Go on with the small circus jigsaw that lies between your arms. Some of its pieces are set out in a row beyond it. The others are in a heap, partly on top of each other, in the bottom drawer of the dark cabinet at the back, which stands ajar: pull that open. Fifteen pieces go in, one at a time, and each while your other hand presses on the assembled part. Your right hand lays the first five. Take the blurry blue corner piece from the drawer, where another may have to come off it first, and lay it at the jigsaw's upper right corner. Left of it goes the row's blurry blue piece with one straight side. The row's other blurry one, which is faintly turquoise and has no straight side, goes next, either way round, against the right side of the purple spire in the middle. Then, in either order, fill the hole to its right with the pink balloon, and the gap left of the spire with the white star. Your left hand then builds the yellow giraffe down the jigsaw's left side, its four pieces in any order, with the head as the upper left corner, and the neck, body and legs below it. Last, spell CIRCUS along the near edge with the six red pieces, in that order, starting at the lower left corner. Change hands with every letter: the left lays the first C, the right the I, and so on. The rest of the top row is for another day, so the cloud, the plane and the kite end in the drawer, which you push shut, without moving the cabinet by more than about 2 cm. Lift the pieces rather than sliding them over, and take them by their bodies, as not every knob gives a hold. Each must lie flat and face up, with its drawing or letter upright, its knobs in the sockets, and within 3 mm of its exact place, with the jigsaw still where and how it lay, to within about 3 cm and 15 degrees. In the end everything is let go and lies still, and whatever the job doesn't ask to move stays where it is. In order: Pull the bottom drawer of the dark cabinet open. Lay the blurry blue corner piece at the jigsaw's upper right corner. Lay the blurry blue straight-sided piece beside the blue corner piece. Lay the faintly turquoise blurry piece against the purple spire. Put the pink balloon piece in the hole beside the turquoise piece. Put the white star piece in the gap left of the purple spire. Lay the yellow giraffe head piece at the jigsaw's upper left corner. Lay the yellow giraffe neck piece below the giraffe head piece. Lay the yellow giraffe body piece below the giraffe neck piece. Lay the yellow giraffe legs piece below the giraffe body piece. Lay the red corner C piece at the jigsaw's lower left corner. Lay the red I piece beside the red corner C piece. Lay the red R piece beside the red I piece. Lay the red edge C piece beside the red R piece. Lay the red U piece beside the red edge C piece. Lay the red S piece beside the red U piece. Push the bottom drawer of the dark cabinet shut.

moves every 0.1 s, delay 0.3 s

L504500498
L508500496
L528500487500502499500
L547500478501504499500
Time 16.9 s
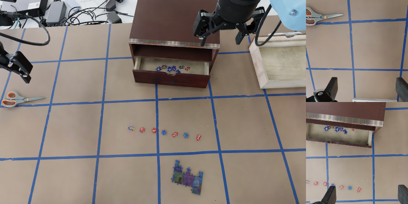C565 R538606339499600509600501501088 L392619322490599486599510497088

L571500468501508498500
L588500459501511497500
L600500453502514496500
L607499450502517496500
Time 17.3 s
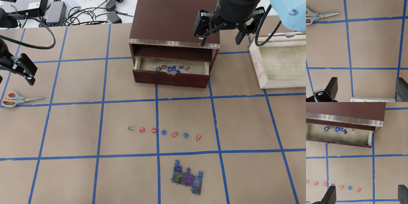C565 R538606339499600509600501501088 L399620319490599486599509495088

L611499448502518495500
L612500447502519495500
L613500446502520495500
L613500445503520495500
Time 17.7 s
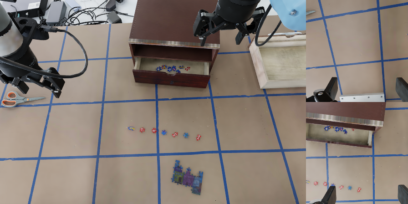C565 R538606339499600509600501501088 L423619309492599489598506483088

L613500446503520495500
L614499445503520496500
R495504500 L614501446503520496500
R491507499501501500500 L614503446503520496500
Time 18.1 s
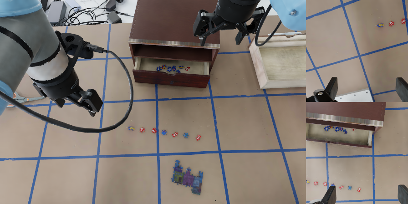C565 R538606339499600509600501501088 L450620296494600492595503467088

R468526497503504500500 L614516446503520496500
R448543495505507499500 L614530446503520496500
R425564493507509499500 L614552446503519496500
R408580491509511499500 L614571446503518497500
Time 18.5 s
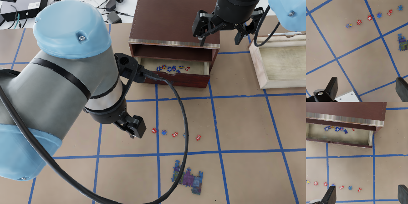C565 R536607339499600510600501501088 L478620283496600495588501452088

R414592491508510499500 L606579449503515497500
R425598491507509499500 L598581452503513498500
R449594493505506500500 L575565462502509498500
R468588495503504500500 L554549472501506499500
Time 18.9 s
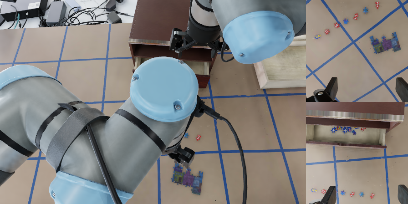C565 R518622338501599515600500493088 L505633271498600498579500439088

R483567497502502500500 L533531482501504500500
R492548498 L518518490
R497529499 L509509495
R499516499 L504504497
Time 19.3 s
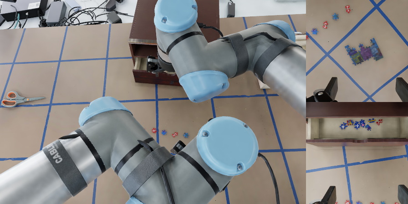C565 R506644336502598519599500488088 L522648263500600500575500433088

R500508499 L502502499
R500504499
R500502500
hold
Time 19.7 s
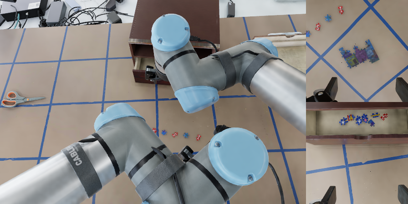C565 R505651336502598520599500488088 L524650261499600500574501432088

hold
hold
hold
R500499505 L498503500500501497500
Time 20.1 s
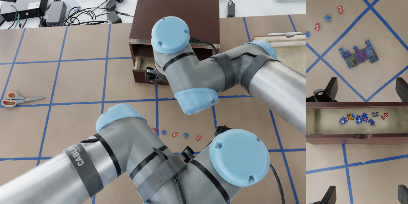C565 R505652336503598520599500488088 L524650261499600500574501432088

R501499509 L497507500500503495500
R504500532 L492525499502512485477
R507502553 L487542498505521476477
R510516575 L479563497511532463460
R512531592500501500500 L471578496517540453460
R512553585 L469584496523542450460
R509547565 L472568494522535458460
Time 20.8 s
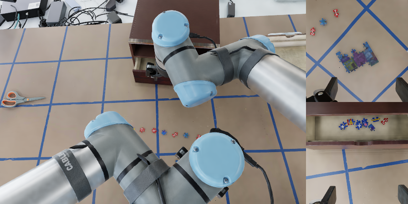C565 R506652344503598520599500488088 L523657261513599501565492425076

R508561552 L472569493525534458460
R505546533 L475554492522527466460
R503548521 L478552492521523470461
R502548512 L481551492520519473473
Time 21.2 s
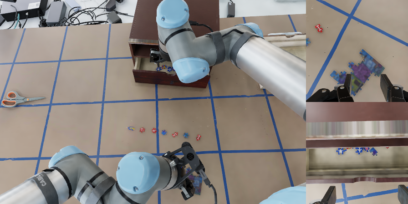C565 R509663363503598520599500487088 L517676262549587505536486408039

R501538507 L486540493515514480484
R501530502 L491529494511509487491
R501518501 L494517495506505492500
R500510500 L497509497503503496500
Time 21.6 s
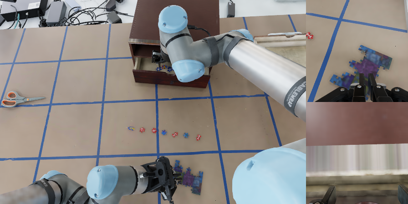C565 R510675368503598520599500487088 L512689261570571508516495401002

R500505500 L499504498
R500503500 L499502499
hold
hold
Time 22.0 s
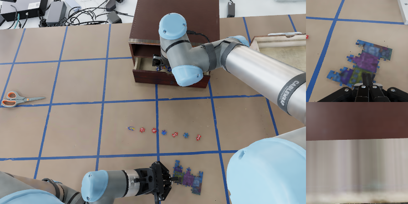C565 R510679368503598520599500487088 L511693260574566508511500401000

hold
hold
hold
R500500499
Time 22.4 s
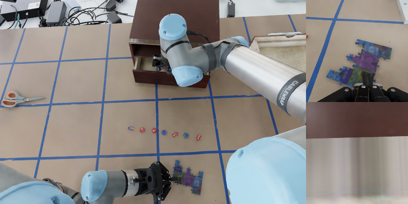C565 R510679368503598520599500487088 L510694260575566508511500401000

R500500498
R499499494
R499499490
R498498487
R497497484
R497497480
R496497476
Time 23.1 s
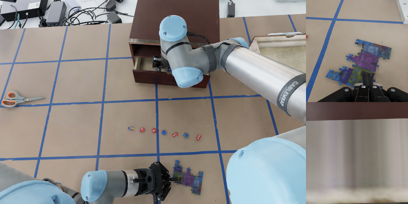C565 R510680367503598519599500487088 L510694260575566508510500401000

R495498468
R494498460
R494498454
R493498450
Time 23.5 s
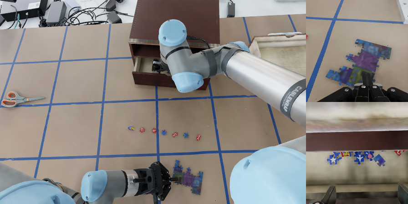C565 R509680362503598519599500487088 L510694260575566508511500401000

R493498449
R493497448
R494497454
R495498459
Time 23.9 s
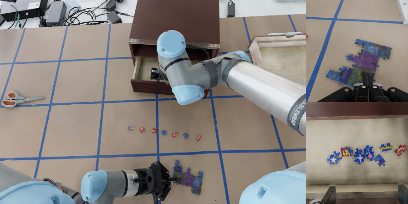C565 R508680351503598519599500487088 L510694260575566508511500401000

R497497472
R498497482
R499492495
R500487505
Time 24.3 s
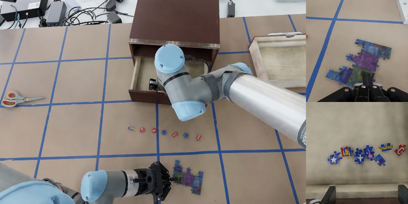C565 R506680340503598519599500487088 L510694260575566508511500401000

R501487508
R501488508
R501491506
R500494504
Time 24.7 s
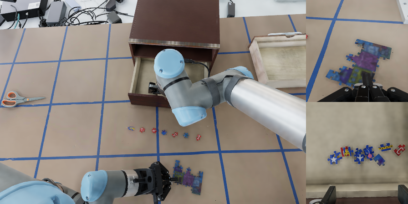C565 R506678338503598519599500487088 L510694260575566508511500401000

R500496503
R500497502
R500498501
hold
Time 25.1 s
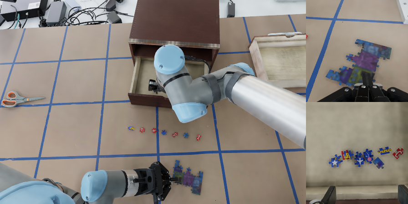C565 R506677340503598520599500487088 L510694260575566508511500401000

hold
hold
hold
hold
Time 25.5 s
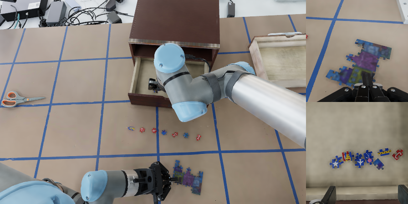C565 R506676340503598520599500487088 L510694260575566508511500401000

R500484500499503501500
R500467500499506502500
R502464501498521504491
R503465502498534507491
R505476503497552510481
R507485505496565512481
R510492506496575513477
R511496508495580513480
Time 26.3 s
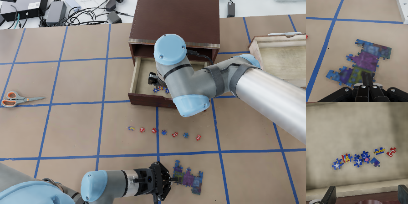C565 R507668340503598518595503468082 L510694260575566508511500401000

R513498508495583512477
R513500509494584511480
R514501509494585509477
R514501509494585508480
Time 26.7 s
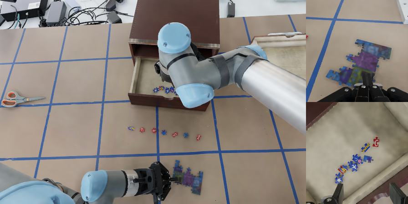C565 R509665342502599513558510419062 L510694260575566508511500401000

R513511509494586507468
R513521508494586506472
R511544507494581505478
R509563506494576504481
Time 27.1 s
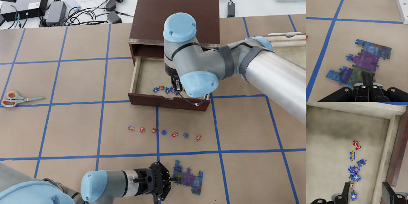C565 R513666344501600507490507401043 L510694260575566508511500401000

R506563504495559502491
R504558502496543501500
R502541501497527501500
R501526500498515500500
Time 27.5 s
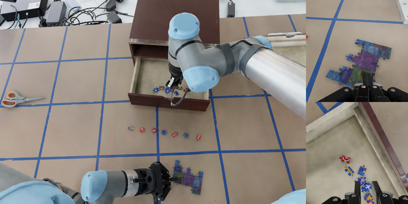C565 R515676346500600502431502428020 L510694260575566508511500401000

R501515499499508500500
R500508499499504500500
R500505499
R500503499
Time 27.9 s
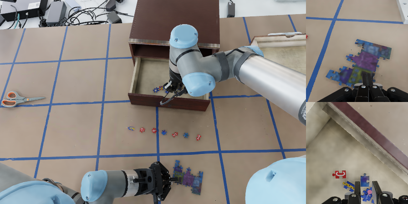C565 R516685346500600500417500445020 L510694260575566508511500401000

R500502500
hold
hold
hold
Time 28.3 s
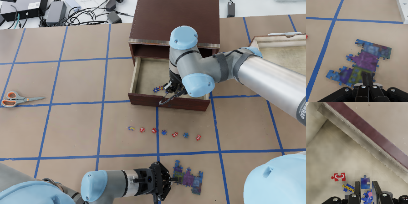C565 R516686346500600500416500446020 L510694260575566508511500401000

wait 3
R500501500 L500501500
R500503500 L500503500
R500510500 L500506500
R500516501 L500509500
R500518500 L500508500
R500517500 L500507500
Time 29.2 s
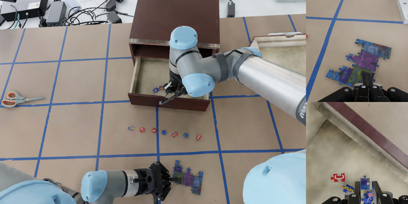C565 R516686346500600499416500446020 L510694260575566508511500401000

R500513499 L501504500
R500509499 L501502500
R500505499
R500503499
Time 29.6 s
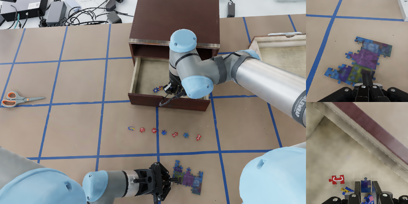C565 R516690346500600499416500446020 L510696260575566508511500401000

R500502499
hold
hold
hold
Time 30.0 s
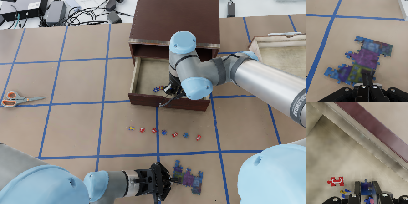C565 R516691346500600499416500446020 L511696260575566508511500401000

hold
hold
L499500501
R500501500 L499501501
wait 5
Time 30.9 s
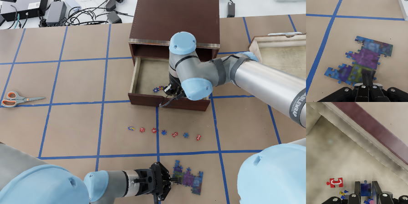C565 R516691346500600499416500446020 L510696260575566508511500401000

hold
hold
hold
L500501499
R500501500
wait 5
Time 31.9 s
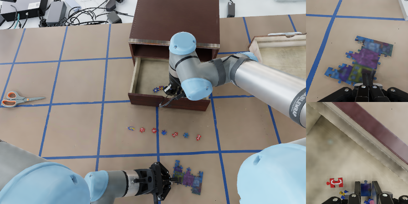C565 R516691346500600500416500446020 L510696260575566508510500401000

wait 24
R500500500
R500499500
R500499500500500500483
R500499500500500500483
R500499500500500500483
hold
R500499500500500500492
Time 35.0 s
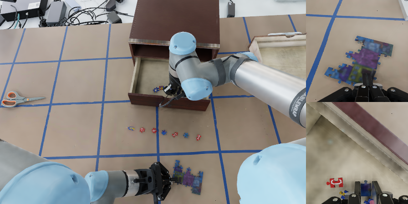C565 R516692346500600500416500446020 L510696260575566508510500401000

hold
hold
hold
hold
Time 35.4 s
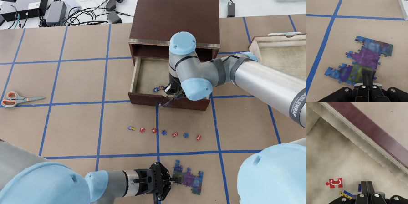C565 R516691346500600500416500446003 L510696260575566508510500401000

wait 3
R500495500
R500491500
R501471498
R501451497
R505427484501503500497
R508410469501506500497
R515414443501514500497
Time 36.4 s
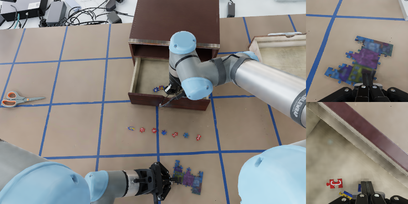C565 R516688346500600499416500446003 L510696260575566508510500401000

R521422420501521500497
R526451401500530500500
R530476390500537501500
R531511384500542501500
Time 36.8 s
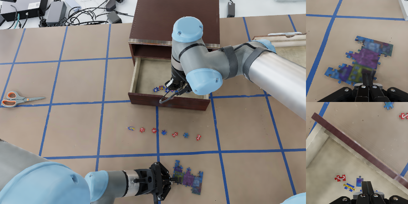C565 R518669337500600500412500452000 L510696260575566508510500401000

R532539381500545501500
R532564381501543500500
R532581380501541500500
R529582391501534500500
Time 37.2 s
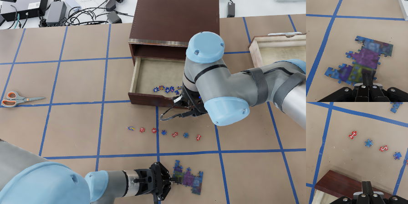C565 R525665311500600499402500481000 L510696260575566508510500401000

R526577402501527500500
R519557428500519500500
R513539450500512500500
R507523471500507500500
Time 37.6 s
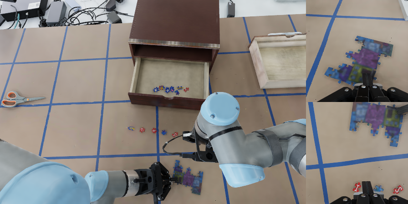C565 R532683283500600500401500513000 L510696260575566508510500401000

R504512485500504500500
R502505493
R501502497
hold
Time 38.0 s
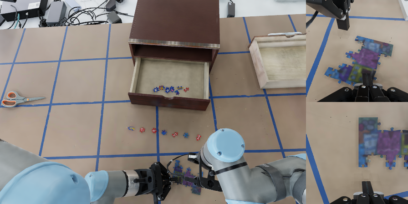C565 R536693272500600499403500523000 L510696260575566508510500401000

hold
hold
hold
hold
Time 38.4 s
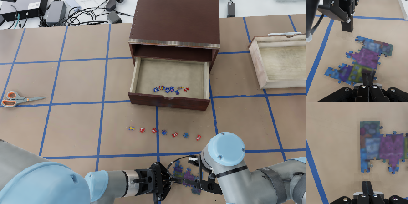C565 R536693271500600500403500524000 L510696260575566508510500401000

R499494501
R499489501
R498467507500498500514
R496445515500497500500
R489427538500491500505
R484415559500486500505
R478427582500477500511
R473442598500470500506
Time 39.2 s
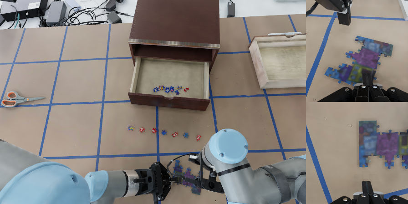C565 R535685273500600500403500522009 L510696260575566508510500401000

R470463609500462500512
R468479615500457500515
R468490618500456500506
R467497619500455500500
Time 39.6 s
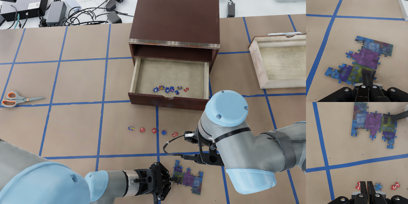C565 R530668293500600500400500503014 L510696260575566508510500401000

R468506616500460500500
R470514612500465500500
R475537591500474500500
R481557571499482500500
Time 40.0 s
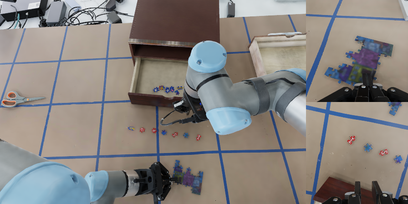C565 R522665322500600500406500467020 L510696260575566508510500401000

R487563546499489500500
R492561528500494500500
R495545515500496500500
R497529507
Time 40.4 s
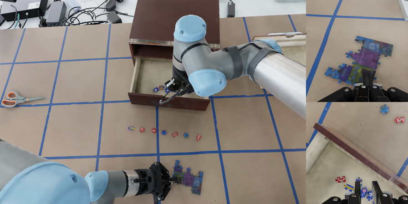C565 R517674343500600500414500448020 L510696260575566508510500401000

R499517502
R499510500
R500506500
R500504499
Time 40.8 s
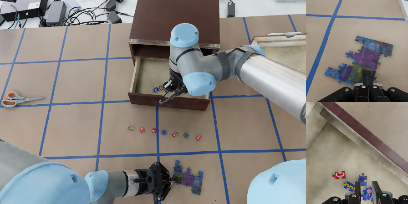C565 R516684346500600501416500446020 L510696260575566508510500401000

R500503499
hold
hold
hold
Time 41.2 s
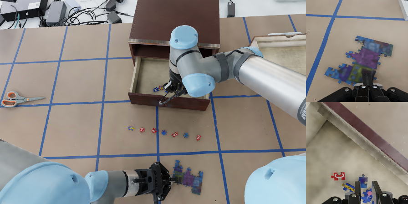C565 R516685346500600500416500445020 L510696260575566508510500401000

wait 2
R500501501500503500500
R501503502500506500500
R501509503500509500500
R502515503500511500500
R502517503500509500500
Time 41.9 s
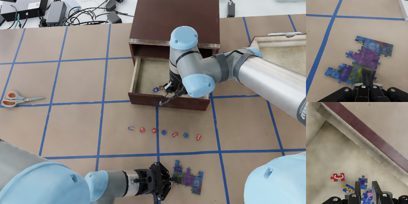C565 R516686346500600500416500446020 L510696260575566508510500401000

R502517502500506500500
R501513501500504500500
R501508501
R501505501
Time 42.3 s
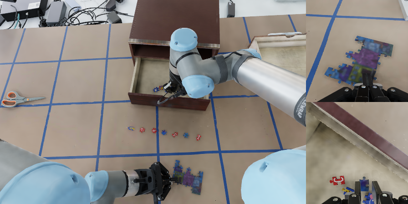C565 R516689347500600500412500453020 L510696260575566508510500401000

R501502501
hold
hold
hold
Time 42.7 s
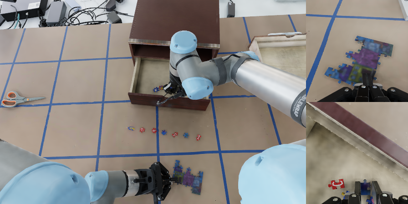C565 R516691347500600500411500454020 L510696260575566508510500401000

R500501500
hold
hold
hold
hold
hold
hold
hold
hold
hold
R500501500
hold
hold
hold
hold
hold
hold
hold
hold
hold
R500501500
hold
hold
hold
hold
hold
hold
hold
hold
hold
R500501500
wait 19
R500499500
R500499500500500500483
R500499500500500500483
R500499500500500500483
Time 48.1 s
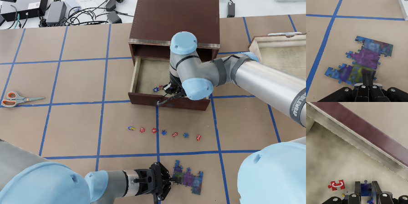C565 R516692347500600500411500455020 L510696260575566508510500401000

hold
R501499500500500500492
R501499500500500500492
R500499500500500500492
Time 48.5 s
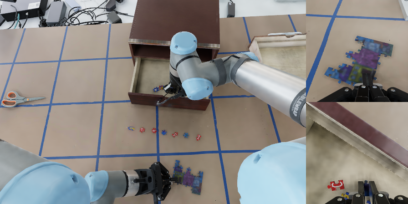C565 R516692347500600500411500455011 L510696260575566508510500401000

R500499500
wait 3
R500495500
R500491500
R501471499
R501451498
R504428484500502500490
R508411470500505500490
R515415443500512500490
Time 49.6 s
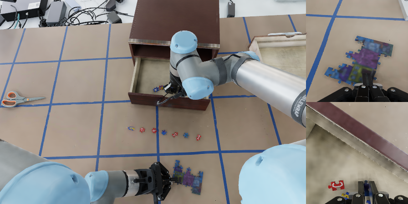C565 R516688346500600500411500455011 L510696260575566508510500401000

R520423421500518500490
R525451401500525500490
R528474390500531500490
R529509384500536500490
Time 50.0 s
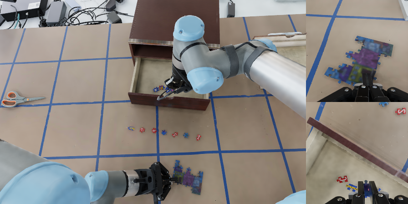C565 R519668338500600500408500460011 L510696260575566508510500401000

R530537381501539500490
R530563380501538500490
R530580380501536500490
R528583390501530500490
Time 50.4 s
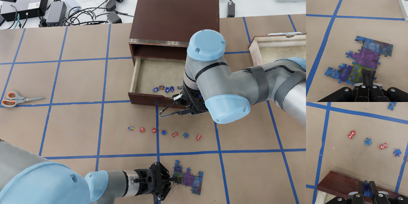C565 R525664312500600499401500485011 L510696260575566508510500401000

R526580400500524500490
R519560425500517500490
R513542447500511500490
R508525468500506500490
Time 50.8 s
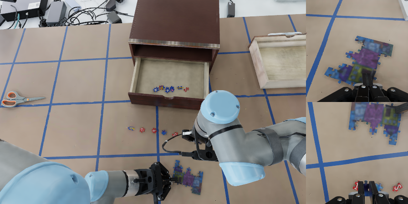C565 R532683284500600500401500514011 L510696260575566508510500401000

R504513483501503500490
R502506492
R500503497
R500501499
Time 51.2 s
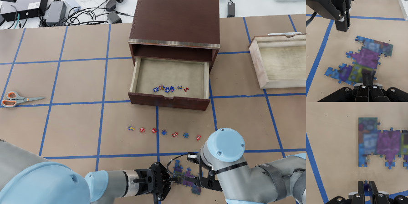C565 R535692272500600499403500522011 L510696260575566508510500401000

hold
hold
hold
hold
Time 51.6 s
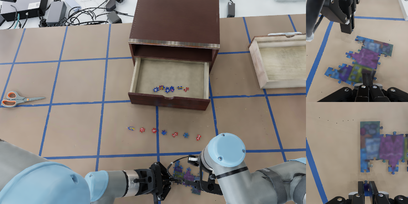C565 R536693271500600500403500523011 L510696260575566508510500401000

hold
R499500497
R499501494
R498505492
R498508490
R498511492
R499512494
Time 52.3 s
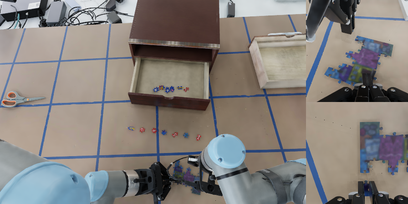C565 R535693270500600500403500523011 L510696260575566508510500401000

R499510496
R500508498
R500505498
R500503499
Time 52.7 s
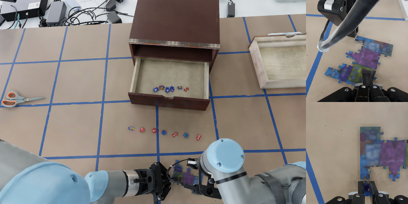C565 R535696268500600501403500523011 L510696260575566508510500401000

hold
hold
hold
hold
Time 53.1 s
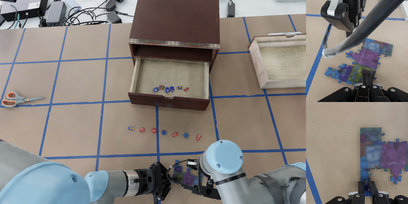C565 R535697268500600501403500523011 L510696260575566508510500401000

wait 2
R500500500499499500514
R500500500499499500509
R500500500499499500509
R500499501500500501509
R500499501500500501505
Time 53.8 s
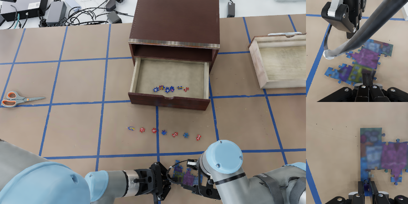C565 R535697268500600500403500523011 L510696260575566508510500401000

hold
hold
hold
hold
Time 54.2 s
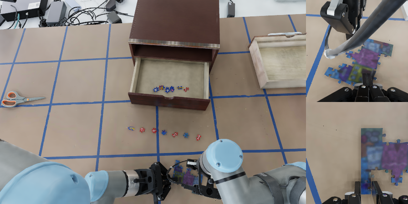C565 R535697268500600500402500522020 L510696260575566508510500401000

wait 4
R500494500
R500488500
R501487505
R502487511
R502491511
R502494510
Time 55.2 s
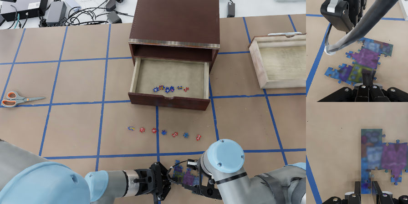C565 R535695268499600500403500522020 L510696260575566508510500401000

R501496507
R501498504
R500499503
hold
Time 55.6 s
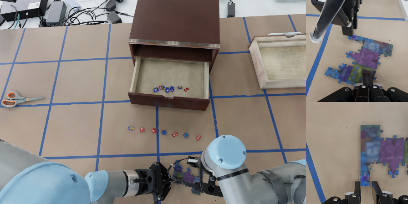C565 R535693270499600500403500522020 L510696260575566508510500401000

hold
hold
hold
hold
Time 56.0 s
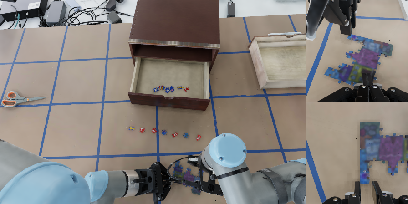C565 R535693270499600500403500522020 L510696260575566508510500401000

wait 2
R500493499
R500485500
R492484507500495500500
R484484515500490500500
R465489534501474500505
R449493550501461500505
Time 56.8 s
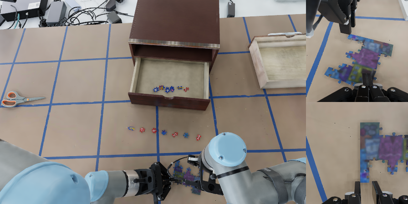C565 R535691271500600499402500522020 L510696260575566508510500401000

R433496565500445500505
R422499575500434500505
R420500577500434500500
R421501575500436500500
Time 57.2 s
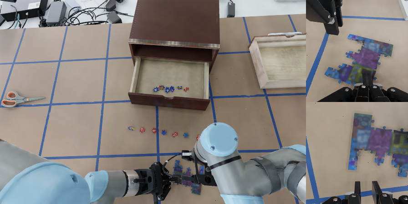C565 R527689279500600500400500499023 L510696260575566508510500401000

R436507560500450500500
R451512545500463500500
R468512528500477500500
R481511516500487500500
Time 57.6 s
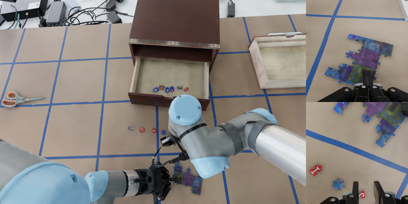C565 R509688298500600500415500448025 L510696260575566508510500401000

R490507508500494500500
R495504504
R498502502
hold
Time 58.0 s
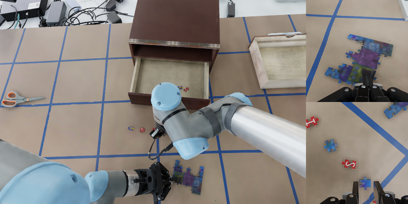C565 R501691304500600499426500433025 L510696260575566508510500401000

hold
hold
hold
R500501500
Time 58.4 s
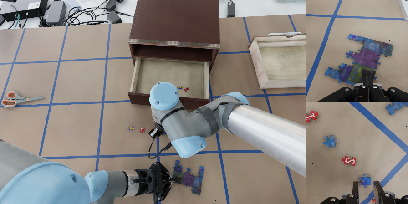C565 R501692305500600500426500432025 L510696260575566508510500401000

R500503500
R500510500
R500516500
R500518499
R500518499
R501513499
R501509499
R501505498
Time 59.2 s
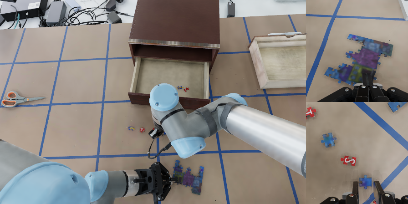C565 R500695305500600500426500432025 L510696260575566508510500401000

R501503499
R501502499
hold
hold
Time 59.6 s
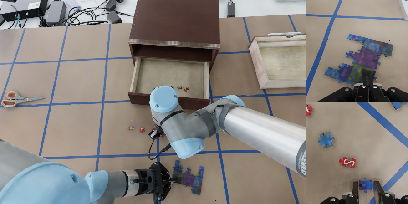C565 R500697305500600500426500432025 L510696260575566508510500401000

hold
hold
hold
hold
R500501500
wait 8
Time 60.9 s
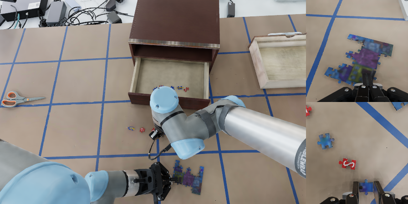C565 R501698305500600500426500432025 L510696260575566508510500401000

hold
R500501500
hold
hold
hold
hold
hold
hold
hold
hold
hold
R500501500
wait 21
R500499499
R500498499
R500498499500499500483
R500498499500499500483
R500498499500499500483
hold
R500499500500500500492
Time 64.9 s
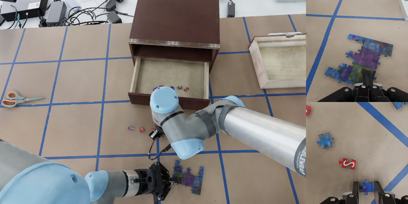C565 R501698305500600500426500432025 L510696260575566508511500401000

R500499500500500500493
R500499500500500500493
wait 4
R500485500
R500471500500499500490
R501468499500490500490
R503470497500480500490
R507479492500462500490
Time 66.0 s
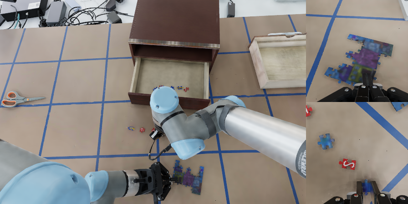C565 R501696305500600500427500432015 L510696260575566508511500401000

R512487487501446500490
R518493481501433500490
R524498476500424500490
R527499472500419500490
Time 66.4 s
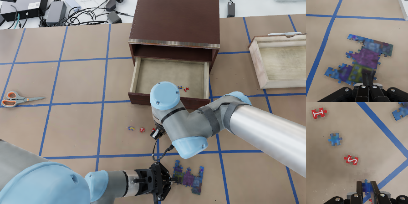C565 R502689304500600500442500418015 L510696260575566508511500401000

R530500470500416500490
R531500468500414500490
R532501467500413500490
R533501466500412500490
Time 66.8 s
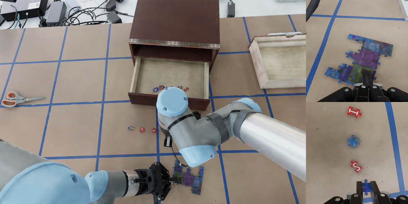C565 R507688298500600500501500400015 L510696260575566508511500401000

R533501465500411500490
R534501464500409500490
R534501463500408500490
R535501463500406500490
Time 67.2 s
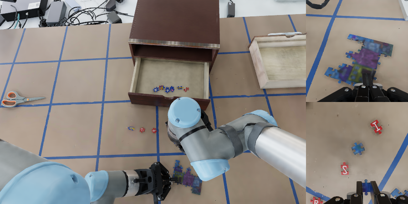C565 R514688291500600500563500423015 L510696260575566508511500401000

R535501462500405500490
R536501462500403500490
R536501462500402500490
R534501463500400501490
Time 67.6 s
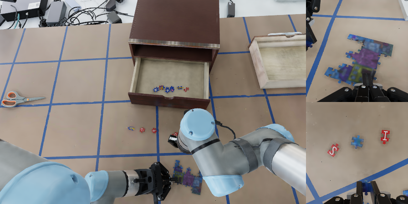C565 R521688283500600500598500478015 L510696260575566508511500401000

R533501465500399501490
R528502469500402501490
R524504473500406500490
R518512479500422500490
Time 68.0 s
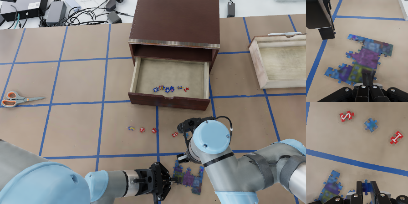C565 R528688276500600500590500543015 L510696260575566508511500401000

R513520485500437500490
R509518491500456500490
R505514495500474500490
R503509497500487500490
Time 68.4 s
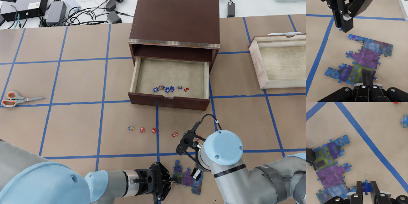C565 R533690270500600500546500589015 L510696260575566508511500401000

R501505498500494500490
R501503499
R500502499
hold
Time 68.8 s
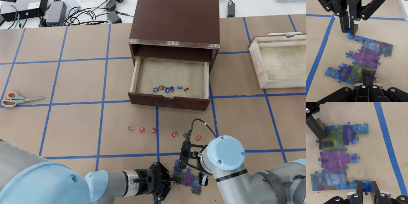C565 R534693269500600500526500597015 L510696260575566508511500401000

hold
hold
hold
hold
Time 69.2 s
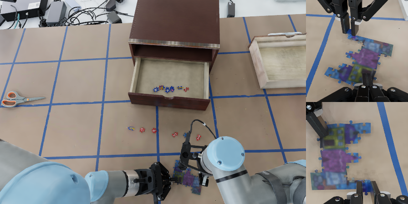C565 R534693269500600500525500597015 L510696260575566508511500401000

R497500501
R494501502
R492505502500499500490
R490507504
R492509503
R494510503
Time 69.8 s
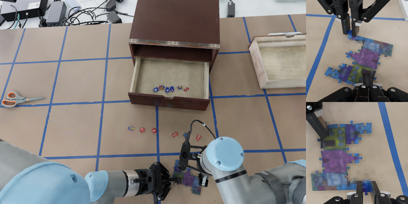C565 R533694269500600500525500597015 L510696260575566508511500401000

R496508502
R498506502
R499504501
R500502500
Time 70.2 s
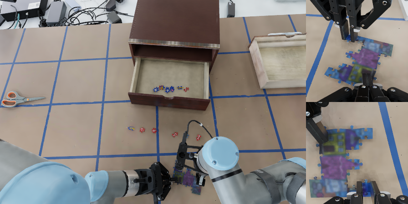C565 R532696269500600500524500597015 L510696260575566508511500401000

hold
hold
hold
hold
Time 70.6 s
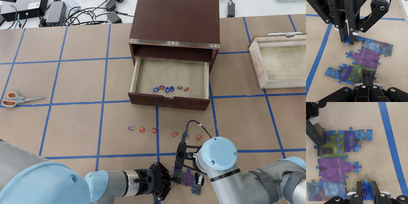C565 R531697270500600500524500597015 L510696260575566508511500401000

R500500500500500500514
R500500500500500500510
R500500500500500500510
R500500500500500500510
R500500500500500500506
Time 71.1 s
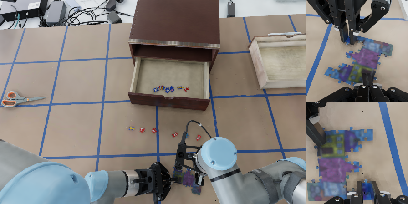C565 R531697270500600500524500597015 L510696260575566508511500401000

hold
hold
hold
hold
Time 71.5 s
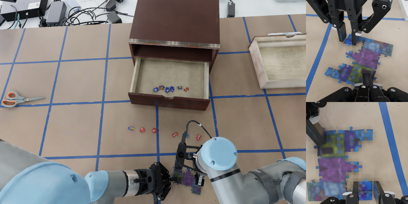C565 R531697270500600500524500597025 L510696260575566508511500401000

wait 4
R500494500
R500488500
R505487499
R510487499
R510491499
R508494499
R506497499
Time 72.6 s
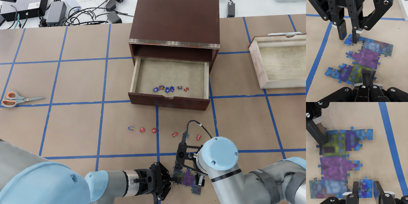C565 R532695269500600500524500597025 L510696260575566508511500401000

R503498499
hold
hold
hold
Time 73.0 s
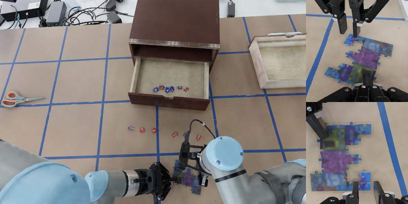C565 R534693269500600500524500597025 L510696260575566508511500401000

hold
hold
hold
R500495500
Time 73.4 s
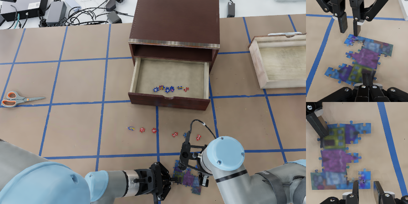C565 R534693269500600500524500597025 L510696260575566508511500401000

R500490500
R499489503500506500500
R498489506500512500500
R495493514500530500500
R492495522500545500500
R488497534500561500500
R484499545500572500500
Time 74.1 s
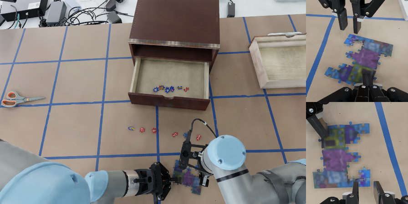C565 R534691269500600500530500595025 L510696260575566508511500401000

R481499554500579500500
R478500562500583500500
R477500563500585500500
R477500563501585500500
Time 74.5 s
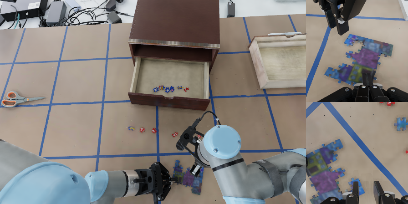C565 R531690278500600499573500568025 L510696260575566508511500401000

R480500556500584500500
R483501549500583500500
R487503536500571500500
R491506526500558500500
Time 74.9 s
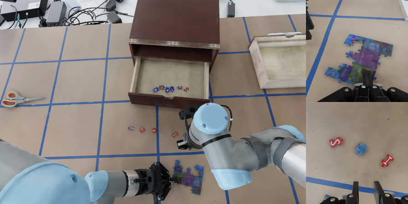C565 R526690292500600500600500506025 L510696260575566508511500401000

R494506516500539500500
R497506509500524500500
R498504506500513500500
R499502503500506500500
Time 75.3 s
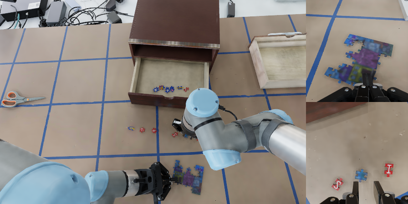C565 R523691300500600500587500451025 L510696260575566508511500401000

R499501503
R499500502
hold
hold
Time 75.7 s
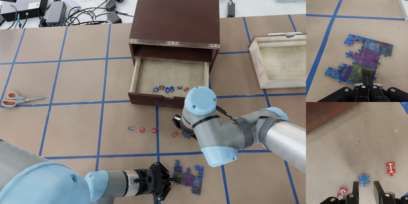C565 R523692301500600499581500442025 L510696260575566508511500401000

hold
hold
hold
hold
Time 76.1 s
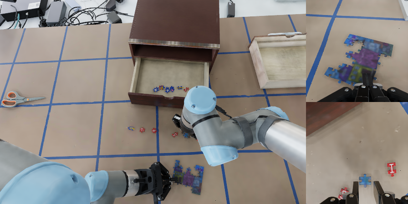C565 R523692302500600500581500441025 L510696260575566508511500401000

R500502500
R500504500
R500510500
R501516499
R501518498
R501519498
R501514498
R501510499
R501506499
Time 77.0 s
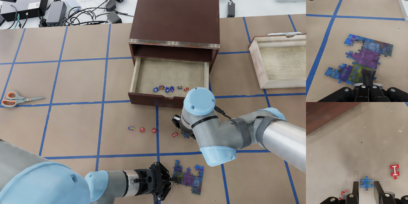C565 R523695302499600500581500442025 L510696260575566508511500401000

R501503499
R501502499
hold
hold
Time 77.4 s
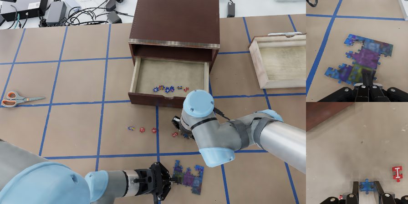C565 R523697302499600500581500442025 L510696260575566508511500401000

hold
hold
hold
hold
hold
R500501500
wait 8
R500500500500500500483
R500500500500500500483
R500500500500500500483
hold
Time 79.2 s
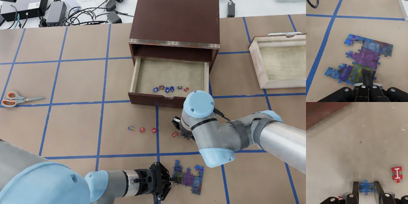C565 R523698302500600500581500441025 L510696260575566508511500401000

R500500500500500500492
R500500500500500500493
R500500500500500500493
hold
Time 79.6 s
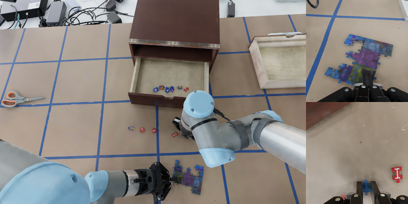C565 R523698302500600500581500441015 L510696260575566508511500401000

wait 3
R500487500
R500475499
R500472491500509500490
R500473483501518500490
R500480461501537500490
R501488441500553499490
R502494423500567499490
R503497411500576500490
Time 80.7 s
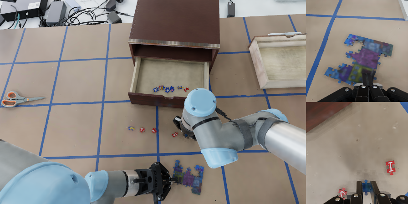C565 R523692299499600500575500434015 L510696260575566508511500401000

R503499416500576500490
R503501423500574500490
R502507443500559500490
R502513461500545500490
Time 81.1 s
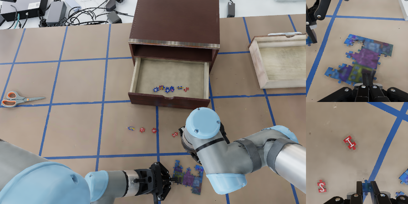C565 R523690281500600500530500405015 L510696260575566508511500401000

R501512477500528500490
R501509488500516500490
R500505494500508500490
R500503497500504500490
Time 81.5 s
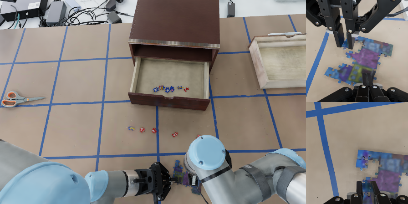C565 R524692268500600500483500401015 L510696260575566508511500401000

hold
hold
hold
hold
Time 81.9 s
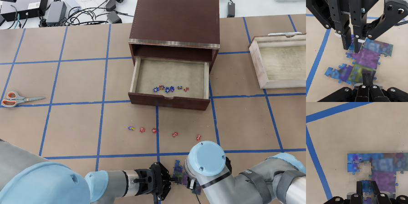C565 R524693266500600500476500403015 L510696260575566508511500401000

hold
R502500500
R505501499
R507505499
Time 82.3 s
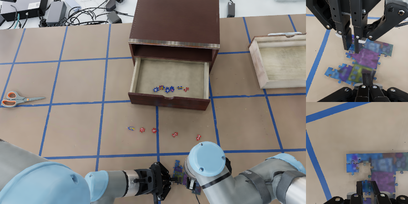C565 R524694266500600500476500403015 L510696260575566508511500401000

R509508499500499500490
R508510499
R506511499
R503508499
R502506500
R501503500
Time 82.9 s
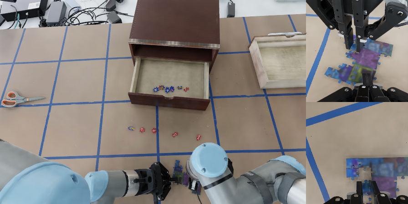C565 R526696266500600500476500403015 L510696260575566508511500401000

hold
hold
hold
hold
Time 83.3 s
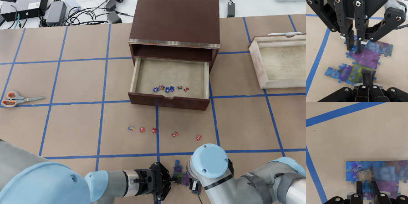C565 R526697266500600500476500403015 L510696260575566508511500401000

hold
R500500500500500500514
R500500500500500500510
R500500500500500500510
R500500500500500500510
R500500500500500500506
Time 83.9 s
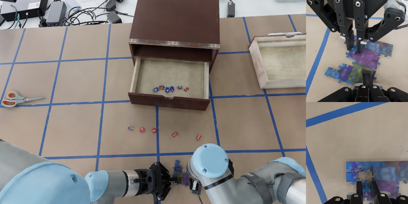C565 R526697266500600500476500403015 L510696260575566508511500401000

hold
hold
hold
hold
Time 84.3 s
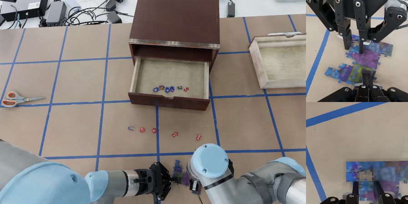C565 R526697266500600500476500403025 L510696260575566508511500401000

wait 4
R500494500
R499488500
R494487501
R489487503
R489490503
R491494503
R494496502
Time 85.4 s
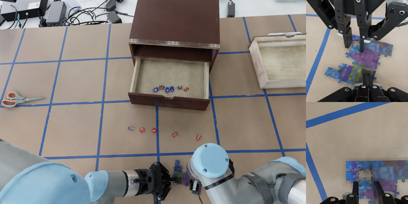C565 R526695266500600499476499403025 L510696260575566508511500401000

R497498502
R499499501
hold
hold
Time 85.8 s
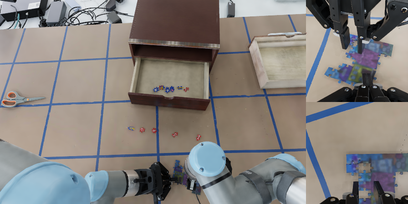C565 R524693266500600500476500403025 L510696260575566508511500401000

hold
R500495500
R500491500
R499471506501501500500
R498452512501503500500
R495428534501511500500
R492410555500519500500
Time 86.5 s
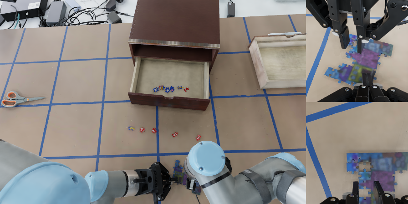C565 R524692266500600499476499403025 L510696260575566508511500401000

R489397580500534500500
R486389598500546500500
R484402610500558500500
R484418616500567500500
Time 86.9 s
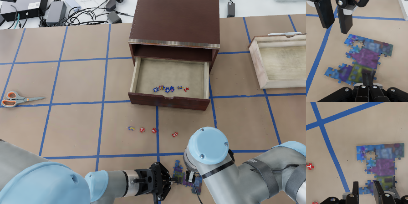C565 R522675276500600500466500406025 L510696260575566508511500401000

R483463619500572500500
R483504621500576500500
R482544623500574500500
R482572623500572500500
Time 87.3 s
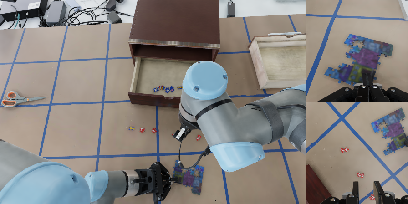C565 R518652302500600500426500433025 L510696260575566508511500401000

R483587618500562500500
R484593611500553500500
R488581588500539500500
R491566566500527500500
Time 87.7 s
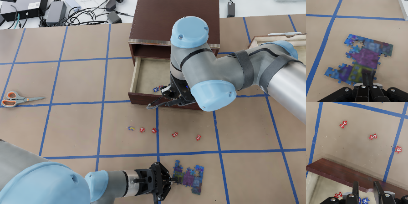C565 R514662331500600500401500487025 L510696260575566508511500401000

R495545542500516500500
R497528524500509500500
R499515513500504500500
R500508506
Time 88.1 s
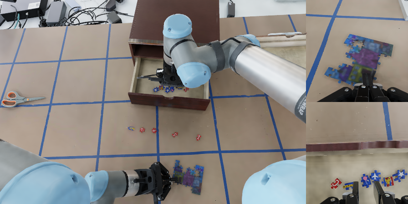C565 R511681352500600500402501519025 L510696260575566508511500401000

R500504503
R500502502
hold
hold
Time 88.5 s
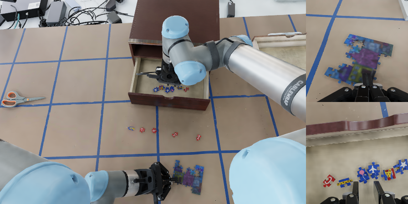C565 R510684354500600499402501522025 L510696260575566508511500401000

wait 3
R500499499500500500491
R500499499500500500491
R500500499500500500491
hold
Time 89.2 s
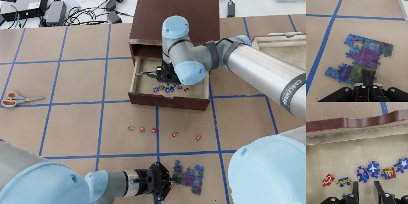C565 R510685355500600500402501522025 L510696260575566508511500401000

hold
hold
hold
hold
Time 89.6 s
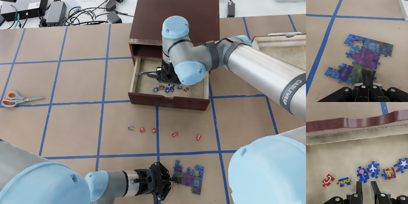C565 R510685355500600499402501522016 L510696260575566508511500401000

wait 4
R500501501500500500505
R501503501500501500505
R501510501500501500505
R501516501500501500505
R501519500
R501520500
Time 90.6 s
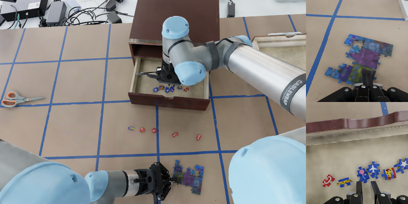C565 R510685355500600500403500522019 L510696260575566508511500401000

R501515500
R501511500
R501507499
R501504499
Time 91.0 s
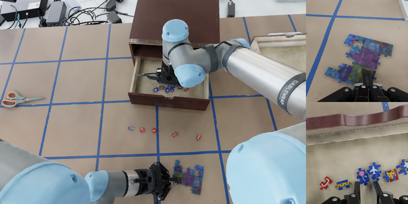C565 R510689355500600500403500523021 L510696260575566508511500401000

R501503499
hold
hold
hold
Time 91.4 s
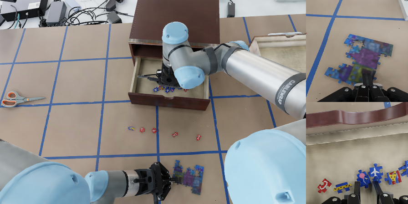C565 R511690355500600500403500523021 L510696260575566508511500401000

hold
hold
hold
R500500500
hold
hold
hold
hold
hold
hold
hold
hold
hold
R500501500
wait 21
R500500500500500500485
R500500500500500500485
R500500500500500500485
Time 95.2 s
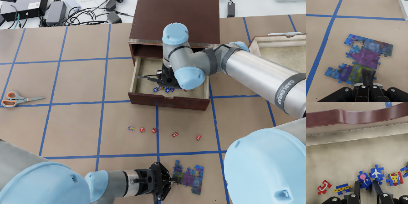C565 R511691355500600500403501523021 L510696260575566508511500401000

hold
R500500500500500500493
R500500500500500500493
R500500500500500500493
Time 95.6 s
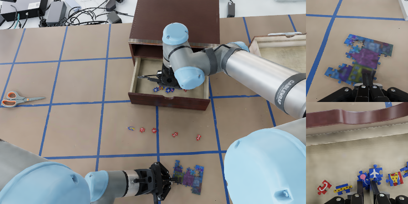C565 R511691355500600500403500523014 L510696260575566508511500401000

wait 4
R500494500
R500489500
R500487500
R500486502
R500489502
R500492502
R500495501
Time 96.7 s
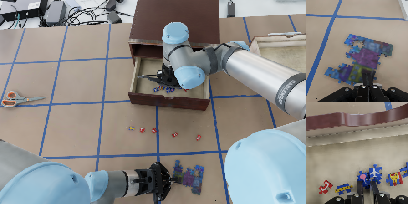C565 R511689354501600499403501523014 L510696260575566508511500401000

R499496501
R499497501
hold
hold
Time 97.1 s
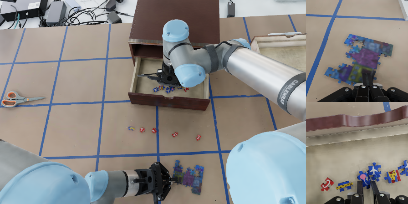C565 R511688355500600499403501523014 L510696260575566508511500401000

hold
hold
hold
R500493500
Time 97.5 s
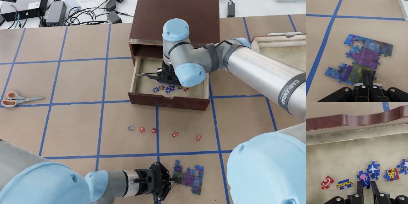C565 R511687355500600500403500523014 L510696260575566508511500401000

R500485500
R501460495500494500490
R502437491500488500490
R505434475500470500490
R508437460500454500490
R512455437500438500490
R515473417500427500490
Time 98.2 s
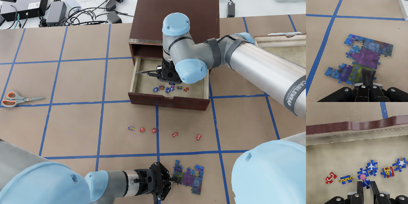C565 R511677354500600500401500517014 L510696260575566508511500401000

R518487400500420500490
R520495389500417500490
R521499382500415500490
R522501379500415500490
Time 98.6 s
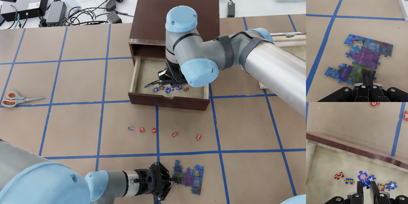C565 R513666338500600500406500465014 L510696260575566508511500401000

R522505377500414500490
R522509377500414500490
R522527378500414500490
R522543379500414500490
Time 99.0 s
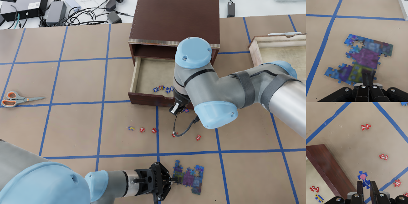C565 R518665310500600500451500413014 L510696260575566508511500401000

R520563389500415500490
R519578399500416499490
R515576421500428499490
R512569439500440499490
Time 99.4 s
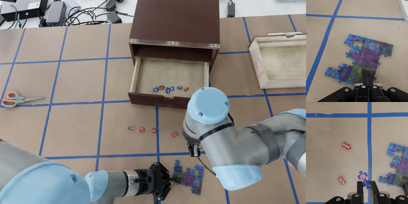C565 R523672281500600500521500402014 L510696260575566508511500401000

R509549460500458500490
R506532475500474500490
R504518486500485500490
R502510492500493500490
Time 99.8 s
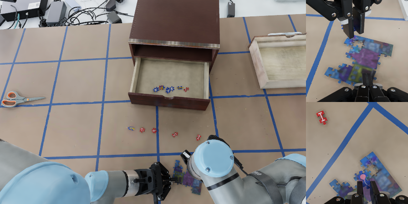C565 R526689263500600500571500430014 L510696260575566508511500401000

R501505496499496500490
R500503497
R500502498
hold
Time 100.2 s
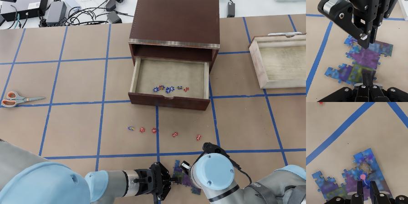C565 R527693260500600501579501439014 L510696260575566508511500401000

hold
hold
hold
hold
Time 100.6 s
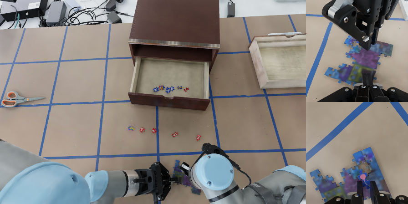C565 R527694260500600500580500440014 L510696260575566508511500401000

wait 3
R502500504
R503501506
R505505509
R506509510
R505510508
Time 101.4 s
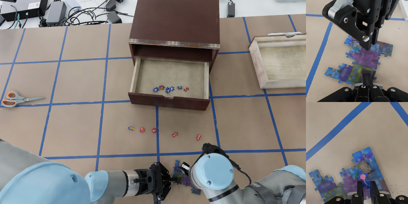C565 R527694260500600499580500440014 L510696260575566508511500401000

R504511505
R502508502
R501506500
R501504500
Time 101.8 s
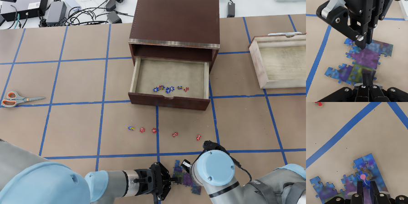C565 R528695262500600500580500440014 L510696260575566508511500401000

R501502499
R500502499
hold
hold
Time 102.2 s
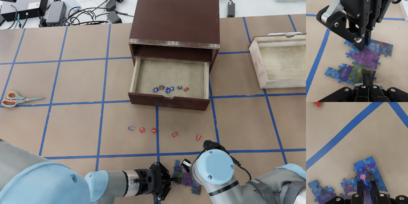C565 R529697263500600500580500440014 L510696260575566508511500401000

hold
hold
hold
hold
hold
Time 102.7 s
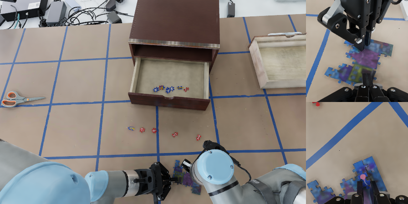C565 R528697262500600500580500440014 L510696260575566508511500401000

R500499500501501500490
hold
hold
hold
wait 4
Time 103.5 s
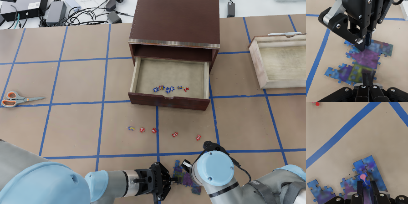C565 R528697262500600501579500439014 L510696260575566508511500401000

hold
hold
R500501499
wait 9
R500500500500500500514
R500500500500500500508
R500500500500500500508
R500500500500500500508
hold
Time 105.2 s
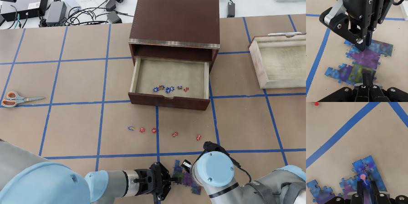C565 R529697262500600501579500439014 L510696260575566508511500401000

hold
hold
hold
hold
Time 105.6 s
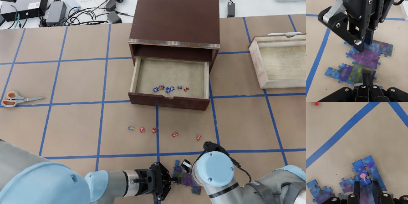C565 R529697262500600501579500439022 L510696260575566508511500401000

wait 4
R500494500
R500488500
R497486496
R493487492
R494490492
R495494494
R497496497
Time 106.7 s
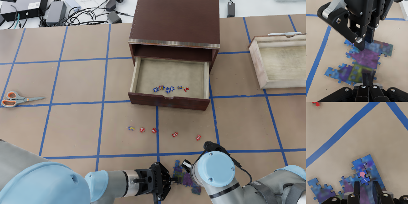C565 R528695261500600500579500439022 L510696260575566508511500401000

R498498499
hold
hold
hold
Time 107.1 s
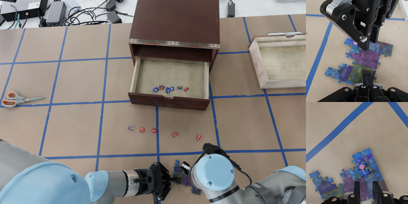C565 R527694260500600500579500439022 L510696260575566508511500401000

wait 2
R500495500
R500490500
R498467507
R495446514
R487428537499502500500
R479416557499503500500
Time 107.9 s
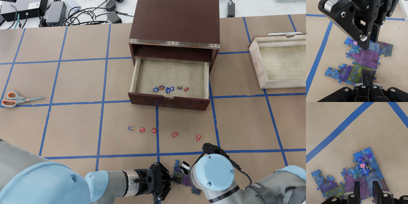C565 R527692260500600501579500439022 L510696260575566508511500401000

R471428579499505500500
R464442595500507500500
R460463605500508500508
R458480611500509500508
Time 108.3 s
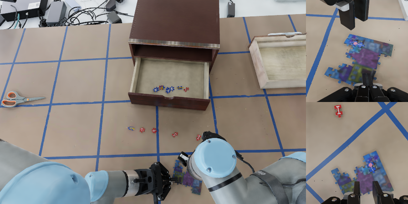C565 R523675270500600500579500438022 L510696260575566508511500401000

R457491614500509500508
R457498616500510500508
R457501617500510500500
R457502617500510500500
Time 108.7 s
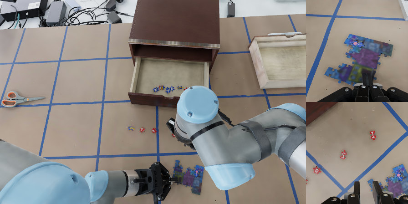C565 R514665295500600500574500433027 L510696260575566508511500401000

R457504616499509500500
R458506614499508500500
R464525599499506500500
R469543584500505500500
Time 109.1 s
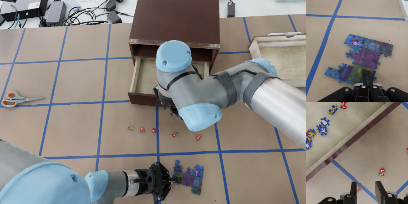C565 R503665323500600501568500427030 L510696260575566508511500401000

R479558558500503500500
R486567538
R492555521
R496540511
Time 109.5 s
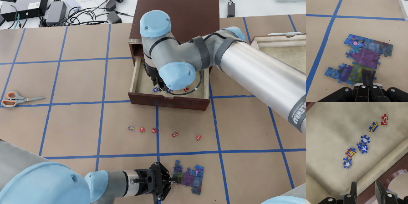C565 R495671346500600500565500424030 L510696260575566508511500401000

R499525505
R500515502
R501509500
R501506500
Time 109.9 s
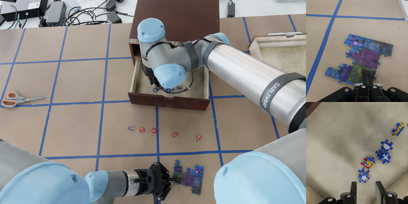C565 R493683351500600500564500423030 L510696260575566508511500401000

R501504500
R501503500
R501502500
hold
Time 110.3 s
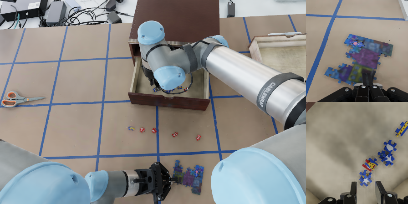C565 R493684352500600500564500423030 L510696260575566508511500401000

hold
hold
hold
hold
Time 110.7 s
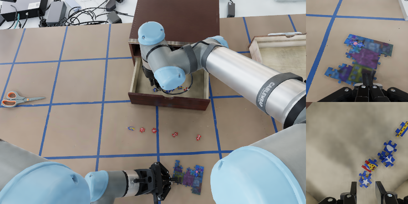C565 R493685352500600500564500423030 L510696260575566508511500401000

R500501500
R499503499
R499509499
R499516499
R499518499
R499518499
R499513499
R499508499
R499505500
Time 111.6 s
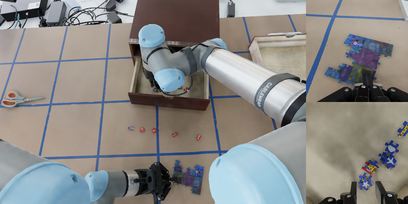C565 R493688351500600500564500423030 L510696260575566508511500401000

R500502500
R500501500
hold
hold
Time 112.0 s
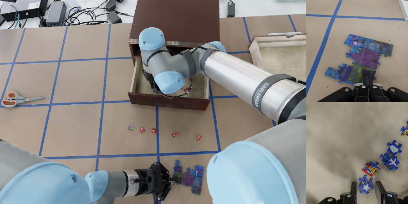C565 R493690351500600500564500423030 L510696260575566508511500401000

hold
R500500500
hold
hold
hold
hold
hold
hold
hold
hold
hold
R500501500
R500502500
hold
hold
hold
hold
hold
hold
hold
hold
R500499500
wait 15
R500500500500501500484
R500500500500501500484
R500500500500501500484
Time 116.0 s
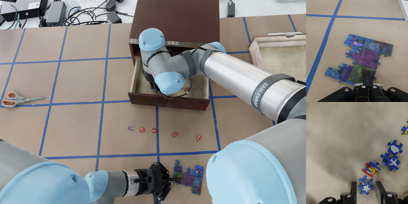C565 R493691351500600500564500423030 L510696260575566508511500401000

hold
R500500500500500500493
R500500500500500500493
R500500500500500500493
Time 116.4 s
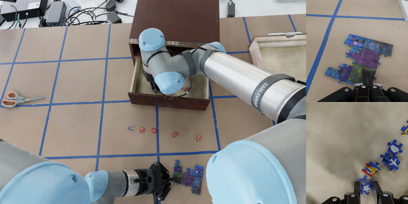C565 R493691351500600500564500423022 L510696260575566508511500401000

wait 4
R500494500
R500488500
R500487500
R500488500
R500492500
R500495499
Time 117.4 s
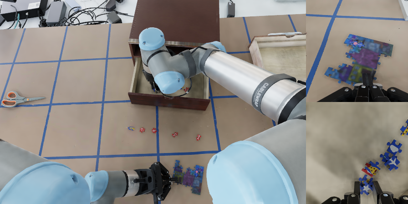C565 R493689351500600500563500423022 L510696260575566508511500401000

R500498499
hold
hold
hold
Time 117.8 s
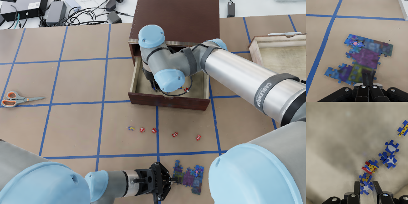C565 R493687351500600500563500423022 L510696260575566508511500401000

hold
R500493500
R500485500
R503459491
R505436483
R512432458500501500490
R518436436500502500490
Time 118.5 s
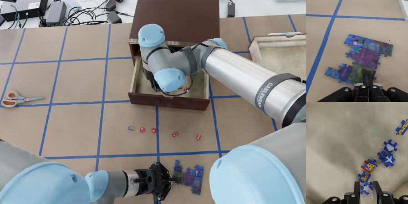C565 R493685351500600500563500423022 L510696260575566508511500401000

R525455413500503500490
R529473398500505500490
R532487389500506500490
R534496384500507500490
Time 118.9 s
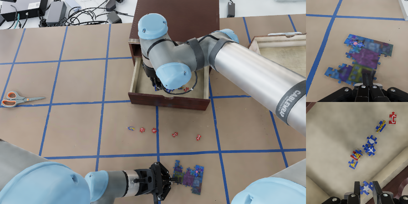C565 R496669341500600500563500422022 L510696260575566508511500401000

R534513382500507500490
R535528380500507500490
R535551380500506500490
R535570381500506500490
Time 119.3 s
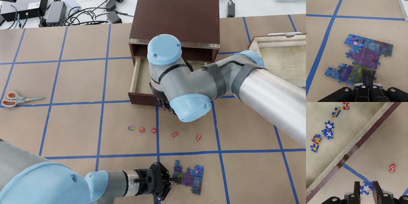C565 R503666314500600500559500419022 L510696260575566508511500401000

R532576391500505500490
R529576402500504500490
R522559427
R516542449
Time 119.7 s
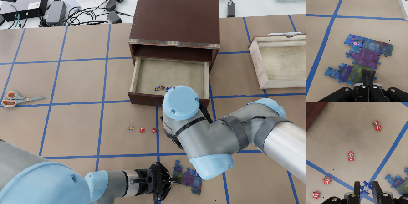C565 R511678285500600500554500416022 L510696260575566508511500401000

R510525469
R506514483
R503507492
R502503496
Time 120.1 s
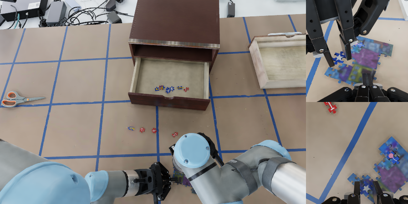C565 R516692268500600500553500415022 L510696260575566508511500401000

R501502499
hold
hold
hold
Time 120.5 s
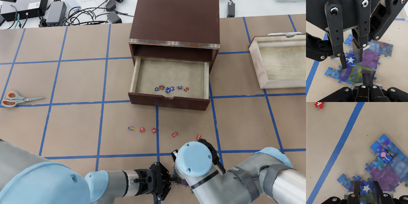C565 R517693266500600500552500415022 L510696260575566508511500401000

hold
R503501501
R505501503
R507505504
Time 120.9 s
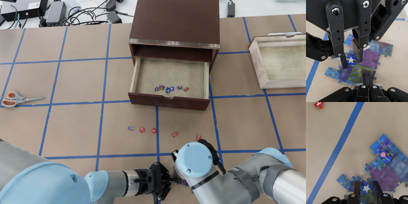C565 R517693266500600500552500415022 L510696260575566508511500401000

R508508505
R507510504
R505511503
R503509502
R501507501
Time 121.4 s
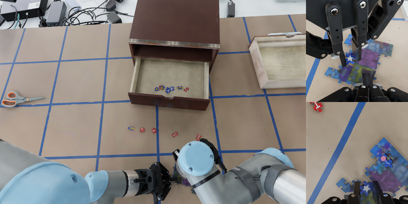C565 R518695267500600500552500415022 L510696260575566508511500401000

R500504500
R500502500
hold
hold
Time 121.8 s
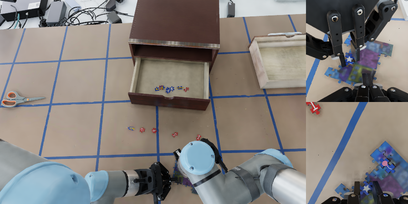C565 R519697268500600500552500415022 L510696260575566508511500401000

hold
hold
R500500500500500500514
R500500500500500500508
R500500500500500500508
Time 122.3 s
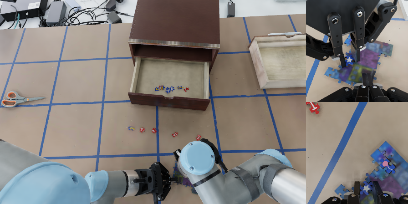C565 R519697268500600500552500415022 L510696260575566508511500401000

R500500500500500500508
R500500500500500500505
hold
hold
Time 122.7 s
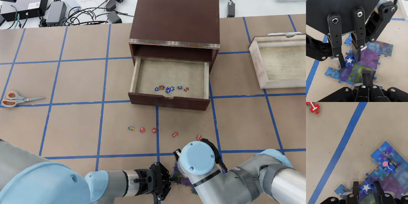C565 R519697268500600500552500415032 L510696260575566508511500401000

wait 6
R500494500
R500488500
R495486497
R490486495
R490490495
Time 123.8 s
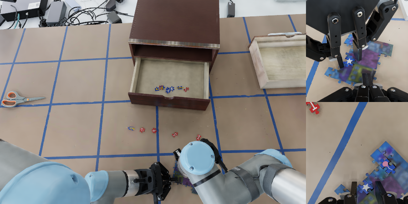C565 R519697268500600500552500415030 L510696260575566508511500401000

R492494496
R495496498
R497498499
R498498500
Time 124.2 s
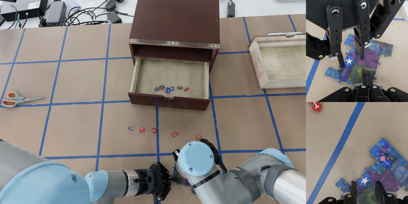C565 R517694267500600500552500415030 L510696260575566508511500401000

hold
hold
hold
hold
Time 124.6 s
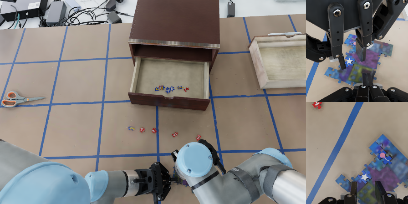C565 R517693266500600500552500415030 L510696260575566508511500401000

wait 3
R501487500 L501496500
R501474500 L502491501
R501459500498491502500 L501491500
R502447500497483503500 L500492500
R503456499495465507500 L500495499
R505468498493450511500 L499497499
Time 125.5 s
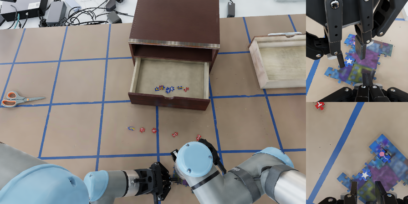C565 R517690266500600500553500415030 L511696260575566508511500401000

R508481497493437516493 L498479504499499501500
R510490496493428519493 L498460510499498502500
R512495496495423523490 L494438532495495505500
R510498496497439519490 L494442532495495505500
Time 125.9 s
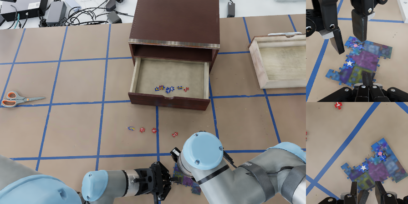C565 R518680266495600494576500435030 L510694260575566508511500401000

R512499495498435522494 L491429550491492508500
R513500495500432525494 L486432569486486514514
R514500494502427529495 L482435588480480520508
R515500494504424533494 L479450603476472527514
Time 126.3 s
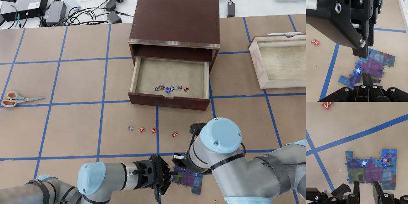C565 R520678266485598485598512483021 L509682267572569508514496401000

R516500494506421537494 L476464611473466531514
R516500494509419541482 L475477616474460535520
R517499494512416545484 L475487618475457537520
R518499495515415550485 L475493619479455537517
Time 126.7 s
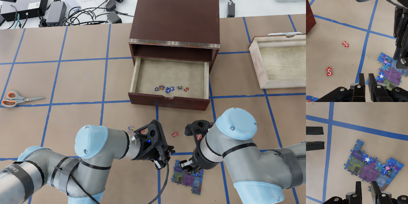C565 R523678265477594475589531534017 L506669289558582506533484407010

R518498495518413555486 L475496620482455537516
R519498495522411559495 L476502617487459533505
R519498495525410564500 L477508614491464529500
R519508495529411568500 L482531594494473522500
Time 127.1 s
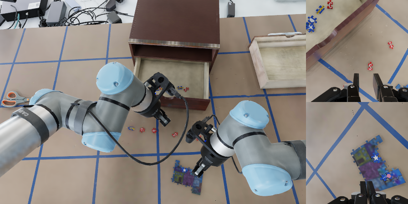C565 R526678263468588466551547572000 L500666318528596503568482429030

R518517495531411572500 L486552575497480516500
R516537496531419570500 L491560549498488510500
R513556496529426566500 L494561530499493506500
R511555497525439557500 L497546516500496503500
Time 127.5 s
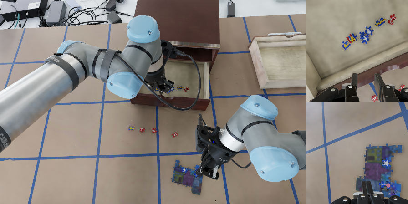C565 R529679262460581457497546589000 L495670343505600500588496452030

R508551497521452547500 L498530508
R506543497516464537500 L499516504
R503531497511476526500 L499509501
R502518497507487515500 L500504500
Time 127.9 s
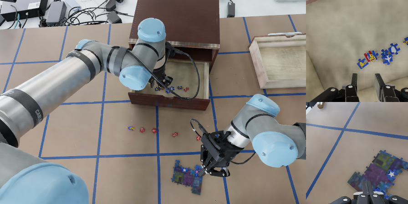C565 R532686262453572449446522581000 L493684350500600500590500457030

R500509498503494508500
R500504499502497504500
R500502499
hold
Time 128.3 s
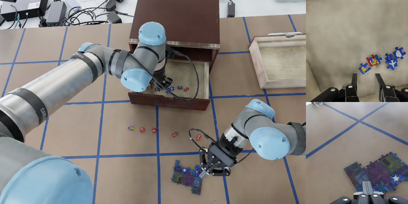C565 R533693262449566446428502570000 L493686351500600500591500458030

hold
hold
hold
hold
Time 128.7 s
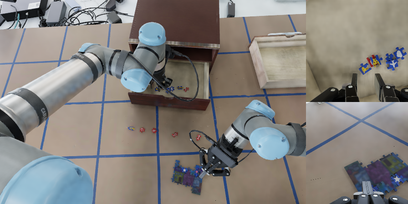C565 R533693261448566446427499569000 L493686351500600500591500458030

hold
hold
hold
hold
hold
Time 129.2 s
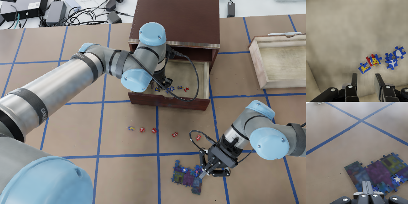C565 R533693261448566446428500569000 L493686351500600500591500458030

hold
R500502500 L500502501
R500504500 L500504501
R500507500 L500510502
R500509500 L500517502500501500500
R500508500 L499520501
R500507500 L499521500
R500504499 L499517499
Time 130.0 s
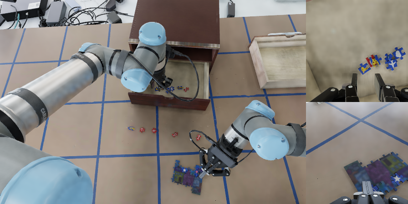C565 R533694262448566446428500569000 L494686351500600501591500458030

R500503499 L499512499
R500502499 L499508499
R500502499 L499506499
R500502500 L499504499
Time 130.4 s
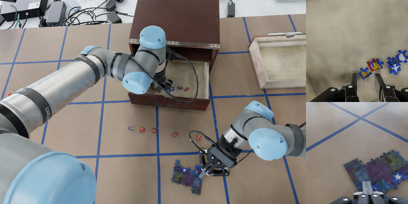C565 R533695262448566446428500569000 L494690351500600501590500457030

L499503499
hold
hold
hold
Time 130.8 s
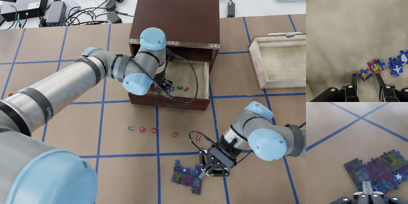C565 R533696262448566446428500569000 L493692351500600500590500457030

hold
hold
hold
hold
hold
R500500500
R500501500 L500500500
hold
hold
hold
hold
hold
hold
hold
hold
hold
L500501500
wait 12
L500501500
hold
hold
hold
hold
hold
hold
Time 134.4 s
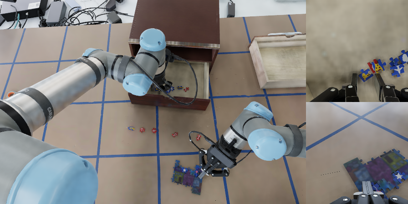C565 R533696262448566446428500569000 L493692351500600500590500457030

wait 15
L500500500
L500499500
L500499500499500500485
L500499500499500500485
L500499500499500500485
hold
L500499500500500500493
L500499500500500500493
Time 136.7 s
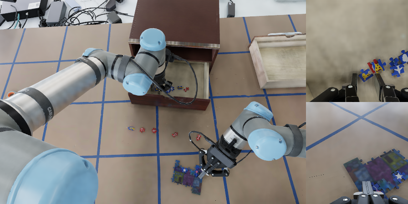C565 R533696262448566446428500569000 L493692351500600500590500457022

L500499500500500500493
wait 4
L500494500
L500488500
L500487500
L500487501
L500491501
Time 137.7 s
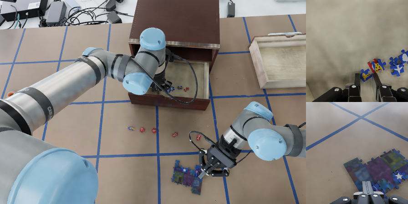C565 R533696262448566446428500569000 L493692351500600499590500457022

L500494501
L500496500
L500497500
hold
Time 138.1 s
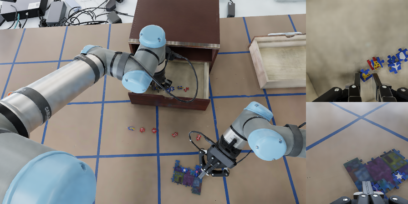C565 R533696262448566446428500569000 L493689351500600499590500457022

hold
hold
hold
hold
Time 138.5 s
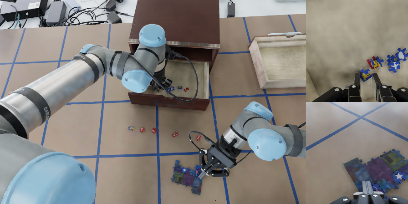C565 R533696262448566446428500569000 L493688351500600499590500457022

hold
L500497500
L500493500
L501472496500505500490
L501453492500509500490
L505428475500526500490
L508410459500541500490
L512399434500558500490
L516394414500570500490
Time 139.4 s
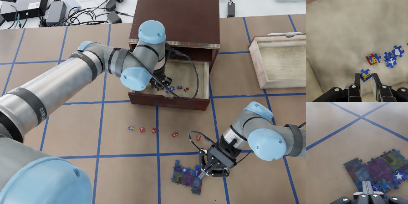C565 R533696262448566446428500569000 L493681350500600499588500453022

L518418397500578500490
L519444386500582500490
L520492380500584500490
L520531377500585500490
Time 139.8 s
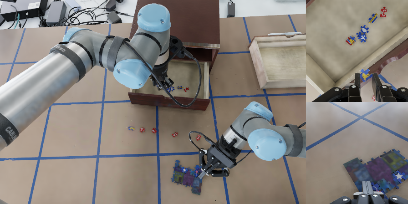C565 R533696262448566446428500569000 L497657334500600500556500417022

L520564382500585500490
L519584386500585500490
L515595405500576500490
L511600422500566500490
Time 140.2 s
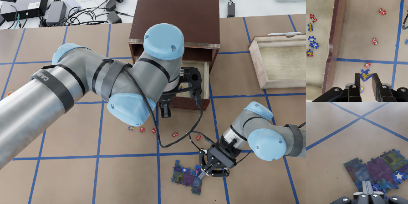C565 R533696262448566446428500569000 L502655306500600500489500401022

L507592446500548500490
L503585464500532500490
L501563479500518500490
L500544488500510500490
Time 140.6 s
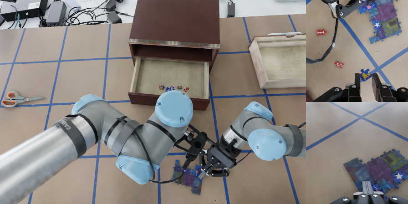C565 R533696262448566446428500569000 L506677284500600500434500425022

L500527493500505500490
L500515496
L500509498
L500505498
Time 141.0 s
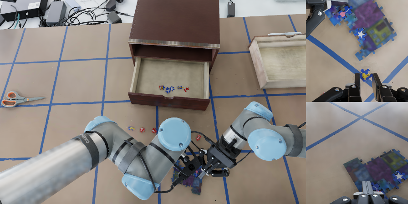C565 R533696262448566446428500569000 L506692280500600500423500436022

L499504499
L499503498
L499502499
hold
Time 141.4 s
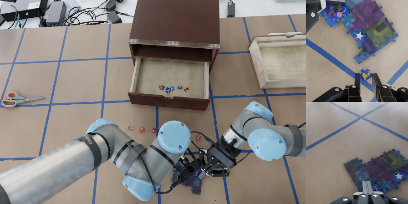C565 R533696262448566446428500569000 L506693279501600500422501437022

hold
hold
hold
hold
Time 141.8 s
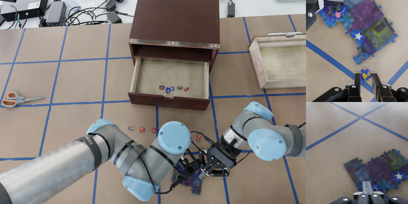C565 R533696262448566446428500569000 L506694279500600500422500437022

L502500498
L504501496
L505505494
L506508493
L505510495
L504511496
L502509498
L501507499
L501504500
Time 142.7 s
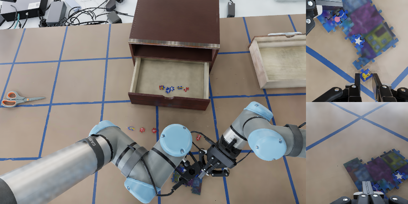C565 R533696262448566446428500569000 L507696277500600500422500437022

L500502500
hold
hold
hold
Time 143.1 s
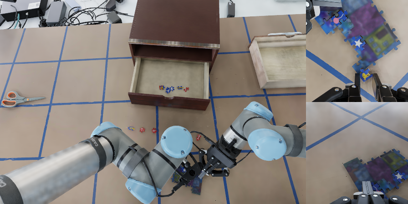C565 R533696262448566446428500569000 L507697277500600500422500437022

hold
L500500500500500501514
L500500500500500501508
L500500500500500501508
L501500500500500500508
hold
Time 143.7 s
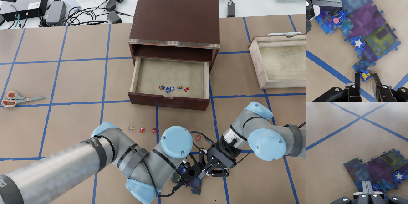C565 R533696262448566446428500569000 L507698277500600500422500437022

hold
hold
hold
hold
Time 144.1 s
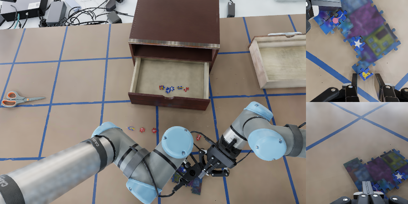C565 R533696262448566446428500569000 L507698277500600500422500437030

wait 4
L499494500
L499488500
L496487504
L493486509
L494490510
L495493508
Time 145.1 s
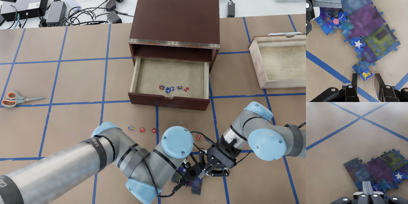C565 R533696261448566446428500569000 L507696277500600500422500437030

L497495505
L499497503
L500497502
L500498502
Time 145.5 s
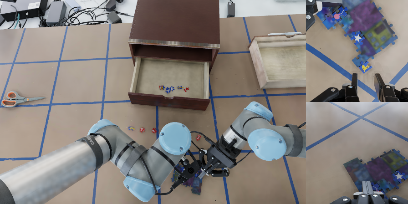C565 R533696261448566446428500569000 L506694279500600500422500437030

L500498501
hold
hold
hold
hold
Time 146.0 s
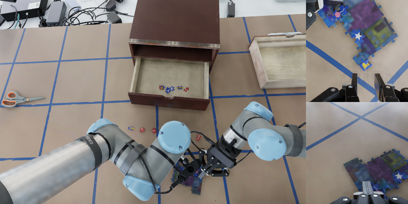C565 R533696261448566446428500569000 L506694279500600500422500437030

hold
L500496500
L500490500
L501468508500499500500
L503446515500497500500
L507428539500490500500
L511416561500484500500
L514428584500473500491
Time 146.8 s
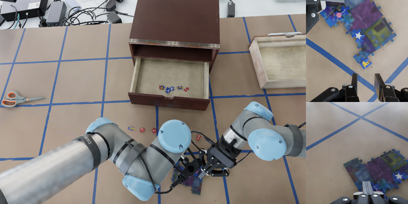C565 R533696261448566446428500569000 L506689280500600500422500437030

L517443600500464500491
L519464611500455500491
L519480617500449500490
L520491620500448500500
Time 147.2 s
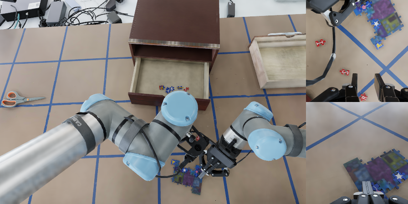C565 R533696261448566446428500569000 L509671296500600500433500426030

L520497622500448500500
L519510616499454500500
L518521610499461500500
L514544586499472500500
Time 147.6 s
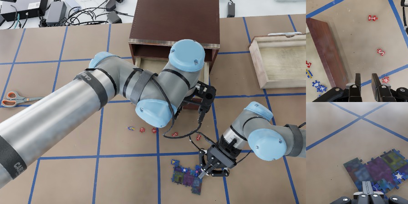C565 R533696261448566446428500569000 L514666324500600500469500405020

L510564564500481500500
L506564540500488500500
L504558523500493500500
L502541512500496500500
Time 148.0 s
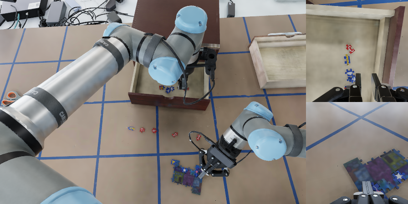C565 R533696261448566446428500569000 L518671348500600500499500400020

L501526506
L500515502
L500510500
L499507499
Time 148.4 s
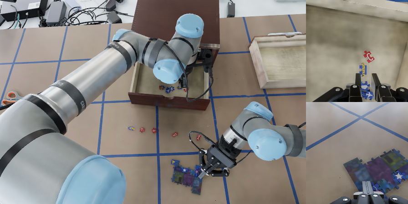C565 R533696261448566446428500569000 L520684354500600500504500400020

L499504499
L499502500
L500501500
hold
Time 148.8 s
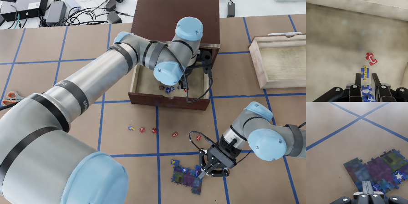C565 R533696261448566446428500569000 L520686354500600500505500400020

hold
hold
L500498500
hold
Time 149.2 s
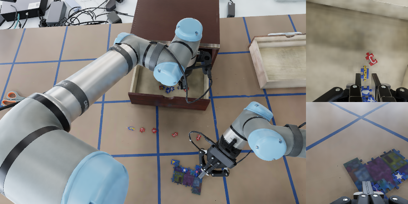C565 R533696261448566446428500569000 L519687354500600500505500400020

L500500500
L500502501
L500509501
L500515501
L500517501
L499516500
L499512500
L499508500
L499505499
L499504499
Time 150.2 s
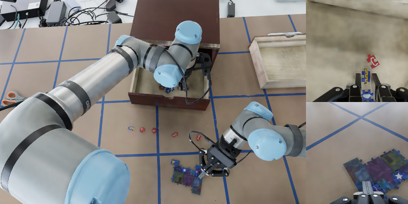C565 R533696261448566446428500569000 L519690354500600500505500400020

L499502499
hold
hold
hold
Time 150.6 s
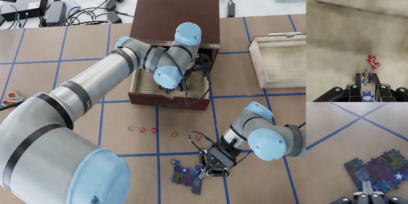C565 R533696261448566446428500569000 L519691354500600500505500400020

hold
hold
L501500501
L501500500
L501500500
L501500500
hold
L500501500
hold
hold
hold
hold
hold
L500501500
hold
hold
hold
hold
hold
hold
hold
hold
L500500500
L500501500
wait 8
L500500500500500500486
L500500500500500500486
L500500500500500500486
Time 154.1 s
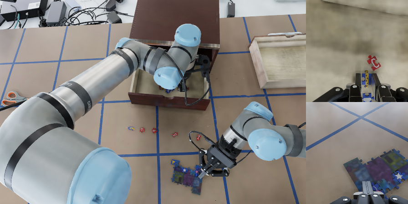C565 R533696261448566446428500569000 L519692354500600500505500400020

hold
L500500500500500500493
L500500500500500500493
L500500500500500500493
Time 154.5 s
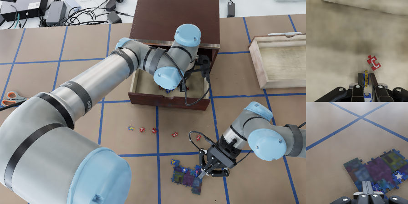C565 R533696261448566446428500569000 L519692354500600500505500400013

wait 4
L500494500
L500489500
L499465492500505500490
L498441485500509500490
L495424460500525500490
L492415438500539500490
L488430413500556500490
L486448396500569500490
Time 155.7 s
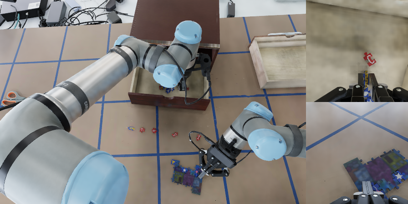C565 R533696261448566446428500569000 L519684352500600500500500400013

L484471386500577500490
L483490381500582500490
L482517378500584500490
L482539377500585500490
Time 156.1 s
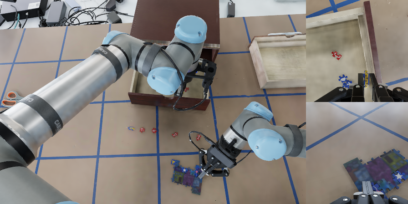C565 R533696261448566446428500569000 L516668331500600499454499411013

L482560379500583500490
L482575381500580499490
L484571399500566499490
L487562417500553499490
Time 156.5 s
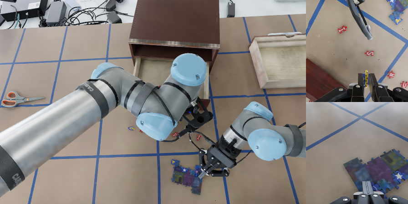C565 R533696261448566446428500569000 L512673302499600499408499461013

L491542443501536500490
L494526465501522500490
L497513481501512500490
L498506491501506500490
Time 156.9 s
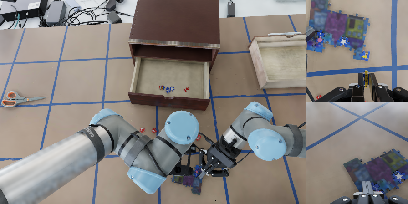C565 R533696261448566446428500569000 L509690278500600499401500514013

L499502496
hold
hold
hold
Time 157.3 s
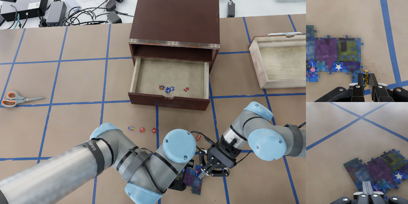C565 R533696261448566446428500569000 L508693274500600500403500524013

hold
hold
hold
hold
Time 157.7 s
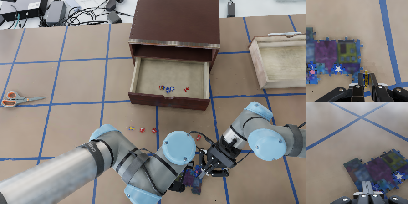C565 R533696261448566446428500569000 L508693273500600500403500525013

L500501498
L499501496
L499504493
L498508491
L498511492
L499513494
L499513496
L499511497
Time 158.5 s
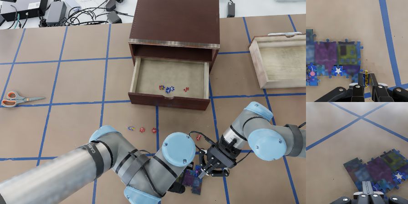C565 R533696261448566446428500569000 L508694272500600501403500524013

L500508498
L500506498
L500504498
L500503498
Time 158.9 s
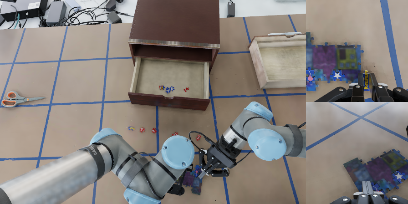C565 R533696261448566446428500569000 L507696271500600501403500524013

L500502499
L500502499
hold
hold
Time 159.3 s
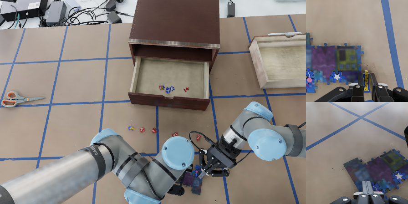C565 R533696261448566446428500569000 L507697271500600501403500524013

hold
hold
hold
L500499500499500500514
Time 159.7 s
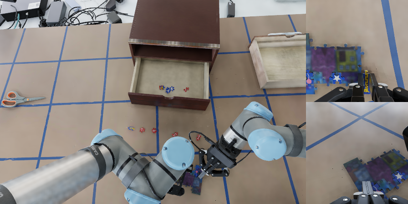C565 R533696261448566446428500569000 L507698271500600500403500524013

L500499500499500500507
L500499500499500500507
L500499501500500500507
hold
hold
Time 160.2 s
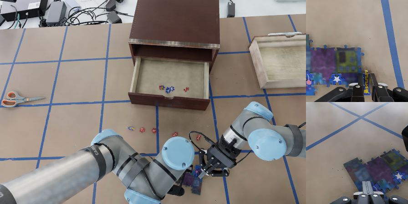C565 R533696261448566446428500569000 L507698271500600500403500524018

hold
hold
hold
hold
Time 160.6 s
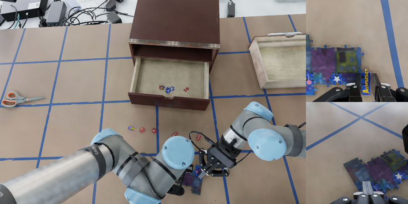C565 R533696261448566446428500569000 L507697271500600500403500524020

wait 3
L500495499
L500489500
L501487504
L503488510
L503491510
L502495509
L501497506
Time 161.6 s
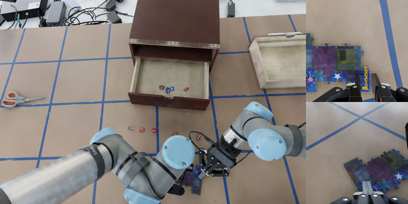C565 R533696261448566446428500569000 L508695271500600500403500524020

L500499503
hold
hold
hold
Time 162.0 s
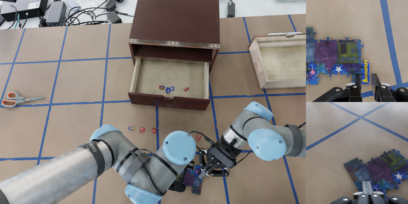C565 R533696261448566446428500569000 L508694273500600500403500524020

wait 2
L500496500
L500492500
L500471505500497500500
L500451511500494499500
L497427534500481499500
L494409556500468499500
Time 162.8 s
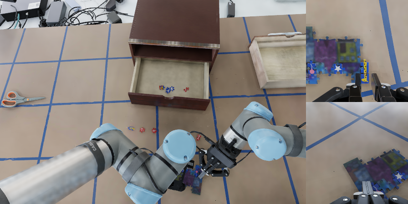C565 R533696261448566446428500569000 L508693274499600500403499524020

L491396581500451500505
L489389599500437500505
L487402610500426500505
L486416617501420500505
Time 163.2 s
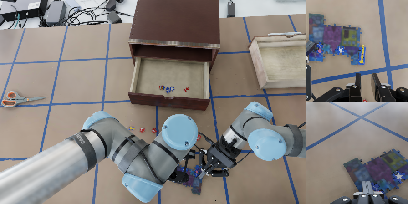C565 R533696261448566446428500569000 L507676283500600499400500507020

L485462620500416500500
L484503622500415500500
L485543621500417500500
L485571620500420500500
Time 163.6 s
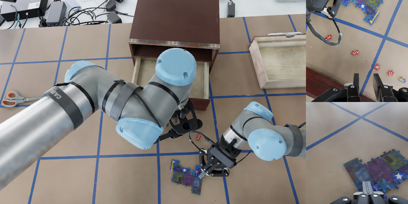C565 R533696261448566446428500569000 L505653310500600500415500448025

L487585605500433500500
L489592590500445500500
L492580563500462500500
L495566540500476500500
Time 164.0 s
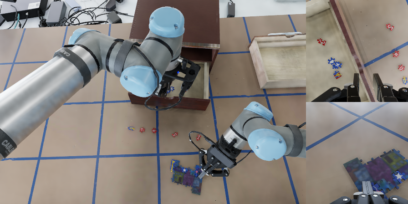C565 R533696261448566446428500569000 L502663339500600499466499406025

L497544522500487500500
L499527511501493500500
L500514505501497500500
L500507503
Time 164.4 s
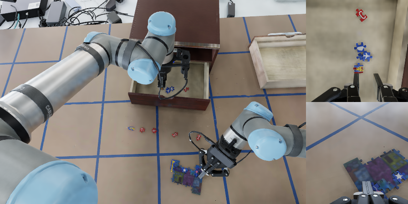C565 R533696261448566446428500569000 L500682353500600499496499400025

L500504501
L499502500
hold
hold
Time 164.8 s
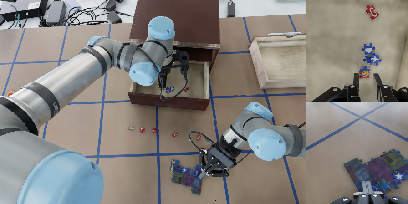C565 R533696261448566446428500569000 L500685355500600500499500400025

hold
hold
hold
hold
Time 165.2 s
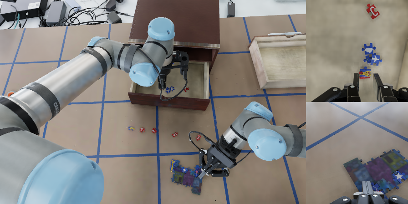C565 R533696261448566446428500569000 L500686355500600500499500400025

L501501500
L501503500
L501509500500499500500
L501515500
L501518499
L500518499
L500514499
L500509499
L501506500
L501504500
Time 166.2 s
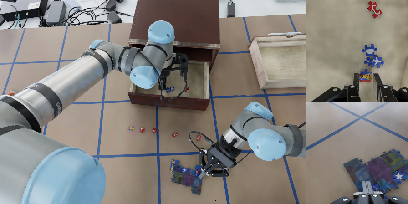C565 R533696261448566446428500569000 L500689355500600500500500400025

L501503500
L501502500
hold
hold
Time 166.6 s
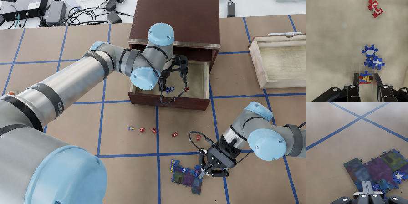C565 R533696261448566446428500569000 L500691354500600500500500400025

hold
hold
hold
hold
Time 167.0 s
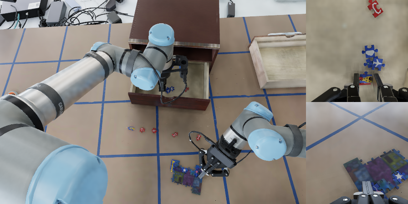C565 R533696261448566446428500569000 L500691354500600500500500400025

hold
L499500500
L499501500
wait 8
L501500500500500500485
L501500500500500500485
L501500500500500500485
hold
L500500500500500500493
L500499500500500500493
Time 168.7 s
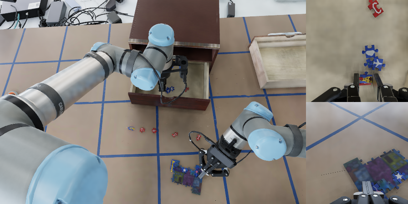C565 R533696261448566446428500569000 L500691354500600500500500400018

L500499500500500500493
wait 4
L500494500
L500489500
L500487500
L500487500
L500491500
L500494500
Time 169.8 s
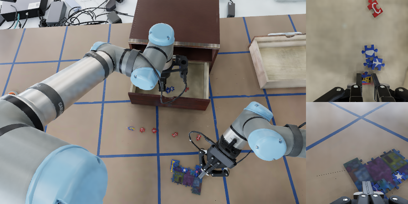C565 R533696261448566446428500569000 L500690354500600500500500400018

L500496501
L500497501
L501498501
hold
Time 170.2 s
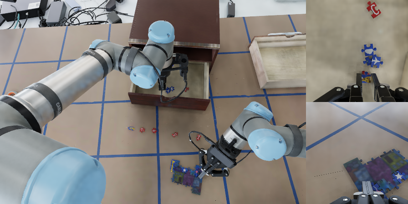C565 R533696261448566446428500569000 L500688354500600500500500400018

hold
hold
hold
hold
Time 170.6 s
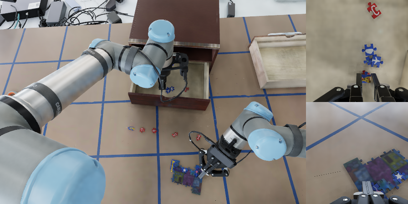C565 R533696261448566446428500569000 L500687355500600500500500400018

L500493499
L499485499
L500460490
L500436482500502500490
L502433456500505500490
L503436434500508500490
L504455410500512500490
L504472393499515500490
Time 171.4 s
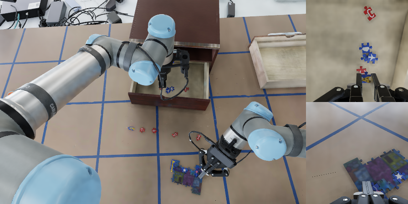C565 R533696261448566446428500569000 L500677352500600500499500400018

L504486383499516500490
L504495378500516500490
L504513376500514500490
L504527375500511500490
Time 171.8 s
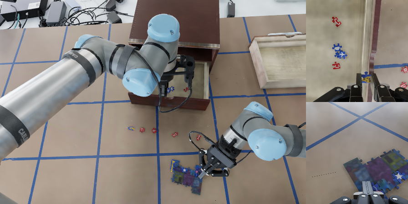C565 R533696261448566446428500569000 L501666330500600500489500401018

L504551375500508500490
L504569375500505500490
L503575386
L502576397
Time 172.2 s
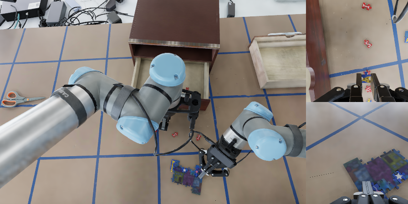C565 R533696261448566446428500569000 L503670301500600500478500402018

L500559423
L499542446
L499526468
L499515482
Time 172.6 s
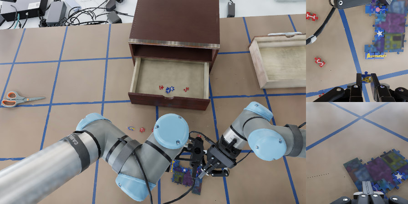C565 R533696261448566446428500569000 L504687275500600500476500403018

L499508491
L499505495
L499503497
L499502498
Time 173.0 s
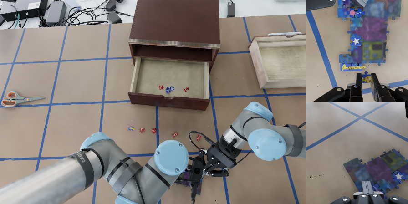C565 R533696261448566446428500569000 L504693267500600500476500403018

L499502499
hold
hold
hold
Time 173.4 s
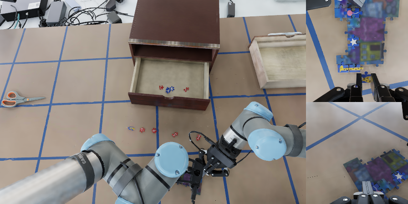C565 R533696261448566446428500569000 L504693266500600500476500403018

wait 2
L502500500
L505501499
L507504498
L510507498
L509509499
L507511499
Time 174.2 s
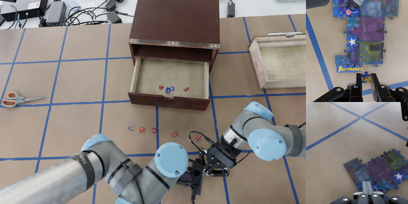C565 R533696261448566446428500569000 L504694266500600500476500403018

L504509500
L503506500
L502504500
L501502500
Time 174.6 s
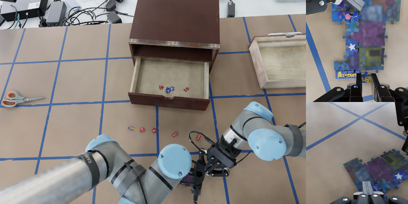C565 R533696261448566446428500569000 L506696266500600500476500403018

hold
hold
hold
hold
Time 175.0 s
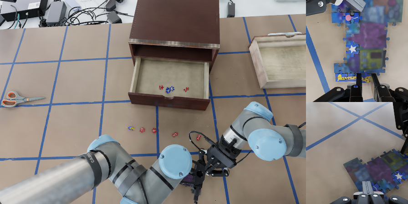C565 R533696261448566446428500569000 L506697266500600500476500403018

L500500499500500500514
L500500500500500500508
L500500500500500500508
L500500500500500500508
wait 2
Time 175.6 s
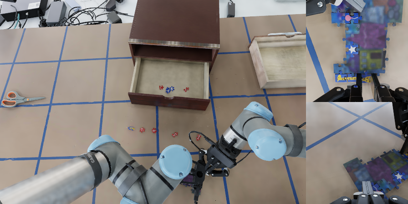C565 R533696261448566446428500569000 L506697266500600500476500403023

hold
hold
hold
hold
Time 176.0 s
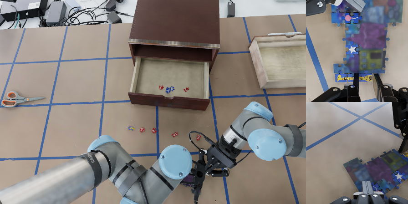C565 R533696261448566446428500569000 L506697266500600500476500403025

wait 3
L500494500
L500488500
L494486501
L490486503
L490489504
L492493503
L494496502
L497498501
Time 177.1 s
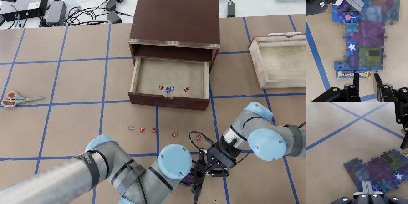C565 R533696261448566446428500569000 L505694266500600500476500403025

L498499501
hold
hold
hold
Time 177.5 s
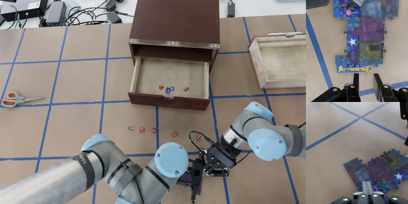C565 R533696261448566446428500569000 L503694266500600500476500403025

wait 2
L500492500
L500485500
L493483508
L487484517
L470488537
L455493555500499500500
L440496571500498500500
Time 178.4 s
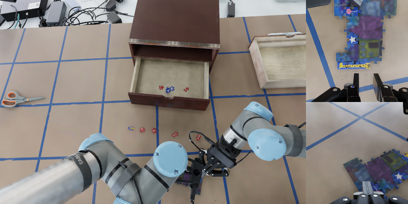C565 R533696261448566446428500569000 L502691267500600500476500403025

L430498582
L424500587500497500500
L421500590
L428501582
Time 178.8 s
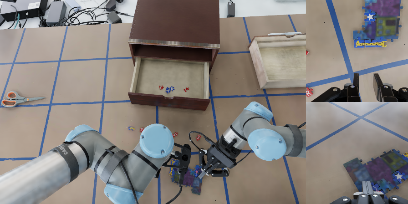C565 R533696261448566446428500569000 L491689281500600500477500403025

L436503573500498500500
L453508553
L469513536
L482512521
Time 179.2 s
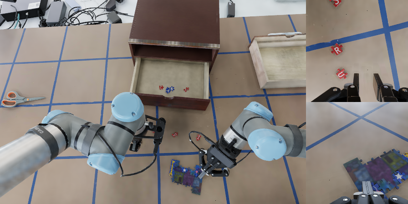C565 R533696261448566446428500569000 L473689301500600500478500402025

L491510512
L496506507
L498503504
L500502503
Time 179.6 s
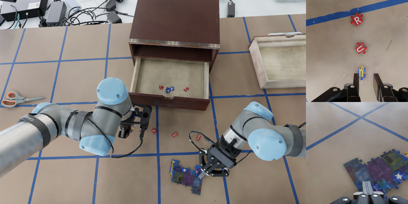C565 R533696261448566446428500569000 L466691310499600500479500402025

L500501502
hold
hold
hold
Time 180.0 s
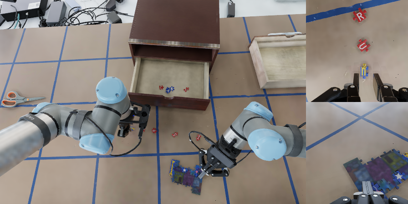C565 R533696261448566446428500569000 L465692310500600500479500402025

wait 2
L501501499
L501503499
L502510499
L502516498
L502518498
L501518497
L501514498
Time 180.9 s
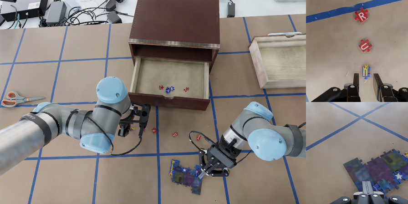C565 R533696261448566446428500569000 L466693311500600500479500402025

L501509498
L500506498
L500503498
L500502498
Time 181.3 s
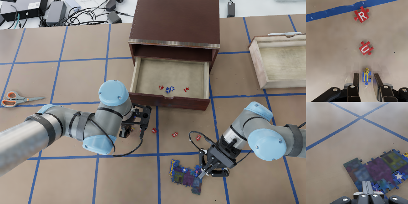C565 R533696261448566446428500569000 L466697311500600500479500402025

L500501498
L500501498
hold
hold
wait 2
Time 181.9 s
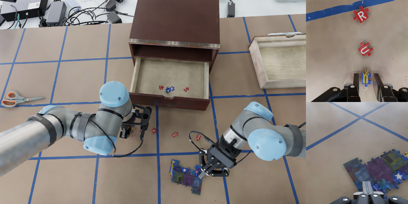C565 R533696261448566446428500569000 L466698310500600500479500402025

hold
hold
hold
L500501501
hold
hold
hold
hold
hold
hold
hold
hold
hold
L500501500
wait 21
L500500499
L500499499
L500499499499501500480
L500499499499501500480
L500499499499501500480
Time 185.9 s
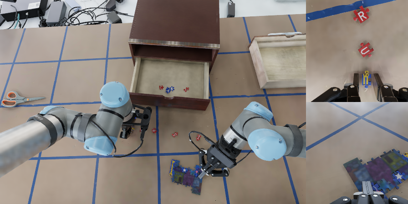C565 R533696261448566446428500569000 L466698311500600500479500402025

hold
L500500499500500500492
L500500499500500500492
L500500499500500500493
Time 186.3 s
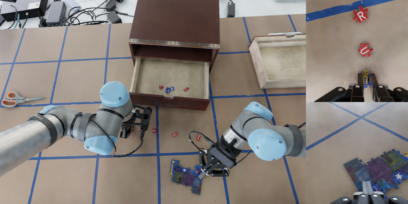C565 R533696261448566446428500569000 L466698310500600500479500402013

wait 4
L500484500
L501469499500499500490
L509466489500489500490
L518468479501480500490
L534477457501462500490
L547486438501446500490
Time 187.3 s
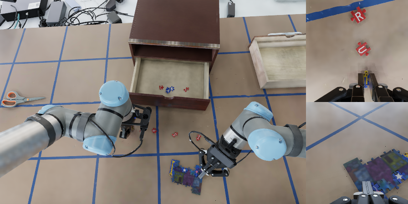C565 R533696261448566446428500569000 L466694310499600499479499402013

L558493421500433500490
L566496411500424500490
L569498406500420500490
L557499422500433500490
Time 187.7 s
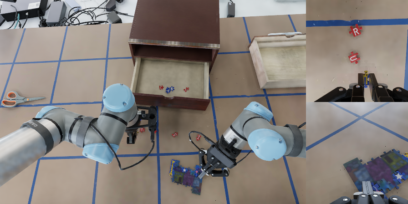C565 R533696261448566446428500569000 L475689299500600500512500401013

L562499416500428500490
L562500415500428500490
L562500415500428500490
L552509429500439500490
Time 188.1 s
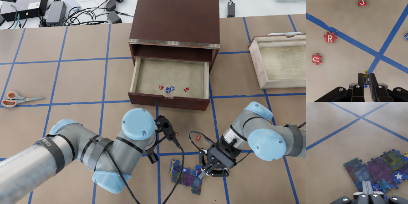C565 R533696261448566446428500569000 L488689281500600500560500420013

L542518442500451500490
L529518459500466500490
L517516475500480500490
L509510487500490500490
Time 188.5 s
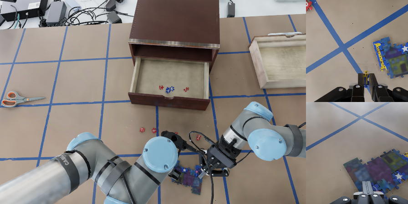C565 R533696261448566446428500569000 L500690264500600500592500460013

L504506494500495500490
L502503497
L501502499
hold
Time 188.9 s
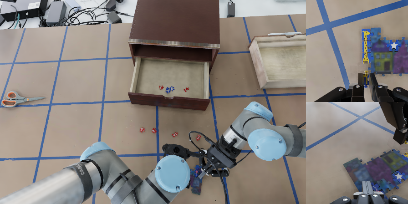C565 R533696261448566446428500569000 L504693258500600500597500476013

hold
hold
hold
hold
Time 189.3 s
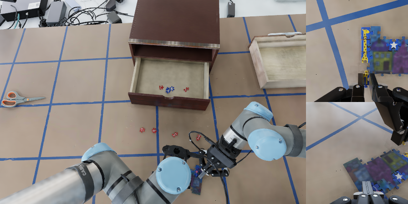C565 R533696261448566446428500569000 L505694258500600500597500477013

hold
L500500503
L501501506
L502504508
L502508510
L502510508
L502511506
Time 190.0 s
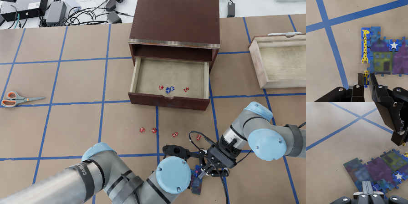C565 R533696261448566446428500569000 L505694259500600500597500477013

L501509504
L501507502
L501504501
L500503501
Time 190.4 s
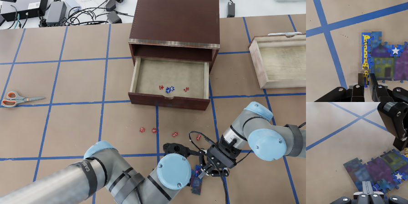C565 R533696261448566446428500569000 L505696260500600500597500477013

hold
hold
hold
hold
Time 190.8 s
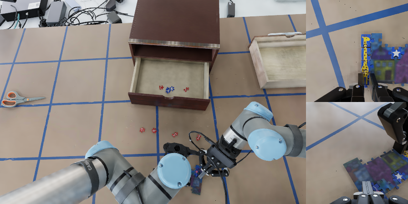C565 R533696261448566446428500569000 L505697261500600500597500477013

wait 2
L500499499500500500514
L500499500500500500507
L500499500500500500507
L500499500500501500508
hold
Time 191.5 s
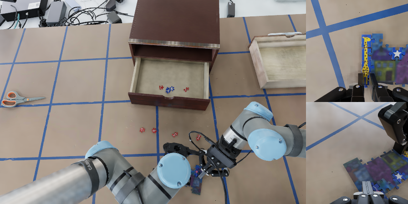C565 R533696261448566446428500569000 L505697261500600500597500477013

hold
hold
hold
hold
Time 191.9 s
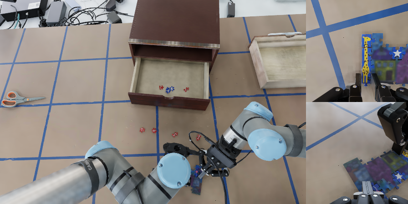C565 R533696261448566446428500569000 L505697261500600500597500476020

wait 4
L501494500
L500488500
L499487494
L498488489
L498492489
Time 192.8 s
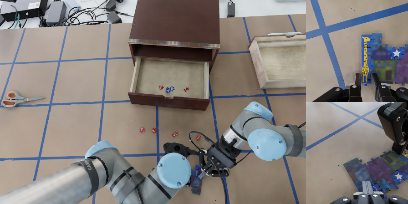C565 R533696261448566446428500569000 L505697261500600500597500476020

L498495491
L498498493
L498499496
L498500497
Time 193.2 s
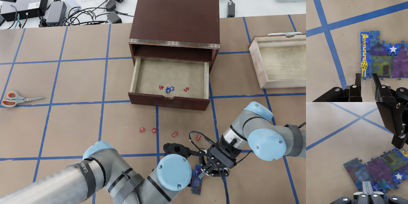C565 R533696261448566446428500569000 L505694259500600500597500476020

L498501498
L499501498
hold
hold
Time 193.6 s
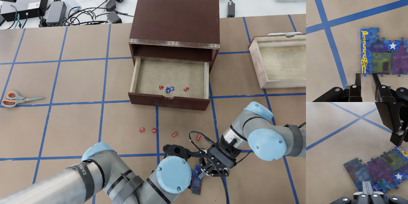C565 R533696261448566446428500569000 L505693258500600500597500476020

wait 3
L500495501
L500490501
L500466508500501500500
L500444516500503500500
L498426541500509500500
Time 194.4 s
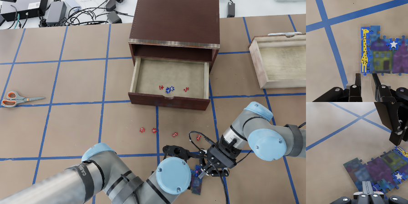C565 R533696261448566446428500569000 L504693258500600499597500476020

L496415563500515500500
L494427587500526500500
L492442603500534500500
L491462614500543500505
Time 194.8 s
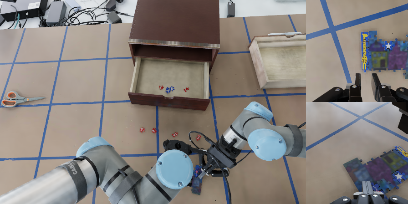C565 R533696261448566446428500569000 L504680263500600499596500472020

L490479620500549500505
L490489624500553500505
L490495626500555500505
L489498626500555500500
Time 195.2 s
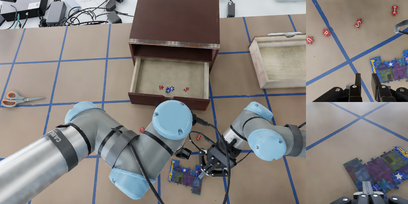C565 R533696261448566446428500569000 L503667288500600499584500445020

L489500626500555500500
L489503624500550500500
L489506623500545500500
L491526606500535500500
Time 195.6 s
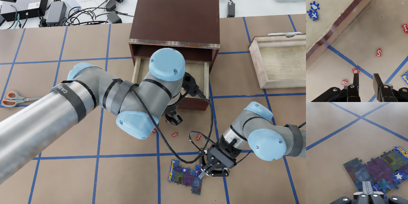C565 R533696261448566446428500569000 L501666318499600499551500414026

L492546589500527500500
L494559562500517500500
L496566540500510500500
L497553523500505500500
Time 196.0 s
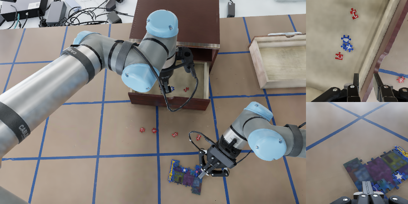C565 R533696261448566446428500569000 L499669345499600499518500402026

L498538512
L498523506
L498513503
L499507501
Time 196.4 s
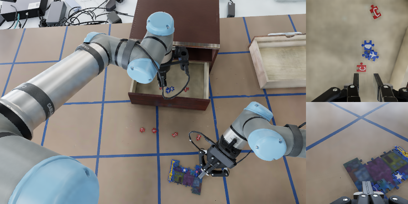C565 R533696261448566446428500569000 L499683354499600500510500400026

L499504501
L499502501
hold
hold
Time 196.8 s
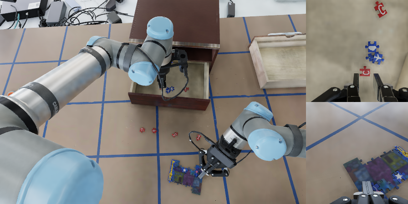C565 R533696261448566446428500569000 L498686355499600499509500400026

hold
hold
hold
L500501499
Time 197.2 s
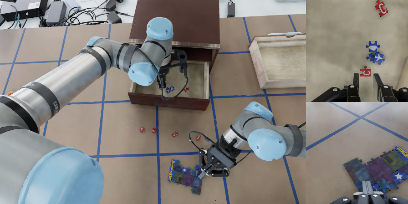C565 R533696261448566446428500569000 L498686355499600499509499400026

L501502499
L501509499
L501515499501501499500
L501518499
L501518499
L501513499
L500509499
L500505499
L500503499
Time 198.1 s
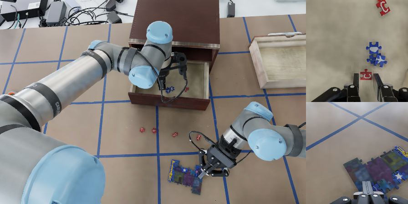C565 R533696261448566446428500569000 L498690355500600500509500400026

hold
hold
hold
hold
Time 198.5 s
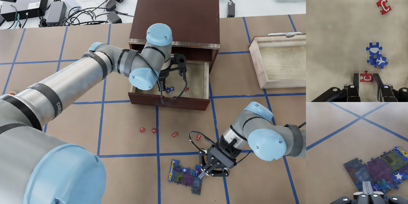C565 R533696261448566446428500569000 L498692355500600500508500400026

hold
hold
hold
hold
L500501500
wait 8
L500500500500500500485
L500500501500500500485
L500500501500500500485
hold
L500499500500500500493
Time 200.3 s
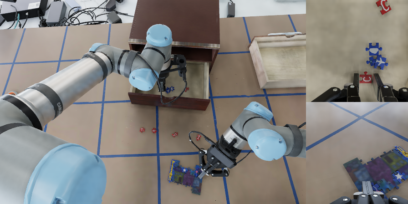C565 R533696261448566446428500569000 L498692355500600500508500400026

L500499500500500500493
L500499500500500500493
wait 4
L500495500
L500491500
L500471495
L501452489
L501429466500502500490
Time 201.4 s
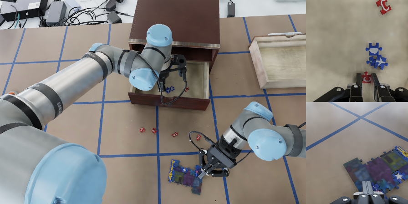C565 R533696261448566446428500569000 L498692355500600500508500400018

L503413444500503500490
L503416418500506500490
L503425399500509500490
L503447386500511500490
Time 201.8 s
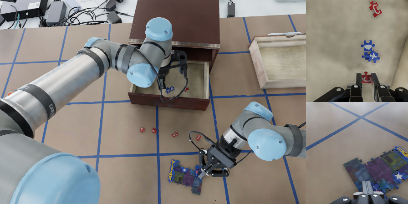C565 R533696261448566446428500569000 L498679351500600500508500400018

L503466379500513501490
L503488376500514501490
L503505375500515501490
L503530374500515500490
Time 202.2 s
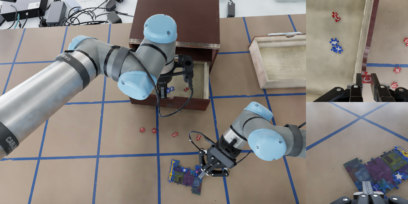C565 R533696261448566446428500569000 L499662327500600500500500400018

L502551374500515500490
L502571375500514500490
L502585375500513500490
L501583388500510500490
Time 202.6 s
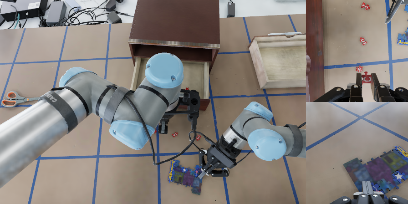C565 R533696261448566446428500569000 L500665297500600500488500401018

L500577401500508500490
L499556428500506500490
L499539451500504500490
L499523471
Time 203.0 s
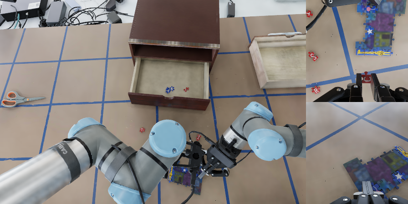C565 R533696261448566446428500569000 L501684269500600500478500402018

L499513484
L499507491
L499504495
L499502498
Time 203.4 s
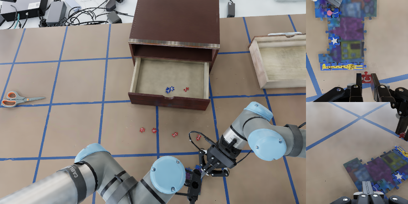C565 R533696261448566446428500569000 L501692258500600500475500403018

hold
hold
hold
hold
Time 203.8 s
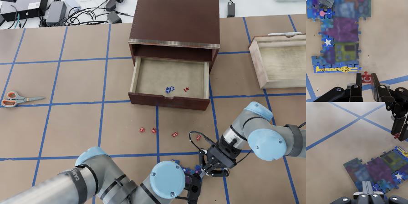C565 R533696261448566446428500569000 L501694256500600500475500403018

hold
hold
hold
hold
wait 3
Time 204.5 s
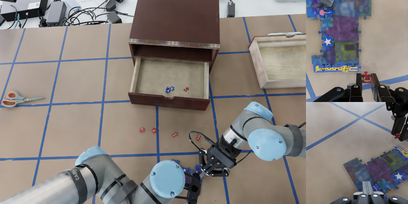C565 R533696261448566446428500569000 L501693257500600500475500403018

L503501499
L506502498
L508505497
L510509497
L508511497
L506512498
L503510499
L502508499
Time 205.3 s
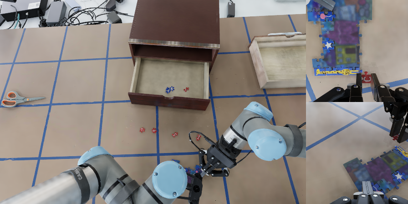C565 R533696261448566446428500569000 L503694256500600500475500403018

L501506499
L500504499
L500503499
L499502498
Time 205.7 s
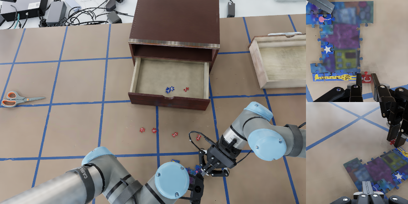C565 R533696261448566446428500569000 L504696256500600500475500403018

L499502498
L499501498
hold
hold
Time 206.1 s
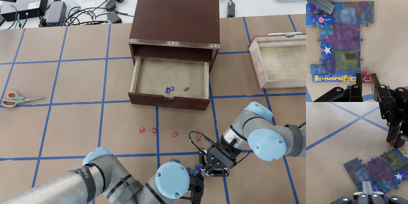C565 R533696261448566446428500569000 L504697256500600500475500403018

hold
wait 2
L500500501500499500514
L500500501500499500508
L500500501500499500508
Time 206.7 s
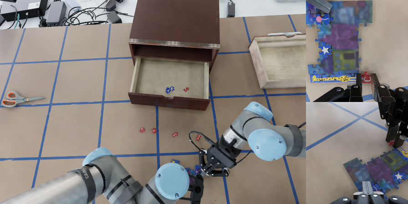C565 R533696261448566446428500569000 L504697256500600500475500403018

L500500501500500500508
hold
hold
hold
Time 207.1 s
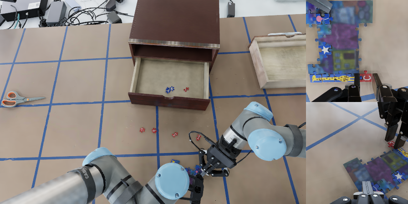C565 R533696261448566446428500569000 L504697256500600500475500403028

hold
hold
hold
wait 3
L500494500
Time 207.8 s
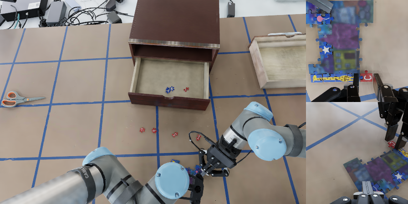C565 R533696261448566446428500569000 L504697256500600500475500403026

L500488500
L495486501
L490486502
L490490503
L492494502
L494497501
L497498500
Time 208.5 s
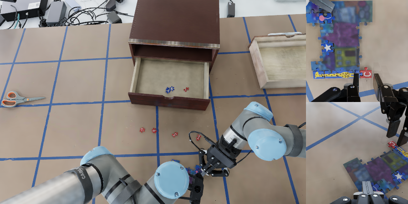C565 R533696261448566446428500569000 L503694256500600500475500403026

L498499499
hold
hold
hold
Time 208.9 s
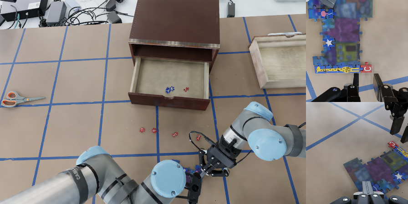C565 R533696261448566446428500569000 L501693257500600500475500403026

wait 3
R500489502
R500477504
R500474504497506493500 L500498501
R501475505495512487500 L500495501
R501482510490526474514 L502494502497502499500
R502489516486537464500 L503494504495505498500
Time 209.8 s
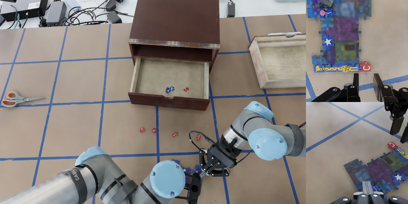C565 R533694262448566446428500569000 L501693256500600500475500403026

R502494525483548456506 L509495510486516491493
R502498532482556451506 L514496516478526485493
R502499538483562450500 L521497526470538475475
R502499543485567450494 L526498534464546467475
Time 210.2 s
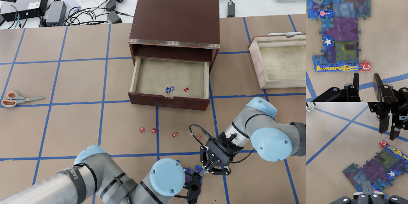C565 R533690264452572450447521582009 L501692257501600497472497404026

R502499547487572451511 L529497537463549458480
R503499550488576451514 L529496539463550451482
R503499552491581453514 L524499533468542452493
R503499554493586454513 L520503528473535455500
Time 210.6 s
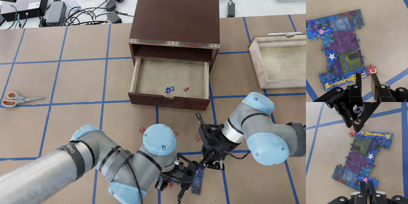C565 R533690272462583459500544590006 L506692262514594469442482421007

R503499556495591456500 L514505521481524465500
R503499557498595457500 L509507514488515476500
R503499556501599460500 L505506509493508486500
R503498555504603462500 L503504505497504492500
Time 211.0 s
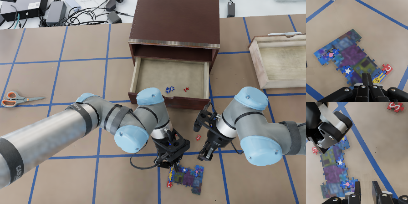C565 R534690281472591471556540572020 L511692269529574439414492450001

R502498549507603466500 L502503503498502496500
R502498544510602469500 L501501502
R501501536511588475500
R501505528511575480500
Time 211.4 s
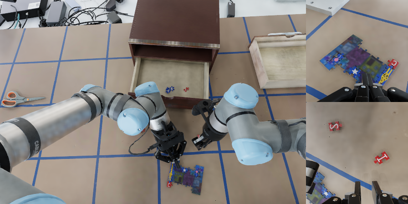C565 R535691290484597482594521528020 L512694271533566433410499456001

R500504521510558485500
R500504515508541490500
R500502508505524495500
R500501504503512498500
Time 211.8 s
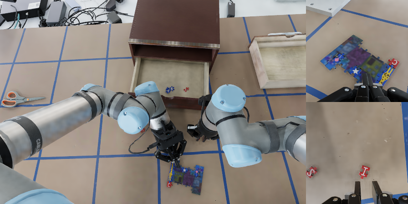C565 R535691297496600495596502471020 L513694271533566432410500456001

R500500502502506499500
hold
hold
hold
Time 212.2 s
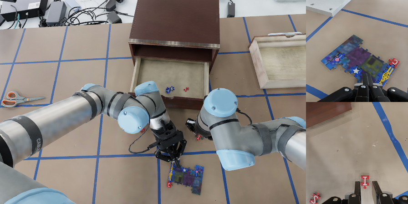C565 R535692299500600500588500452020 L513694271533566432410500456001

hold
hold
hold
R500502499 L500502499
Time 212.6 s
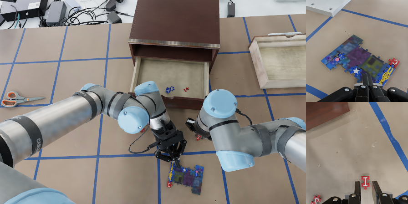C565 R535692300500600500587500451020 L513694271533566432410500456001

R500503499 L500503499
R500510499 L500506499
R500516500 L500509499
R500518500 L500509499
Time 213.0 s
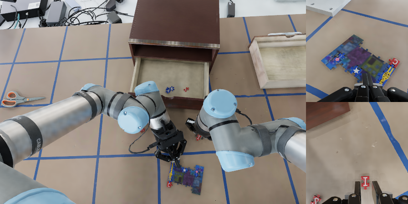C565 R535692299500600500587500451020 L513694271533566432410500456001

R500518500 L500507499
R500513500 L500505499
R500509500 L500503499
R500505500 L500502499
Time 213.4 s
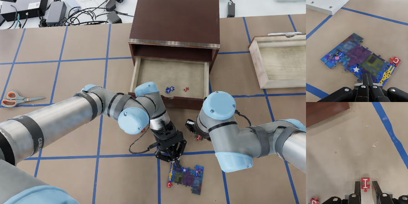C565 R535695299500600500588500452020 L513695271533566432410500456001

R500503500 L500502499
hold
hold
hold
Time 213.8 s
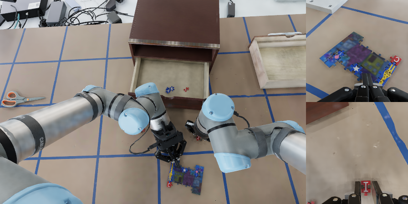C565 R535697299500600500588500452020 L513696271533566432410500456000

hold
hold
hold
hold
hold
hold
R500501500
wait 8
R500500500499500500485
R500500500499500500485
R500500500499500500485
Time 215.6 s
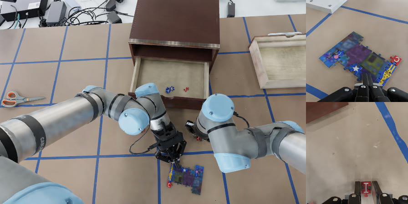C565 R535698299500600500587500451020 L513696271533566432410500456000

hold
R500499501500500500493
R500499500500500500493
R500499500500500500493
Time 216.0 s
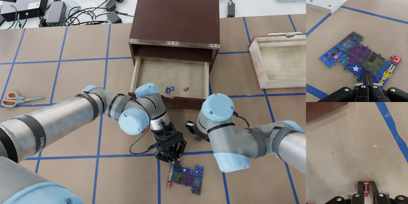C565 R535698299500600499587500451013 L513696271533566432410500456000

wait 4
R500496500
R500492500
R499472499500503500490
R499453499500506500490
R496429494500521500490
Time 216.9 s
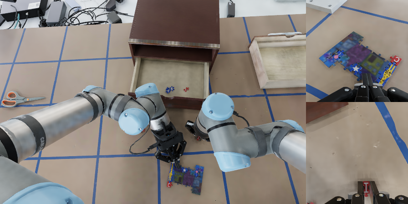C565 R535697299500600499587500451013 L513696271533566432410500456000

R492410489500536500490
R487399480500553500490
R482392472500567500490
R477403464500576500490
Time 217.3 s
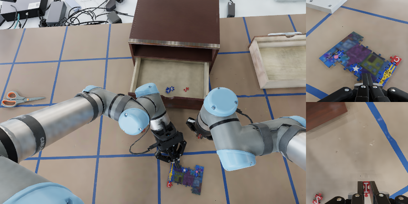C565 R535685299500600499582500443013 L513696271533566432410500456000

R473416458500581500490
R470440454500584500490
R468460451500587499490
R467485449500590499490
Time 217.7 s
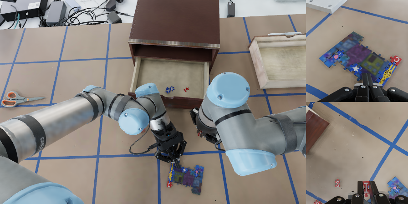C565 R531661293500600500541500409013 L513696271533566432410500456000

R465504447500594499490
R464532445500597499490
R463558442500601499490
R463581442500604500490
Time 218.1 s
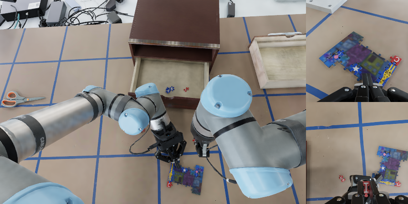C565 R524652283500600500482500402013 L513696271533566432410500456000

R462600441500608500490
R465611445500608500490
R468618448500608500490
R474608455500596500490
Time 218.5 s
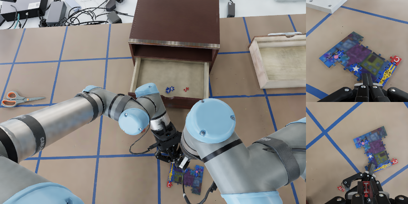C565 R517660274500600500430500429013 L513696271533566432410500456000

R480596461500584500490
R486577468499567500490
R491557476499549500490
R495537483499532500490
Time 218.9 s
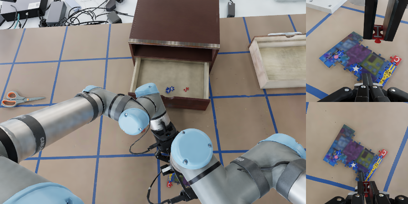C565 R511679266500600500402500481013 L513696271533566432410500456000

R498521490500517500490
R499511494500508499490
R500505497500504499490
R500503498
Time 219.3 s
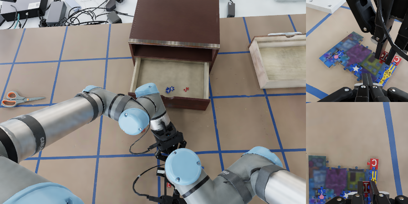C565 R509691261499600500402500521013 L513696271533566432410500456000

R501502499
hold
hold
hold
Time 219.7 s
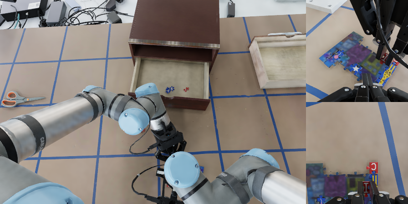C565 R509693260500600500403500524013 L513696271533566432410500456000

hold
hold
L500501500
hold
hold
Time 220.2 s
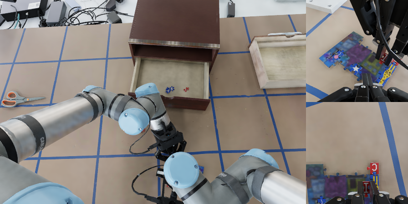C565 R509693260500600500403500524013 L513696271533566432410500456000

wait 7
R498500494
R496501489
R495504483
R495507479
R496510483
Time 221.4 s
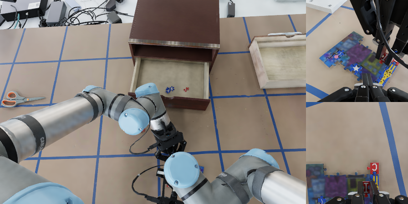C565 R509693260500600500403500524013 L513696271533566432410500456000

R497513488
R499512493
R500510496
R500507498
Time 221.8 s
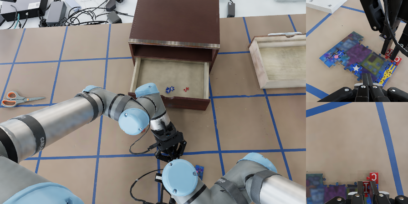C565 R508694255500600500403500524013 L513696271533566432410500456000

R500505498
R500503499
R500502499
hold
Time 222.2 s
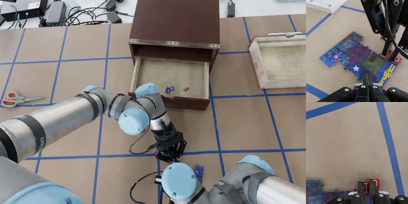C565 R507696255500600500403500524013 L513696271533566432410500456000

hold
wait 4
R501500500500500500514
R501500500500500500508
R500500500500500500508
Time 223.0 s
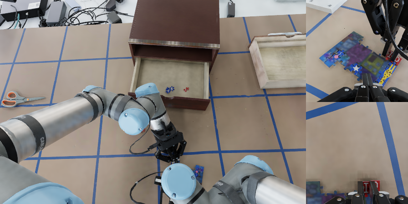C565 R507697254500600500403500524013 L513696271533566432410500456000

R500500501500500500508
hold
hold
hold
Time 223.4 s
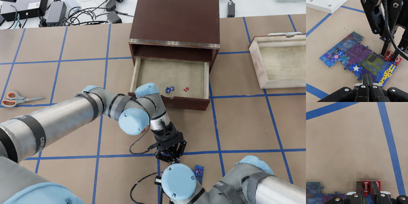C565 R507697254500600500403500524023 L513696271533566432410500456000

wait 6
R500493500
R500486500
R503485511
R506485522
R506489522
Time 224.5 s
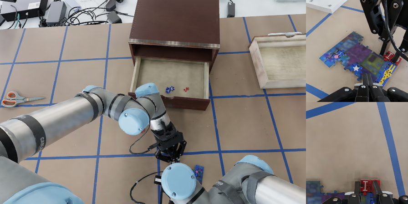C565 R507696255500600500403501524020 L513696271533566432410500456000

R505493518
R503496511
R502498506
R501499502
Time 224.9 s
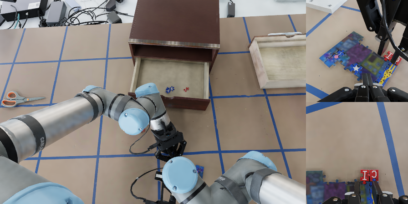C565 R509693259500600500403501524020 L513696271533566432410500456000

hold
hold
hold
hold
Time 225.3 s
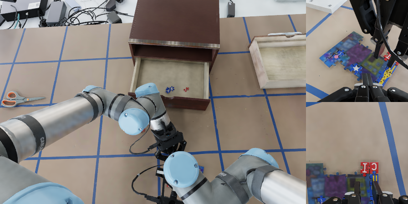C565 R509693260500600500403501524020 L513696271533566432410500456000

R499498499 L501488501
R500495499 L502476503
R500495499499497501500 L493473513507500503514
R500495500499493501500 L485474524514501506500
R501496500498478503500 L469482547530502512512
R503497501497464505500 L456490568543504518512
R505498501496446507500 L446495583553505523515
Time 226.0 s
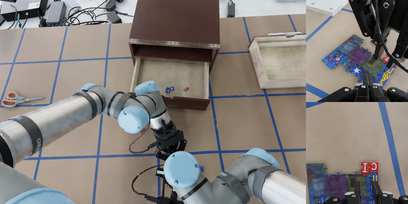C565 R509692260500600499403500523020 L512692273532568434410500456000

R508500500496433510500 L441497594560506526511
R510500500497425512500 L447499586553505524512
R512501500497420514500 L455501574545504520513
R513501500499417516495 L469502552531502514500
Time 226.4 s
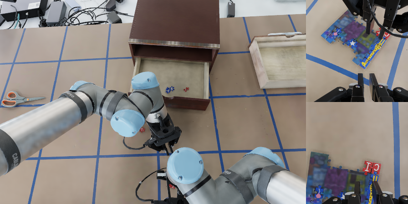C565 R510691260496600496401496490020 L502691289518591462408501461013

R514501500500414518495 L481505532519501509500
R514500500502412520494 L489504517511501505500
R515500500503409522490 L495503508505500502500
R515500500505406525495 L497503503
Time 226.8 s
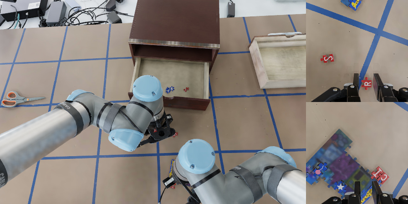C565 R512691261490599490424486436020 L492691305502600495407500464026

R516500500507404527500 L499502501
R516500500509401530485
R517500500511399533488
R517500500513397535488
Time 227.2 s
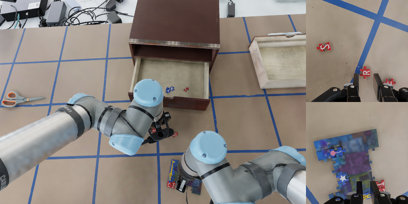C565 R515691261484597483475480405012 L490692308500600500407500464026

R518500500515394538488
R518500500518392541500
R519500500520390544500
R519500500523388548500
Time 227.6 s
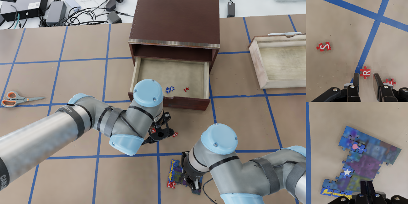C565 R518691261479595477534485407000 L490692308500600500407500464026

R520499500525386551500
R520499500528385554500
R521499500530383558500
R521499500533382561500
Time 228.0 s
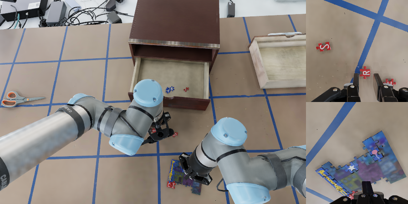C565 R520691261473592471579504439000 L490692308500600500407500464026

R522499501536380565500
R522498502539379569500
R523498502542378572500
R523498502546378576500
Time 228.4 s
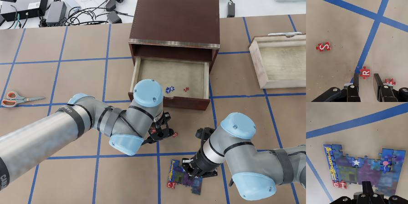C565 R523691261468588466595530489000 L490692307500600500407500464026

R524498502549377580500
R524498502552376583500
R524498502555376587500
R523498502558377590500
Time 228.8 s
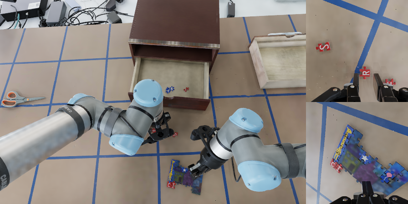C565 R526691261462584460575553540000 L490692307500600500407500464026

R521498502560379592500
R519504501557388588500
R517509501554397583500
R514510501548410574500
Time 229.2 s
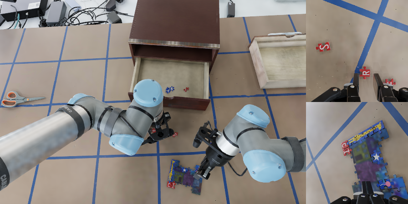C565 R528691261457578456528559576000 L490692307500600500407500464026

R512511501542423565500
R510510501535436555500
R508509501528449544500
R506507501522462534500
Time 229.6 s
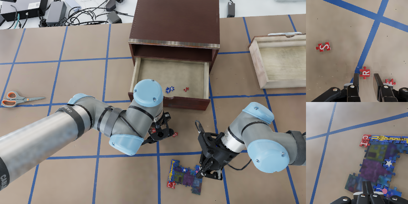C565 R531691261452572451472540587000 L490692307500600500407500464026

R504505501515475523500
R502503500508486513500
R501502500504493507500
R501501500502497503500
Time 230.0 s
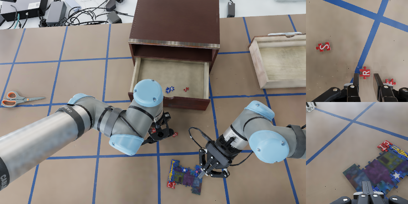C565 R532693261449567446432507573000 L490692308500600500407500464026

hold
hold
hold
hold
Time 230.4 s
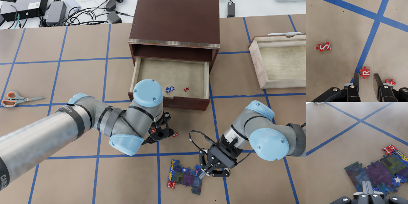C565 R533694261448566446428500569000 L490692308500600500407500464026

hold
R500502500 L500502500
R500503500 L500504500
R500506500 L500510500
R500509499 L500517499
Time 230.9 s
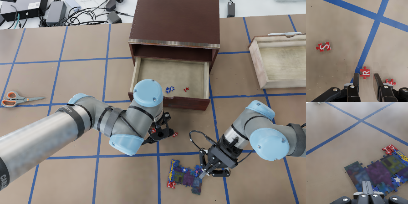C565 R533694261448566446428500569000 L490692308500600500407500464026

R500508499 L500519499
R500506499 L500519498
R500504500 L500515498
R500502500 L499511498
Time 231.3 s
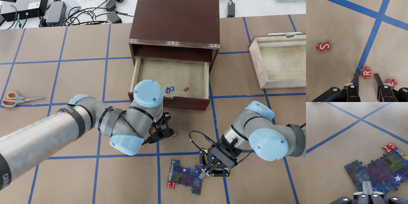C565 R533695261448566446428500569000 L490694308500600500407500464026

R500502500 L499507498
L499505498
L499503499
L500502499
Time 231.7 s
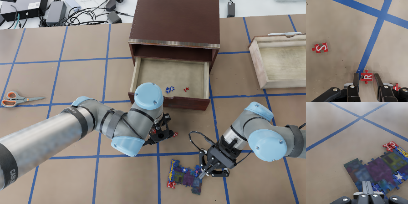C565 R533696261448566446428500569000 L490697308500600500407500464026

L500502499
hold
hold
hold
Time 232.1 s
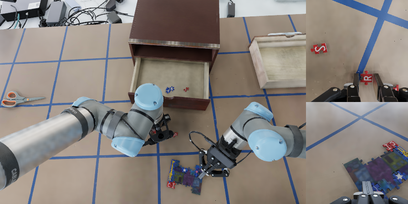C565 R533696261448566446428500569000 L490698308500600500407500464026

hold
hold
hold
hold
hold
L500501500
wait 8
L499499500500499500485
L499499500500499500485
L500499500500499500485
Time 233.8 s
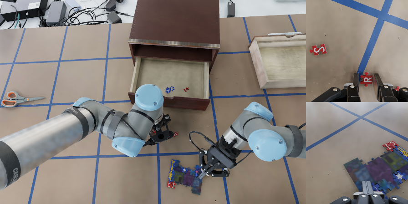C565 R533696261448566446428500569000 L490698307500600500407500464026

hold
L500499500500500500493
L500499500500500500493
L500499500500500500493
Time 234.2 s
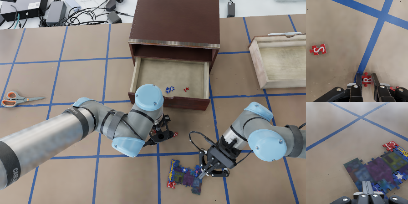C565 R533696261448566446428500569000 L490698307500600500407500463018

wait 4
L500485500
L501470499
L505467487500495500490
L510469474500489500490
L519478448500476500490
L526487425500464500490
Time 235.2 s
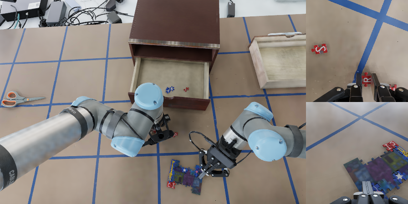C565 R533696261448566446428500569000 L490694307500600500407500463018

L532494406500451501490
L536498394500441501490
L537500389500439501490
L537500388500439500490
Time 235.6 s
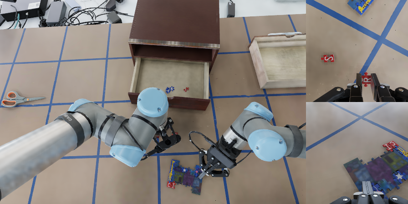C565 R533696261448566446428500569000 L495689294500600500417500444018

L531506403500450500490
L526511418500460500490
L517515443500474500490
L511518464500484500490
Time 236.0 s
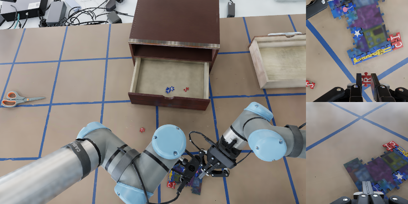C565 R533696261448566446428500569000 L504689269500600500454500411018

L506515480500491500490
L503512489500496500490
L501508494
L500505497
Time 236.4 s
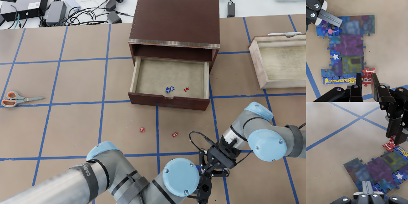C565 R533696261448566446428500569000 L508692256500600500474500403018

L499503498
L499502498
L499502499
hold
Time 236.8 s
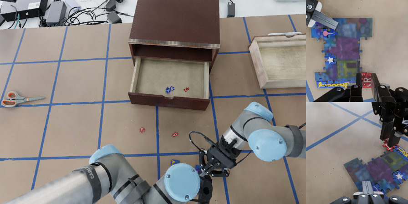C565 R533696261448566446428500569000 L509693255500600500475500403018

hold
hold
hold
hold
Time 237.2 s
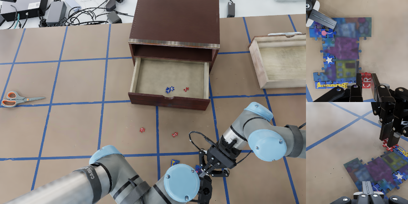C565 R533696261448566446428500569000 L509694254500600500475500403018

L503500499
L506501499
L509504498
L511507498
L509509499
L507510499
L504508500
L503505500
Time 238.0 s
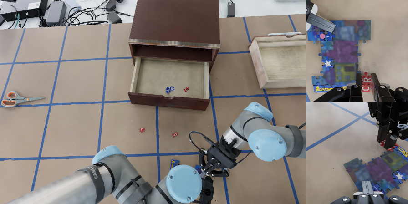C565 R533696261448566446428500569000 L510695254500600500475500403018

L502503501
hold
hold
hold
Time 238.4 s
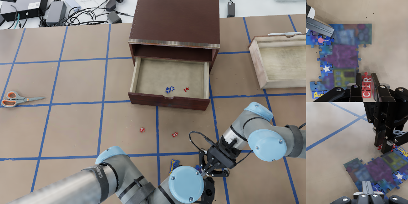C565 R533696261448566446428500569000 L511697254500600500475500403018

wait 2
L501499500500500500514
L500499500500500500508
L500500500500500500508
L499500499500500500508
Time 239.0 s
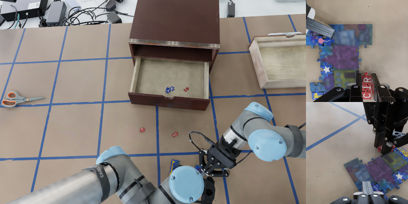C565 R533696261448566446428500569000 L511697254500600500475500403018

hold
hold
hold
hold
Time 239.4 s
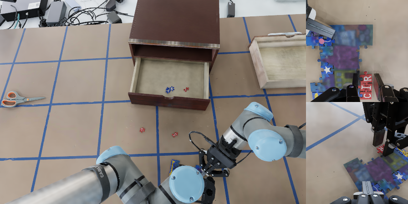C565 R533696261448566446428500569000 L512697254500600500475500403026

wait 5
L501494501
L500488501
L495487502
L491487503
L491491503
L492494503
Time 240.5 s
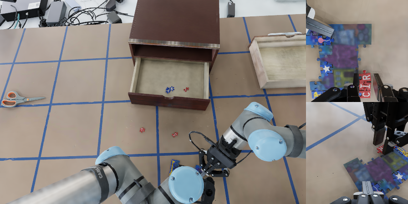C565 R533696261448566446428500569000 L511696254500600500475500403026

L494497502
L496499501
L498500501
hold
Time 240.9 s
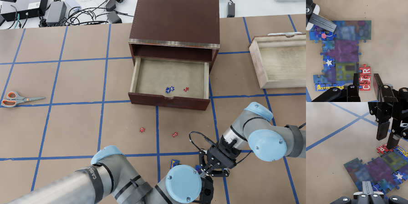C565 R533696261448566446428500569000 L509694254500600500475500403026

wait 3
R499495501 L500492500
R499490503 L500484500
R499471507 L499482507497502493495
R499452512501500499500 L498482514494503485495
R497430534504501495500 L495487530488507468475
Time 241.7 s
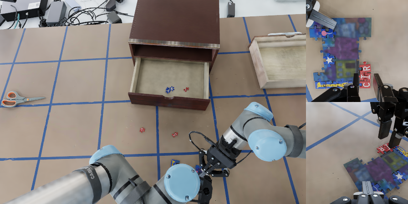C565 R533696261448566446428500569000 L509693254500600500475500403026

R495413556506502492500 L491491543482509453475
R493416581511503485514 L489493553480511442478
R492424599516504480506 L488493560480511436480
R491445611520506475520 L490492553485508444491
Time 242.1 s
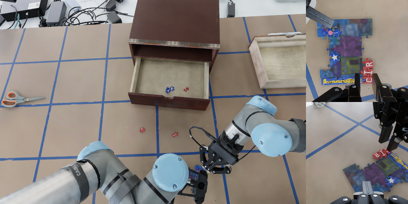C565 R532685266449568447428501570000 L508690259515599492472496404021

R490463619524507472520 L491492544489506454500
R489478624526508470511 L494493531494502469500
R489488626528509469511 L496495519496501481500
R489493627528509470505 L498498511498500489500
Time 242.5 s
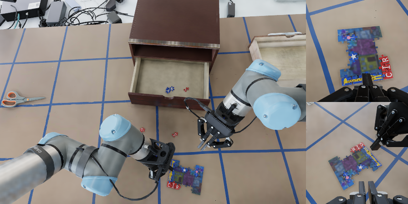C565 R531669290461582458431504572009 L505689271557578472461496408001

R489495628528509472500 L499499505499500495500
R489505621524507476500 L500500503
R489515614521506480500
R491537590515505486500
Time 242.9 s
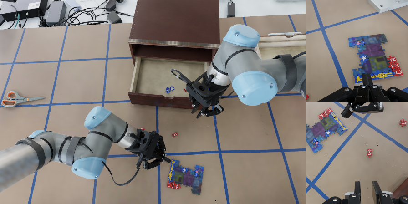C565 R529667320482596480437504578020 L504688275568567470460499408001

R493557567511503490500
R495558542507502494500
R497553524504501497500
R498536512
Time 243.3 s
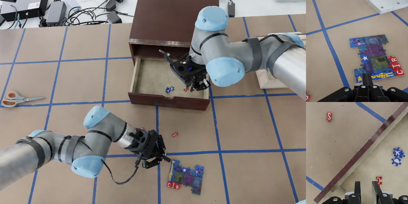C565 R527672345497600496441501581020 L504688276569566470460500408001

R499522505
R500512502
R500505500
hold
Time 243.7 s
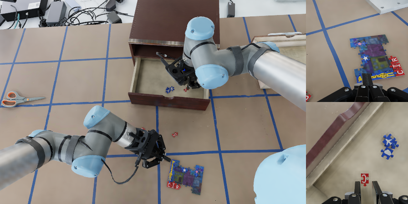C565 R526684351500600500442500582020 L504688276569566470460500408001

hold
R500498499
R500497500
R500497500
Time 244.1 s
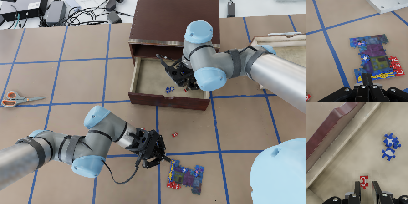C565 R526686351500600500442500582020 L504688276568566470460500408001

R500497500
R500497500
R500498501
hold
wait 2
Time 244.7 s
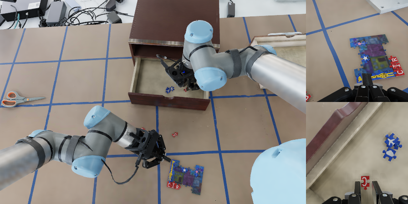C565 R526686351500600500442500582020 L504688276568566470460500408001

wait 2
R500502500
R500504500
R500511499
R500517498
R500520497
R500519498
R500515498
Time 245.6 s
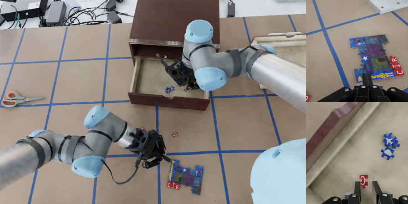C565 R526686352500600500442500582020 L504688276568566470460500408001

R500510498
R500507498
R500504498
R500503498
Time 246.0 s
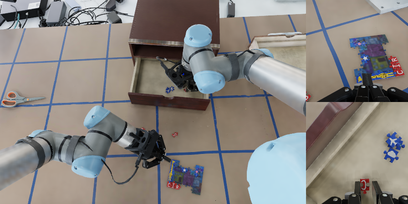C565 R526690351500600500442500582020 L504688276568566470460500408001

R500503498
R500502498
R500502499
hold
hold
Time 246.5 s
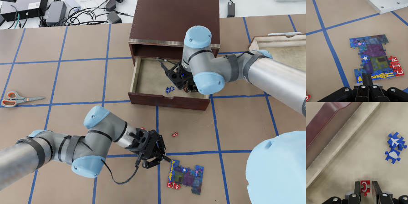C565 R526691351500600500442500582020 L504688276568566470460500408001

hold
hold
hold
hold
R500500500
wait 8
R500500500500500500485
R500500500500500500485
R500500500500500500485
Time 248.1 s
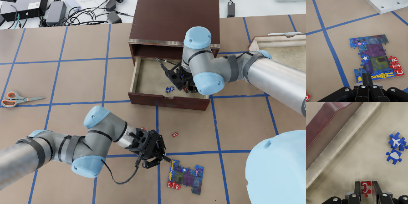C565 R526692351500600500442500582020 L504688276568566470460500408001

hold
R500500500500500500493
R500500500500500500493
R500500500500500500493
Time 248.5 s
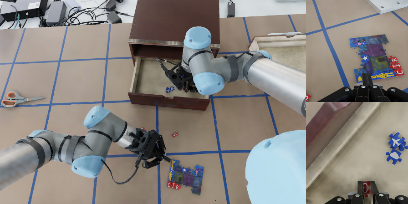C565 R526692351500600500442500582013 L504688276568566470460500408001

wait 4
R500494500
R500489500
R500464493500499500490
R499440487500498500490
R496425464500494500490
R494418442500491500490
R491434417500485500490
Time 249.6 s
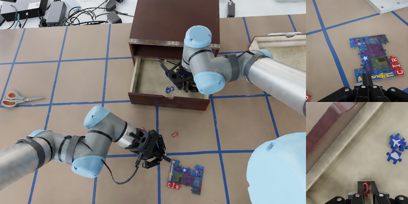C565 R526687350500600499442500581013 L504688276568566470460500408001

R490453398500480500490
R489472387500474500490
R489485381500471500490
R489497378500468500490
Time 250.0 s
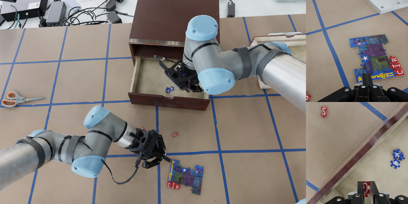C565 R524670335500600499435500576013 L504688276568566470460500408001

R489506377501467500490
R489527376501467500490 L501500499500502500500
R489547376501468500490 L502500499501505501500
R489565380501472500490 L508500496502516502500
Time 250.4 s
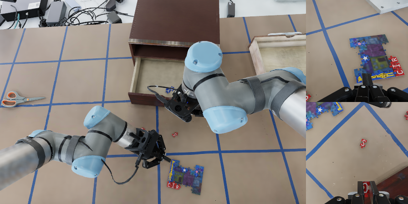C565 R521667307500600499419501558013 L504688276568566470460500408001

R490577384500475500490 L513500493503527504500
R492569405500482500490 L519500490502540503500
R494558424500487500490 L523499487501551503500
R497539450500492500490 L522504487499552500500
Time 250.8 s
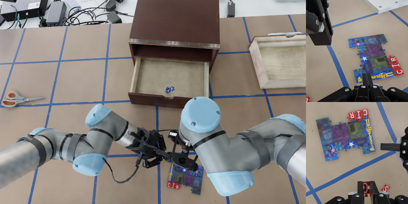C565 R518678277500600499407500536013 L505688275565567465453500412001

R498524470500495500490 L520508487497549498500
R499512484 L514515490496537497500
R500506493 L509520493496526497500
R500502497 L505518496497515498500
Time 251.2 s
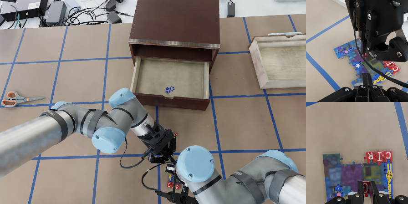C565 R517691260500600499403500526013 L510689273545569444422500437001

L503513498499508499500
L501508499499504500500
L501504500
L500502500
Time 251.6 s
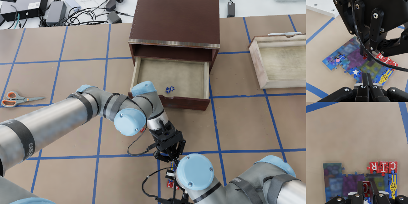C565 R517693258500600499403500525013 L512693271534566433411500454001

hold
hold
hold
hold
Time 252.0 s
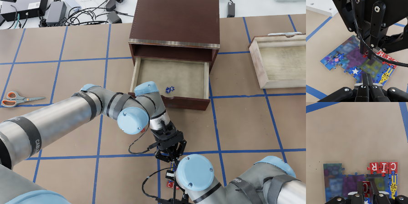C565 R517693258500600499403500524013 L512694271533566432410499456000

hold
L500501500
L500503500
L500506500
L500509500
L500508499
L500506499
L500504499
L500502499
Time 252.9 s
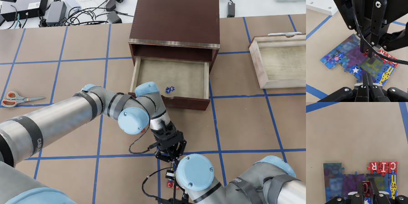C565 R517693258500600499403500524013 L513695271533566432410499456000

L500502499
hold
hold
hold
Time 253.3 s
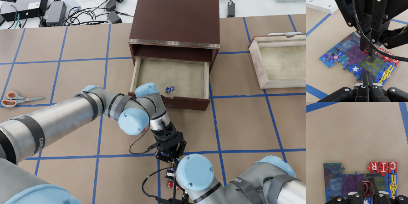C565 R517693258500600499403500524013 L513696271533566432410499456000

hold
hold
hold
hold
hold
hold
L500500501
L500501501
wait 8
R499501494
R497502488
R496505482
R494507479
R495509483
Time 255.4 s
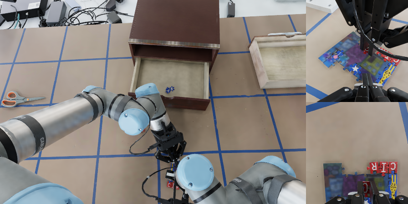C565 R517693258500600499403500524013 L513696271533566432410499456000

R497512488
R498511493
R499510497
R500506499
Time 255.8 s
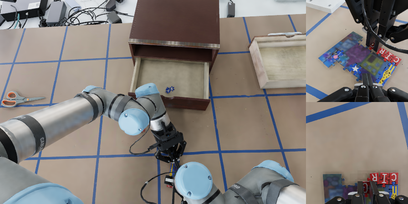C565 R515695253500600499403500524013 L513696271533566432410499456000

R500504500
hold
hold
hold
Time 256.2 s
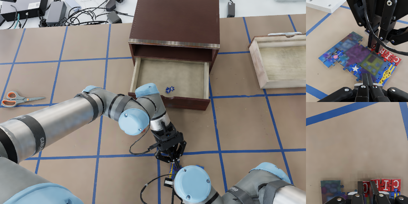C565 R515697253500600499403500524013 L513696271533566432410499456000

hold
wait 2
R500500500501499500514
R500500500501499500508
R500500500500499500508
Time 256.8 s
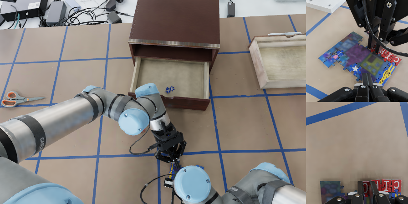C565 R515697253500600499403500524013 L513696271533566432410499456000

R500500499500500500508
hold
hold
hold
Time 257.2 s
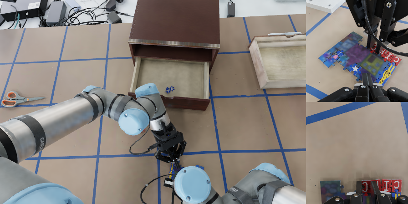C565 R515697253500600500403500524023 L513696271533566432410499456000

hold
hold
hold
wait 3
R500493501
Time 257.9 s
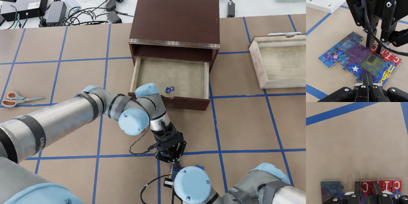C565 R515697252500600500403500524020 L513696271533566432410499456000

R500486501
R503485512
R505485524
R505489524
R504493520
R502496513
R501498507
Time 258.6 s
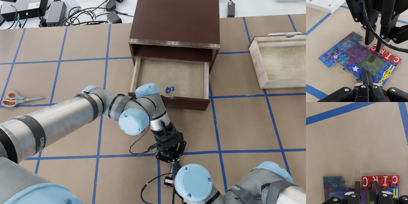C565 R516694255500600499403500524020 L513696271533566432410499456000

R500499504
R500499502
hold
hold
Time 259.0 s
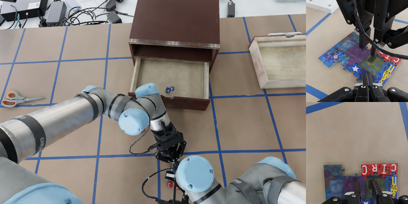C565 R517693258500600500403500524020 L513696271533566432410499456000

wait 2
R500499499 L501486501
R500497499 L502472503
R502497500498501502500 L496470506502494507500
R504497501496503504500 L490470509504488515500
R513497503485512513493 L476480522507475529514
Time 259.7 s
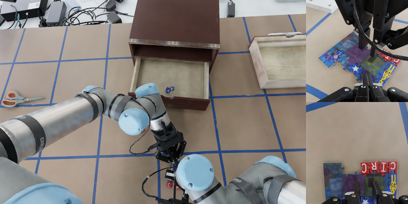C565 R517693258500600499403500524020 L513695271533566432410499456000

R522498504475519520493 L464488533510464540507
R534498505462528527480 L449494550513452546512
R541497507451534531480 L437497564516444550512
R540497508447535530484 L430499573519437548515
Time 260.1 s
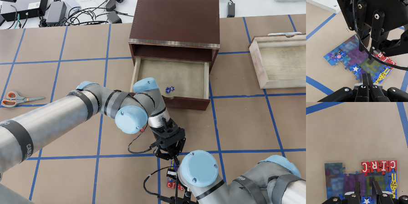C565 R519692259494600493404497529020 L510689275530573439417488445000

R536495509447534528486 L425499578522433545516
R526499508458526522495 L431499572524430540514
R518503506469519516500 L437498565527429535513
R510504504481512510500 L452503549525437527500
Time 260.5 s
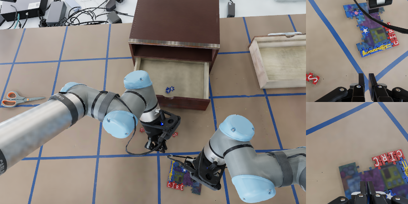C565 R528693260467585459417494556000 L495689290519591462460472413013

R505504503489506506500 L464507536523446520500
R503503502494503503500 L477509522517462512500
R501502501497501502500 L487509512511476507500
L493507506506487504500
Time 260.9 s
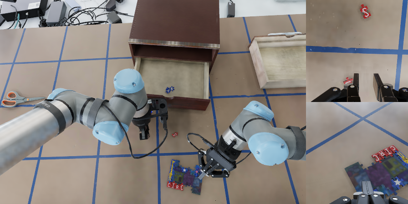C565 R532693261449568447427499568000 L481690305505599490519489402026

L497504502503493502500
L498503500501497501500
L499502499
L500501498
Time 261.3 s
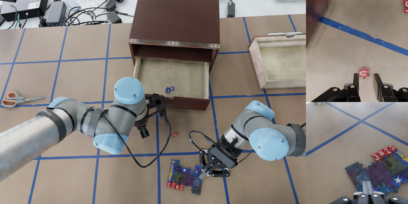C565 R533694261448566445428500569000 L478692309500600499538499408026

L500501498
L500501498
hold
hold
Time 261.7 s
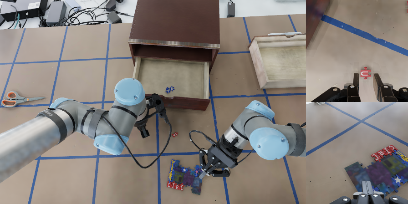C565 R533694261448565445428500569000 L478692308500600500539500408026

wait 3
R500501500 L500501501
R500503500 L500503501
R500506500 L499509501
R500509499 L499516500
R500509499 L499518500
R500507499 L499518500
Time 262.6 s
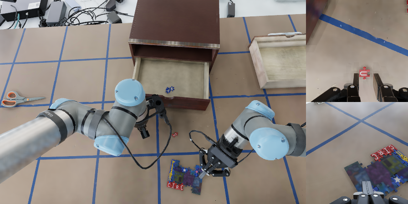C565 R533694261448566446428500569000 L478692308500600500539500408026

R500505499 L499513500
R500503499 L500509500
R500502499 L500505500
L500503500
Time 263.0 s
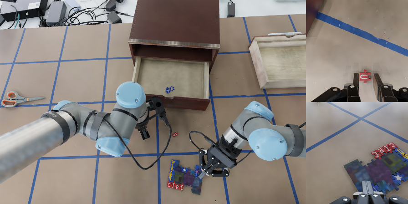C565 R533696261448566446428500569000 L478697308500600500539500408026

hold
R500501500
hold
hold
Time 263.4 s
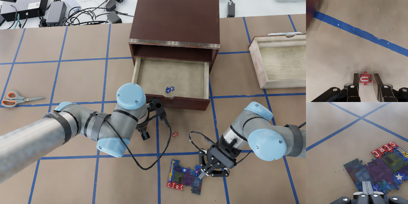C565 R533696261448566446428500569000 L478698308500600500539500408026

hold
hold
hold
hold
hold
hold
hold
L500501500
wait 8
L500499500500500500485
L500499500500500500485
L500499500500500500485
hold
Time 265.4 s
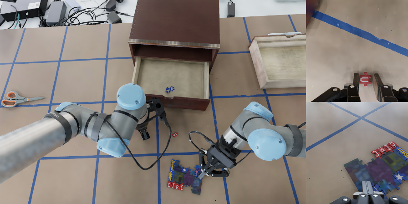C565 R533696261448566445428500569000 L478698308500600500539500408026

L500499500500500500493
L500499500500500500493
L500499501501500500493
hold
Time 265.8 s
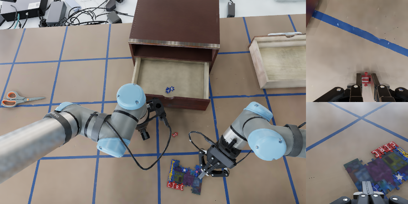C565 R533696261448566445428500569000 L478698308500600500539500408018

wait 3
L500486499
L500471499500499500490
L504468494499489500490
L508469491499480500490
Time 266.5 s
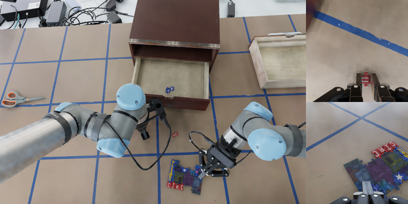C565 R533696261448566445428500569000 L478698308500600501539501408018

L517478478499462500490
L526486467500446500490
L539492450500433500490
L548496437500424500490
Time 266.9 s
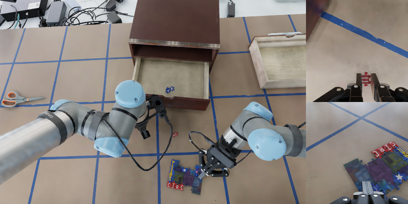C565 R533696261448566445428500569000 L479691307500600500549500413018

L556499426500419500490
L562500418500415500490
L567500411500410500490
L572500405500406500490
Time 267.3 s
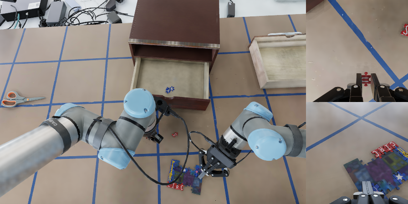C565 R533696261448565445428500569000 L488689296500600500586500449018

L575500401500401500490
L577500398500396500490
L574500402500392500490
L571500406500388500490
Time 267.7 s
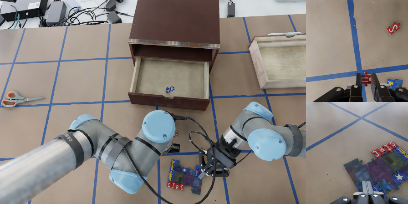C565 R533696261448565445428500569000 L500689281500600500600500502018

L561506417500393500490
L552512428500399500490
L542516442500414500490
L532519454500430500490
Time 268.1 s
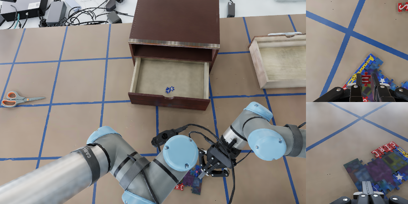C565 R533696261448565445428500569000 L511688266500600500584500554018

L524517466500447500490
L516514477500464500490
L509509487500480500490
L505505494500490500490
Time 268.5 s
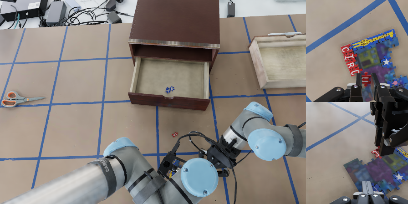C565 R533696261448565445428500569000 L519691255500600500541500591018

L503503498500495500490
L501501499
hold
hold
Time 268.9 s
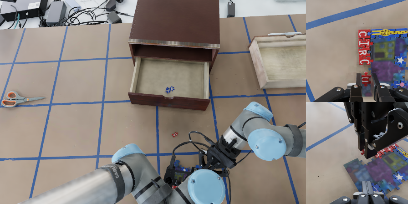C565 R533696261448565445428500569000 L521693252500600500525500597018

hold
hold
hold
L497501501
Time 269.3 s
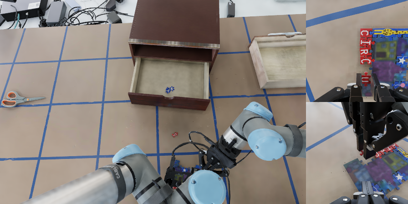C565 R533696261448565445428500569000 L521693251500600500524500597018

L495502502
L492505502
L490508502
L492510502
L494511501
L497510501
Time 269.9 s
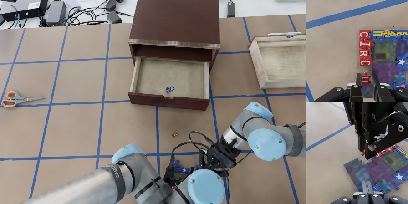C565 R533696261448565445428500569000 L520694252499600500524500597018

L498508500
L499505500
L499503500
L499502500
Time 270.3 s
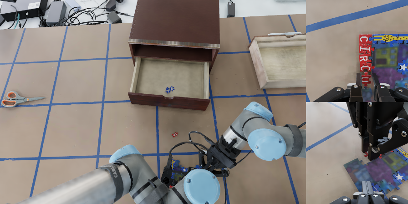C565 R533696261448565445428500569000 L519696252500600500524500597018

hold
hold
hold
hold
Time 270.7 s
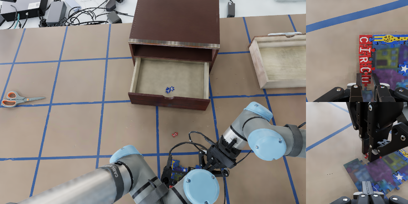C565 R533696261448565445428500569000 L519697252500600500524500597018

hold
L500500500500500500514
L500500500500500500508
L500500500500500500508
L500500500500500500508
hold
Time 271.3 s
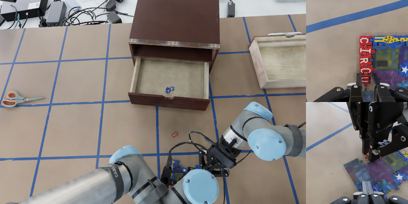C565 R533696261448565445428500569000 L519697252500600500524500597018

hold
hold
hold
hold
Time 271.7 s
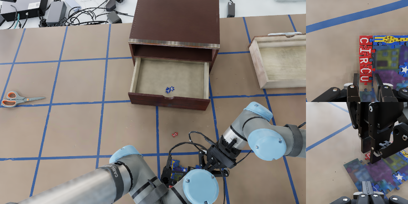C565 R533696261448565445428500569000 L519697252500600500524500597026

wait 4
L500494500
L500488500
L506486498
L511486498
L512489498
L510493498
L507496499
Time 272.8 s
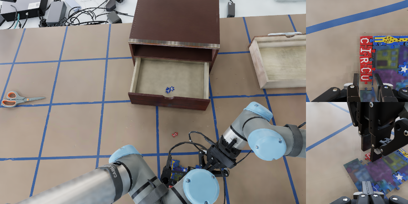C565 R533696261448565445428500569000 L519695252499600500524500597026

L504498499
L502499499
hold
hold
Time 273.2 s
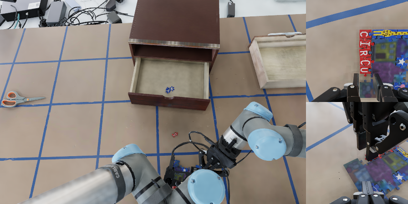C565 R533696261448565445428500569000 L521694252500600500524500597026

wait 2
R500487502 L500498500
R500474503 L500496501
R499472504497506493500 L500495501500503499500
R498473504495512487500 L499495501500507498500
R495481509489526474500 L498496502502522493500
R493488515484537464500 L497497503503536489500
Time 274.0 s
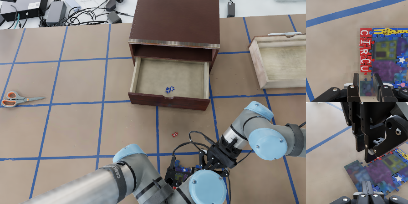C565 R532693261448565445428500569000 L521693251499600500524500597026

R489493523481548457514 L494499505506552485494
R485497530480555452505 L492499506509564482494
R482498536480561451507 L489499508514572480490
R480499539481566450507 L487499509518576479490
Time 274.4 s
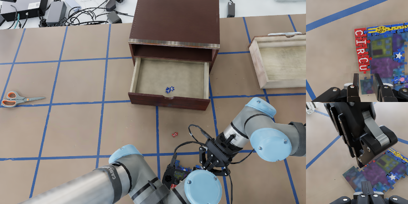C565 R531689263452571449447523582000 L521692252506600501543497590026

R478499543482571450511 L486498510523578479492
R476499545483576450511 L485498510527579478493
R475499548484582451514 L484498511532580479484
R473499550485587451513 L484498511537580478484
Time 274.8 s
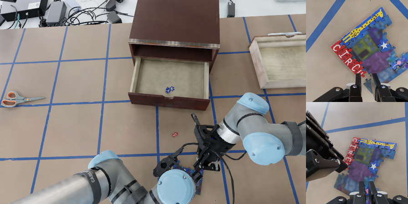C565 R528689270459581457498546589007 L519693254523597502583479551017

R472499552487593452505 L483497511542580479486
R471498554489598453500 L483497511547580478487
R470498556492603454500 L483497511552579479500
R469498558494608455500 L483497510557579479500
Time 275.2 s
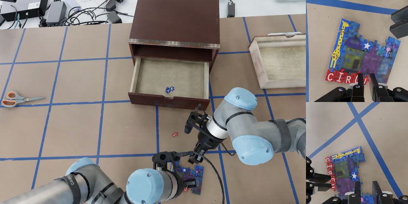C565 R524689278468588466552547572020 L516692256541591504591459492004

R468498559497613458500 L485497509561576479500
R468498559500618459500 L486497508564573480500
R469498556503621462500 L489501506558562482500
R471497553506624465500 L491505504551552484500
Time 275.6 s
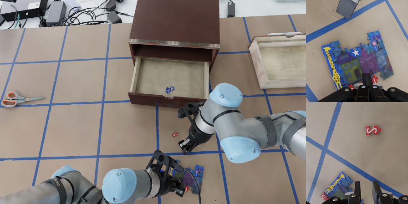C565 R520690286477594475590530531020 L513692258557582506565459435000

R474501546509616470500 L494505502539538488500
R477505540511608474500 L495504501527525492500
R481506533511592479500 L497502500516513496500
R484507526510575484500 L498501500508506498500
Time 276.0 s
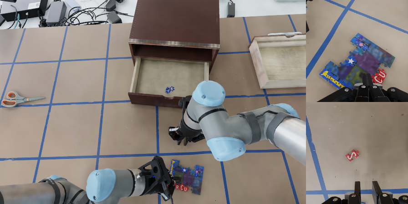C565 R516690294487598485597509477020 L511693260571570507523487403000

R488505520509558488500 L499500499504503499500
R491503514507540493500
R494501509505524496500
R497500506503512498500
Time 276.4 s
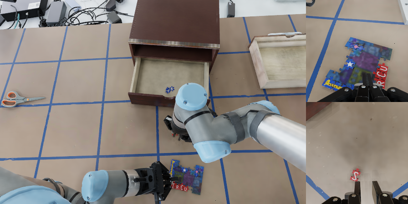C565 R513692300497600496568499427020 L511694260574566508511499401000

R498499504501506499500
R499499502
R499498502
hold
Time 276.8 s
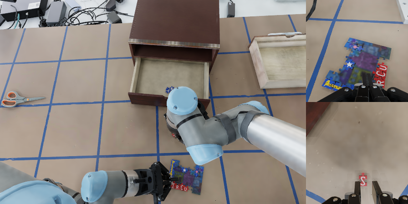C565 R512692302500600500552500415020 L511694260575566508510501401000

hold
hold
hold
hold
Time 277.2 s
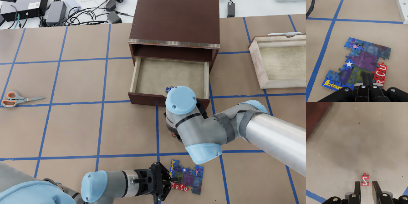C565 R511692302500600500550500414020 L510694260575566508511500401000

R500502499 L500502501
R500504500 L500503501
R500510500 L500507501
R500517500 L500510500
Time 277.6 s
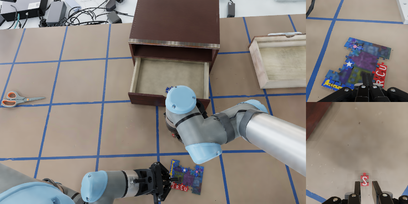C565 R511692302500600499551499414020 L510694260575566508511500401000

R500519499 L500509500
R500519499 L500507500
R500514499 L500504500
R500510499 L500502500
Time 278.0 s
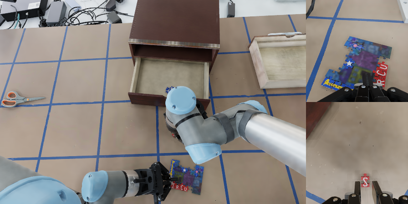C565 R511694302500600500551500414020 L511695260575566508511500401000

R500506499 L500502500
R500504499
R500502499
R500502500
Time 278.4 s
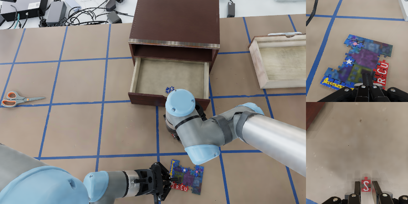C565 R511697302500600500551500414020 L511696260575566508511500401000

hold
hold
hold
hold
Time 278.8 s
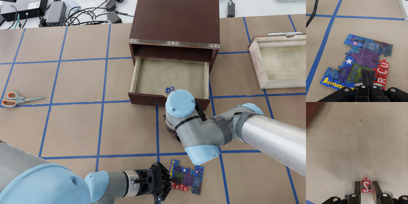C565 R511697302500600500551500414020 L511696260575566508511500401000

hold
hold
hold
hold
R500500500
R500501500
R500501500
R500501500
hold
R501500500
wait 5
R500500500501500500485
R500500500501500500485
R499500500501500500485
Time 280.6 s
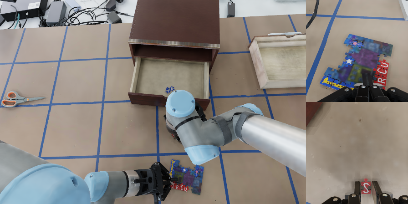C565 R511698302500600499551499414020 L511696260575566508511500401000

hold
R499500500500500500493
R500500500500500500493
R500500500500500500493
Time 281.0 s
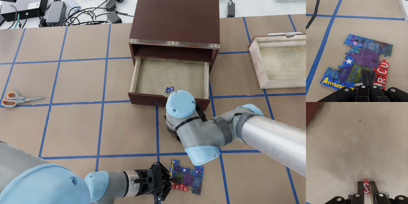C565 R511698302500600500551500414013 L511696260575566508511500401000

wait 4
R500485499
R500470498
R503468485499495500490
R505469473500491500490
R511478446500479500490
R516488422500469500490
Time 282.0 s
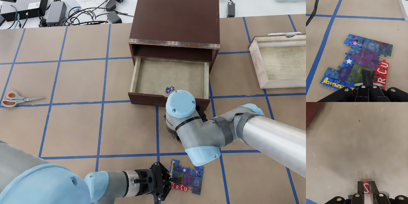C565 R511694302500600500551500414013 L511696260575566508511500401000

R520494402500458500490
R522498390500450500490
R523499387500448500490
R523500386500449500490
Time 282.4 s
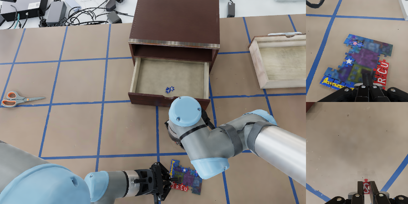C565 R514689288500600500566500425013 L511696260575566508511500401000

R520507404500459500490
R517513421499468500490
R512517447499480500490
R507518468500488500490
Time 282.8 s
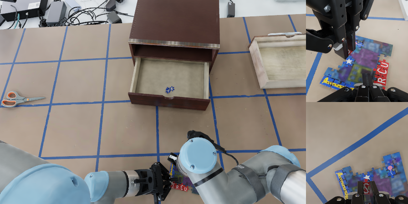C565 R519688262500600500591500459013 L511696260575566508511500401000

R504514482500494500490
R502509491500497500490
R501506495
R500503498
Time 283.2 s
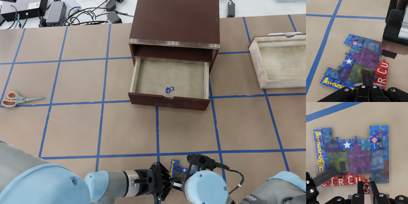C565 R522692249500600500597500474013 L511696260575566508511500401000

R500502499
hold
hold
hold
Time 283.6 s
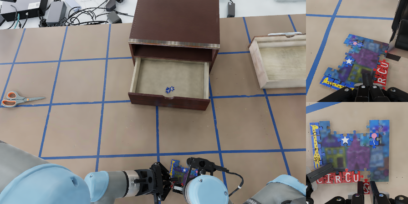C565 R522693248500600500597500475013 L511696260575566508511500401000

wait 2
R501500503
R501501505
R502505508500499500490
R502508510
R502510509
R501510506
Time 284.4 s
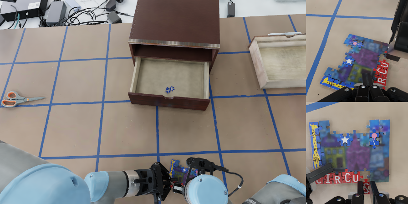C565 R522694249500600500597500476013 L511696260575566508511500401000

R501508503
R501506502
R500503501
hold
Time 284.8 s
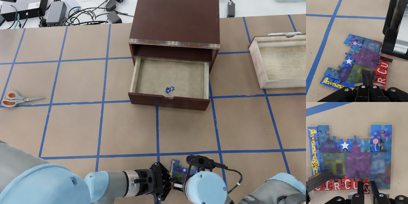C565 R522696251500600500597500476013 L511696260575566508511500401000

hold
hold
hold
hold
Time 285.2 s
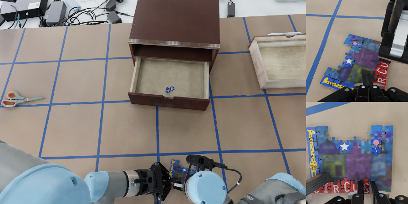C565 R523697251500600500597500476013 L511696260575566508511500401000

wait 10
R500500501
hold
hold
hold
hold
hold
hold
hold
hold
hold
R500500500500500500514
R500500500500500500508
R500500500500500500508
R500500500500500500508
hold
hold
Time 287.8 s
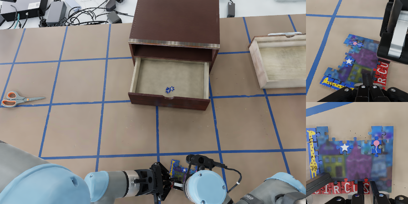C565 R523697251500600500597500476016 L511696260575566508511500401000

hold
hold
hold
hold
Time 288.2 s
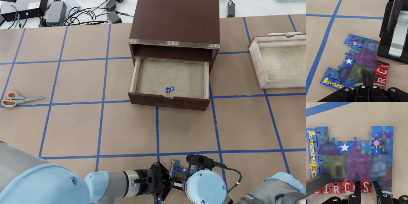C565 R523697251500600500597500476020 L511696260575566508511500401000

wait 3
R500494500
R500488500
R499486495
R498487490
R498491490
R498494491
R499497494
R499498497
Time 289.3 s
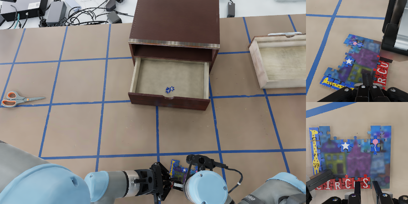C565 R522694250500600500597500476020 L511696260575566508511500401000

R500499498
hold
hold
hold
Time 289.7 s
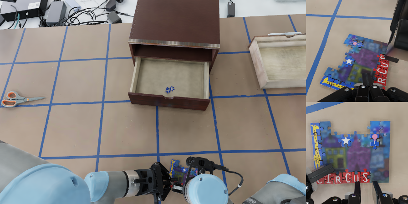C565 R522693249500600500597500476020 L511696260575566508511500401000

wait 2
R500485501 L501484501
R500469502 L502468503
R496466516503499500500 L483461496499500507500
R493468529505499499500 L462460487499500514500
R487477555512498498495 L436471478498500523500
R482486578519498497495 L416482470497500530500
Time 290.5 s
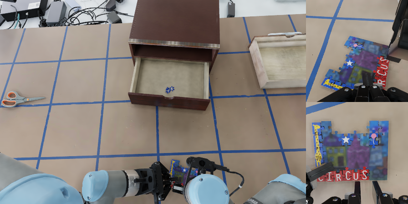C565 R522689249500600500597500476020 L511692260574566508511500401000

R478492599527497496480 L421492470497500528500
R475496612534496495480 L431497473497500524500
R473497619540495494483 L452500480498500517500
R472497622543494493485 L470500487498500510500
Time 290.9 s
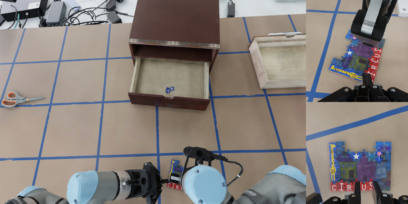C565 R519684263502599511598501478017 L496685256561579507511500401000

R472497623543495492494 L483501492499500506500
R472497623541495492500 L492500496
R475498613535496493500 L496500498
R477499604529497494500 L498500499
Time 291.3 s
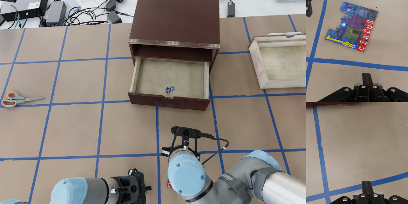C565 R512683292506590543599502483000 L485685252549587505511500401000

R483500579520498496500
R488500557513499497500
R493501535508500498500
R496501519504500499500
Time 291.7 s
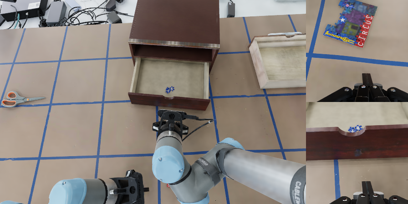C565 R506683318508574566599501487000 L484685251548588505511500401000

R498501510
R500501505
R500500503
hold
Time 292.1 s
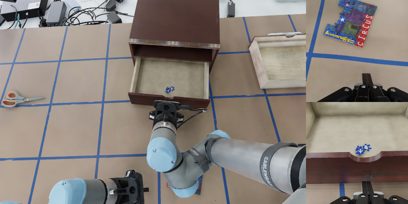C565 R504683326509570571599500487000 L484685251548588505511500401000

hold
hold
hold
hold
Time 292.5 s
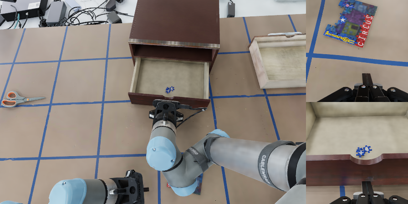C565 R504683327509570571599500487000 L484685251548588505511500401000

hold
R500500500
R500500502
R501500506
R501500511
R502501516
R503501521
R504501530
R505501538
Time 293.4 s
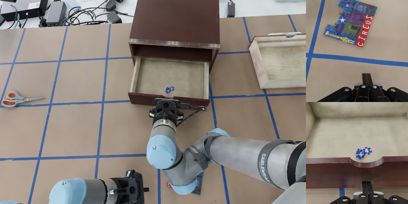C565 R505682329509570571599500487000 L484685251548587505511500401000

R506501547
R507501553
R507500557
R508500560
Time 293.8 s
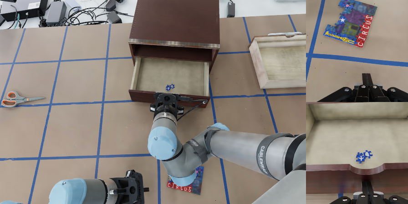C565 R506683336509570571599500487000 L484685251548587505511500401000

R508500561
R508500562
R508500561
R508501561
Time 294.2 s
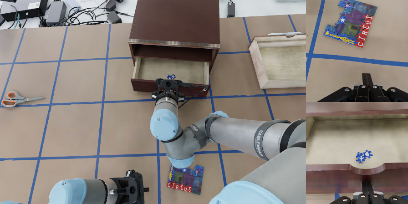C565 R507683350509570571599500487000 L484685251548587505511500401000

R507501554
R507501548
R505501536
R504501526
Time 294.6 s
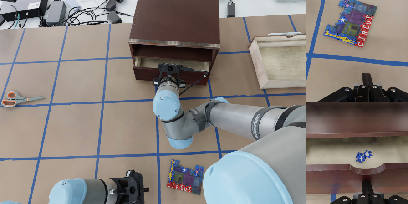C565 R509683365509570571599500487000 L484685251548587505511500401000

R503501518
R502501514
R501501511
R501500509
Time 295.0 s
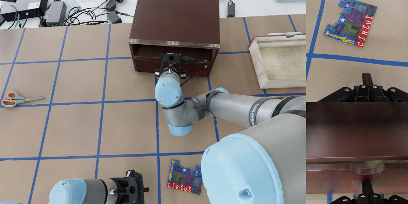C565 R511683373509570571599500487000 L484685251548587505511500401000

R501500506
R501500505
R500500503
hold
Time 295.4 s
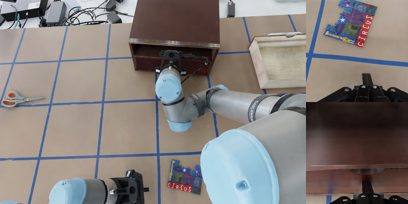C565 R511683376509570571599500487000 L484685251548587505511500401000

hold
hold
hold
hold
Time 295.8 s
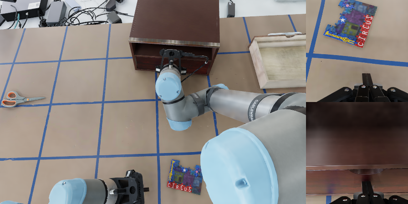C565 R511683376509570571599500487000 L484685251548587505511500401000

R499501492 L496496503
R498501485 L493492505499499501500
R497497463497500500514 L476472519498498504514
R496491444495500501506 L460453531497496507512
R499476430487500502529 L439429547495493514534
R503465420479500503529 L422411558494490520534
R507451412469500504540 L411410565492487525540
R511441405462500505540 L404414569492484529540
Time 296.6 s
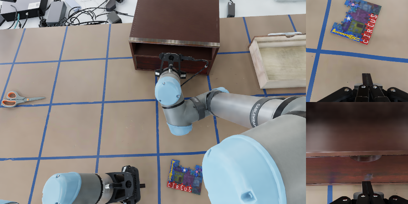C565 R510682367509572569599500487009 L478678257545589505513499401011

R513437405460500505540 L401436570492484530540
R514436406460500505540 L400456572493484529540
R511446423468501504540 L409474566495486525540
R509457440475501503538 L419486560496488520535
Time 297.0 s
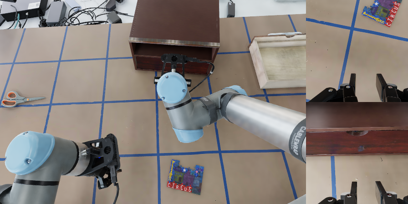C565 R512670347506587548599500487039 L457658274524597503525497403046

R506471460484501502534 L440493544498492514526
R504482476491500502523 L459497530498495509516
R502490487495500501512 L476499517499497505505
R501495494 L487499509
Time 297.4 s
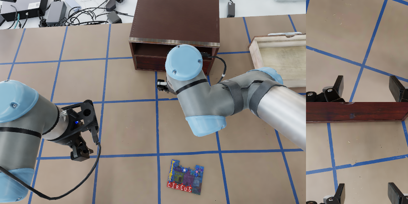C565 R514658330504597524599500487075 L436651289504600501536499407083

R500497497 L494499504
R500498499 L497499502
L498500501
hold
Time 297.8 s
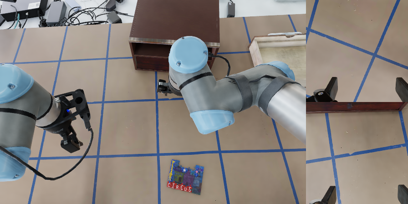C565 R515656327503598520599500487088 L430651293500600500538500408088

hold
hold
hold
hold
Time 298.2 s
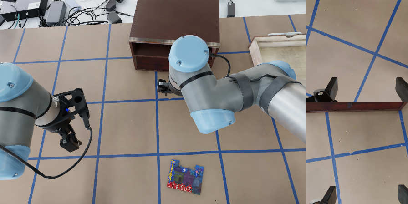C565 R515656327503598519599500487088 L430651293500600500538500408088

hold
hold
hold
hold
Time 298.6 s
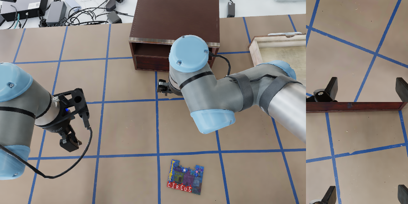C565 R515656327503598520599500487088 L430651294500600500538500408088

hold
hold
hold
hold
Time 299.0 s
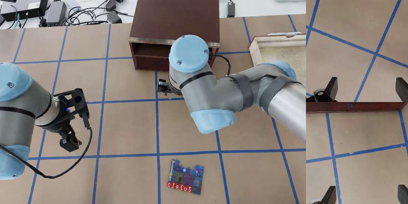C565 R515656327503598520599500487088 L430651293500600500538500408088

hold
hold
hold
hold
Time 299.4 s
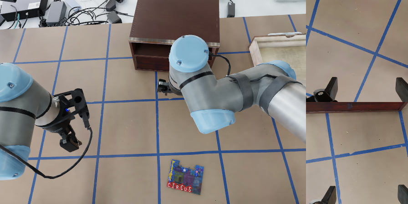C565 R515656327503598520599500487088 L430651293500600500538500408088

done
